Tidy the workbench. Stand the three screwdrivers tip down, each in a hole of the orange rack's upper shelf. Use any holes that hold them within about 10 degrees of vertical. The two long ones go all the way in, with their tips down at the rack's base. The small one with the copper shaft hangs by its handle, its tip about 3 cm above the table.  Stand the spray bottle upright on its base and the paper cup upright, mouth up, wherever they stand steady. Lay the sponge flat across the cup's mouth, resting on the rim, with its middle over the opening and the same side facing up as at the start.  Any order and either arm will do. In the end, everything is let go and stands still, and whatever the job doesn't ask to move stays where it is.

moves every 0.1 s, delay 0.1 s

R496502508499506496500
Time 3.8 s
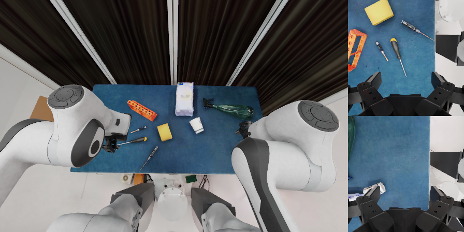C568 R567644275500600501492501400085e555561157 L442648286498600497490497401085e432561170

R491504515499513492500
R486508525498519488500
R483512533497521486500
R482516540495521486500
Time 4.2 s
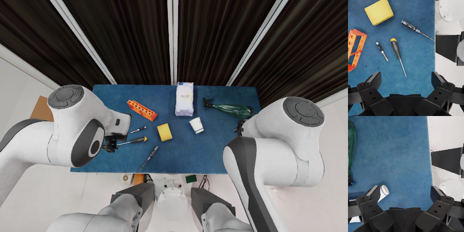C568 R563644278506600500481501402085e553560161 L442648286498600497490497401085e432561170

R482519545495521486500
R486517540495516490500
R486518541495515491500
R485519542495516491500
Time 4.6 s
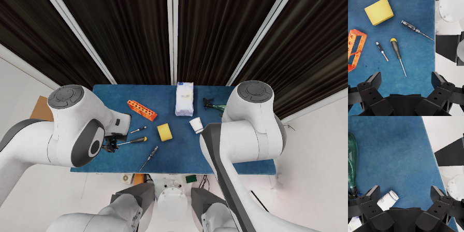C568 R557648288517598494463501407085e550555176 L442648286498600497490497401085e432561170

R485518540495515491500
R482520540494516491500
R480521540493516491500
R480522541493516491500
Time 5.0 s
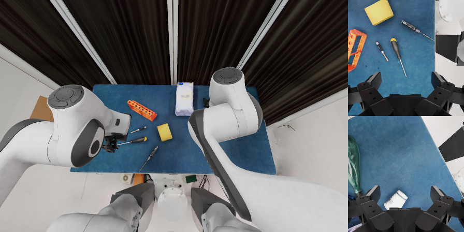C568 R552653298523597488450502413085e551554193 L442648286498600497490497401085e432561170

R480524542492516492500
R479526543492516492500
R480527542492516492500
R479529542492517492500
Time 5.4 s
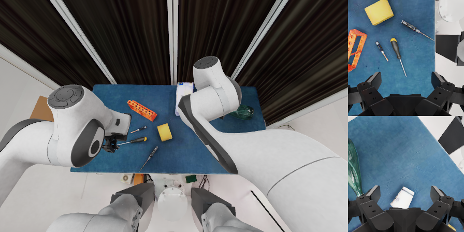C568 R546659308528594479438501422085e554556213 L442648286498600497490497401085e432561170

R477531541491517492500
R477530539491516492500
R477532538491516491500
R479534538490517491500
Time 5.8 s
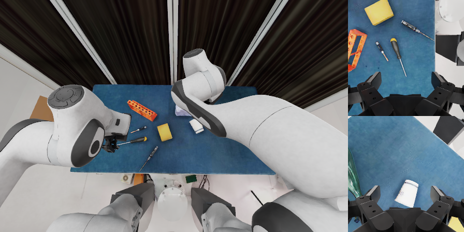C568 R541667318529590468426499432085e556564233 L442648286498600497490497401085e432561170

R482531533491515492500
R485533531491516492500
R487532527491516492500
R489528524492515492500
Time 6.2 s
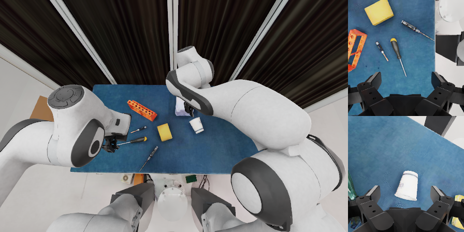C568 R536676326528585456417498444085e555577250 L442648286498600497490497401085e432561170

R490526517493513494500
R492523511494511495500
R493519506495509496500
R494515503495507497500
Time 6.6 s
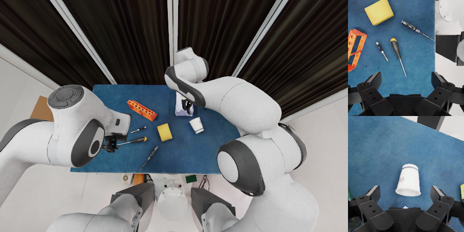C568 R534683330527581448412499453085e553588259 L442648286498600497490497401085e432561170

R494512502496507498500
R493510501496506498500
R494509500496506499500
R494510499496506499500
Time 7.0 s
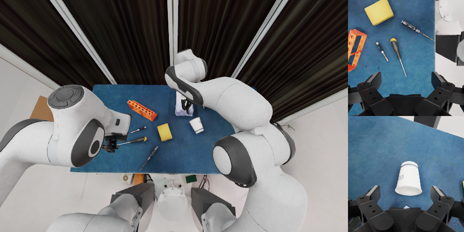C568 R534688331526579444409500458085e552594263 L442648286498600497490497401085e432561170

R494509499497505499500
R495506499498504499500
R495503498498503499500
R495501498498503499500
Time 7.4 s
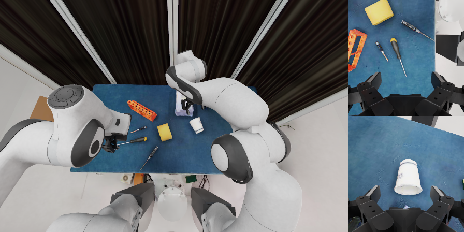C568 R534690331524578442408499460085e552596264 L442648286498600497490497401085e432561170

R495500498498503499500
R495500498498503499500
R495501498498503499500
R495501497498502499500
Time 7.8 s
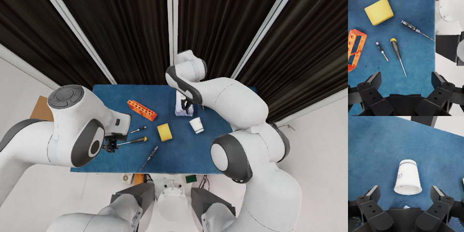C568 R534690332524578442408499461085e552597265 L442648286498600497490497401085e432561170

R495502497498502499500
R495501497
R496501497
R496501498499502499500
R496501498499502499500
R496501498499502499500
R496501498499502499500
R497501498499502499500
R497501498
R498501498
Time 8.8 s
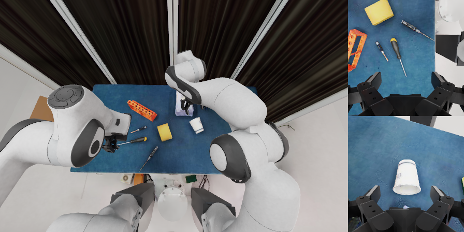C568 R533690331524577442408500461085e551597265 L442648286498600497490497401085e432561170

R498500499
hold
hold
hold
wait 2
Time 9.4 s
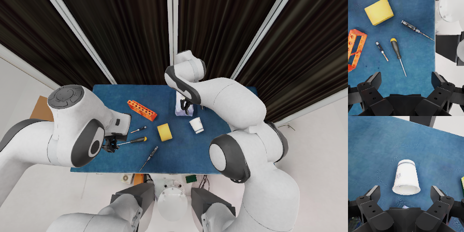C568 R533690331524577441408500462085e551597265 L442648286498600497490497401085e432561170

hold
hold
hold
hold
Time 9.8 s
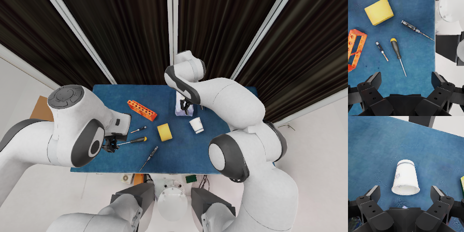C568 R532691331524577441407500462085e551598265 L442648286498600497490497401085e432561170

hold
R503509493
R505518487
R507526483
R508530481
R508530480
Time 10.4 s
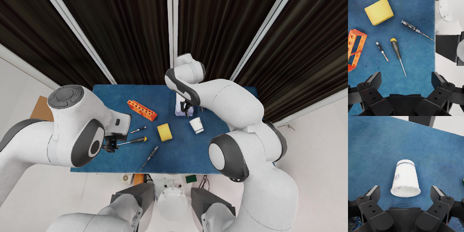C568 R533695329524576440407500462085e551598265 L442648286498600497490497401085e432561170

R509528480
R509525481
R509521482
R508516484
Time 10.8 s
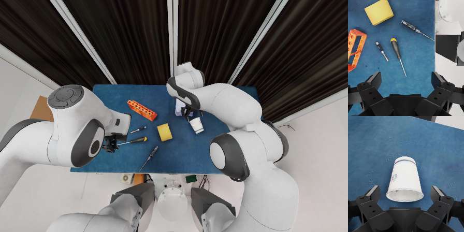C568 R534704325525575439407500462085e552598265 L442648286498600497490497401085e432561170

R506509488
R505506489
R505504490
R505504490
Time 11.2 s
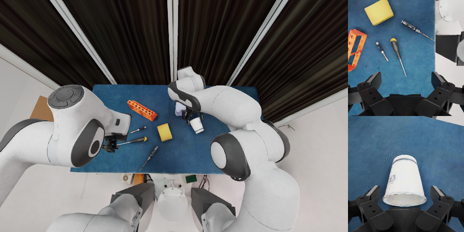C568 R535708322524575439407500463085e552598265 L442648286498600497490497401085e432561170

R506504490
R506505490
R506505490
R506502491
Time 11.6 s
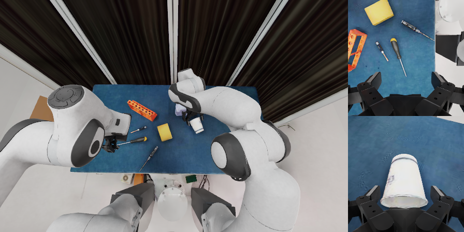C568 R536711321524575439407500463085e553598265 L442648286498600497490497401085e432561170

R505500492
R504498494
R504496495
R504496495
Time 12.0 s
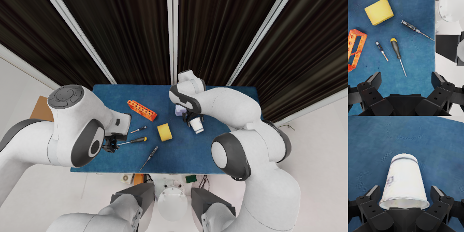C568 R536712320524575439407500463085e553598265 L442648286498600497490497401085e432561170

R504496495
R504497495
R504497495
R504497495
R503497495
R503497495
R504497493
R503499493
R503500492
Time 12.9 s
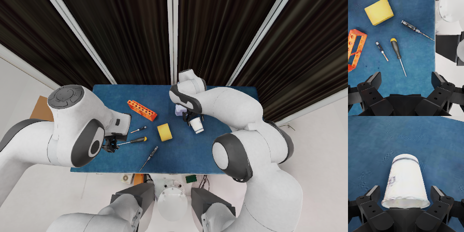C568 R537711321524576440407500463085e553597265 L442648286498600497490497401085e432561170

R502501493
R502501493
R502500493
R502500493
R502500493500499500460
R502500493500499500460
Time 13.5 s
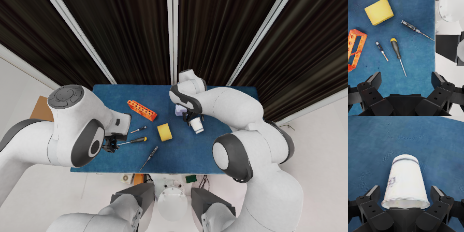C568 R537711320524576440407500463083e553596264 L442648286498600497490497401085e432561170

R502500493500499500460
R502500493500499500460
R502500493500499500460
R502500494501499500460
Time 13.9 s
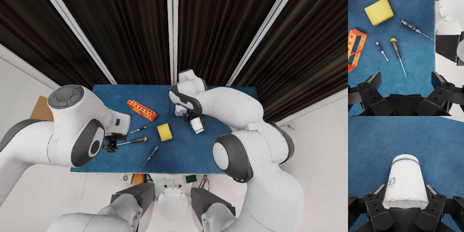C568 R537711320524576440407500463064e553596264 L442648286498600497490497401085e432561170

R502499496501499501460
R501499498501499501460
hold
hold
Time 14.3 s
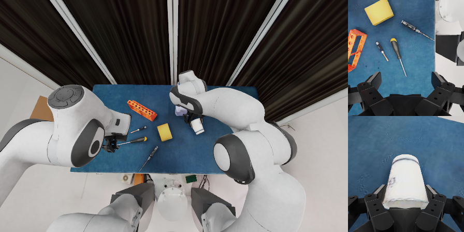C568 R537711319524576440407500463064e554595264 L442648286498600497490497401085e432561170

hold
hold
hold
hold
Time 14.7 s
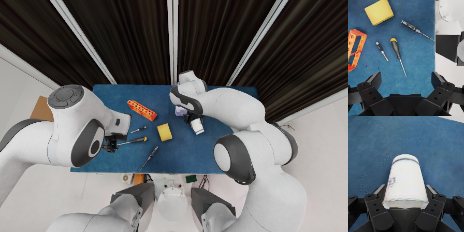C568 R537711319524577440407500463064e554594263 L442648286498600497490497401085e432561170

hold
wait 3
R502489501501498500490
R502478500501497500490
R502476500505490502490
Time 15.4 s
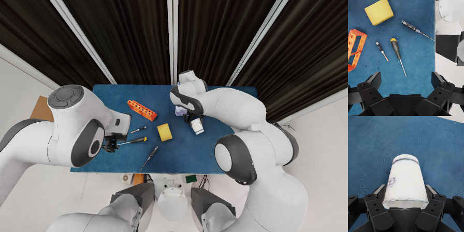C568 R537710319523577441407499463064e554594263 L442648286498600497490497401085e432561170

R502477499509484504490
R503482497512479506490
R503485494512476507490
R505487492512476508490
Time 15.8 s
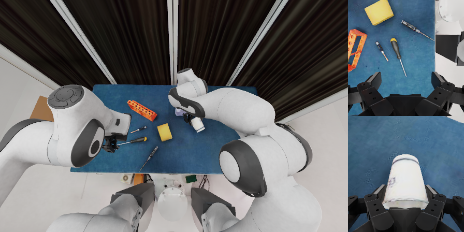C568 R536704321527583452414499449064e554586258 L442648286498600497490497401085e432561170

R506488492512476509490
R507489492511476510490
R507489492511475511490
R506490493510475511490
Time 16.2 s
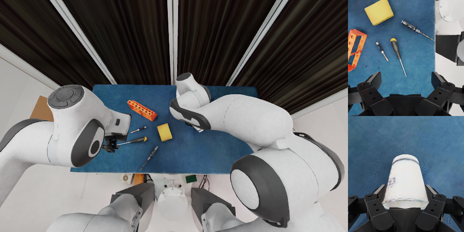C568 R536702320528591470429499430064e556575248 L442648286498600497490497401085e432561170

R506490493509476511490
R505490494508476512490
R504490495508476512490
R504491496507476513490
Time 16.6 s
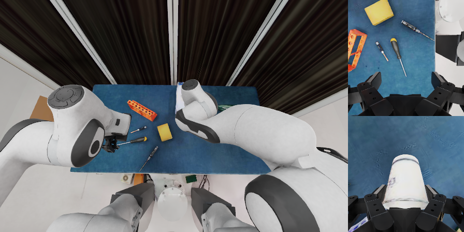C568 R536700318522597485448498414064e558568239 L442648286498600497490497401085e432561170

R502491495506477514490
R500492495505477515490
R499492495504477516490
R499492496503478516490
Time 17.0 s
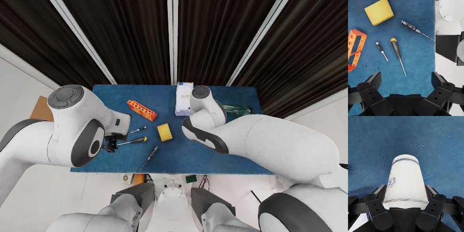C568 R537699317510599496472499404064e560563232 L442648286498600497490497401085e432561170

R499493497502478517490
R498493498501478517490
R497494499501477517490
R496495500500477517490
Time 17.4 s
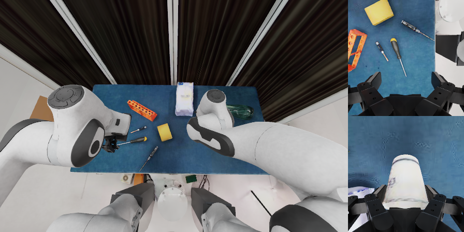C568 R538698314495600498495498400064e563561228 L442648286498600497490497401085e432561170

R495495501499477517490
R495496502498477517490
R494496502496477518490
R492497502494477519490
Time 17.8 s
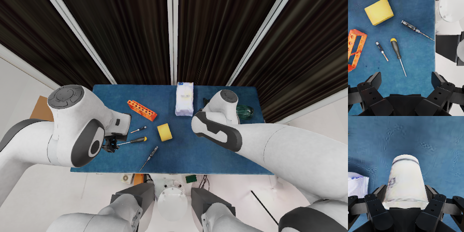C568 R538697313483598496517499401064e565561227 L442648286498600497490497401085e432561170

R489498505493477520490
R488499508492477520490
R486499510491477521490
R486500511490477521490
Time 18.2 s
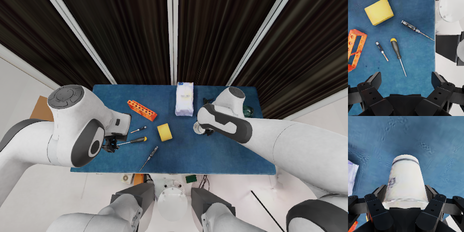C568 R540697309472595483543497410064e570563229 L442648286498600497490497401085e432561170

R487500512489477521490
R488501513488477520490
R491502513488477518490
R494504513487477517490
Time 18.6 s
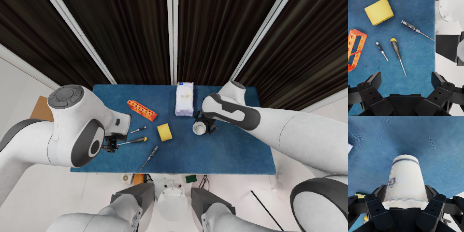C568 R538697308465588469561497421064e576567235 L442648286498600497490497401085e432561170

R496506512486477516490
R496509513488482512490
R495512514491487509490
R495514513493490507490
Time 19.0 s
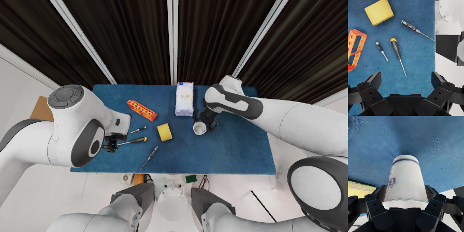C568 R537697307463578450578498438064e583576244 L442648286498600497490497401085e432561170

R497514511494491506490
R498512510494493505490
R499509511495495504490
R500506510496497503490
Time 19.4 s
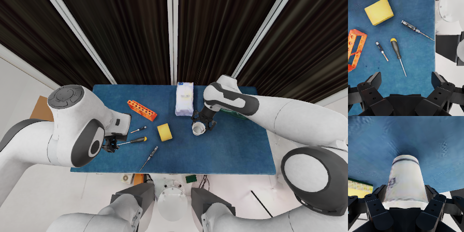C568 R536700308463575445583499444064e585582249 L442648286498600497490497401085e432561170

R501504510497498502490
R501503509498498501490
R501503509498498501490
R501503508498498501490
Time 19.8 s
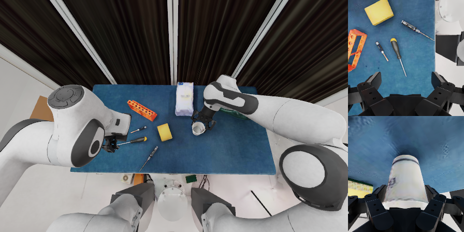C568 R536701308463574444583499444064e585583250 L442648286498600497490497401085e432561170

R500503508498498501490
R501503508498498501490
R501503508498498501490
R501503508498498501490
R501503508497498501490
R501503508497498501490
R500503508
R500502508
R500502508
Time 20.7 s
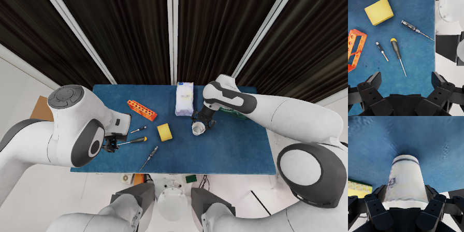C568 R536701308464573442584498445064e585584251 L442648286498600497490497401085e432561170

R501501508
R501501507
R501501507
R501502507
R501503507
R501505507
R501506507
R501507507
R500508508
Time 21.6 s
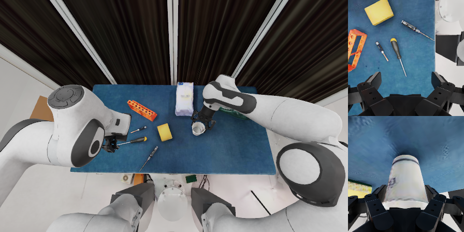C568 R537702308464573442584498446064e585585251 L442648286498600497490497401085e432561170

R500508509
R500507509
R500506509
R500504509
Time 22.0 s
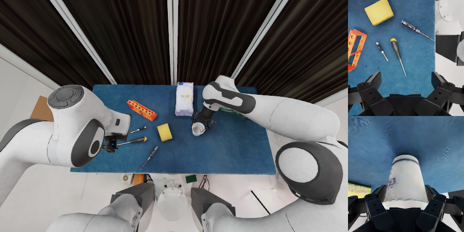C568 R537703308464573441584498446064e585585252 L442648286498600497490497401085e432561170

R500504509
R500503510
R500503509
R500503509
R500504509
R500504509
R500504509
R500503509
R500503509
R500503508
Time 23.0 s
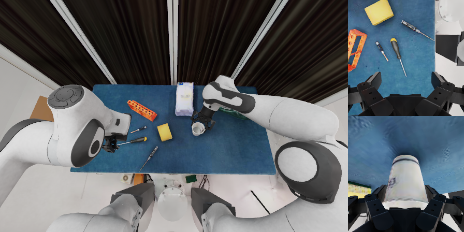C568 R537703309464573441584498446064e585586252 L442648286498600497490497401085e432561170

R500503506
R501502505
R501502505
R501502505
R500501505
R500501505
R500501505
R500501505
R500501505
R500501504
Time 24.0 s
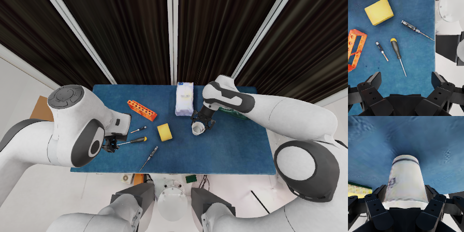C568 R537704309464573442584498446064e585586253 L442648286498600497490497401085e432561170

R500501502
hold
hold
hold
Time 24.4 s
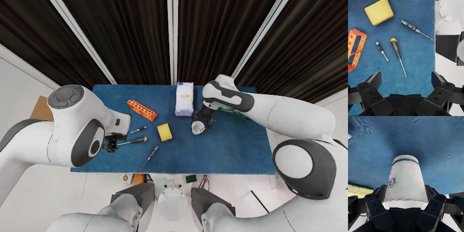C568 R536704310464572441584498446064e585587254 L442648286498600497490497401085e432561170

R500500500500500500521
R500500500500500500521
R500500500501500500521
R500500500501500500515
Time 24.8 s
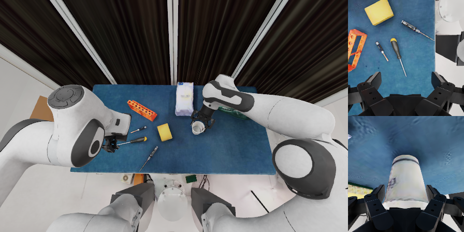C568 R536704310464572441584498446074e585587254 L442648286498600497490497401085e432561170

R501499500501501500506
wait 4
R501497502 L485498497
R502494504 L471496495
R503492506 L457494492
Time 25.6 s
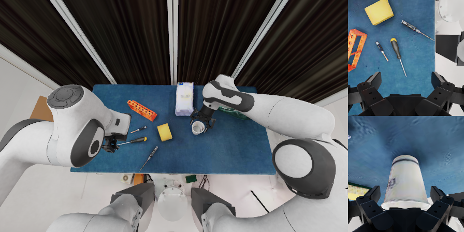C568 R537704311464572441584498446085e585587254 L441648286498600497491497401085e431561170

R503492505 L461494492
R504490504 L458493490
R504489503 L457493489
R505487503 L452493488501501501500
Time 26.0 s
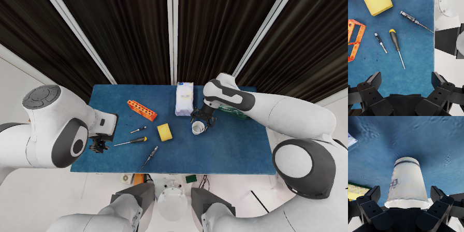C568 R537703313463573442584499445085e585587254 L430647285499600497491497400085e431562168

R505489502 L462495489
R505488503 L461495489
R505488503 L458495488
R505487503 L452495487
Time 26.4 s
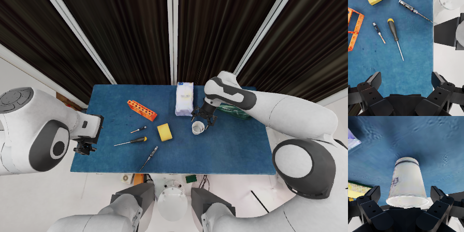C568 R538701314463573443584499445085e585587254 L419645283499600499492499400085e432563166

R504488502 L462495489
R505487503 L460494489
R506485505 L458493490
R507483506 L452492489
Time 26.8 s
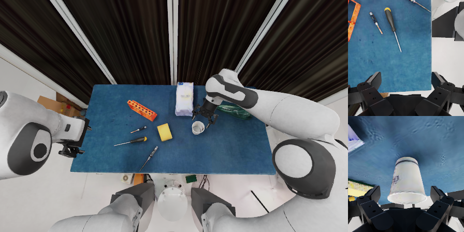C568 R539699316463573443584499445085e585587254 L408644281499600499491499400085e432563165

R506486505 L461493491
R506484506 L459494491
R507482508 L457495491
R508480510 L450495491
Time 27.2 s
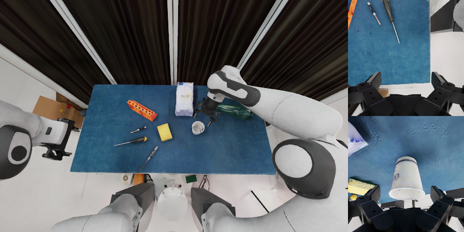C568 R541696318463573443584499445085e585587254 L397642279499600501491500400085e432564164

R506483508 L459496493
R503482509500497500500 L457497493
R500482509500495499500 L455497492498501501500
R498480511501493499500 L449496491
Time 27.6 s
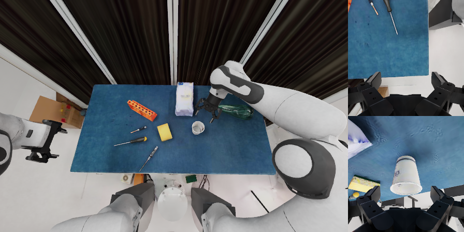C568 R543692321463573443584499445085e585587254 L387641277499600501491501400085e432563166

R498484509501493499500 L458497493
R492487507502491498500 L456497494
R486490504503488498500 L454498494
R480490502505485497500 L448498493
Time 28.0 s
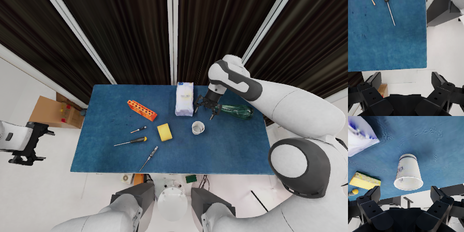C568 R542687324468575442587500451085e582587255 L374640275499600501491501400085e431562168

R483492501504488498500 L457499495
R477492498504487498500 L454499495
R474492497505487498500 L452499495
R470492496506485497500 L446499494499501501500
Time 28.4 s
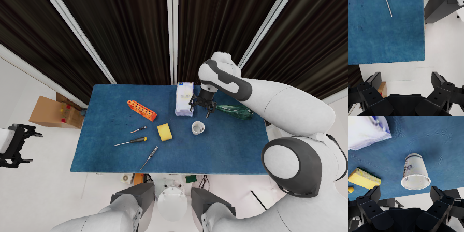C568 R535686325477578442593500463085e578587256 L364639273499600501491501400085e429560172

R476492496505488497500 L455499495
R471494495506488497500 L468500498
R467496495507487498500 L481501501
R461498494508485498500 L489501503
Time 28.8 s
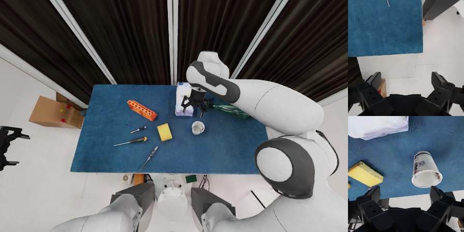C568 R526685324486581443597499475085e572587257 L353639271500600501491501400085e427558176

R457501491509484498500 L492501503
R455503489509484499500 L493501502
R455504487509484499500 L493501502
R471503489507488499500 L494501502
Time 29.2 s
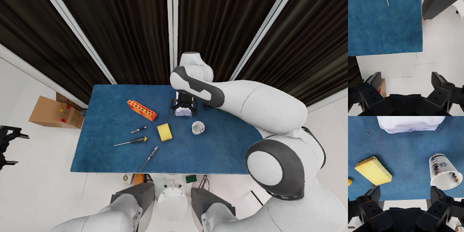C568 R512685323494585447599500490085e566586258 L352639271499600500491500400085e427558178

R473504489507488499500 L494501501
R472506489507487499500 L495501501
R467508489508485500500 L495500501
R462512486509483500500 L495500501
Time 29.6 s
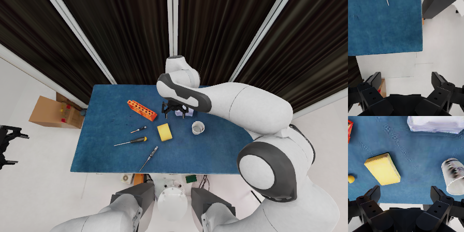C568 R502687321501587451600500503085e561586258 L352639271499600500491500400085e427558178

R462514485509483501500 L495501501
R467514486508484501500 L495501501
R479511490506489501500 L496501501
R488512492505491501500 L496501501
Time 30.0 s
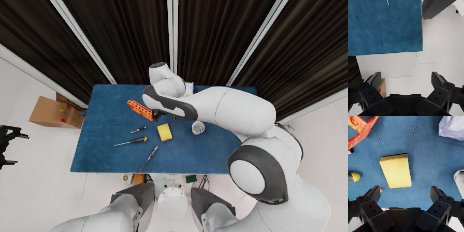C568 R490691317508591459598500519085e555586258 L352639271499600500491500400085e427558178

R494513494504493501500 L496501501
R496514494504493502500 L496501501
R495514493504494502500 L496501501
R494512493503495501500 L496501500
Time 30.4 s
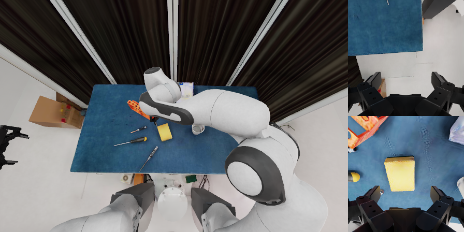C568 R487694316510592463597500526085e553586258 L352639272499600500491500400085e427558178

R494511493503495501500 L496500500
R494510493503496501500 L497500499
R493510494503496501500
R494509494503496501500
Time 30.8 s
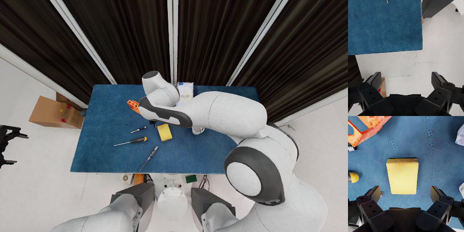C568 R486697315511593465595500530085e553586258 L351639272498600500490500400085e427557179

R496507496502497501500
R497505497
R498503498
R498503498
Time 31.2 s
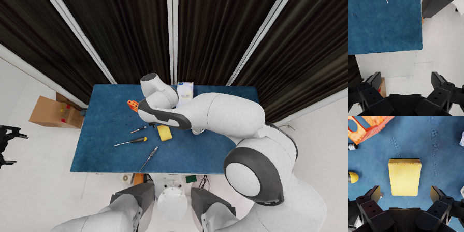C568 R485699314512593466595500533085e552586258 L351639272498600500490499400085e427557179

R498503498
R499502498
R499502498
R499501499
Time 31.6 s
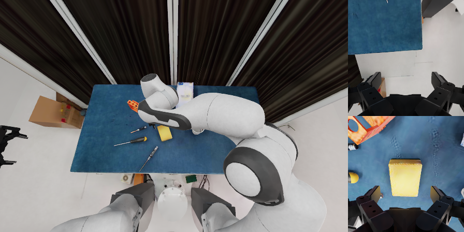C568 R485699314512593467594500533085e552586258 L351639271498600500491500400085e427557179

hold
hold
hold
hold
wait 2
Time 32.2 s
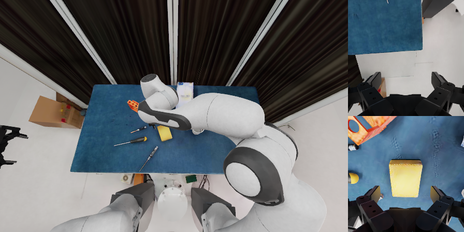C568 R485699314512594467594500533085e552586258 L351639272499600500491500400085e427557179

hold
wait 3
R503508496
R505517491500502500500
R505524489
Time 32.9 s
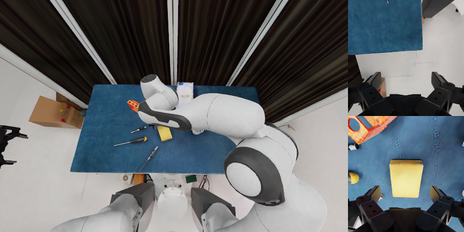C568 R485700313511594467594500533085e553586258 L351639272499600500491500400085e427557179

R505528488
R504522492
R503521494
R502519496
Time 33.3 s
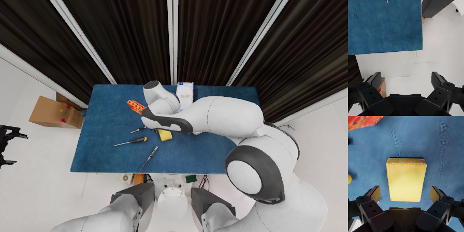C568 R486706310511594467594501534085e554586258 L351639272499600500491500400085e427557179

R502518497
R501514498
R501513499
R501512499
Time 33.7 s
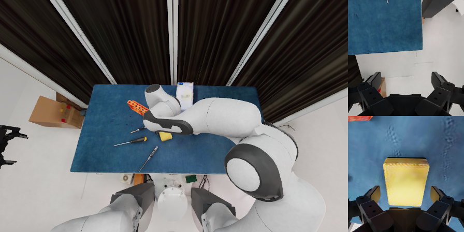C568 R486710308511594467594501534085e554587259 L351639272499600500491500400085e427557179

R501513499
R501513499
R501514499
R500513499
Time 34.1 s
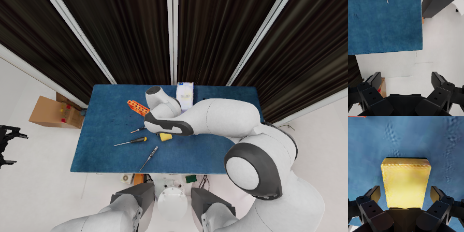C568 R487713307510594467594501534085e554588259 L351639272499600500491500400085e427557179

R500510500
R499508501
R499505502
R499505503
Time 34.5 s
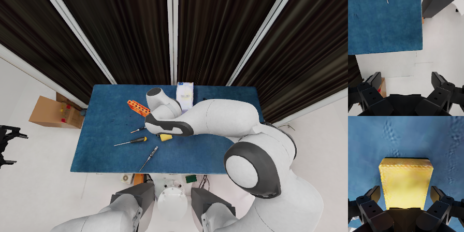C568 R487715307510594467594502534085e554589260 L351639272499600500491500400085e427557179

R499504503
R499504502
R499504502
R499504502
R499504502
R499504502
R499504502
R499504502
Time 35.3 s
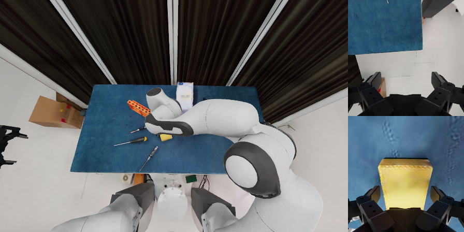C568 R487715307510594467595501533085e554589260 L351639272499600500491500400085e427557179

R499502502
R498501503
R499500503
R499499503
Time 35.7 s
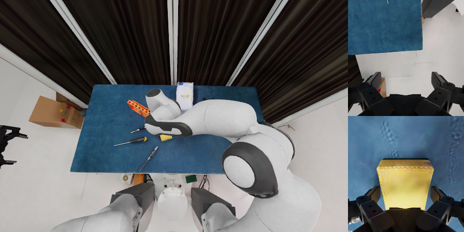C568 R487716306511594467595500532085e553589260 L351639272499600500491500400085e427557179

R499499503
R499499503
R499499503
R499499503
R499499503
R499499502
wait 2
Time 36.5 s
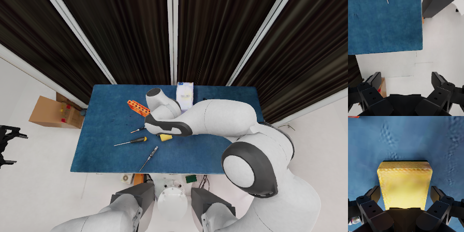C568 R487716307511594467595500531085e553589260 L351639272499600500491500400085e427557179

hold
hold
R500499499500499500460
R500499499500499500460
R500499499500499500460
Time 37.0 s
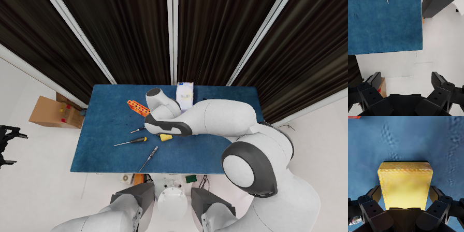C568 R487716307511594467595500532077e553589260 L351639272499600500491500400085e427557179

R501499500500499500460
R501499500499499500460
R501499499499500500460
R501499499499500500460
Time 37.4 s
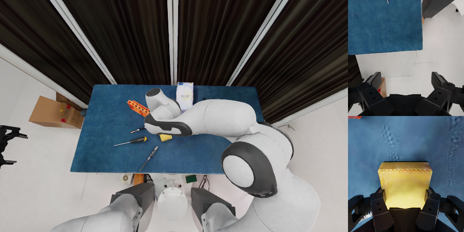C568 R487716307511594468595500532057e553589260 L351639272499600500491500400085e427557179

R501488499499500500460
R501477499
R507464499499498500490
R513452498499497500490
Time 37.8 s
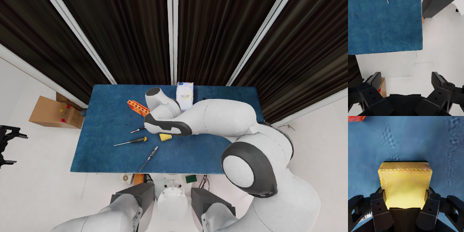C568 R486714308511594468595500532057e553588260 L351639272499600500491500400085e427557179

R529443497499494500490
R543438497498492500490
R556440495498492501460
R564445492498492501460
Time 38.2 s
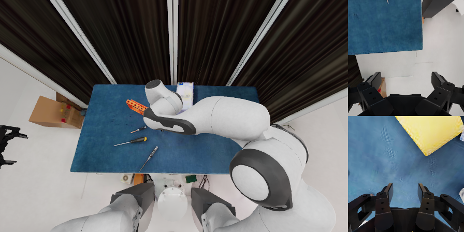C568 R492701311513594470593499537038e556582255 L351639272499600500491500400085e427557179

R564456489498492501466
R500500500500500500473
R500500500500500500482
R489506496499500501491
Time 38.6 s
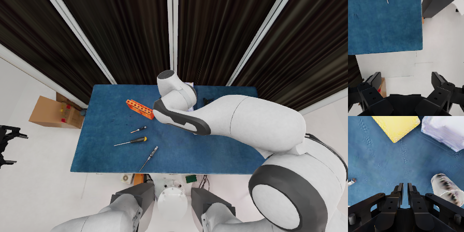C568 R505691314515595472591498541005e560574248 L351639272499600500491500400085e427557179

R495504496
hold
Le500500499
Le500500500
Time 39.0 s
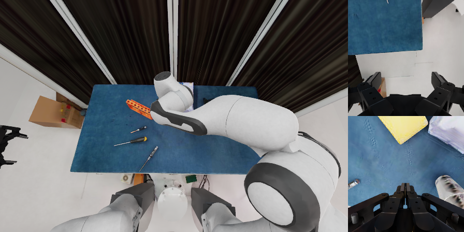C568 R503692314515595471591498541001e559575249 L351639272499600500491500400085e427557179

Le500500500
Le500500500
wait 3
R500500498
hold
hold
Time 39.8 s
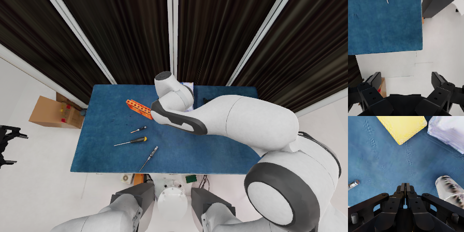C568 R503692314514595471591499541001e559575249 L351639272499600500491500400085e427557179

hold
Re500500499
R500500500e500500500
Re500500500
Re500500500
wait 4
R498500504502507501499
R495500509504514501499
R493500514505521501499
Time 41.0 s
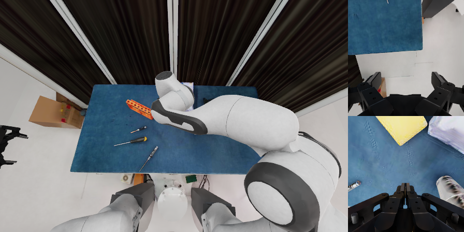C568 R502692314512595471592500538001e559575249 L351639272499600500491500400085e427557179

R492500517506525501499
R490500521506527500540
R488500524507527500540
R485500527507527499540
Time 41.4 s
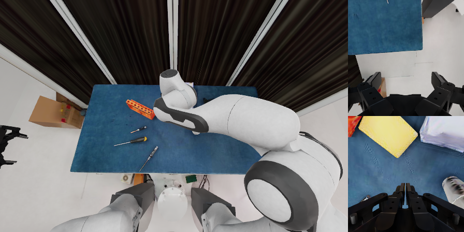C568 R500693319504597475599500516008e560576249 L351639272499600500491500400085e427557179

R482502529506527499540
R480504529506527499540
R479506528505526499540
R484506521504520499540
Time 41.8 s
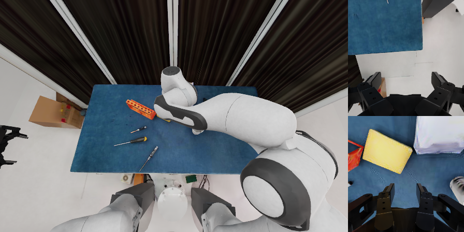C568 R498693326499598481600500493038e559577250 L351639272499600500491500400085e427557179

R485507518503519499538
R487507516503518499530
R488507516503518499521
R490505512502513499513
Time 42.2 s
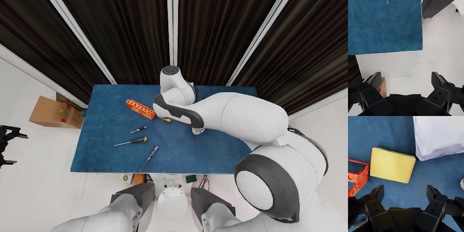C568 R494695332496599486596500472076e557579252 L351639272499600500491500400085e427557179

R491506509502511499500
R492507507502510498500
R492508507502511498500
R492509507503511498500
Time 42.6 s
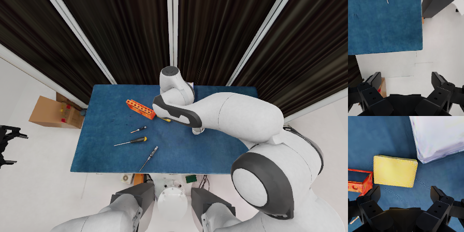C568 R493696334495599488593500462085e556580253 L351639272499600500491500400085e427557179

R492510508503511498500
R494508506502509498500
R496506505502506498500
R497503504501503498500
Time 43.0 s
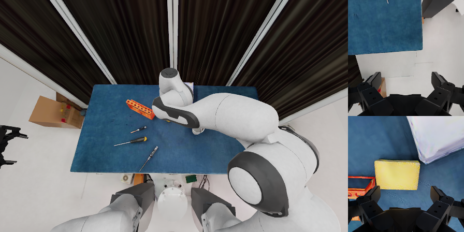C568 R492698336494599491589501454085e554581254 L351639272499600500491500400085e427557179

R497502504501502498500
R497501503
R497501503
R497501503
R497501503
R497501503
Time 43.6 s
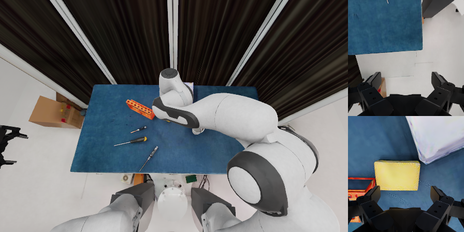C568 R492699336494599491588501453085e554581254 L351639272499600500491500400085e427557179

R497501503
R499501503
R500502502
R502501501
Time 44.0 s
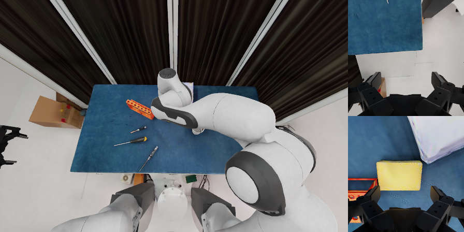C568 R490699336495600492588500452085e553581254 L351639272499600500491500400085e427557179

R502501500
R502500500
R502499500
R502499499
R502499499
R502499499
R502499499
R502500499
R501499499500492499500
R501499499499483499500
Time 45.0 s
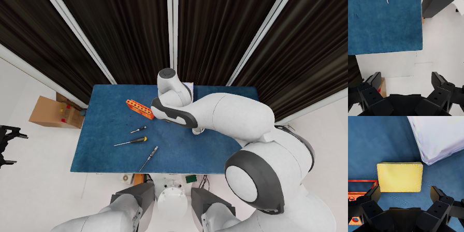C568 R490699337495600492588500452085e553582254 L351639272499600500491500400085e427557179

R500499499499476500500
R499498499498472501500
R498498499497470501500
R498497499497470501500
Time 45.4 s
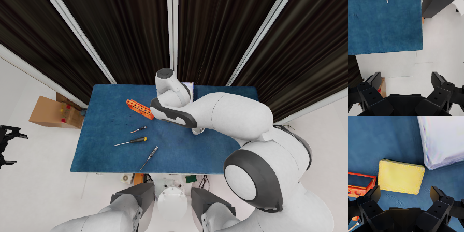C568 R490699337498600492595499470085e553583255 L351639272499600500491500400085e427557179

R498497500497470501500
R498497501497470501500
R498497501497469501500
R498497501497469501500
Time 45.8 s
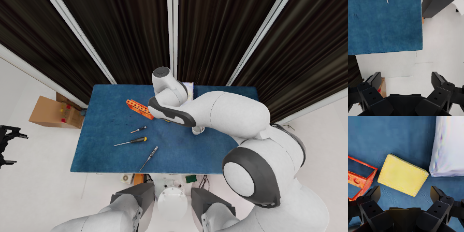C568 R489699338501600491600498498085e553585257 L351639272499600500491500400085e427557179

R498497501497469501500
R498497501496469501500
R498497501496469501500
R498497501496470501500
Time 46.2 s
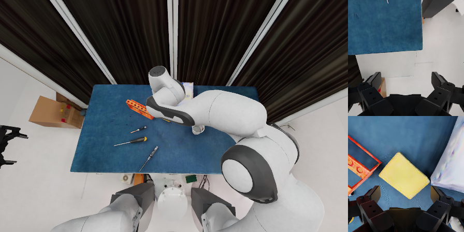C568 R488699339505599491596498527085e552587258 L351639272499600500491500400085e427557179

R497497501497470501500
R498497501497469501500
R498497500497469501500
R498497500496469501500
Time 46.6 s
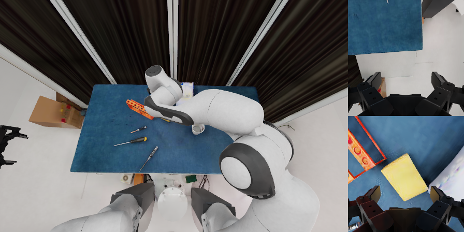C568 R487699340508599491585497552085e552589260 L351639272499600500491500400085e427557179

R499497500496469500500
R499498500496469500500
R499499499497469500500
R499500499497469500500
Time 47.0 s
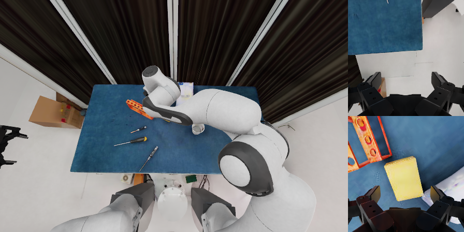C568 R486699340511599493567498574085e551590261 L351639272499600500491500400085e427557179

R500499498497478501500
R501498498497486501500
R502497498497492501500
R503496498498494501500
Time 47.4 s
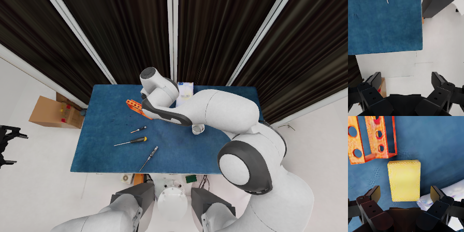C568 R485700341513599494552498585085e551591261 L351639272499600500491500400085e427557179

R503496497498495501500
R502496497498496501500
R502496497498496501500
R502496497498496501500
R502496497498496501500
R502496497497497501500
R502496497497497501500
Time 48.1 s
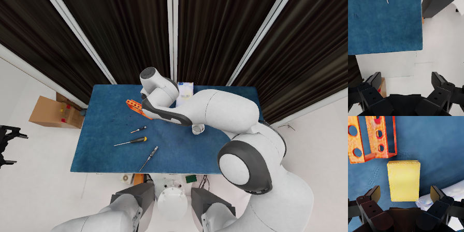C568 R485700341513599495550498586085e551592261 L351639272499600500491500400085e427557179

R502496497498497501500
R502497497498498501500
R502498497
R502498497
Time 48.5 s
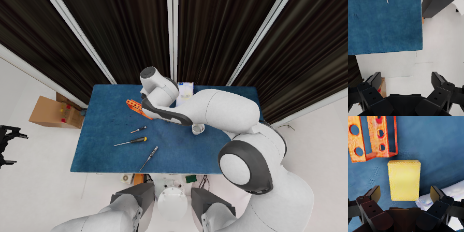C568 R485700341513599494550498587085e552592262 L351639272499600500491500400085e427557179

R502498497
R502498497
R502497497
R502498498
R502499498
R501499498
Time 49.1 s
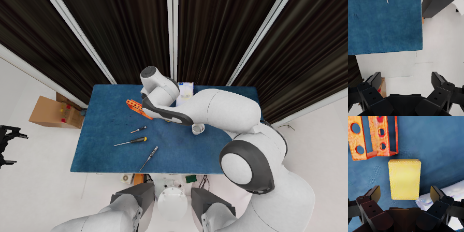C568 R486699341513599494549499587085e552592262 L351639272499600500491500400085e427557179

R500500498
R500500498
R500500498
R501499498
R501499498
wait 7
R501510498
R503520497
R504527497
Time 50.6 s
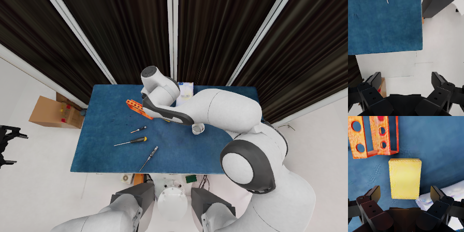C568 R486700340513599492548501588085e553592262 L351639272499600500491500400085e427557179

R505532499
R504531501
R503527502
R502522503503501500500
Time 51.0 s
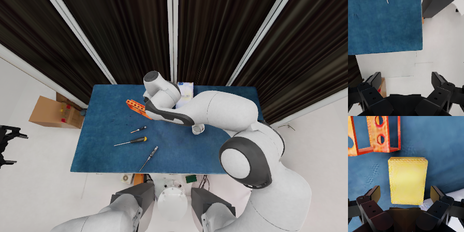C568 R487708338513599490547502588085e553595264 L351639272499600500491500400085e427557179

R500514504503501500500
R500512504504501500500
R500510504504501500500
R500511504504502500500
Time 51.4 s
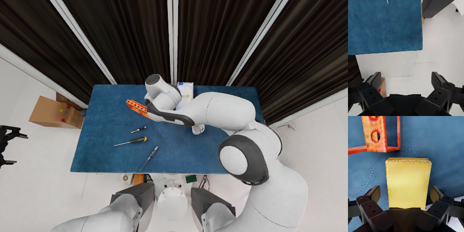C568 R488712338512599490547503588085e554597265 L351639272499600500491500400085e427557179

R501512504503502500500
R501513504503502500500
R500512504503502499500
R499509504504502499500
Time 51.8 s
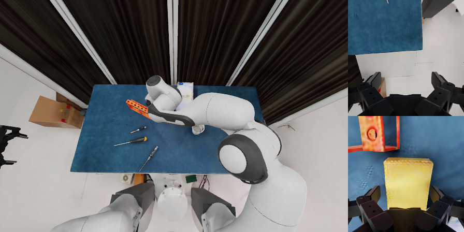C568 R488714337512599490547503588085e554598265 L351639272499600500491500400085e427557179

R499507505504502499500
R498504505504502500500
R498503505504502500500
R499503505504502499500
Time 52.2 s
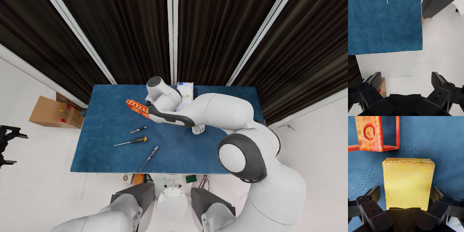C568 R488716337512599490546503589085e554599266 L351639272499600500491500400085e427557179

R499503504504502499500
R499503504504502499500
R499503504504502499500
R499503504503502499500
R499503504503502499500
R499502503503502499500
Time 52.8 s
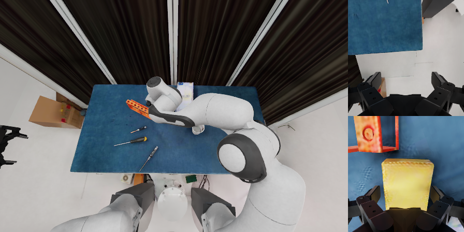C568 R488716338512599491546503589085e554599266 L351639272499600500491500400085e427557179

R499502503503502499500
R499502503503502499500
R499502503503502499500
R499501503503502499500
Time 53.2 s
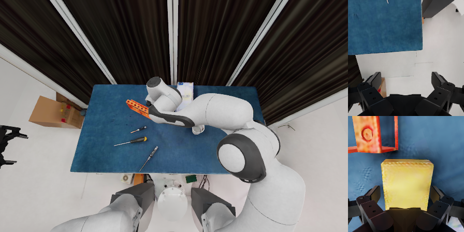C568 R488716338512599491547502588085e554599266 L351639272499600500491500400085e427557179

R499501503
R499501503
R500501503
R500501503
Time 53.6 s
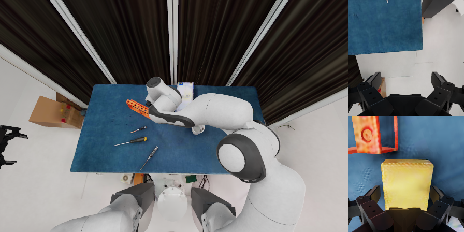C568 R488716338512599491547502588085e554599266 L351639272499600500491500400085e427557179

hold
hold
hold
hold
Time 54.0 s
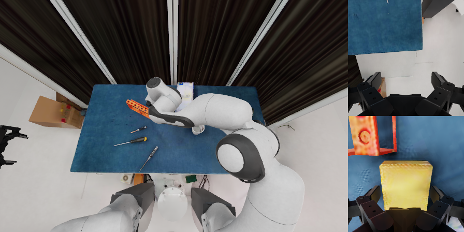C568 R488717338512599492548501588085e553599266 L351639272499600500491500400085e427557179

hold
R501498500
R501498500
R501497500
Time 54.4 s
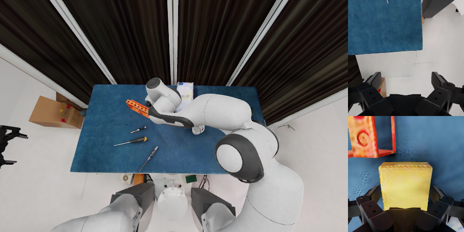C568 R488717339513599493549500587085e553599266 L351639272499600500491500400085e427557179

R501498499
R501498499
R501499499
R501499499
R501499499500500500460
R501499499500500500460
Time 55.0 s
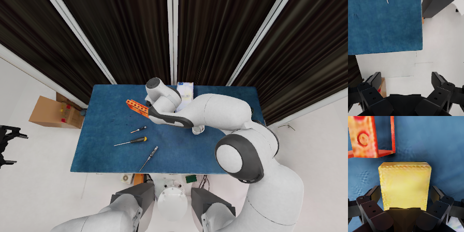C568 R488717339513599493549500587083e552599266 L351639272499600500491500400085e427557179

R501499499500499500460
R501499499499499500460
R501499498499499500460
R502499498499499500460
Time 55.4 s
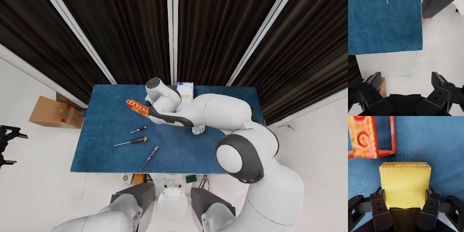C568 R488717339513599493549500587057e552599266 L351639272499600500491500400085e427557179

R502499498499499500460
R502499498499499500460
R502499498
R502499498
R502499498
R502499498
R501499499
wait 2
R501487499
R501475499
R505459497499503500490
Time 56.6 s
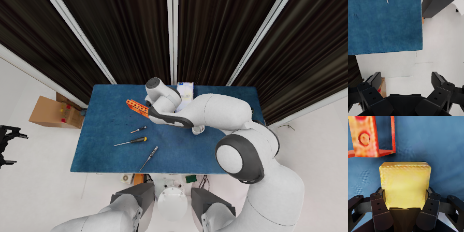C568 R488716339513599494548499588057e553597265 L351639272499600500491500400085e427557179

R508446493499506501490
R517436485498512501490
R527431479498517501490
R538433472498521500490
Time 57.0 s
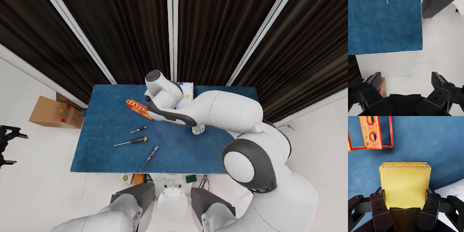C568 R490702339512599494553499585057e555590260 L351639272499600500491500400085e427557179

R545437467498522500490
R552445462498523500490
R556452459499523500490
R554464460499522500490
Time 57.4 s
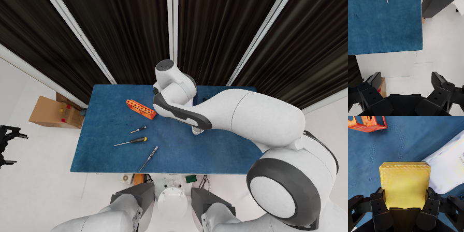C568 R503683333510599490569500573057e561575248 L351639272499600500491500400085e427557179

R549474463500520500490
R542481467501519500490
R526488476502514501490
R524496478502514501490
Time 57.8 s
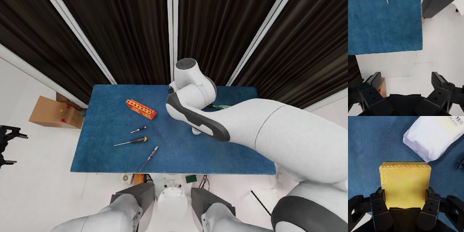C568 R520675323509599487581500559057e564564234 L351639272499600500491500400085e427557179

R524501478502515501490
R529505477502518502490
R527514480502519502490
R523519484502518501490
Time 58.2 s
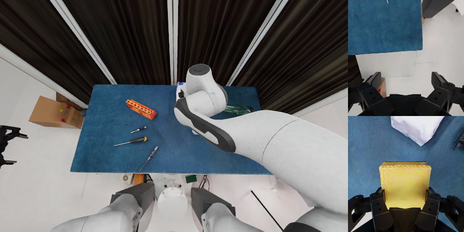C568 R530676316508599486588500547057e562560225 L351639272499600500491500400085e427557179

R515522488502516501490
R507520492502514502490
R499512497502510503490
R495510501502507503490
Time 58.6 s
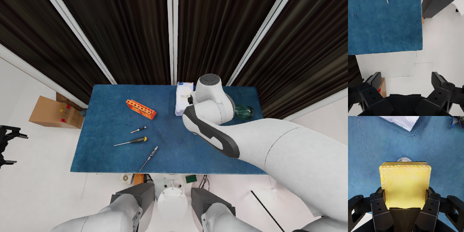C568 R538683311507599485594498534057e562559223 L351639272499600500491500400085e427557179

R492509504502504503490
R491510505502503503490
R490511506502503503490
R490512506502503503490
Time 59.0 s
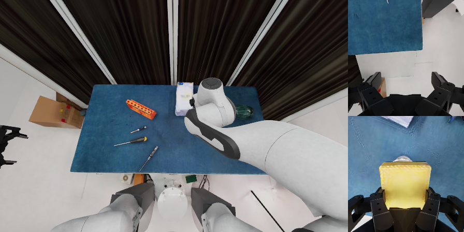C568 R539686310507599485595498531057e563559223 L351639272499600500491500400085e427557179

R490512507501502503490
R490513508501502502490
R490512509
R489510510
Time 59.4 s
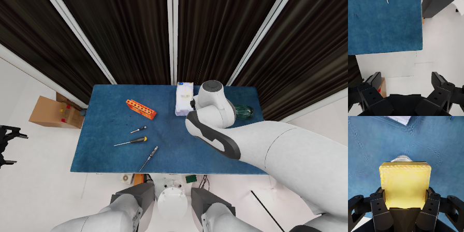C568 R540688309506599485596499529057e564559223 L351639272499600500491500400085e427557179

R488507510
R487505510
R487504510
R488503510
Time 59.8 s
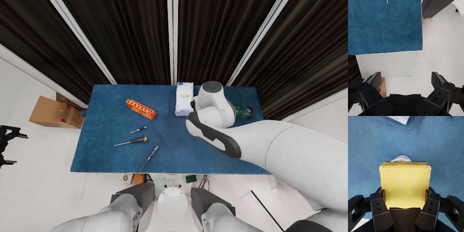C568 R540690309506599485596499529057e564560225 L351639272499600500491500400085e427557179

R488503510
R488503510
R488503510
R488503510
R489503509
R492501508
R496500506
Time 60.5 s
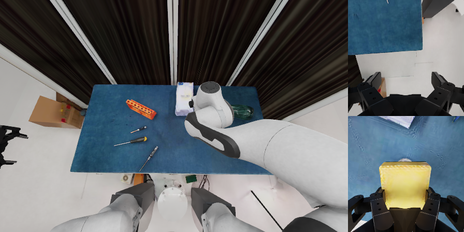C568 R537691310505599486596499528057e565560226 L351639272499600500491500400085e427557179

R499499505
R500499504
R500499503
R499499503
R499499503
R499499502
R499499502
R500499502
R500499502
R500499502
R499499502
R499499502
R499499502
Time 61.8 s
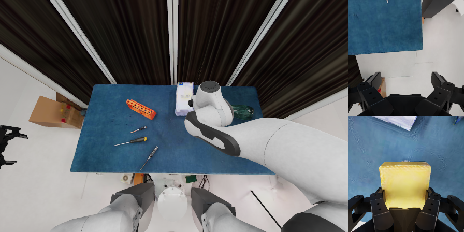C568 R537691311504599486596500528057e566561227 L351639272499600500491500400085e427557179

hold
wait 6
R501501499
R501503499
R501505499
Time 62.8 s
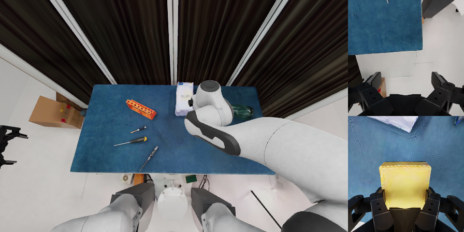C568 R537691312504599487596500528057e566561227 L351639272499600500491500400085e427557179

R500507499
R500508499
R500508500
R499506501
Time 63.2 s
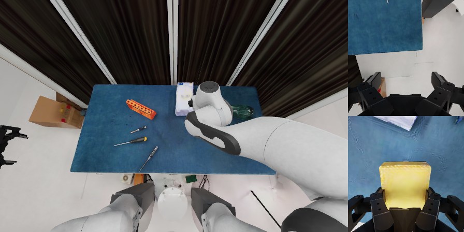C568 R537692311505599486596500528057e566561228 L351639272499600500491500400085e427557179

R499504501
R499502502
R499501502
R499500502
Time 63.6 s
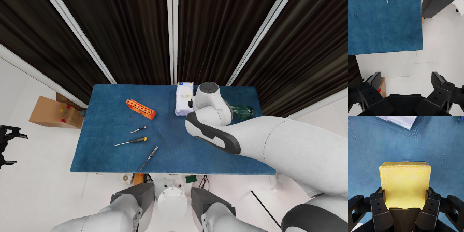C568 R537694311505599485596500528057e567562229 L351639272499600500491500400085e427557179

hold
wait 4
R500500500501500501528
R500500500500500500528
R501501499500500500528
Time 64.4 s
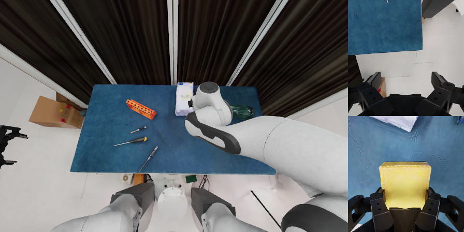C568 R537694312504599486596500528060e567562229 L351639272499600500491500400085e427557179

R501501498500500500521
R501501498500500500513
hold
hold
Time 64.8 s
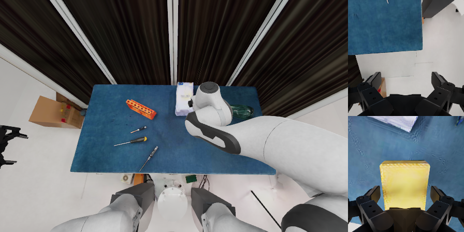C568 R537694312504599486596500528085e567562229 L351639272499600500491500400085e427557179

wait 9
R500493501
R500487502
R500482502
R499477503
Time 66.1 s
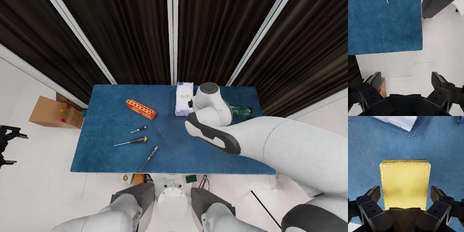C568 R537694312504599487596500528085e567562229 L351639272499600500491500400085e427557179

R498468503
R498460502
R496456500500493501500
R493456499502486502500
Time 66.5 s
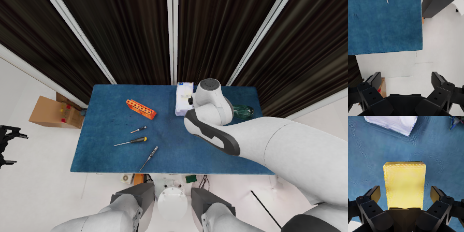C568 R536687314504599488596499527085e564560225 L351639272499600500491500400085e427557179

R490464495505479503500
R489471492506476503500
R488480488507474504460
R488486488507473504460
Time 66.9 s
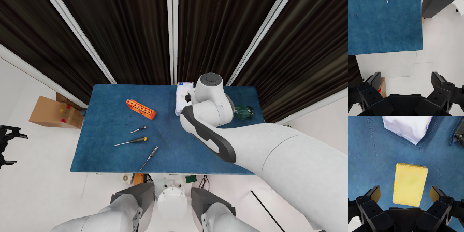C568 R532678315502600495589500545083e558557218 L351639272499600500491500400085e427557179

R486491487508473505463
R485493487508473505472
R482495487508473506481
R479496486507473506490
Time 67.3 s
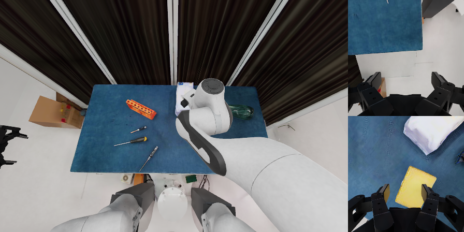C568 R528676313498600501577501564055e553555211 L351639272499600500491500400085e427557179

R476497486507472507500
R474499486507472508500
R473501486506472508500
R473502485506473509500
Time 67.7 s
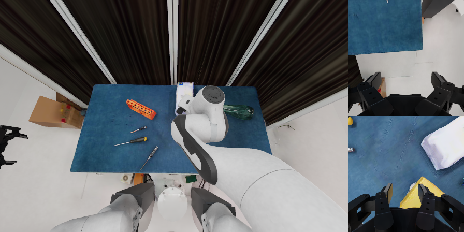C568 R520676310488599507555501584045e549555206 L351639272499600500491500400085e427557179

R471504485505473509500
R470505485504472510500
R469507485504472510500
R467508485503472511500
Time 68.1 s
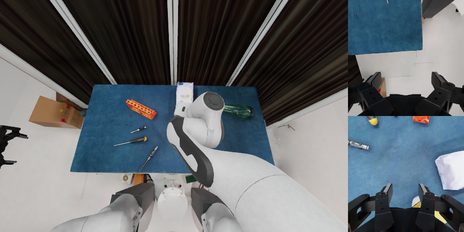C568 R512677307478597507531500595045e548555205 L351639272499600500491500400085e427557179

R466511486502472512500
R464513486501472513500
R464515486499472513500
R462516486498472514500
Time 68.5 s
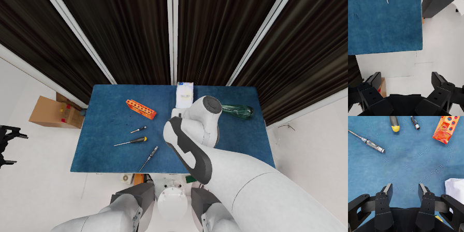C568 R505680302469595502505499600045e549555207 L351639272499600500491500400085e427557179

R461515487497472514500
R459514487496472515500
R458513488495472516500
R458513488494471516500
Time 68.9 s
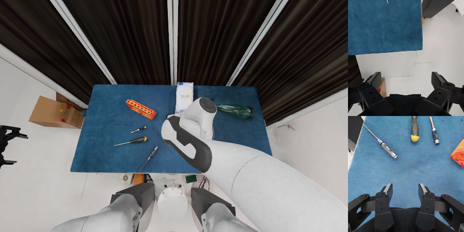C568 R497685298462592492479499598045e552556215 L351639272499600500491500400085e427557179

R460514488493471515500
R461515488493471514500
R464516489492471514500e539533565
R465515489492471514500e544541568
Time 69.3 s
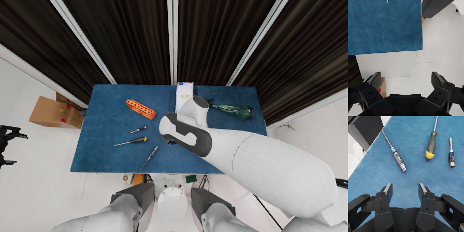C568 R489691293458588477454501589045e557561227 L351639272499600500491500400085e427557179

R468514491490471515500
R470512494490473515500
R476507498491480513500
R479506498493485511500
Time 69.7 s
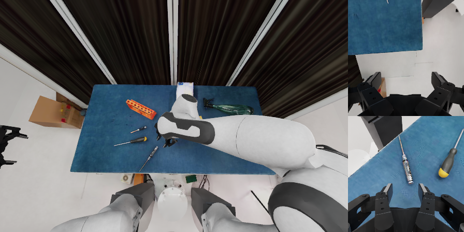C568 R482697288460583460432502573045e566570242 L351639272499600500491500400085e427557179

R483504498494488509500e528538535
R485502496495489507500e527536530
R486500496495491507500
R487499498495494506500
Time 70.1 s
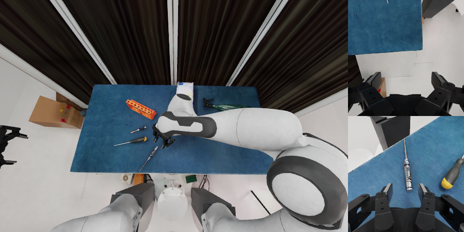C568 R478701287461579453424501564045e571578250 L351639272499600500491500400085e427557179

R489499499495495505500
R491499499495495504500e523532520
R491499498496494504500e524534520
R491496500496496504500
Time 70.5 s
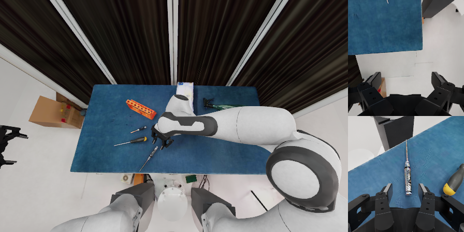C568 R477703285462578450421500561045e573583254 L351639272499600500491500400085e427557179

R493494502496498504500
R496493504496499503500e517520509
R498492504497499502500e514515506
R498491503497500502500
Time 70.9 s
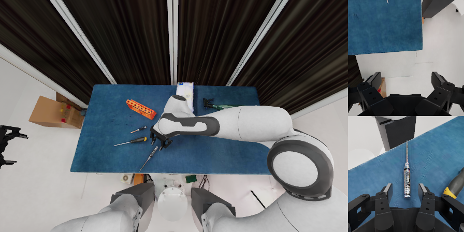C568 R475704285463577448419500558045e577589258 L351639272499600500491500400085e427557179

R498491503497500502500
R499491503497500502500
R499491503497499502500
R499491503497499502500
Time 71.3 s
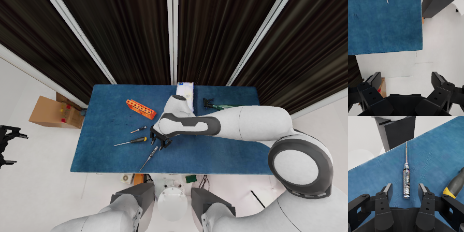C568 R475704285462576447419500558045e578590258 L351639272499600500491500400085e427557179

R499491503498499502500
R499491503498500502500
R499491503
R499492503498500502500
R499492502498500502500
R499492502498499502500
R499492502498499502500
R499492502498499502500
R499492502498500502500
R500492502498500502500
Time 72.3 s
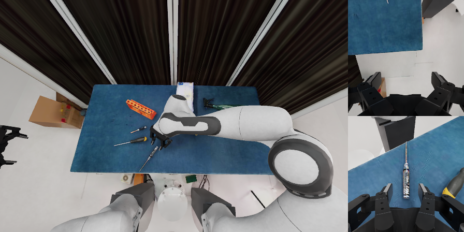C568 R475704285462576447419500558045e578590258 L351639272499600500491500400085e427557179

R500493502
R500495502
R500495501
R500495501
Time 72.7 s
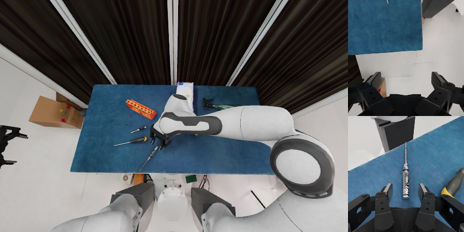C568 R475703285461576447419499558045e579590258 L351639272499600500491500400085e427557179

R500495501
R500495501
R500495501
R500495502
R499497502
R499499501
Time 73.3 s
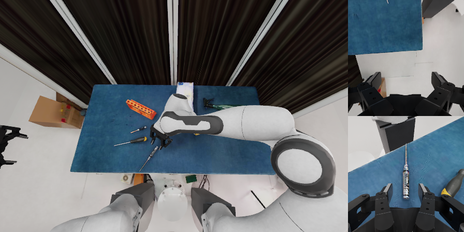C568 R475702285461575446419499558045e580591258 L351639272499600500491500400085e427557179

hold
hold
hold
hold
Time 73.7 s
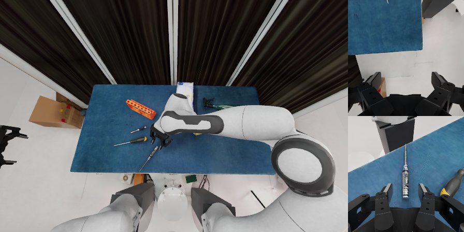C568 R475702285461575446419499558045e581592259 L351639272499600500491500400085e427557179

hold
R496509494
R492518489
R491519488e505522511
R489523487e506526513
R488523487
R487520488
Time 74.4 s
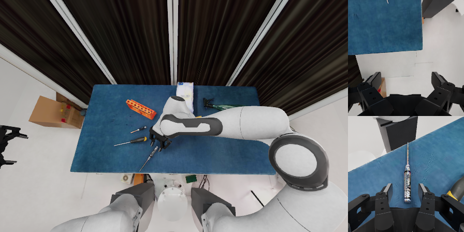C568 R474706283463575445418501557045e582596261 L351639272499600500491500400085e427557179

R490514491
R492513493e506518507
R494513494e506517506
R493512493
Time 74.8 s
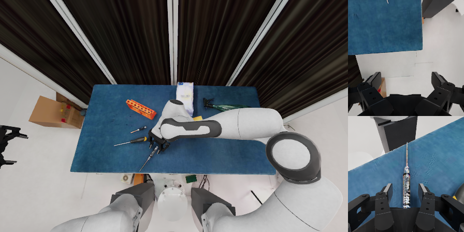C568 R471710280462574445418501557045e583601263 L351639272499600500491500400085e427557179

R492510493
R493509493
R494509494e504513504
R496508495e504511503
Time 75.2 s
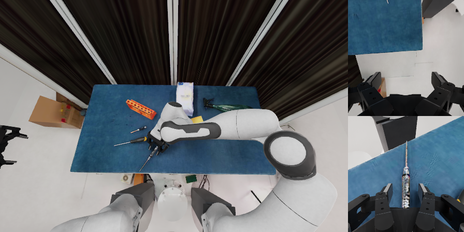C568 R470713279462574445418501557045e584605264 L351639272499600500491500400085e427557179

R496506495
R496503497
R497501498
R498501499
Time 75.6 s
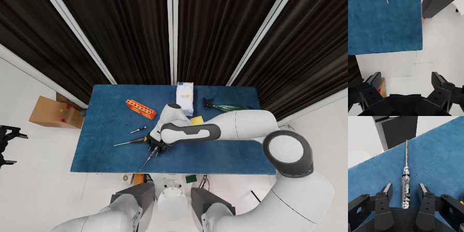C568 R469714278462575445418501557045e585607265 L351639272499600500491500400085e427557179

R498501499
R498501499
R498501499
R498501499
R499501498
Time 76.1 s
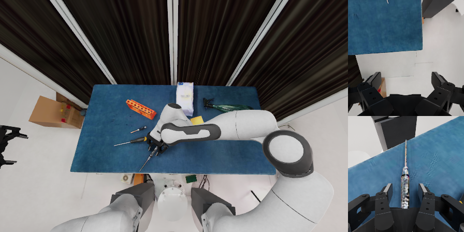C568 R469714278462575445418500558045e585608265 L351639272499600500491500400085e427557179

R500501497
R501501497
R502501498
R502501499
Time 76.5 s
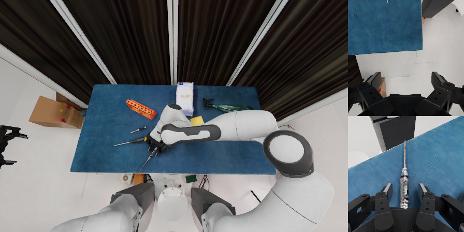C568 R468714277461574446419499558045e585608265 L351639272499600500491500400085e427557179

hold
hold
hold
hold
R500500501500500499460
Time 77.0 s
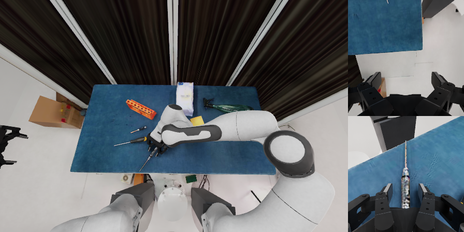C568 R469714277461574446419499558045e585608265 L351639272499600500491500400085e427557179

R500500501500500499460
R500500501500500499460
R500500501500499499467
R500500501500499499476
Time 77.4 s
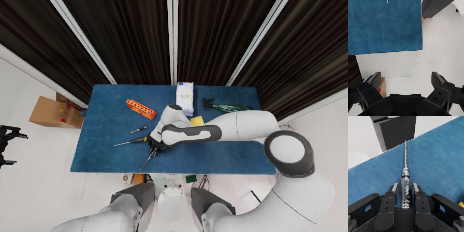C568 R469714277461574446419500559019e585608265 L351639272499600500491500400085e427557179

R500500501500499499485
R500500501500499499485
R500488501500499499485
R500475501
R498458506504499496490
R499446511509498493490
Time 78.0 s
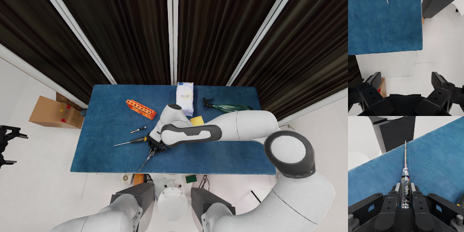C568 R468712277460574446419499558015e585606264 L351639272499600500491500400085e427557179

R498437518515496488490
R498434522520495484490e474434471
R495435528523495481490e464433469
R492437535525495480490
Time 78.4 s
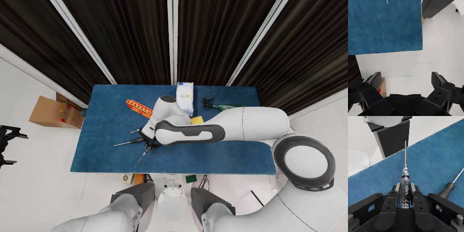C568 R464694283466583456418497557015e582595260 L351639272499600500491500400085e427557179

R488440542525495481490
R484442547525495481490
R481444552525495482490
R478445554526495482490
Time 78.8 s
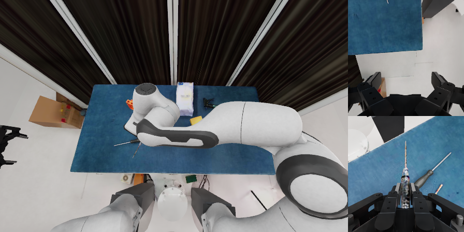C568 R460677294483596476415497552015e570581253 L351639272499600500491500400085e427557179

R476449558526496483490
R475452559525496484490
R477459554522497486490
R479465549520497487490
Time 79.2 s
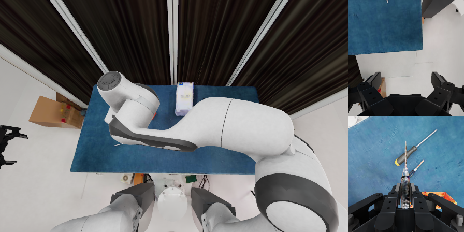C568 R453664308497600499412498547015e557576249 L351639272499600500491500400085e427557179

R482471542517498489490
R482475541517498490490
R481477541517498490490
R482482535515498491490
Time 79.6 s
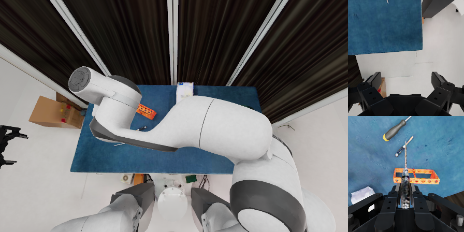C568 R447654324509597523410498543015e544577249 L351639272499600500491500400085e427557179

R479486536516498491490
R477489539518498490490
R482493530513499492490
R481498529514498492490
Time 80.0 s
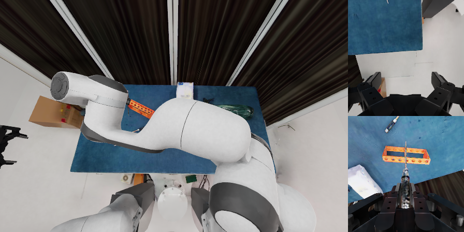C568 R442649335516590541408498540015e536580249 L351639272499600500491500400085e427557179

R482500531517498491490
R483504533521498490490
R482510530523498490490
R484517521518498493490
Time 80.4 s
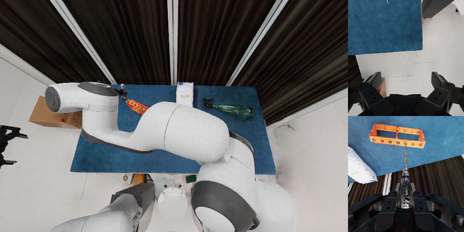C568 R438649343522580556407499537015e529584249 L351639272499600500491500400085e427557179

R487520514512498495490
R491518511507499498490
R495513510505500499490
R496508508504500499490
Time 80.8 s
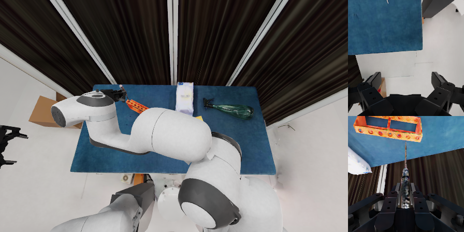C568 R435657347526569568406501535015e523589250 L351639272499600500491500400085e427557179

R497505506
R496503503
R496503502
R496503502
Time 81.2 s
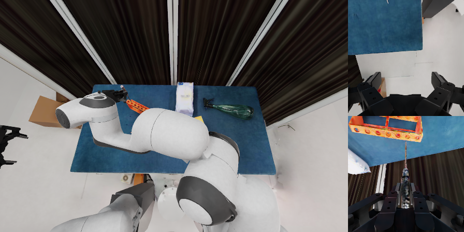C568 R435659349526567570406501535015e522590251 L351639272499600500491500400085e427557179

R496504502
R497505502
R497505502
R497505502
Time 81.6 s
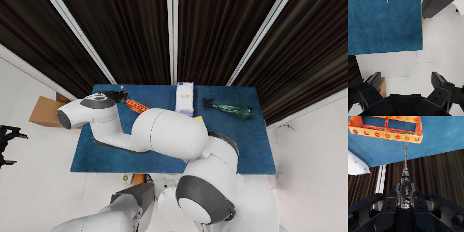C568 R435661349526567570406500535015e522591251 L351639272499600500491500400085e427557179

R497503502
R497501501
R497499501
R497498501
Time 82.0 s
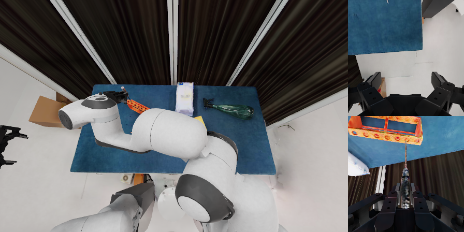C568 R435662349526567570406500535015e522592251 L351639272499600500491500400085e427557179

R497498501
R497498501
R497498502
R498498502
R499498502
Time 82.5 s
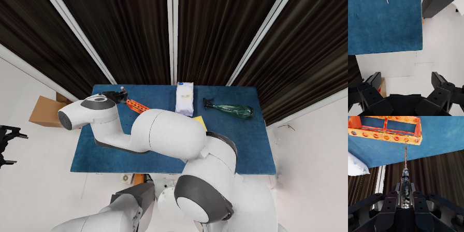C568 R434662349526566570406500535015e521592251 L351639272499600500491500400085e427557179

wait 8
R501500501
R501501501
R501502501
R501504500
R500504500
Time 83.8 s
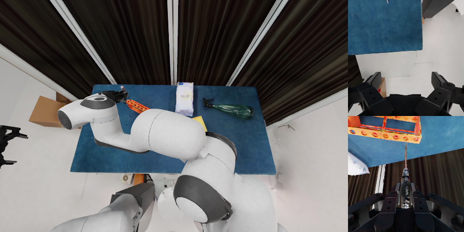C568 R434662349526566570406500535015e521592251 L351639272499600500491500400085e427557179

R500505500
R500504500
R500504500
R500504500
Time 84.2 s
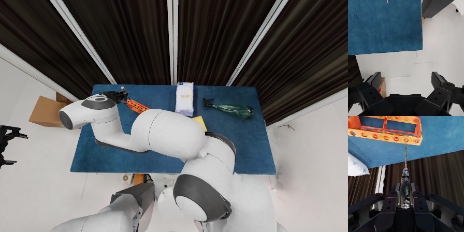C568 R434663349526567570406501535015e521592251 L351639272499600500491500400085e427557179

R500504500
R500504500
R500503500
hold
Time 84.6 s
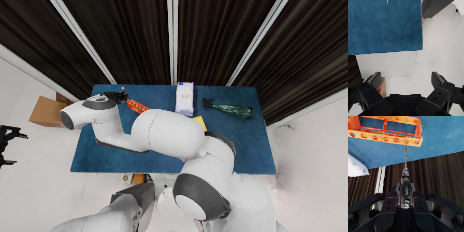C568 R434664349526567570406501535015e521593252 L351639272499600500491500400085e427557179

hold
hold
hold
R500503500
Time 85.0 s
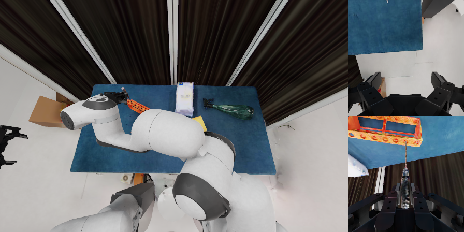C568 R434665350526566570406500535015e521593252 L351639272499600500491500400085e427557179

R500506499
R501509499
R501510499
R501511499
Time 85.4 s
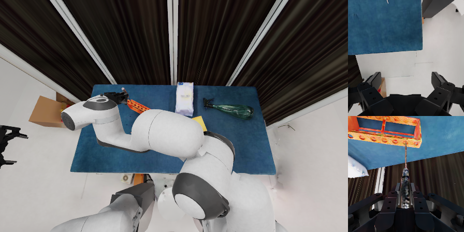C568 R434666350526566570406500535015e521594252 L351639272499600500491500400085e427557179

R501511499
R501510499
R501510499
R501510499
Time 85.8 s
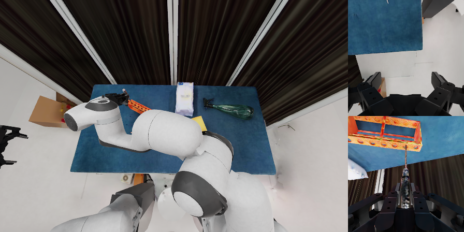C568 R434669350526566570406500535015e520595253 L351639272499600500491500400085e427557179

R501510499
R501510498
R501510498
R501510499
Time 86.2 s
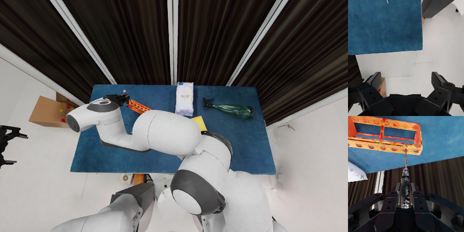C568 R434672350526566570406500535015e520596253 L351639272499600500491500400085e427557179

R501510499
R502510499
R502510499
R502510499
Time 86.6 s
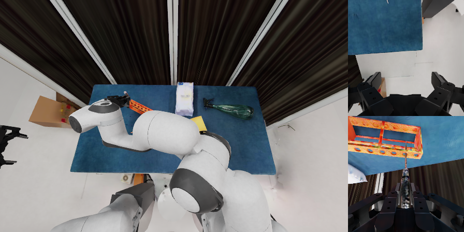C568 R434675350526566570406500535015e519597254 L351639272499600500491500400085e427557179

R501510499
R501510498
R501509498
R501508498
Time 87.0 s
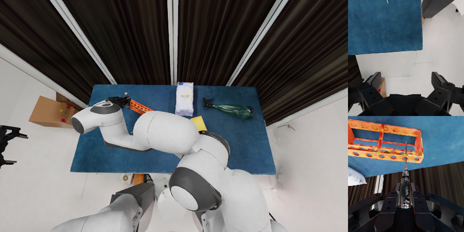C568 R434678350526566570406500535015e519599254 L351639272499600500491500400085e427557179

R501507499
R502507499
R502507499
R502507499
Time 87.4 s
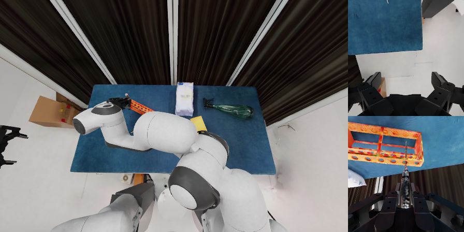C568 R434681350526566570406500535015e519600254 L351639272499600500491500400085e427557179

R501507499
R501504499
R501502499
hold
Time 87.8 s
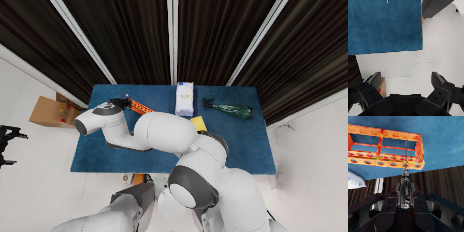C568 R434683350526566570406500535015e519600255 L351639272499600500491500400085e427557179

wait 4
R501501500
R501502500
R501503500
R501504499
R501505499
R501505499
R500505499
R500505499
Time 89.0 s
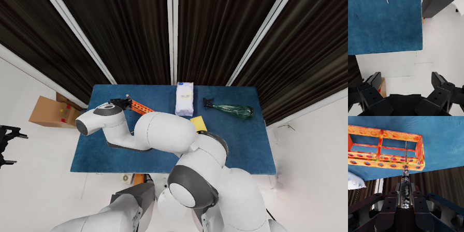C568 R434683350526566570406500535015e518601255 L351639272499600500491500400085e427557179

R500505499
R500504499
R500503499
R500502499
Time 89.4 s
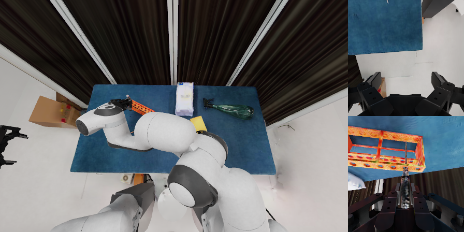C568 R434684350526566570406500535015e518601255 L351639272499600500491500400085e427557179

R500502499
R500502499
R500502499
R500502499
R500502499
R500502499
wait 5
R500501499500500500526
R500501499500500500526
R501501499500500500526
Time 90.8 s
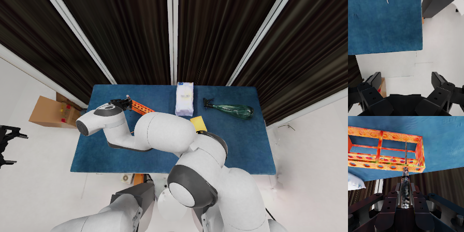C568 R434685350526566570406500535019e518601255 L351639272499600500491500400085e427557179

R501499500500500500517
R500496502500500500509
R500493503
R500493503
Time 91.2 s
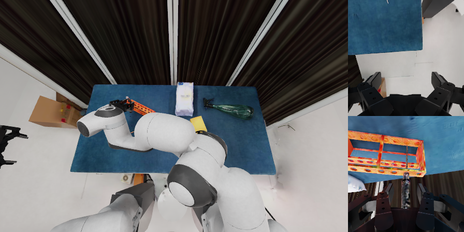C568 R434687349526567570406501535041e518602255 L351639272499600500491500400085e427557179

R500493503
R500493503
R500493503
R500493503
R500493503
R500494503
R500495501
R501497500
R501498499
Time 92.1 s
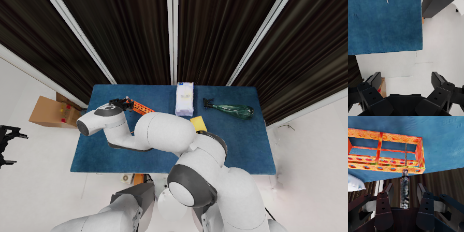C568 R434685350526566570406500535041e518602255 L351639272499600500491500400085e427557179

R501498499
R501498499
R501498499
hold
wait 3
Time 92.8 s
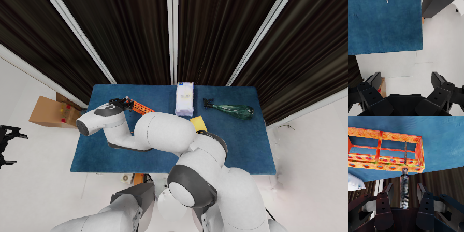C568 R434685350526566570406500535041e518601255 L351639272499600500491500400085e427557179

R501501499
R501501498
R499498494
R498495490
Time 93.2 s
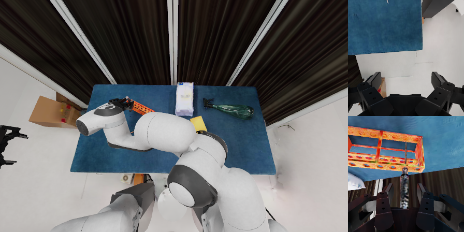C568 R434684350526566570406500535041e518601255 L351639272499600500491500400085e427557179

R496491484
R496487480
R497484473498503500500
R499482467496506501500
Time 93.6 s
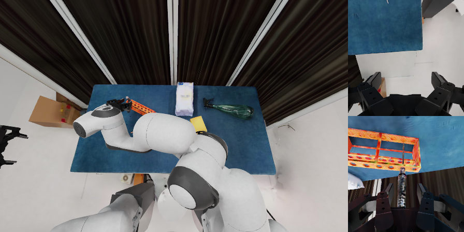C568 R432682347524566571406500533041e518600254 L351639272499600500491500400085e427557179

R504485467490511503500
R509490470485515505500
R515496474482518507500
R518501479481519509500
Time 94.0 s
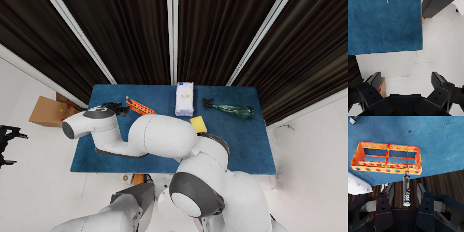C568 R431678338528574562409500541041e519596252 L351639272499600500491500400085e427557179

R521506482480520511500
R522509483480520512500
R523512482481521513500
R524514480482521514500
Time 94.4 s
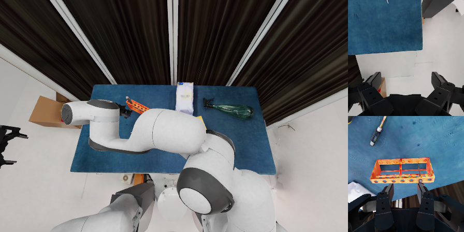C568 R437678333528586542417500555041e524594254 L351639272499600500491500400085e427557179

R524517477482521514500
R524520475483521515500
R523522476484521517500
R523523477484521518500
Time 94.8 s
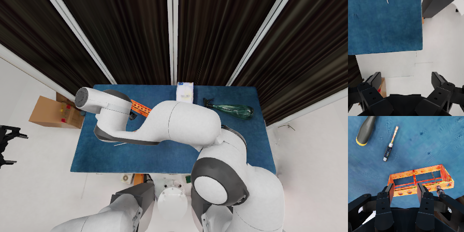C568 R443682328521595521428501570041e532593258 L351639272499600500491500400085e427557179

R522523478485521518500
R521523479486521518500
R517522480487520519500
R513520481489519518500
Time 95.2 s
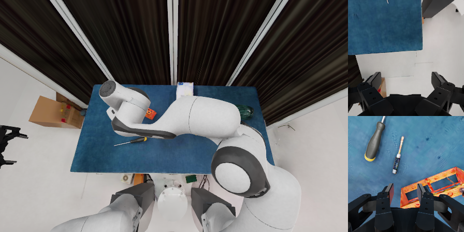C568 R450689324506600505442500582041e544592261 L351639272499600500491500400085e427557179

R508516483491516515500
R504514486492514512500
R499512488494511510500
R495510490494510509500
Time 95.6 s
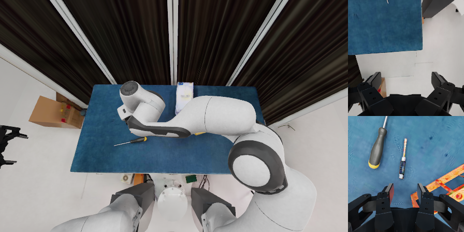C568 R455695321494600498453499588041e554592262 L351639272499600500491500400085e427557179

R494510491495509509500
R494510492494509509500
R494510494494508509500
R494510495494508509500
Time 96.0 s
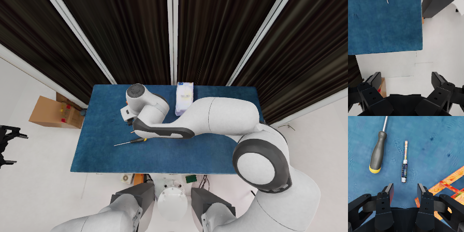C568 R455697319488599496458499591041e557592262 L351639272499600500491500400085e427557179

R494507496495507507500
R493504496496506506500
R493501497496505504500
R492499497497504504500
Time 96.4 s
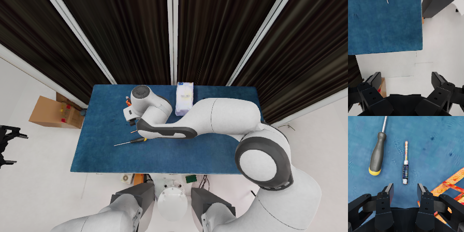C568 R456700318485599495461499592041e559594263 L351639272499600500491500400085e427557179

R493499498497504504500
R493500498497504504500
R494500499497504503500
R494501499497504503500
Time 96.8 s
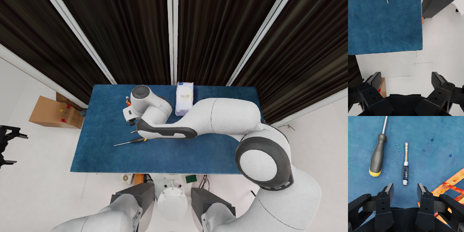C568 R455699318484599495461499592041e559594263 L351639272499600500491500400085e427557179

R494501499497504503500
R494501499497504503500
R494501499497504503500
R494501499497504503500
R495500499497503503500
R496500500498502503500
R497500501
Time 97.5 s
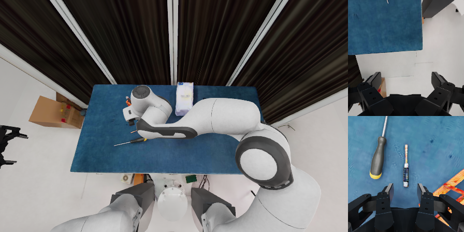C568 R454699317483598493463500593041e560594263 L351639272499600500491500400085e427557179

R498500501
R498500501
R498499501
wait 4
R498513501
R497523500499499500500
R497525500
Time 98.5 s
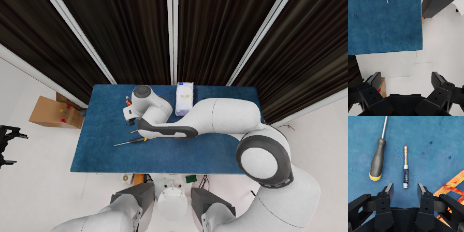C568 R454699317481598493464500593041e560595264 L351639272499600500491500400085e427557179

R496529501
R495528503
R494525505503498499500
R495518506504498498500
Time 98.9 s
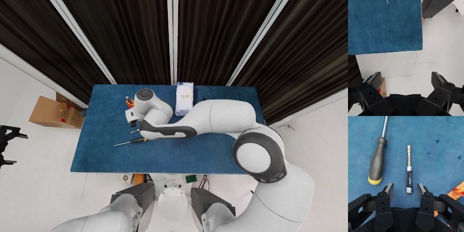C568 R453707315479597489464503593041e560599266 L351639272499600500491500400085e427557179

R496515507504498498500
R496513508504498498500
R497513508504498498500
R497515508504498498500
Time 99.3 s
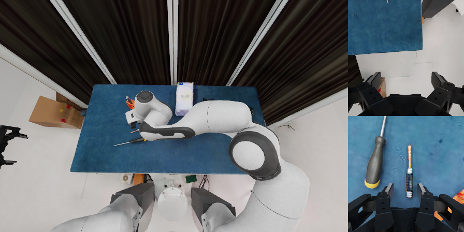C568 R452710315479597489464503593041e559601267 L351639272499600500491500400085e427557179

R497516508504498498500
R497516507504499498500
R497513508504499498500
R498510508504499498500
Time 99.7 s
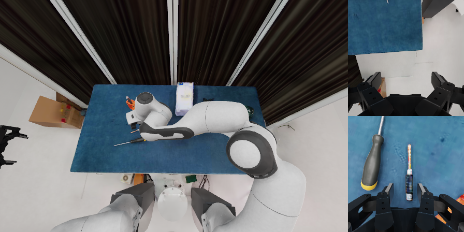C568 R452713315479597489464503593041e558603268 L351639272499600500491500400085e427557179

R499507508504499498500
R499505508504499497500
R499505508505499497500
R500505508505499497500
R500505508504499497500
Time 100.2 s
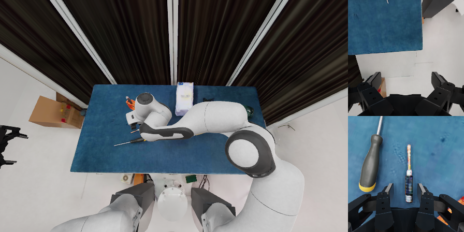C568 R451714315479597489464503593041e558604268 L351639272499600500491500400085e427557179

R500505508504499497500
R500504508504499497500
R500505507504499497500
R500505507504499497500
R501505507504499497500
R501505507504499497500
R501505507504499497500
R501505507504499497500
R501504507504499497500
R500504506503499498500
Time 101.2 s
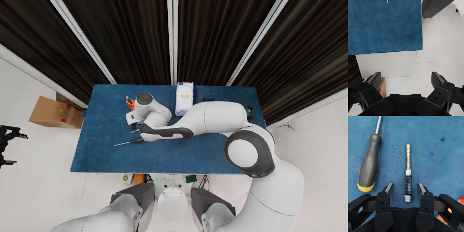C568 R451715315480597490464502593041e557604268 L351639272499600500491500400085e427557179

R500502504
R500501504
R501500504
R501500504
R500501503
R500501503
R500501502
R501501502
R501501502502499499460
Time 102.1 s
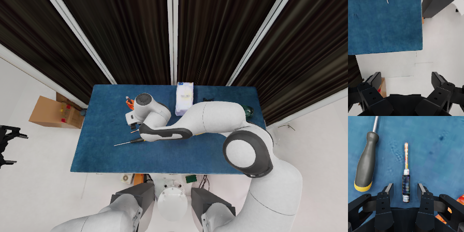C568 R451715316480598491463501593041e556604268 L351639272499600500491500400085e427557179

R501501502502499499460
R501501502502499499462
R501501502501499499471
R501500502501499499480
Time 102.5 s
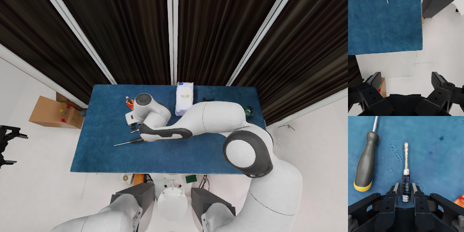C568 R451715316480598491463501593017e556604268 L351639272499600500491500400085e427557179

R501500502501500499486
R501500502501500499486
R501500502501500499486
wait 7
R502489500
R502477500
R502465502503496493490
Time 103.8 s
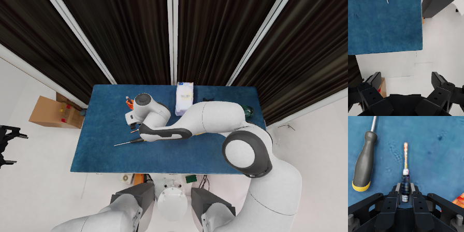C568 R451715317481598492463500593014e555603268 L351639272499600500491500400085e427557179

R502455502506493487490
R502450503508490481490
R501450504510488479490
R501452506511487478490
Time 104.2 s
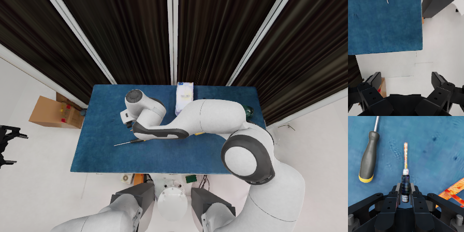C568 R451705319493600497458499591014e551598265 L351639272499600500491500400085e427557179

R503456508512486478490
R505460511512486478490
R506462513512486479490
R506464514512486479490
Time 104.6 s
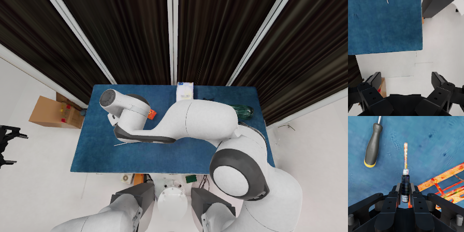C568 R450692321514598511448497585014e541591259 L351639272499600500491500400085e427557179

R506464515512486479490
R506466515512486479490
R505467514512486479490
R505469514513486480490
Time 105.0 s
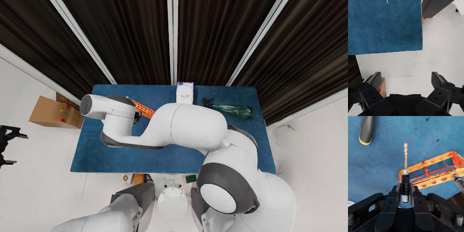C568 R451681326530591529438496578014e533588254 L351639272499600500491500400085e427557179

R505471514513486480490
R506474514514487480490
R507477513514487480490
R507480512515487481490
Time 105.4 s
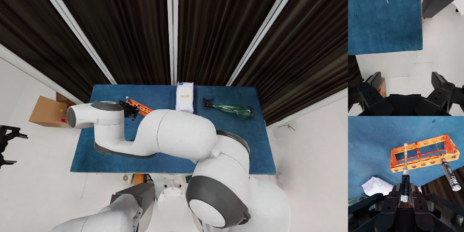C568 R450673332541578548428495569014e527587250 L351639272499600500491500400085e427557179

R507482511515487481490
R508486509515488481490
R509489507516488481490
R510493506517488482490
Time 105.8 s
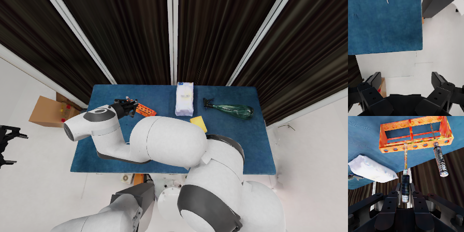C568 R449667337545563564421494561014e523586248 L351639272499600500491500400085e427557179

R510495504518489483490
R511499502519489484490
R511502500520490485490
R511509498516492488490
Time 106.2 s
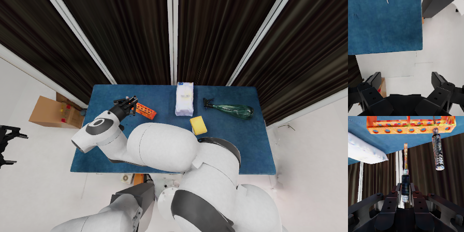C568 R449665341543539582412497548014e520587246 L351639272499600500491500400085e427557179

R511514496512494490490
R511517495509496492490
R510515495506498494490
R508515495503500496490
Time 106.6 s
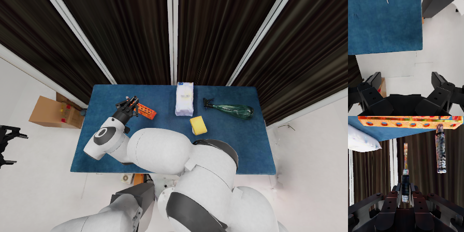C568 R449667342539524589409497541014e518587245 L351639272499600500491500400085e427557179

R507514495501501497490
R507514495500501497490
R507514495500501497490
R507515495500502497490
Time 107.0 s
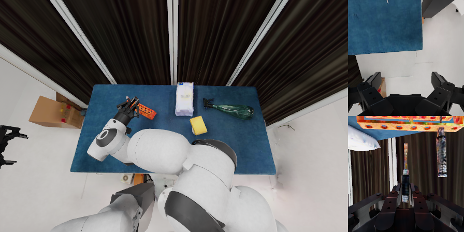C568 R449669342538521590408497539014e517588245 L351639272499600500491500400085e427557179

R507516494499502497490
R507516494499502497490
R507515495499502497490
R507513495500502497490
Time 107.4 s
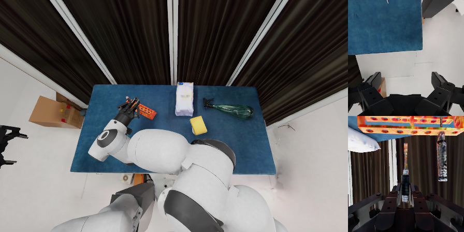C568 R450671342538521590408498539014e517589246 L351639272499600500491500400085e427557179

R507511496500502497490
R506510496
R506510496
R506509496
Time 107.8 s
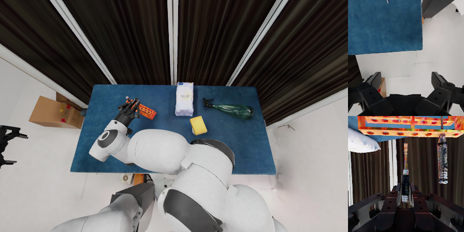C568 R450671342538521590408498539014e516590246 L351639272499600500491500400085e427557179

R506509496
R506509496
R506509496
R506509496
R505509496
R504507497
R502504497
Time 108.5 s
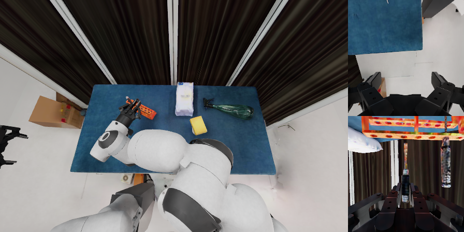C568 R451673341539520590409499540014e516590246 L351639272499600500491500400085e427557179

hold
R500498499
R500497499
R500498499
R500498499
R500498499
R500498499
R500498499
R500498499
R500498500
hold
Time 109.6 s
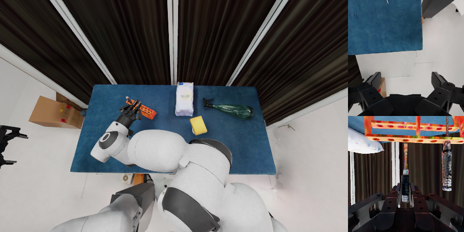C568 R451674341540520590409500541014e516591247 L351639272499600500491500400085e427557179

R501498501
R501499501
R502499501
hold
R501500501
hold
R501501501
R501502501
R501502501
R501503501
R501504501
R501504501
R501505501
R501506501
R501506501
R501506501
R501506501
R501506502
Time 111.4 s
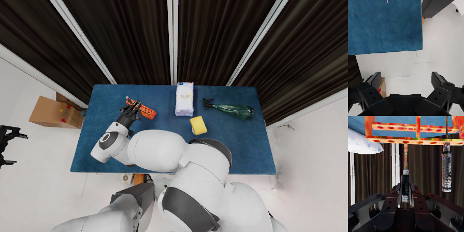C568 R451675340540520589409500541014e516592247 L351639272499600500491500400085e427557179

R501505502
R501504502
R501504502
R501504502
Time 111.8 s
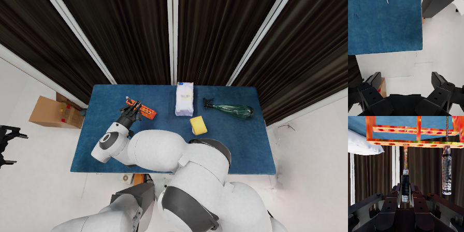C568 R451676340540520589409501541014e515592247 L351639272499600500491500400085e427557179

R501504502
R500503502
R500502502
R500501502
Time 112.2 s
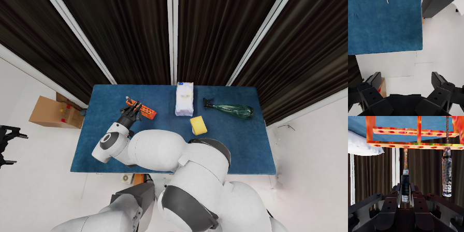C568 R451677340540520589409501541014e515592247 L351639272499600500491500400085e427557179

R500501502
R500501502
R500501502
R500501502
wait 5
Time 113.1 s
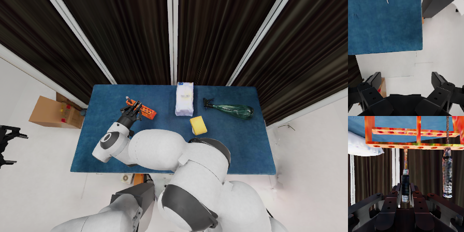C568 R451677341540520589409500541014e515593248 L351639272499600500491500400085e427557179

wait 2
R500503500
R500505500
R500508500
R500509500
R499510500
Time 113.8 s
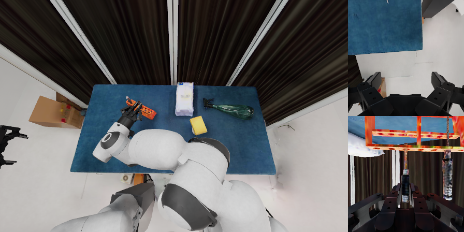C568 R452679341540520589409500541014e515593248 L351639272499600500491500400085e427557179

R499510500
R499509500
R499509500
R499508500
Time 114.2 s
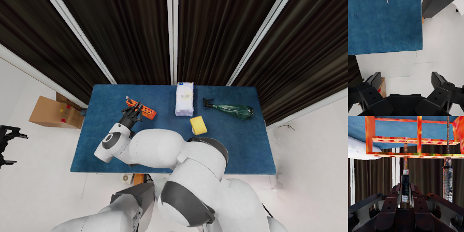C568 R452682341540521589409500541014e515595249 L351639272499600500491500400085e427557179

R498507499
R498506499
R498505499
R498505499
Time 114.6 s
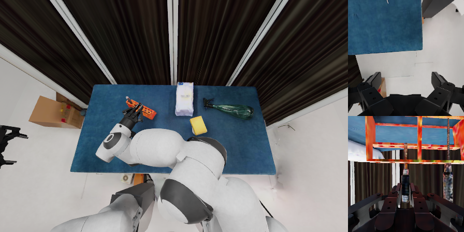C568 R452684341540521589409500541014e514596250 L351639272499600500491500400085e427557179

R498505499
R498503499
R498501499
R498499499
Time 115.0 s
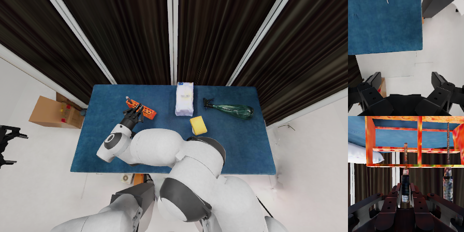C568 R452686341540521589409500541014e514598250 L351639272499600500491500400085e427557179

R498498499
R498498499
R499499499
hold
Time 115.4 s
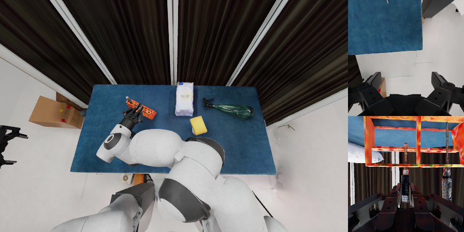C568 R451686341540520589409500541014e513598250 L351639272499600500491500400085e427557179

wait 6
R500500499
R500501499
R500502499
R500503499
R500504499
R500504499
R500504500
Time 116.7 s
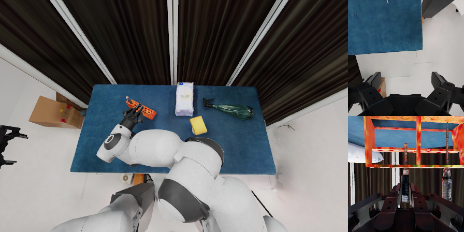C568 R451686341540520589409500541014e513598250 L351639272499600500491500400085e427557179

R500504500
R500503500
R500504501
R499504501
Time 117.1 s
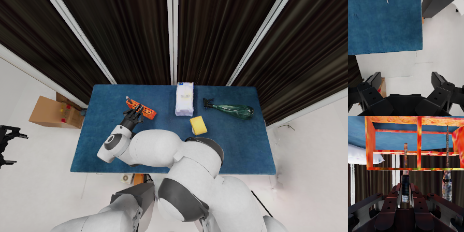C568 R452688340540520589409500541014e513599250 L351639272499600500491500400085e427557179

R499505501
R499505501
R499504501
R499502501
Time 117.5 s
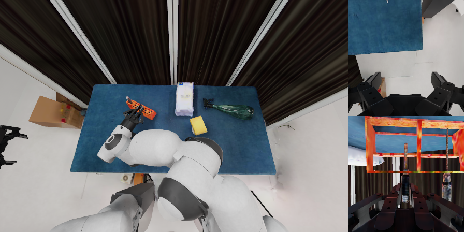C568 R452689340540521589409500541014e513599250 L351639272499600500491500400085e427557179

hold
R499499501
R499499501
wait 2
R499499501500499500526
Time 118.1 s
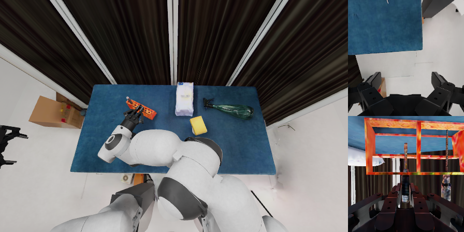C568 R452689340540521589409500541014e513600250 L351639272499600500491500400085e427557179

R499499501500499500526
R499500501500499500526
R500500500500500500517
R500500500500500500509
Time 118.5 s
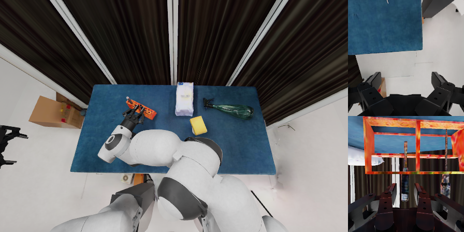C568 R451689341540520589409500541035e513600250 L351639272499600500491500400085e427557179

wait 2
R498497496
R496494491
R494491486
R493487482
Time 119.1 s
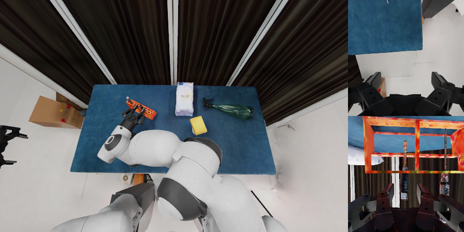C568 R451689340540519590409500540040e512600250 L351639272499600500491500400085e427557179

R494481476498501501500
R497476471496503502500
R512474472491509504500
R526473474487515505500
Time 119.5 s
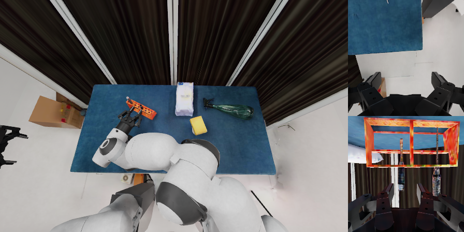C568 R447686336540519590409499541040e511599248 L351639272499600500491500400085e427557179

R542475481484518506540
R551478488483519507540
R544484494486513505540
R546487495487512505534
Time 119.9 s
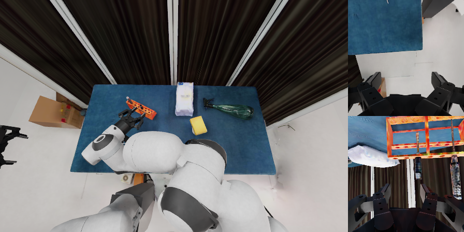C568 R455679331554533578418497558055e515592247 L351639272499600500491500400085e427557179

R547491494487511506525
R546493491486511507517
R548491493487510508508
R550490494487510508500
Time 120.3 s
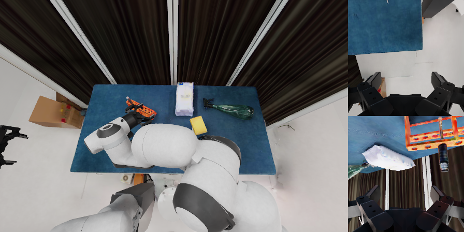C568 R468676332562542566428497569085e522588248 L351639272499600500491500400085e427557179

R552490495488510509500
R540492493490506507500
R539492494491506507500
R541493492491506508500
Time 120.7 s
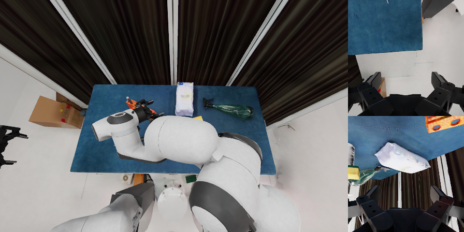C568 R480674334566550556437498577085e530583248 L351639272499600500491500400085e427557179

R545493493490507509500
R537493493491505507500
R540493494492505507500
R541494494492506508500
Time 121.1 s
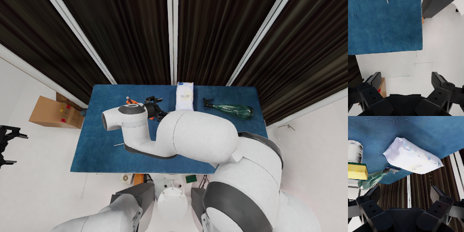C568 R493673335567558546445498584085e537578247 L351639272499600500491500400085e427557179

R545494493492507509500
R536494493493505508500
R538494494493505509500
R539494494493505509500
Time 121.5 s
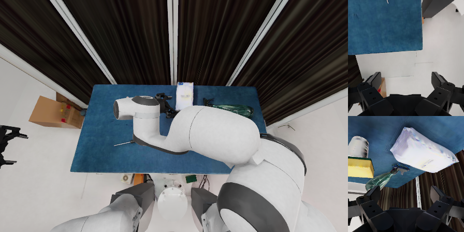C568 R505672337567564537453498589085e544574245 L351639272499600500491500400085e427557179

R543495494493506510500
R535495493494504508500
R536495494495505509500
R536496494495506509500
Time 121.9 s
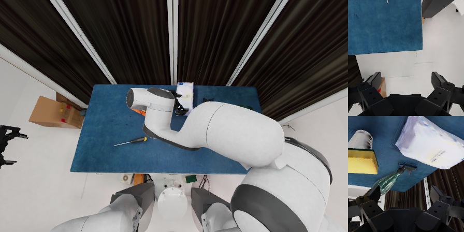C568 R517671338566570528461499592085e550571243 L351639272499600500491500400085e427557179

R541496495494507510500
R533496494495504509500e512484479
R535496496496505510500e512484479
R536496496496506510500
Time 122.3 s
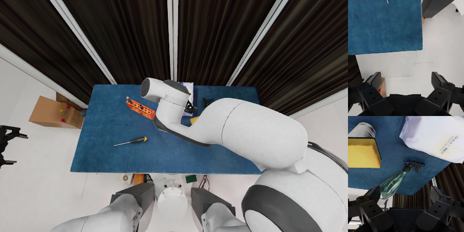C568 R528670339563575521469499595085e554569241 L351639272499600500491500400085e427557179

R541496496496507511500
R533496496497505509500
R535497497497505510500
R536498497498506511500
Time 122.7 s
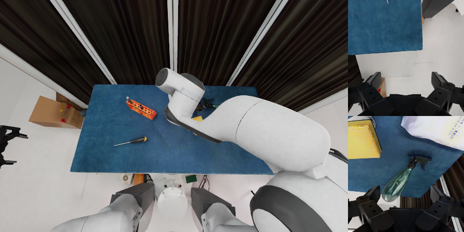C568 R541670341559580513479500598085e558567239 L351639272499600500491500400085e427557179

R539498498498507512500
R532497498498505510500
R533498499498506511500
R533499500499507512500
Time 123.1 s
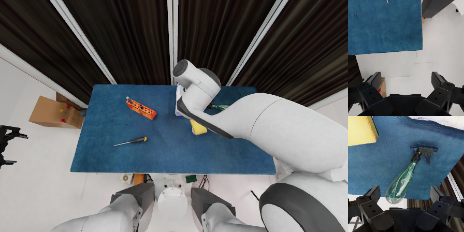C568 R552670342554584507487500599085e562567238 L351639272499600500491500400085e427557179

R537499502499509513500
R529497502500507511500
R530498504500508512500
R530500506501509514500
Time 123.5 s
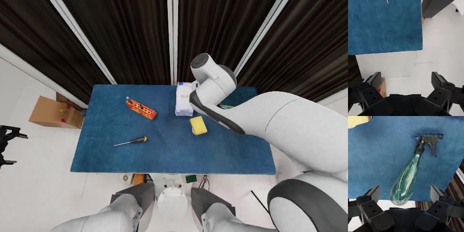C568 R565671343547588500499501600085e567567237 L351639272499600500491500400085e427557179

R531501507501509515500
R534504509502511516500
R532507510502512517500
R526509511503511516500
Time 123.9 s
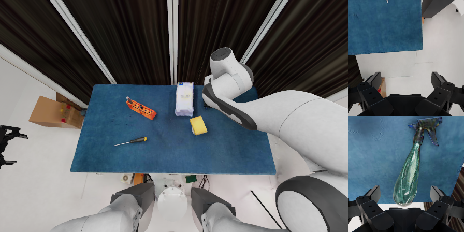C568 R576672343537593495512501599085e571567237 L351639272499600500491500400085e427557179

R518512511503509514500
R511513510503506512500
R505512509503504511500
R503510508503503510500
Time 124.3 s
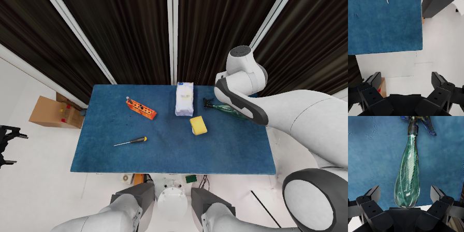C568 R585675344528596492523501597085e576569238 L351639272499600500491500400085e427557179

R502507507503503509500
R502505507504502508500
R502504507504502507500
R503504507504502507500
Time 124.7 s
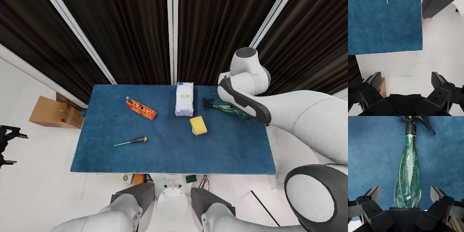C568 R586678345524597492527501596085e578570239 L351639272499600500491500400085e427557179

R502504507503502507500
R500502506503501506500
R498501507503501506500
R497499506503500505500
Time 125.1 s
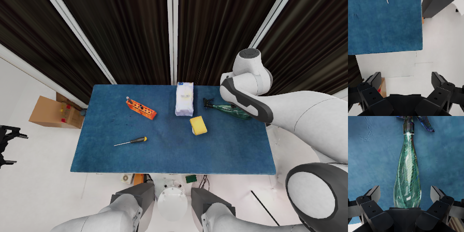C568 R588680345521597492529501596085e579571239 L351639272499600500491500400085e427557179

R496498506503500505500
R496498506503500505500
R496498506503500505500
R497498506503499505500
R497498506503499505500
R497498506503499504500
R497498506503499504500
R497498506503499504500
R497498506503499504500
R497498506503499504500
R497498504503499504500
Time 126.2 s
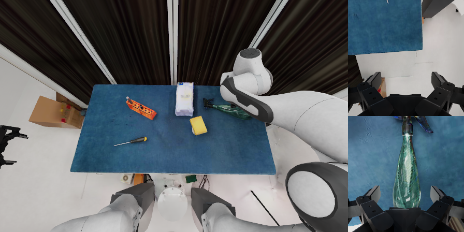C568 R588680346520598493530501595085e580571240 L351639272499600500491500400085e427557179

R498498502502499503500
hold
R498499498
R498499498
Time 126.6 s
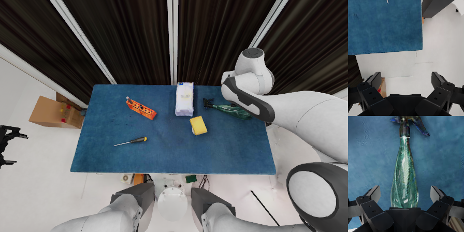C568 R588680347518598495530500595085e580571239 L351639272499600500491500400085e427557179

R498499498
R498499498
R498499498
R498499498
R498499498
R499499498
R499500497
R499500497
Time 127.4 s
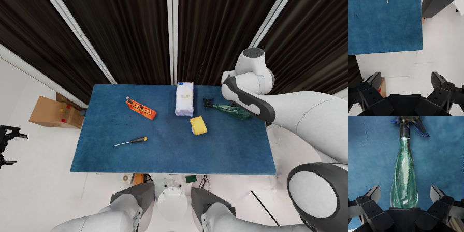C568 R588680347517598495529500596085e580571239 L351639272499600500491500400085e427557179

R500500497
R500500497
R500499498
R500511498500501500500
R499523498
R500532498
R503536498
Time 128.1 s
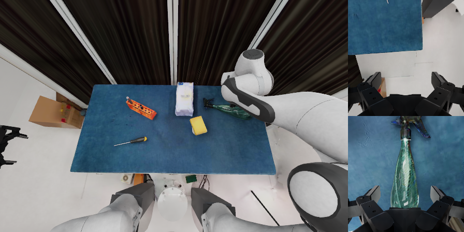C568 R587682346516599495529500596085e581572240 L351639272499600500491500400085e427557179

R506537500500502498500
R507535501500502497500
R507533502500502496500
R506533502501502496500
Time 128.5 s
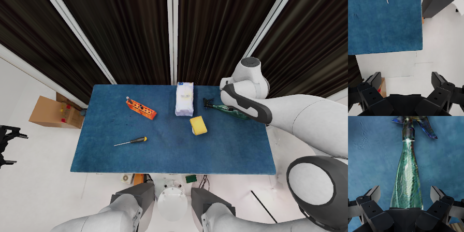C568 R587692345513599494529502596085e583575242 L351639272499600500491500400085e427557179

R506532503501502496500
R506533502501502495500
R505524502501502495500
R504522503501501495500
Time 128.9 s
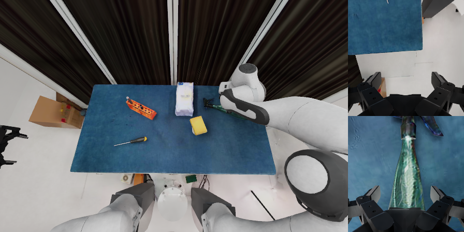C568 R588700345513599494529502596085e585578245 L351639272499600500491500400085e427557179

R504520503501501495500
R505519503501501495500
R505515503500502495500
R504515503500502496500
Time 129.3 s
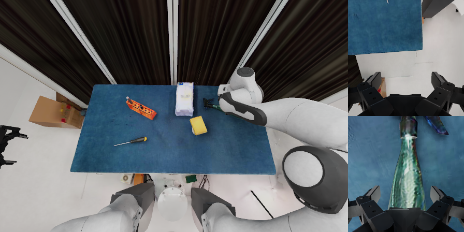C568 R589705345513599494529501596085e586580247 L351639272499600500491500400085e427557179

R504513504501501495500
R505513505501501495500
R505514505501501495500
R505514504501501495500
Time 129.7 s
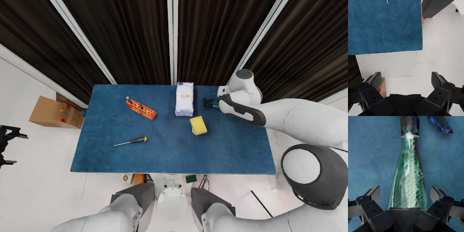C568 R589708344513599494529502596085e587582248 L351639272499600500491500400085e427557179

R505514505501501495500
R504511505501501496500
R504508505501502496500
R504505505501502495500
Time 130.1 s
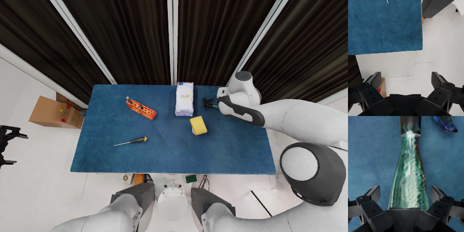C568 R589711344513599494529502596085e587583249 L351639272499600500491500400085e427557179

R504504505501502495500
R504503505501501495500
R504503505501501495500
R504503505500501495500
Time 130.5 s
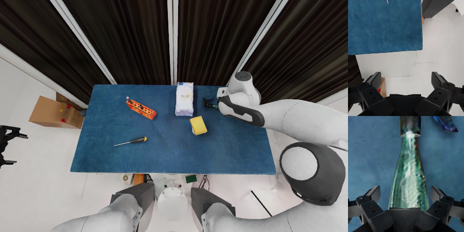C568 R589711344513599494530502595085e587583249 L351639272499600500491500400085e427557179

R505503505500501495500
R505503505500501495500
R505503505500501495500
R505503505500501495500
R505503505500501495500
R503503504500501496500
R502503503
R501502501
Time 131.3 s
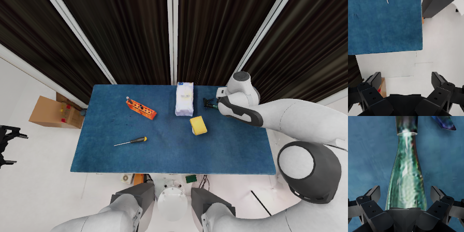C568 R589712345516599495530500595085e587584250 L351639272499600500491500400085e427557179

R502501500
R503500500
R503500500
R502500500
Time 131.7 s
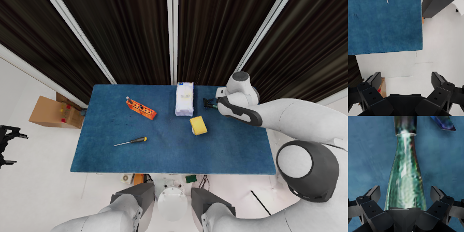C568 R590712346516599495530500595085e586584250 L351639272499600500491500400085e427557179

hold
hold
R501500499499500499460
R501499499500500500460
R501499499500500500460
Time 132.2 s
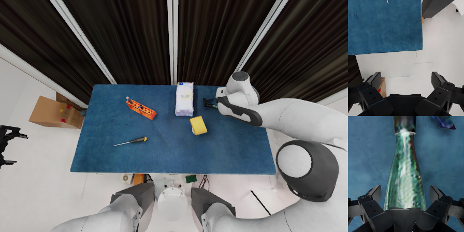C568 R590712346517598495530500595077e586584251 L351639272499600500491500400085e427557179

R501499499500500500460
R501499499500500500460
R500500499500500500460
R500500498500500500460
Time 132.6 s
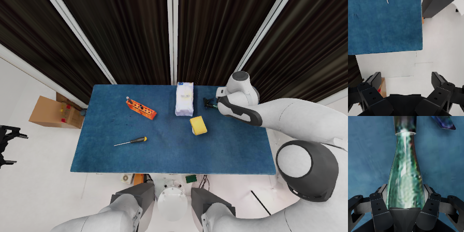C568 R590712346517598495530500595058e586584251 L351639272499600500491500400085e427557179

R500500498500500500460
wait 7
R500488498
R500475499500500501490
R498462500502500509490
R496451502505500517490
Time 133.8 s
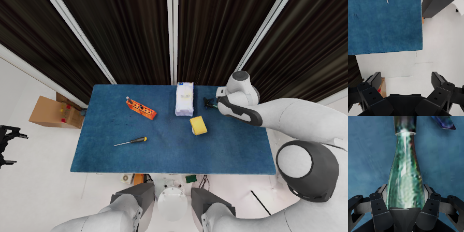C568 R590711346517598495531500595058e587583250 L351639272499600500491500400085e427557179

R496446502506499524490
R498447501507498527490
R496452501508498528490
R492456502508498528490
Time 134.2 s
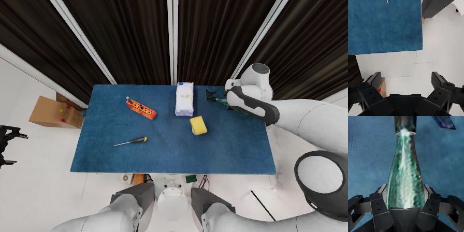C568 R590697349496600501532500595058e592580243 L351639272499600500491500400085e427557179

R489460504509497528490
R487462506509497529490
R486465509509497529490
R486468512510497530490
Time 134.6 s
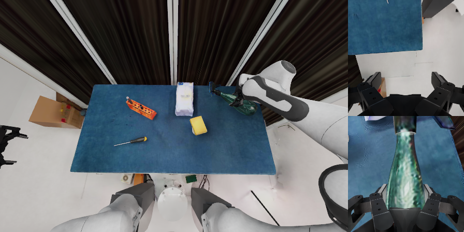C568 R589687350474596508533501595058e598578236 L351639272499600500491500400085e427557179

R487471517511497531490
R488472520511498532490
R489473522512498533490
R489474523512498533490
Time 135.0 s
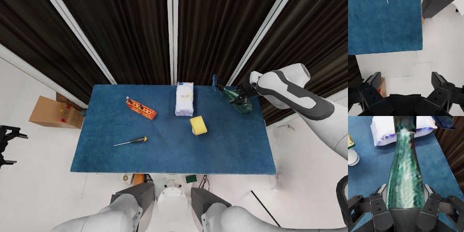C568 R586680352449584515532503595058e607582232 L351639272499600500491500400085e427557179

R490476524513499534490
R490477524513499534490
R492479523514499534490
R493480523514500534490e540565498
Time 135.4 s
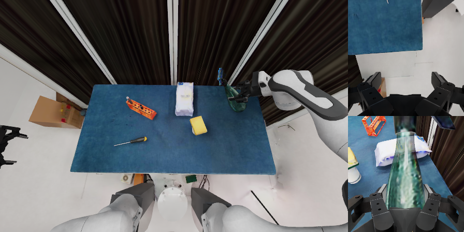C568 R583677355428567520531504595058e617592231 L351639272499600500491500400085e427557179

R495481522514500534490e538571497
R497482521514501535490
R499484520515501536490
R501486519515502536490
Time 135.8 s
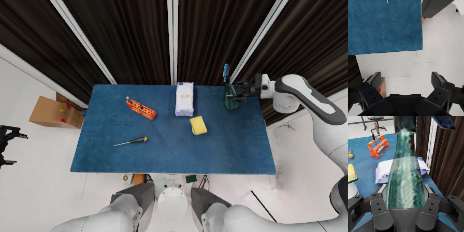C568 R579676359413544523529505596058e625608231 L351639272499600500491500400085e427557179

R503488517513502530490e518574498
R506489515512503524490e513564496
R508489513511503519490
R509491510510503516490
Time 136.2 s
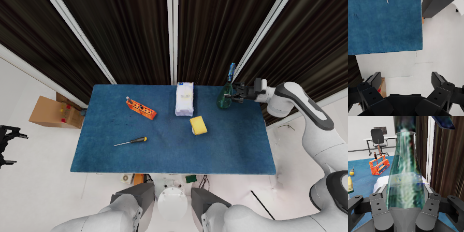C568 R577678361406520526528506596058e630625232 L351639272499600500491500400085e427557179

R510493507509502513490
R510491506509502510490
R510489505508502508490
R509488505507502506490
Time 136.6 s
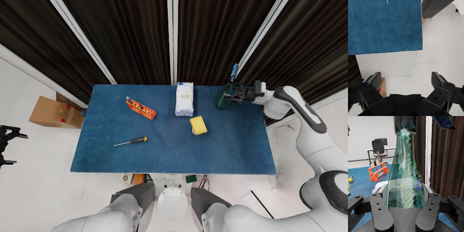C568 R577679362404511527528506596058e630633232 L351639272499600500491500400085e427557179

R509487505507502504490
R509487504507502504490
R509488504507502504490
R509488504506502504490
R509488504506502504490
R509488504506502504490
R509488503506502503490
R509488503506502503490
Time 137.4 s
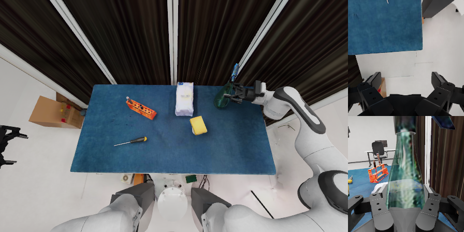C568 R578679363404509528528505596058e630634232 L351639272499600500491500400085e427557179

R508489503505501503490
R507491502505501503490
R506491502505501503490
R505492502504501503490
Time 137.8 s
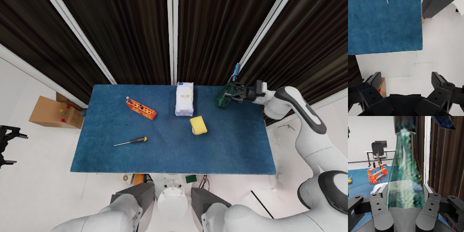C568 R579678363404508528529504596058e630634232 L351639272499600500491500400085e427557179

R505492502504501503490
R505492502504501503490
R505492502504501503490
R505492502504501503490
R505491502504501503490
R504492502504501503490
R504494501503501502490
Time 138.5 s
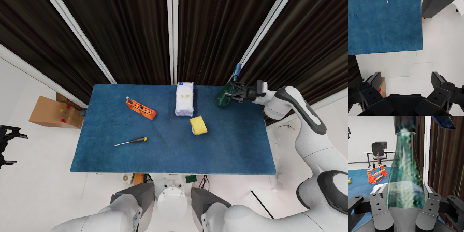C568 R579677364404507528529503596058e630635232 L351639272499600500491500400085e427557179

R502497500
R501498499
R500498499
R500498499
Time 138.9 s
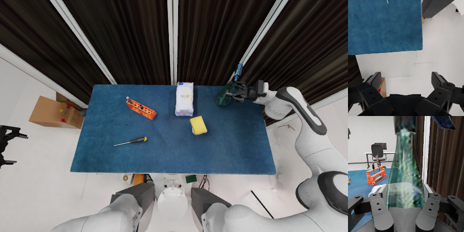C568 R580677364404505529529501596058e631636231 L351639272499600500491500400085e427557179

R500498499
R500498499
R500498499
R499498499
R499498500
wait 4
R499502499
R499505499
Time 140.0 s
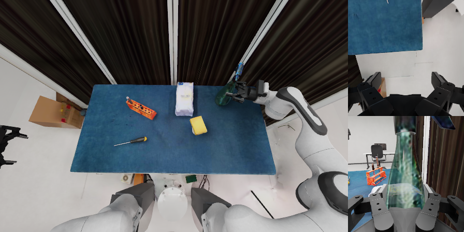C568 R580676364405505529529501596058e631636231 L351639272499600500491500400085e427557179

R499507499
R499509499
R499510499
R500512499
R501513500
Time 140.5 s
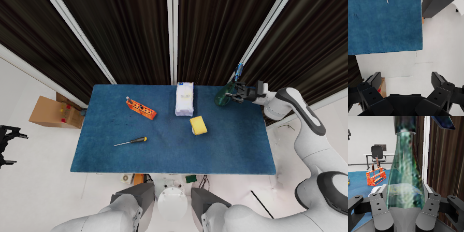C568 R580677364404503529529501596058e631637231 L351639272499600500491500400085e427557179

R501513500
R501511501
R502509501
R502507501
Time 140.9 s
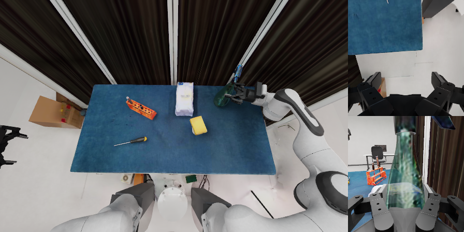C568 R579679363404503529529501596058e631638231 L351639272499600500491500400085e427557179

R502506502
R502506502
R502506502
R502506502
R502506501
R502506501
R501506501
R501505501
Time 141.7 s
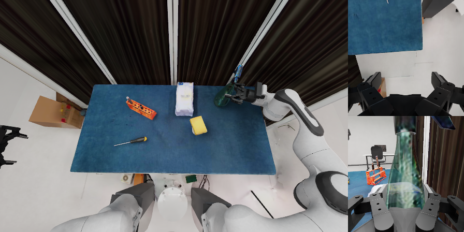C568 R580680363405503530530501595058e631638231 L351639272499600500491500400085e427557179

R500505501
R500505501
R500505501
R500505501
R500505501
R500504501
R500504501
R500504501
R500504500
R500504500
R500504500
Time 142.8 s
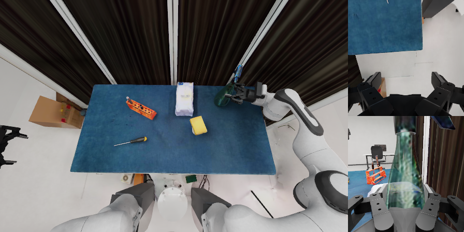C568 R580680364405503530530501596058e630638232 L351639272499600500491500400085e427557179

R500504500
R500504500
R500504500
R500504500
R500503500
R500503500
R500503499499500499514
R500504499
R500503499
R500502499499500499495
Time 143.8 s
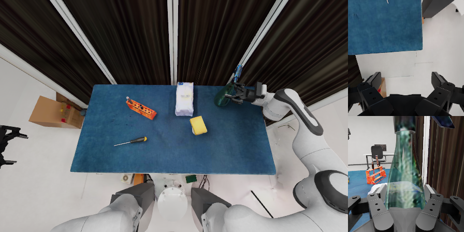C568 R580680364405503529530501596063e630638232 L351639272499600500491500400085e427557179

R500498500500500499488
R499495500500500499488
R499495500
R499495500
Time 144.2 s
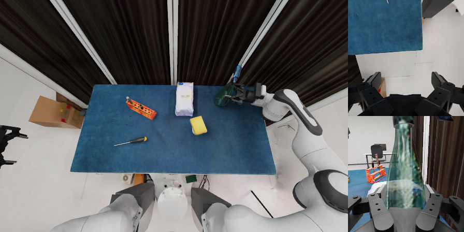C568 R580682364405504530530502595062e630638232 L351639272499600500491500400085e427557179

R499495500500500499523
R499495500500500499523
R499495500500500499521
R499495500500500499512
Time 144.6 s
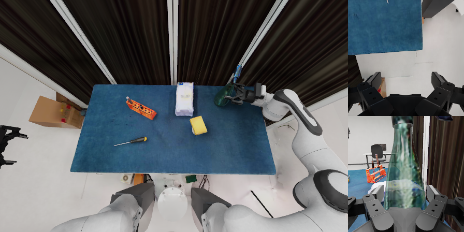C568 R580682364405504530530502595077e630638232 L351639272499600500491500400085e427557179

R499495500
R499495500
R499495500
R499496500
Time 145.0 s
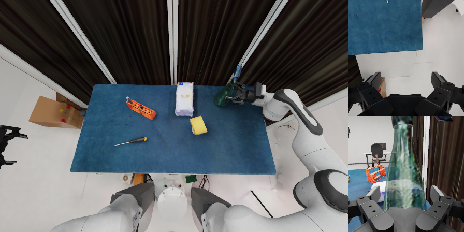C568 R580682364405505529529502596085e630638232 L351639272499600500491500400085e427557179

R499497500
hold
hold
hold
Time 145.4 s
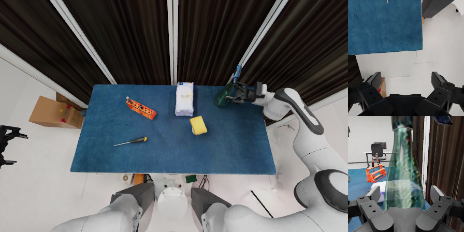C568 R580681364404505529529501596085e630637232 L351639272499600500491500400085e427557179

hold
hold
hold
hold
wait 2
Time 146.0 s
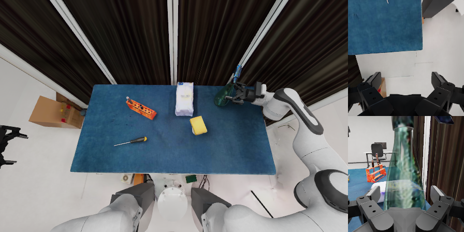C568 R580681364405505529529501596085e630637232 L351639272499600500491500400085e427557179

hold
R506498497
R511497496
R516496494
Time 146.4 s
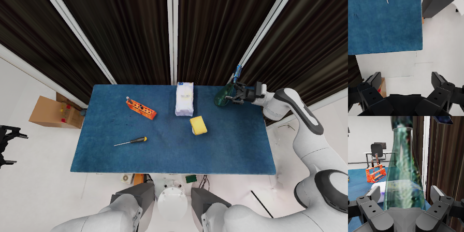C568 R580681364405506530530502595085e630637232 L351639272499600500491500400085e427557179

R518495493
R519495492
R519494491
R525493490
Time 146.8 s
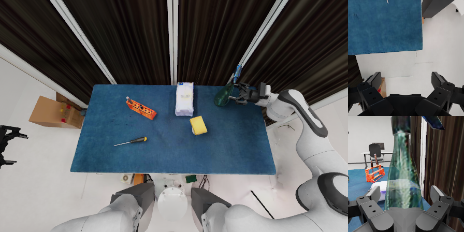C568 R585680363405505531532502595085e631637230 L351639272499600500491500400085e427557179

R531491489
R531485485500496499500
R529479482500495497500
R507478477499493494500
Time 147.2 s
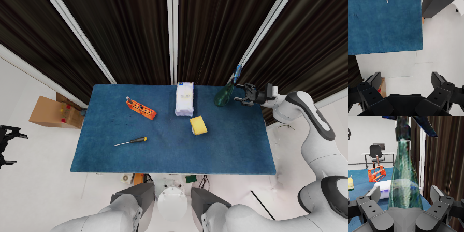C568 R593677359405505531531502595085e633636227 L351639272499600500491500400085e427557179

R487479473498491492500
R469481470497490490500e506471484
R458487468497490490500e506473482
R455491469498491490500
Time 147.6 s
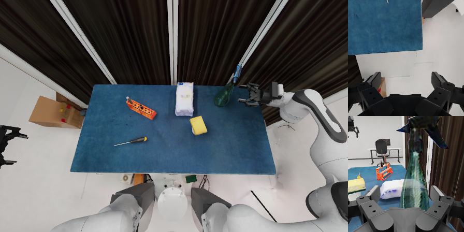C568 R591671353404511524524501597085e634630224 L351639272499600500491500400085e427557179

R455495470498493491500
R466499476499495493500
R466501477499496494473e504490485
R466502477499496494473e504493485
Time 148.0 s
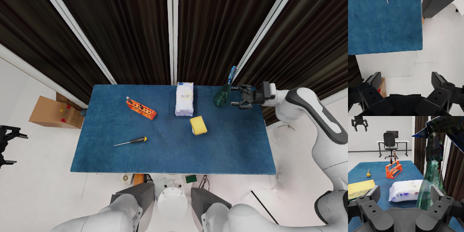C568 R578669347403519517517501599083e635625220 L351639272499600500491500400085e427557179

R461501476499496494476
R468500480499497496485
R466501480499497496494
R465503480499497495500
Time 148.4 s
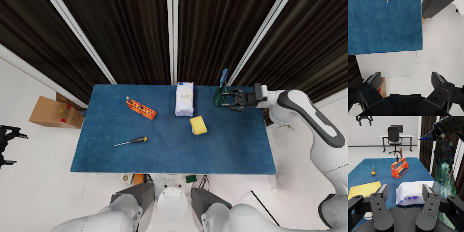C568 R566668341404524512513500599058e636623217 L351639272499600500491500400085e427557179

R461504479499497494500e501491493
R469503482499498495500e501493494
R468503482499498495500
R467504481499498495500
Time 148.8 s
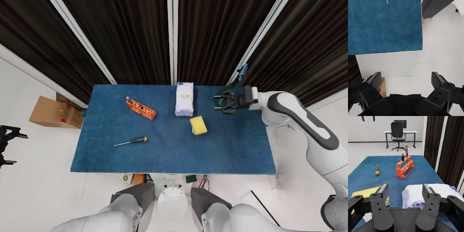C568 R555669336404528509510500600058e636621216 L351639272499600500491500400085e427557179

R463506480499497495500
R470506483499497495500
R468507483499497495500
R467508484499497494500
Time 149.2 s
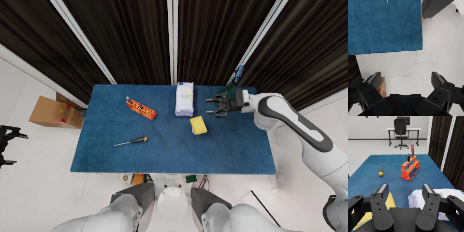C568 R544669331405530506507500600058e636620216 L351639272499600500491500400085e427557179

R462509484499497494500
R468509488499497494500
R466510488499497494500
R464511488499497493500e492489514
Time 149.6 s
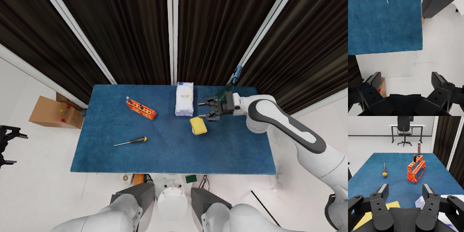C568 R533670326406534503504500600058e635618217 L351639272499600500491500400085e427557179

R460511486499497493500
R467510489499498494500
R466511489499497495500
R466512488499497494500
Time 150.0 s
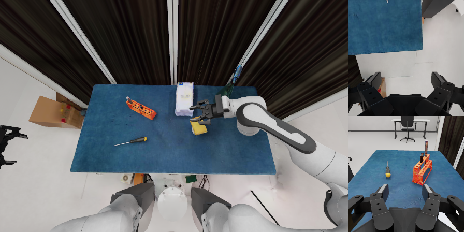C568 R521672321407538501501500600058e633616220 L351639272499600500491500400085e427557179

R462514487499497493500
R469514490499498494500
R467516490499497493500
R466518490500497493500
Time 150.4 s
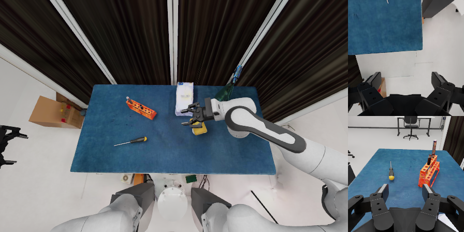C568 R510674317409540498498500600058e631614225 L351639272499600500491500400085e427557179

R463520489500497493500
R470519491499497493500
R468521491499497493500
R468522491500497492500
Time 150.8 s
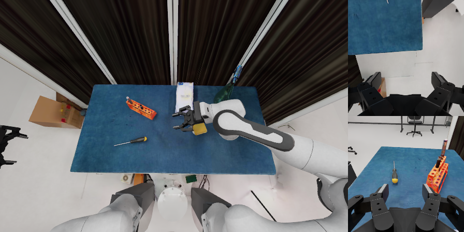C568 R499676312410544495494499600058e627612231 L351639272499600500491500400085e427557179

R464524490500497492500
R470521492500497493500
R469523492500497492500
R468524492500497492500
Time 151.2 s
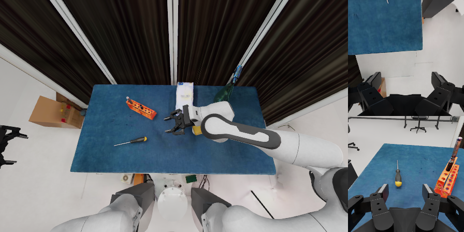C568 R489679309412547492491499600058e622610238 L351639272499600500491500400085e427557179

R465526491500497491500e467491531
R471524494500497492500
R470525494501497492500
R469528495501496492500
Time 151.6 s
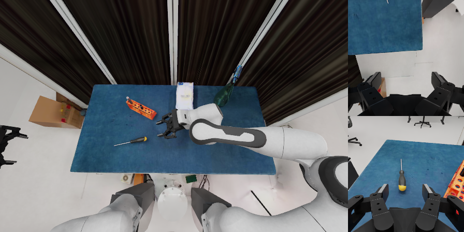C568 R477684304415551489487500599058e615609246 L351639272499600500491500400085e427557179

R468530496501496491500
R472527499501497491500
R476527503501498492500
R481526506501498493500
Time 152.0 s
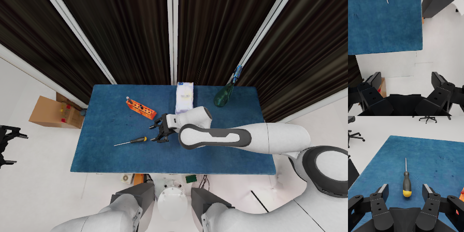C568 R468690299418555486483500599058e607608253 L351639272499600500491500400085e427557179

R486526507501499493500
R489525508501499494500
R491522508501499495500
R492519508501499495500
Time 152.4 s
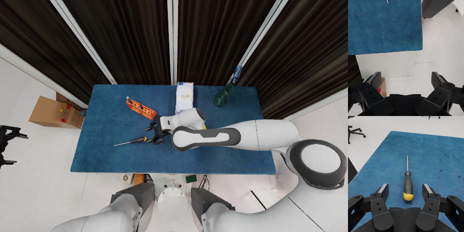C568 R462694298420558484481500598058e601608257 L351639272499600500491500400085e427557179

R493517508501500495500
R493516508501500496500
R493516508501500496500
R494516508501499496500
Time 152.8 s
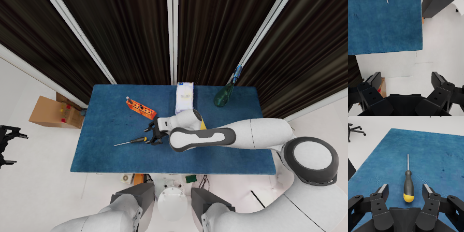C568 R460697297421559484480500598058e598609259 L351639272499600500491500400085e427557179

R495515509501500496500
R497513509501500496500
R498511509501500496500
R499510509501500497500
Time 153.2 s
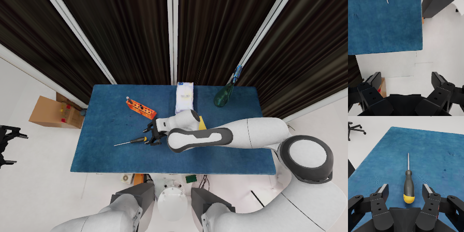C568 R459699297421559484480500598058e596609261 L351639272499600500491500400085e427557179

R500509510501500497500
R500509510500500497500
R500509510500500497500
R500509509500500497500
R500510508500500497500
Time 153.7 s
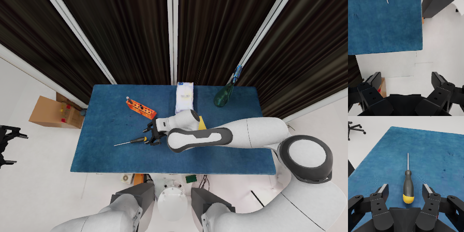C568 R459699297421560484480499598058e596609261 L351639272499600500491500400085e427557179

R500510508500500497500
R500510508500500497500
R500509508500500497500
R500509508500500497500
R499508507500500497500
R499507506
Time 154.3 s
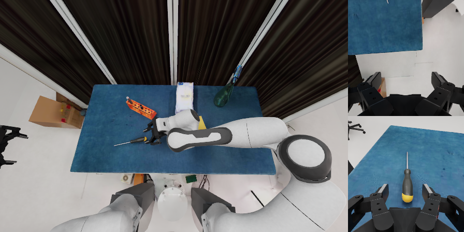C568 R459699298421560484480499598058e595609261 L351639272499600500491500400085e427557179

R500506505
R500506505
R501506505
R501506505
R501506505
R501506505
R501506505
R500505505
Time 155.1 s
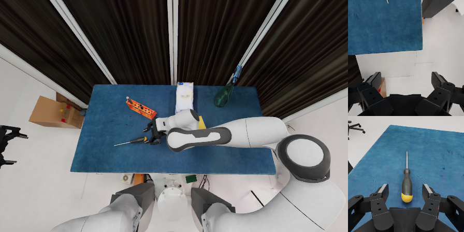C568 R459700298422560484480500598058e595609261 L351639272499600500491500400085e427557179

R500503503
hold
hold
hold
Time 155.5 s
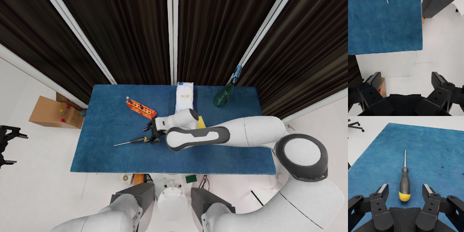C568 R458701299422561485480500598058e594609262 L351639272499600500491500400085e427557179

hold
hold
hold
hold
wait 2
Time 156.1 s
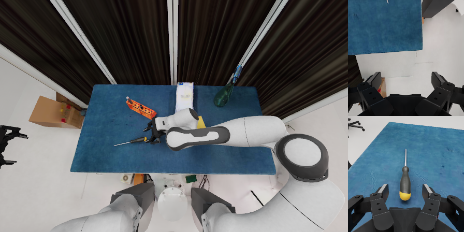C568 R459701299423562484480500598058e593608262 L351639272499600500491500400085e427557179

hold
R492508498
R485516497
R480522496
R477523497
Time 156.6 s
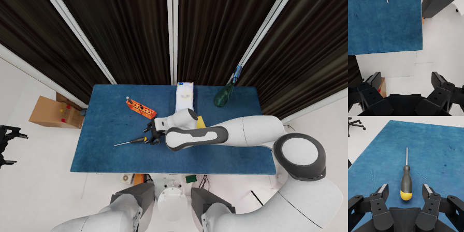C568 R458703298424563483479501598058e592609263 L351639272499600500491500400085e427557179

R481515499501503502500
R482513500500503503500
R484511501500503504500
R485511501500503504500
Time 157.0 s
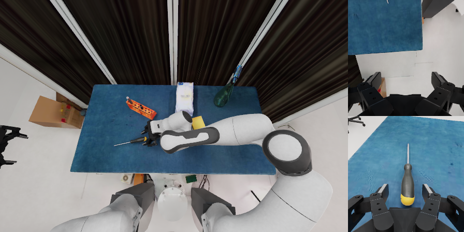C568 R453709297426565483478500598058e586610266 L351639272499600500491500400085e427557179

R487509502500503504500
R487508501500502504500
R488507501500502504500
R487508501500502504500
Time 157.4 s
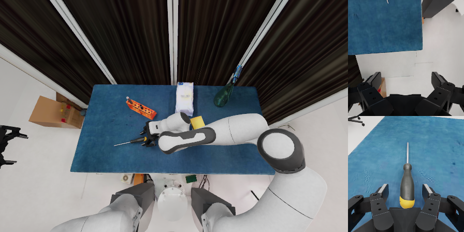C568 R451711297426565483479501598058e584612267 L351639272499600500491500400085e427557179

R487509501500502504500
R487509500500502504500
R488507500500502504500
R490505501500502504500
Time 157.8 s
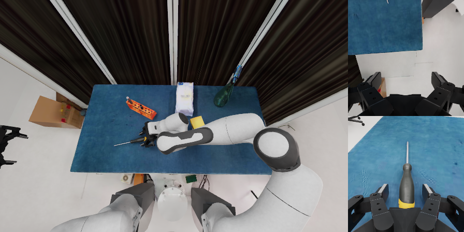C568 R449713297426565483479501598058e582613268 L351639272499600500491500400085e427557179

R492503502500503504500
R494502502500503504500
R494502501500502504500
R494502501500502504500
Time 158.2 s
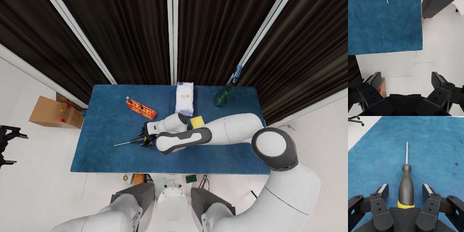C568 R449713297425565483479501598058e581614268 L351639272499600500491500400085e427557179

R494502501500502504500
R494502501500502504500
R494502501500502504500
R495502500500502504500
R495502500500502504500
R496501500500501503500
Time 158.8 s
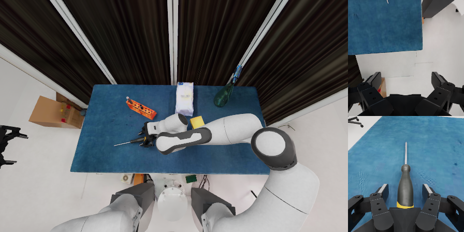C568 R448714297424564484480501598058e581615269 L351639272499600500491500400085e427557179

R498500501
hold
hold
hold
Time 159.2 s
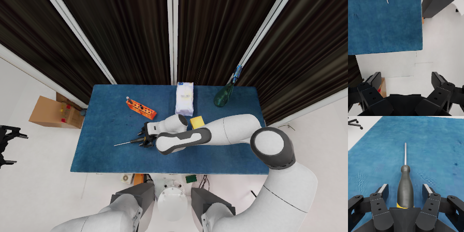C568 R447714297424563484481501598058e581617269 L351639272499600500491500400085e427557179

hold
hold
R500499500501500501460
R500499499501500501460
R500499499501500501460
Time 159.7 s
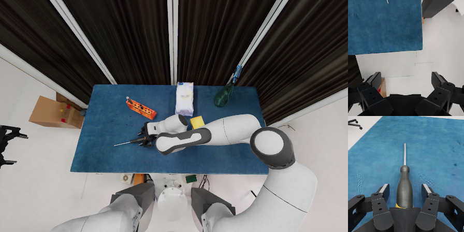C568 R447714297423562485481501598050e581617269 L351639272499600500491500400085e427557179

R501499499501499501460
R501499499501499501463
R501499499500499500472
R501499499500500500474
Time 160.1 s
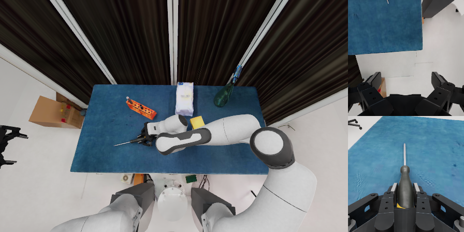C568 R447714297423562485481500598026e581617269 L351639272499600500491500400085e427557179

R501499499500500500474
R501499499500500500474
R501499499
hold
hold
R501499499
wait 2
R501487499
R501475499
R503459501501497494490
R506448504502496488490
R511440506504493479490
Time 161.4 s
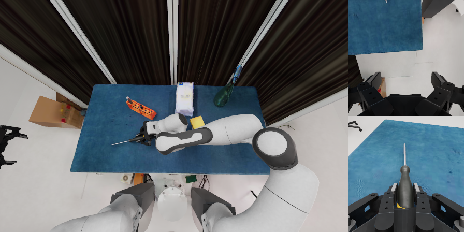C568 R446708298422561486480498598026e582614268 L351639272499600500491500400085e427557179

R514436509505492473490
R516434513507492469490
R517434518508493467490
R516436522509494467490
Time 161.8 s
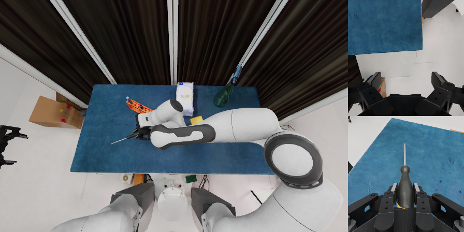C568 R448690301436575482470497595026e577594261 L351639272499600500491500400085e427557179

R514437524510494468490
R513438526511495470490
R513439528511495471490e458465468
R514443530512495472490e461476475
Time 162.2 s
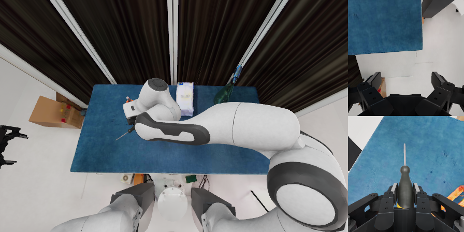C568 R451675306457589484462498592026e567578251 L351639272499600500491500400085e427557179

R515446533513495472490
R514450534514495473490
R512452533514495474490
R511456532514495475490
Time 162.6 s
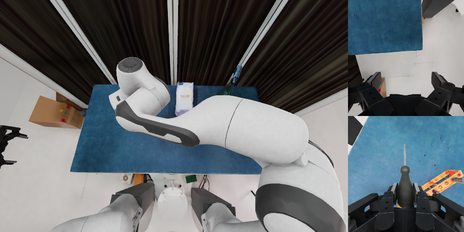C568 R456659316486599494452498588026e556572245 L351639272499600500491500400085e427557179

R510458531515495475490
R510463529516495476490
R508467528516495476490
R507473525516494477490
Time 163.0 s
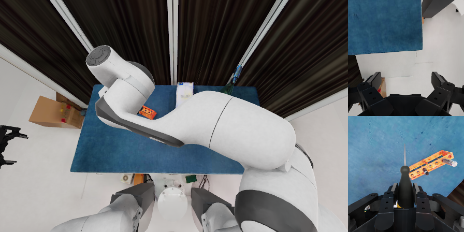C568 R459650325509599509444498583026e547573245 L351639272499600500491500400085e427557179

R506477524516494478490
R505485521516494479490
R505490519517493479490
R504499514514495483490
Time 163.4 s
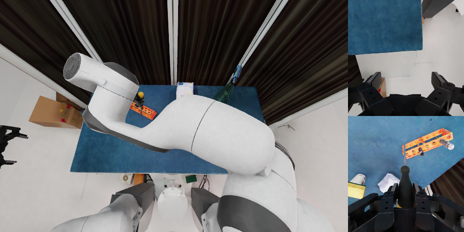C568 R462646332529592526437497578026e539574244 L351639272499600500491500400085e427557179

R502504510511497487490
R503506506508499491490
R504504504507501493490
R504500502506502495490
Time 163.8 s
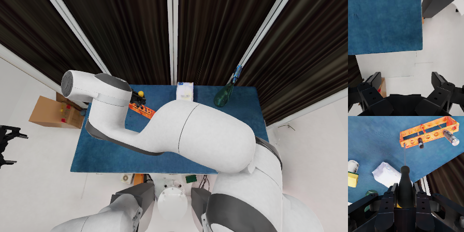C568 R462650335537586535432499574026e536576245 L351639272499600500491500400085e427557179

R502497501506502497490
R501495500505503498490
R500495499505503499490
R499496499505503499490
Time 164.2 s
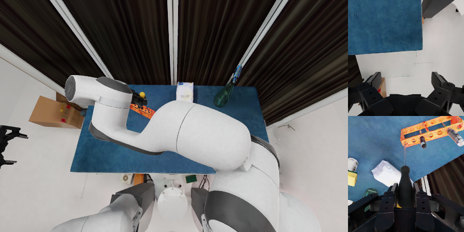C568 R463653335540584537431501573026e535577246 L351639272499600500491500400085e427557179

R499497500505503499490
R499497500505503499490
R498496500505503500490
R498494501505503500490
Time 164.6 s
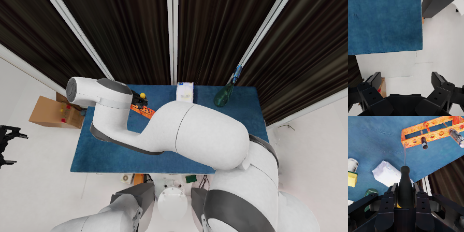C568 R463655335540584537432501573026e535578246 L351639272499600500491500400085e427557179

R498492501505503500490
R498491501505502500490
R498491501505502500490
R498491501505502500490
R498491501505502500490
R499491501505503500490
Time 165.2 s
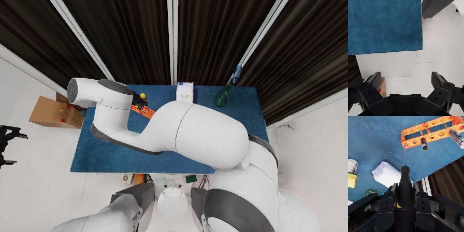C568 R463655335540584537432501573026e535578246 L351639272499600500491500400085e427557179

R499491500504502500490
R499491500504502499490
R500491500504502499490
R500492500503502499490
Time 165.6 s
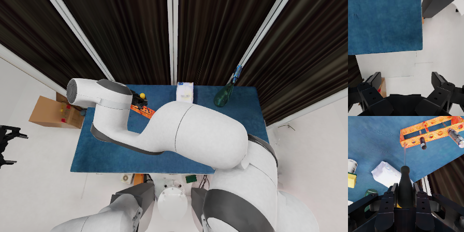C568 R463655335540583538432500573026e535578246 L351639272499600500491500400085e427557179

R500492500503502500490
R500492500503502500490
R500492500503502500490
R500491500503502500490
R500491500503502500490
R500492500503502499490
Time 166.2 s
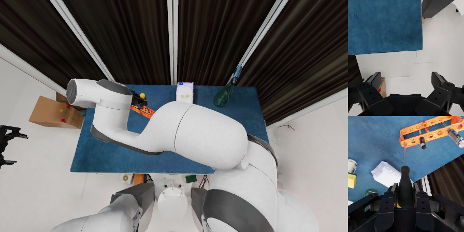C568 R463655335540583538432499574026e535578246 L351639272499600500491500400085e427557179

R500492500503501499490
R500492500503501499490
R501492500
R501492500
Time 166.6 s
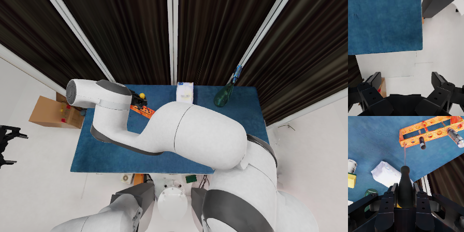C568 R462655335541583538432499574026e535578246 L351639272499600500491500400085e427557179

R501492500
R501492500
R501492500
R501492499
R501492499
R501493499
R502494499
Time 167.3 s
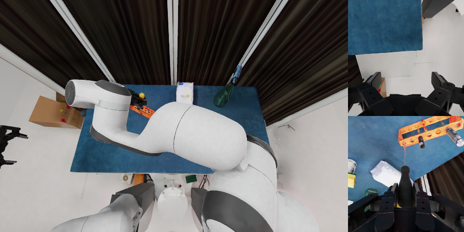C568 R462654336541583539433498574026e534578246 L351639272499600500491500400085e427557179

R503495499
R503496499
R503496499
R502497499
R502498499
R501499498
R501500498
R501501498
R502502498
R502503499
R502504499
R501504499
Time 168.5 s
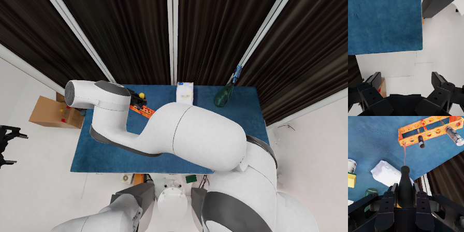C568 R462654335541582539433498574026e534577245 L351639272499600500491500400085e427557179

R501505499
R500505499
R500506499
R499506499
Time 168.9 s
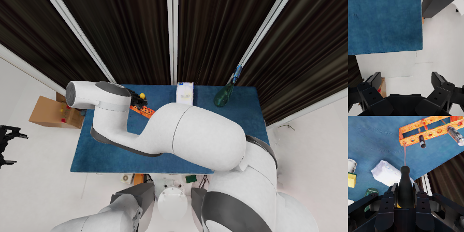C568 R463655335542582539433498574026e534577245 L351639272499600500491500400085e427557179

R499507499
R499506500
R498505500
R498504500
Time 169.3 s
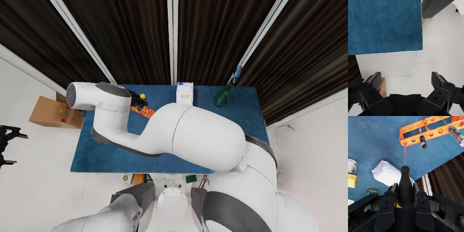C568 R463656335542582539433498575026e534577245 L351639272499600500491500400085e427557179

R498504500
R498504500
R498504500
R498504500
R498504500
R498503500
R499503501
R499502501
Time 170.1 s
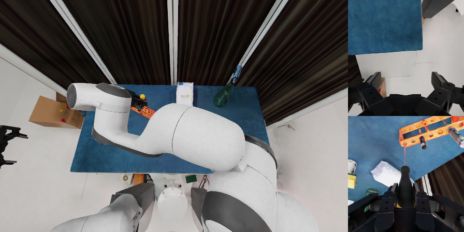C568 R463656335542582540433498574026e534577245 L351639272499600500491500400085e427557179

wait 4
R499503501
R499505500
R499507500
R500508500
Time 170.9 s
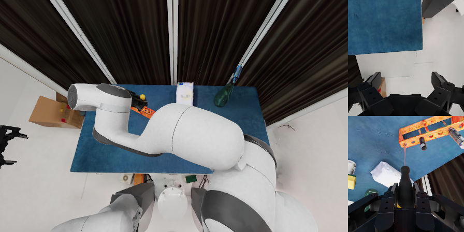C568 R463657335542582540433498574026e534578246 L351639272499600500491500400085e427557179

R500509500
R500508500
R500508500
R500508500
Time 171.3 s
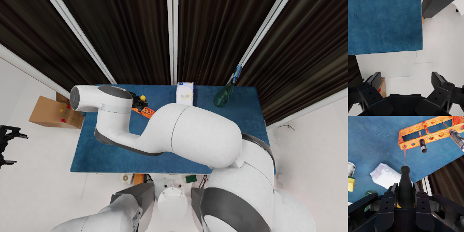C568 R462660335541582539433498574026e534579247 L351639272499600500491500400085e427557179

R500508500
R500508500
R500507500
R500507500
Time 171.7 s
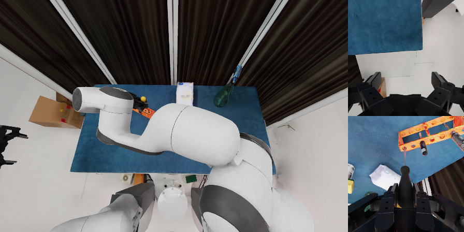C568 R462663335541582539433498574026e534579247 L351639272499600500491500400085e427557179

R500507500
R500508500
R501508500
R501508499
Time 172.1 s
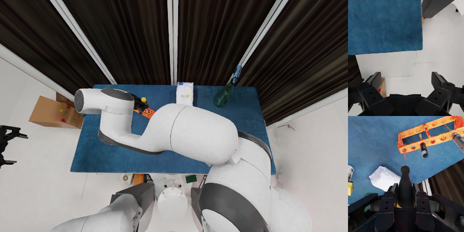C568 R462665335541582539433498574026e534580248 L351639272499600500491500400085e427557179

R501508499
R500507500
R500507500
R500507500
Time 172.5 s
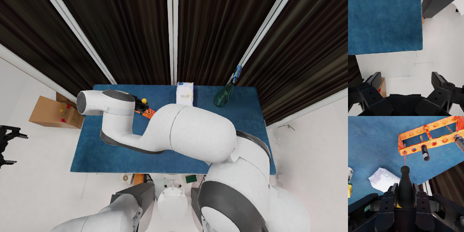C568 R462667335541582539433498574026e533581248 L351639272499600500491500400085e427557179

R500508500
R500508500
R500508500
R500507500
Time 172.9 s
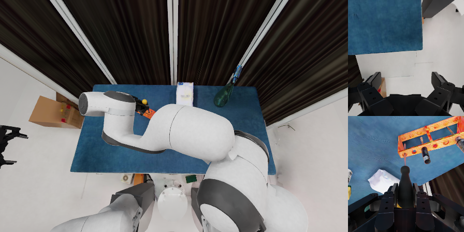C568 R462670335541582539433498574026e533582249 L351639272499600500491500400085e427557179

R500507500
R500507500
R500506500
R499505500499500499490
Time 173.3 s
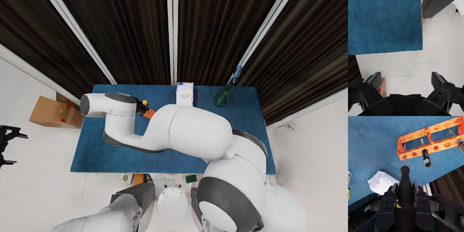C568 R462672335541582539433498574026e533582250 L351639272499600500491500400085e427557179

R499503501
R498502501
R497501502499501498490
R497500503
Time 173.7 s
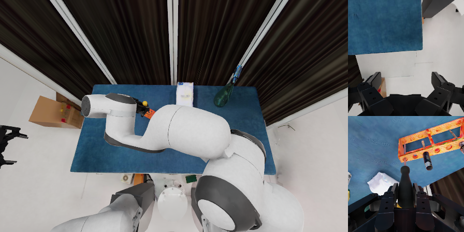C568 R462674335542582539433499574026e533583250 L351639272499600500491500400085e427557179

R497500503
R497500503499501497490
R498500503498501497490
R498500503498501496490
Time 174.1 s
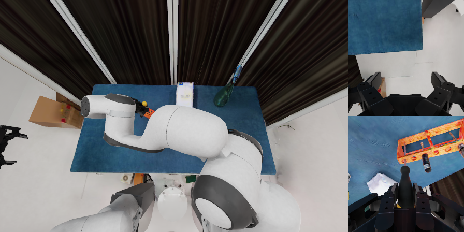C568 R461675335542582539433499574026e531584251 L351639272499600500491500400085e427557179

R498500504498501496490
R498500504498500496490
R498499504498500497490
R499499503498500497490
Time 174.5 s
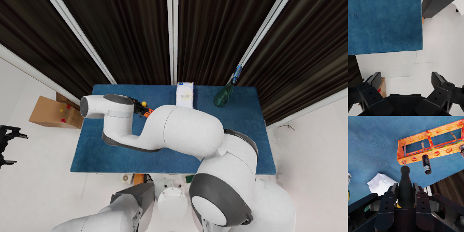C568 R461676335544581539433500575026e530586251 L351639272499600500491500400085e427557179

R500499503498500498490
R500499503498500498490
R500498503
R500498502
R500498502498500498490
R500498502498500498490
R500498502498500498490
R500498502498500498490
R500498502498500498490
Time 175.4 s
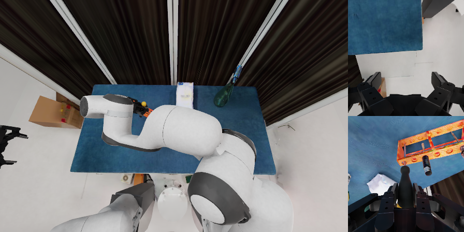C568 R460677335544581538434501575026e530586252 L351639272499600500491500400085e427557179

R500498502
R501498501
R501498501
hold
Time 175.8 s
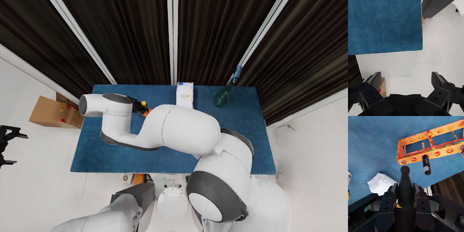C568 R460676336545581537434503575026e529588252 L351639272499600500491500400085e427557179

hold
hold
R500499498
R500499498
R500499498
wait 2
R501499499500500500527
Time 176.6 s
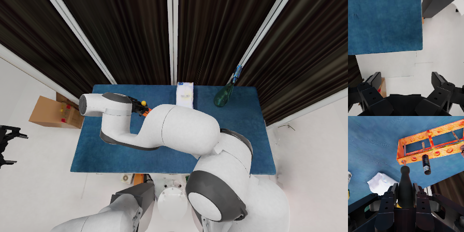C568 R460676336546581537434503575026e528588252 L351639272499600500491500400085e427557179

R501499499500500500527
R501499499500500500527
R501499499500500500520
R501499499500500500511
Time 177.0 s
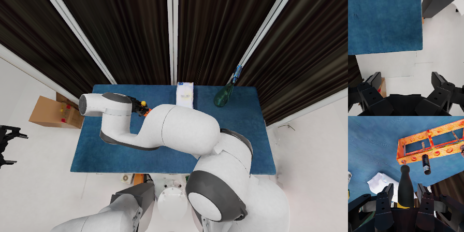C568 R460676336546581537434503575046e528588252 L351639272499600500491500400085e427557179

hold
hold
hold
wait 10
R501501498
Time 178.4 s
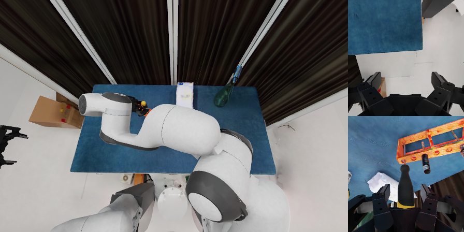C568 R460676336545581537434503575053e528588252 L351639272499600500491500400085e427557179

R497498495
R493496492
R490493489
R487492487
R483490484
R479488482
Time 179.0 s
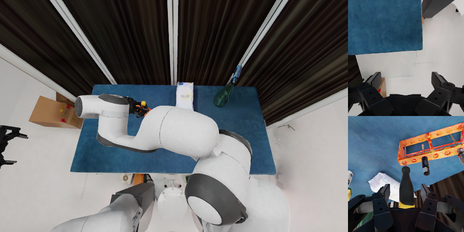C568 R458674334546580538433503574053e527587251 L351639272499600500491500400085e427557179

R477480482
R475472482
R477456484501502503500
R478444486502502504500
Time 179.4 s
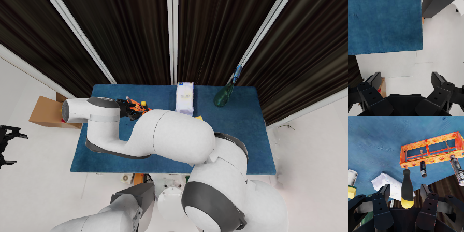C568 R452668328546580538432504573053e525586248 L351639272499600500491500400085e427557179

R485455492502502504500
R492472497501502503500
R497491500
R499503502
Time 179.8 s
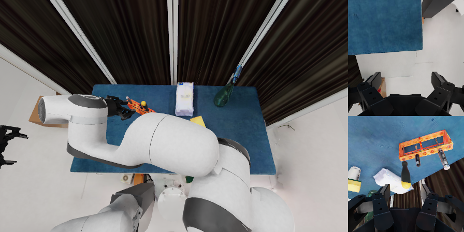C568 R448654325544580541433499574053e524582244 L351639272499600500491500400085e427557179

R499507502
R498507502
R498507502
R498507502
R498507502
R498507502
R498507503
R497505503
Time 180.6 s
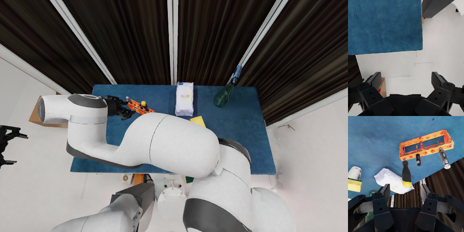C568 R448654325544580540433500574053e524582244 L351639272499600500491500400085e427557179

R497503503
R496501502
R497500502
R497500502
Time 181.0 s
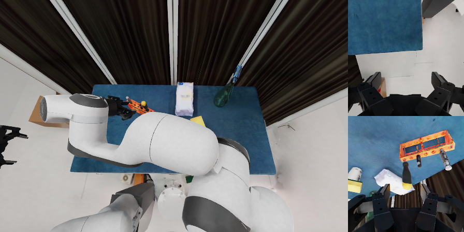C568 R448656325544580539433500575053e524582245 L351639272499600500491500400085e427557179

R497500502
R497500502
R497500502
R497500501
R497500501
R497500500
R497500500
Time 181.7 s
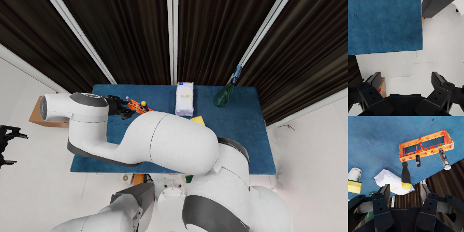C568 R448655326544581539434500575053e524583245 L351639272499600500491500400085e427557179

R498500499
R498500499
R498500499
R498500499
R498500499
R498500499
R498500499
R498500499
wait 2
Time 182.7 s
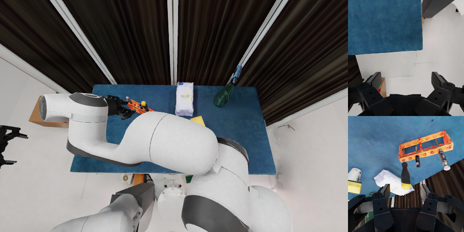C568 R448655325544581539434500575053e524583245 L351639272499600500491500400085e427557179

hold
hold
hold
hold
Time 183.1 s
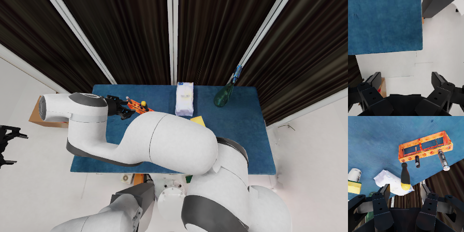C568 R447655325544581539434500575053e524583245 L351639272499600500491500400085e427557179

hold
hold
hold
hold
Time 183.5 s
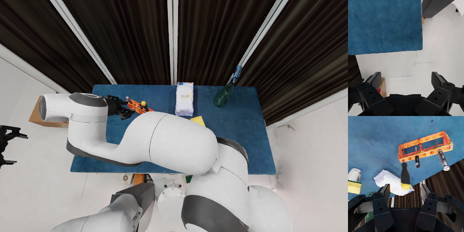C568 R447655325544581539434500575053e524583245 L351639272499600500491500400085e427557179

hold
hold
hold
hold
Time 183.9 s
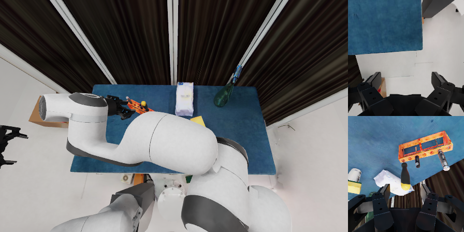C568 R447655325544581539434500575053e524583245 L351639272499600500491500400085e427557179

done
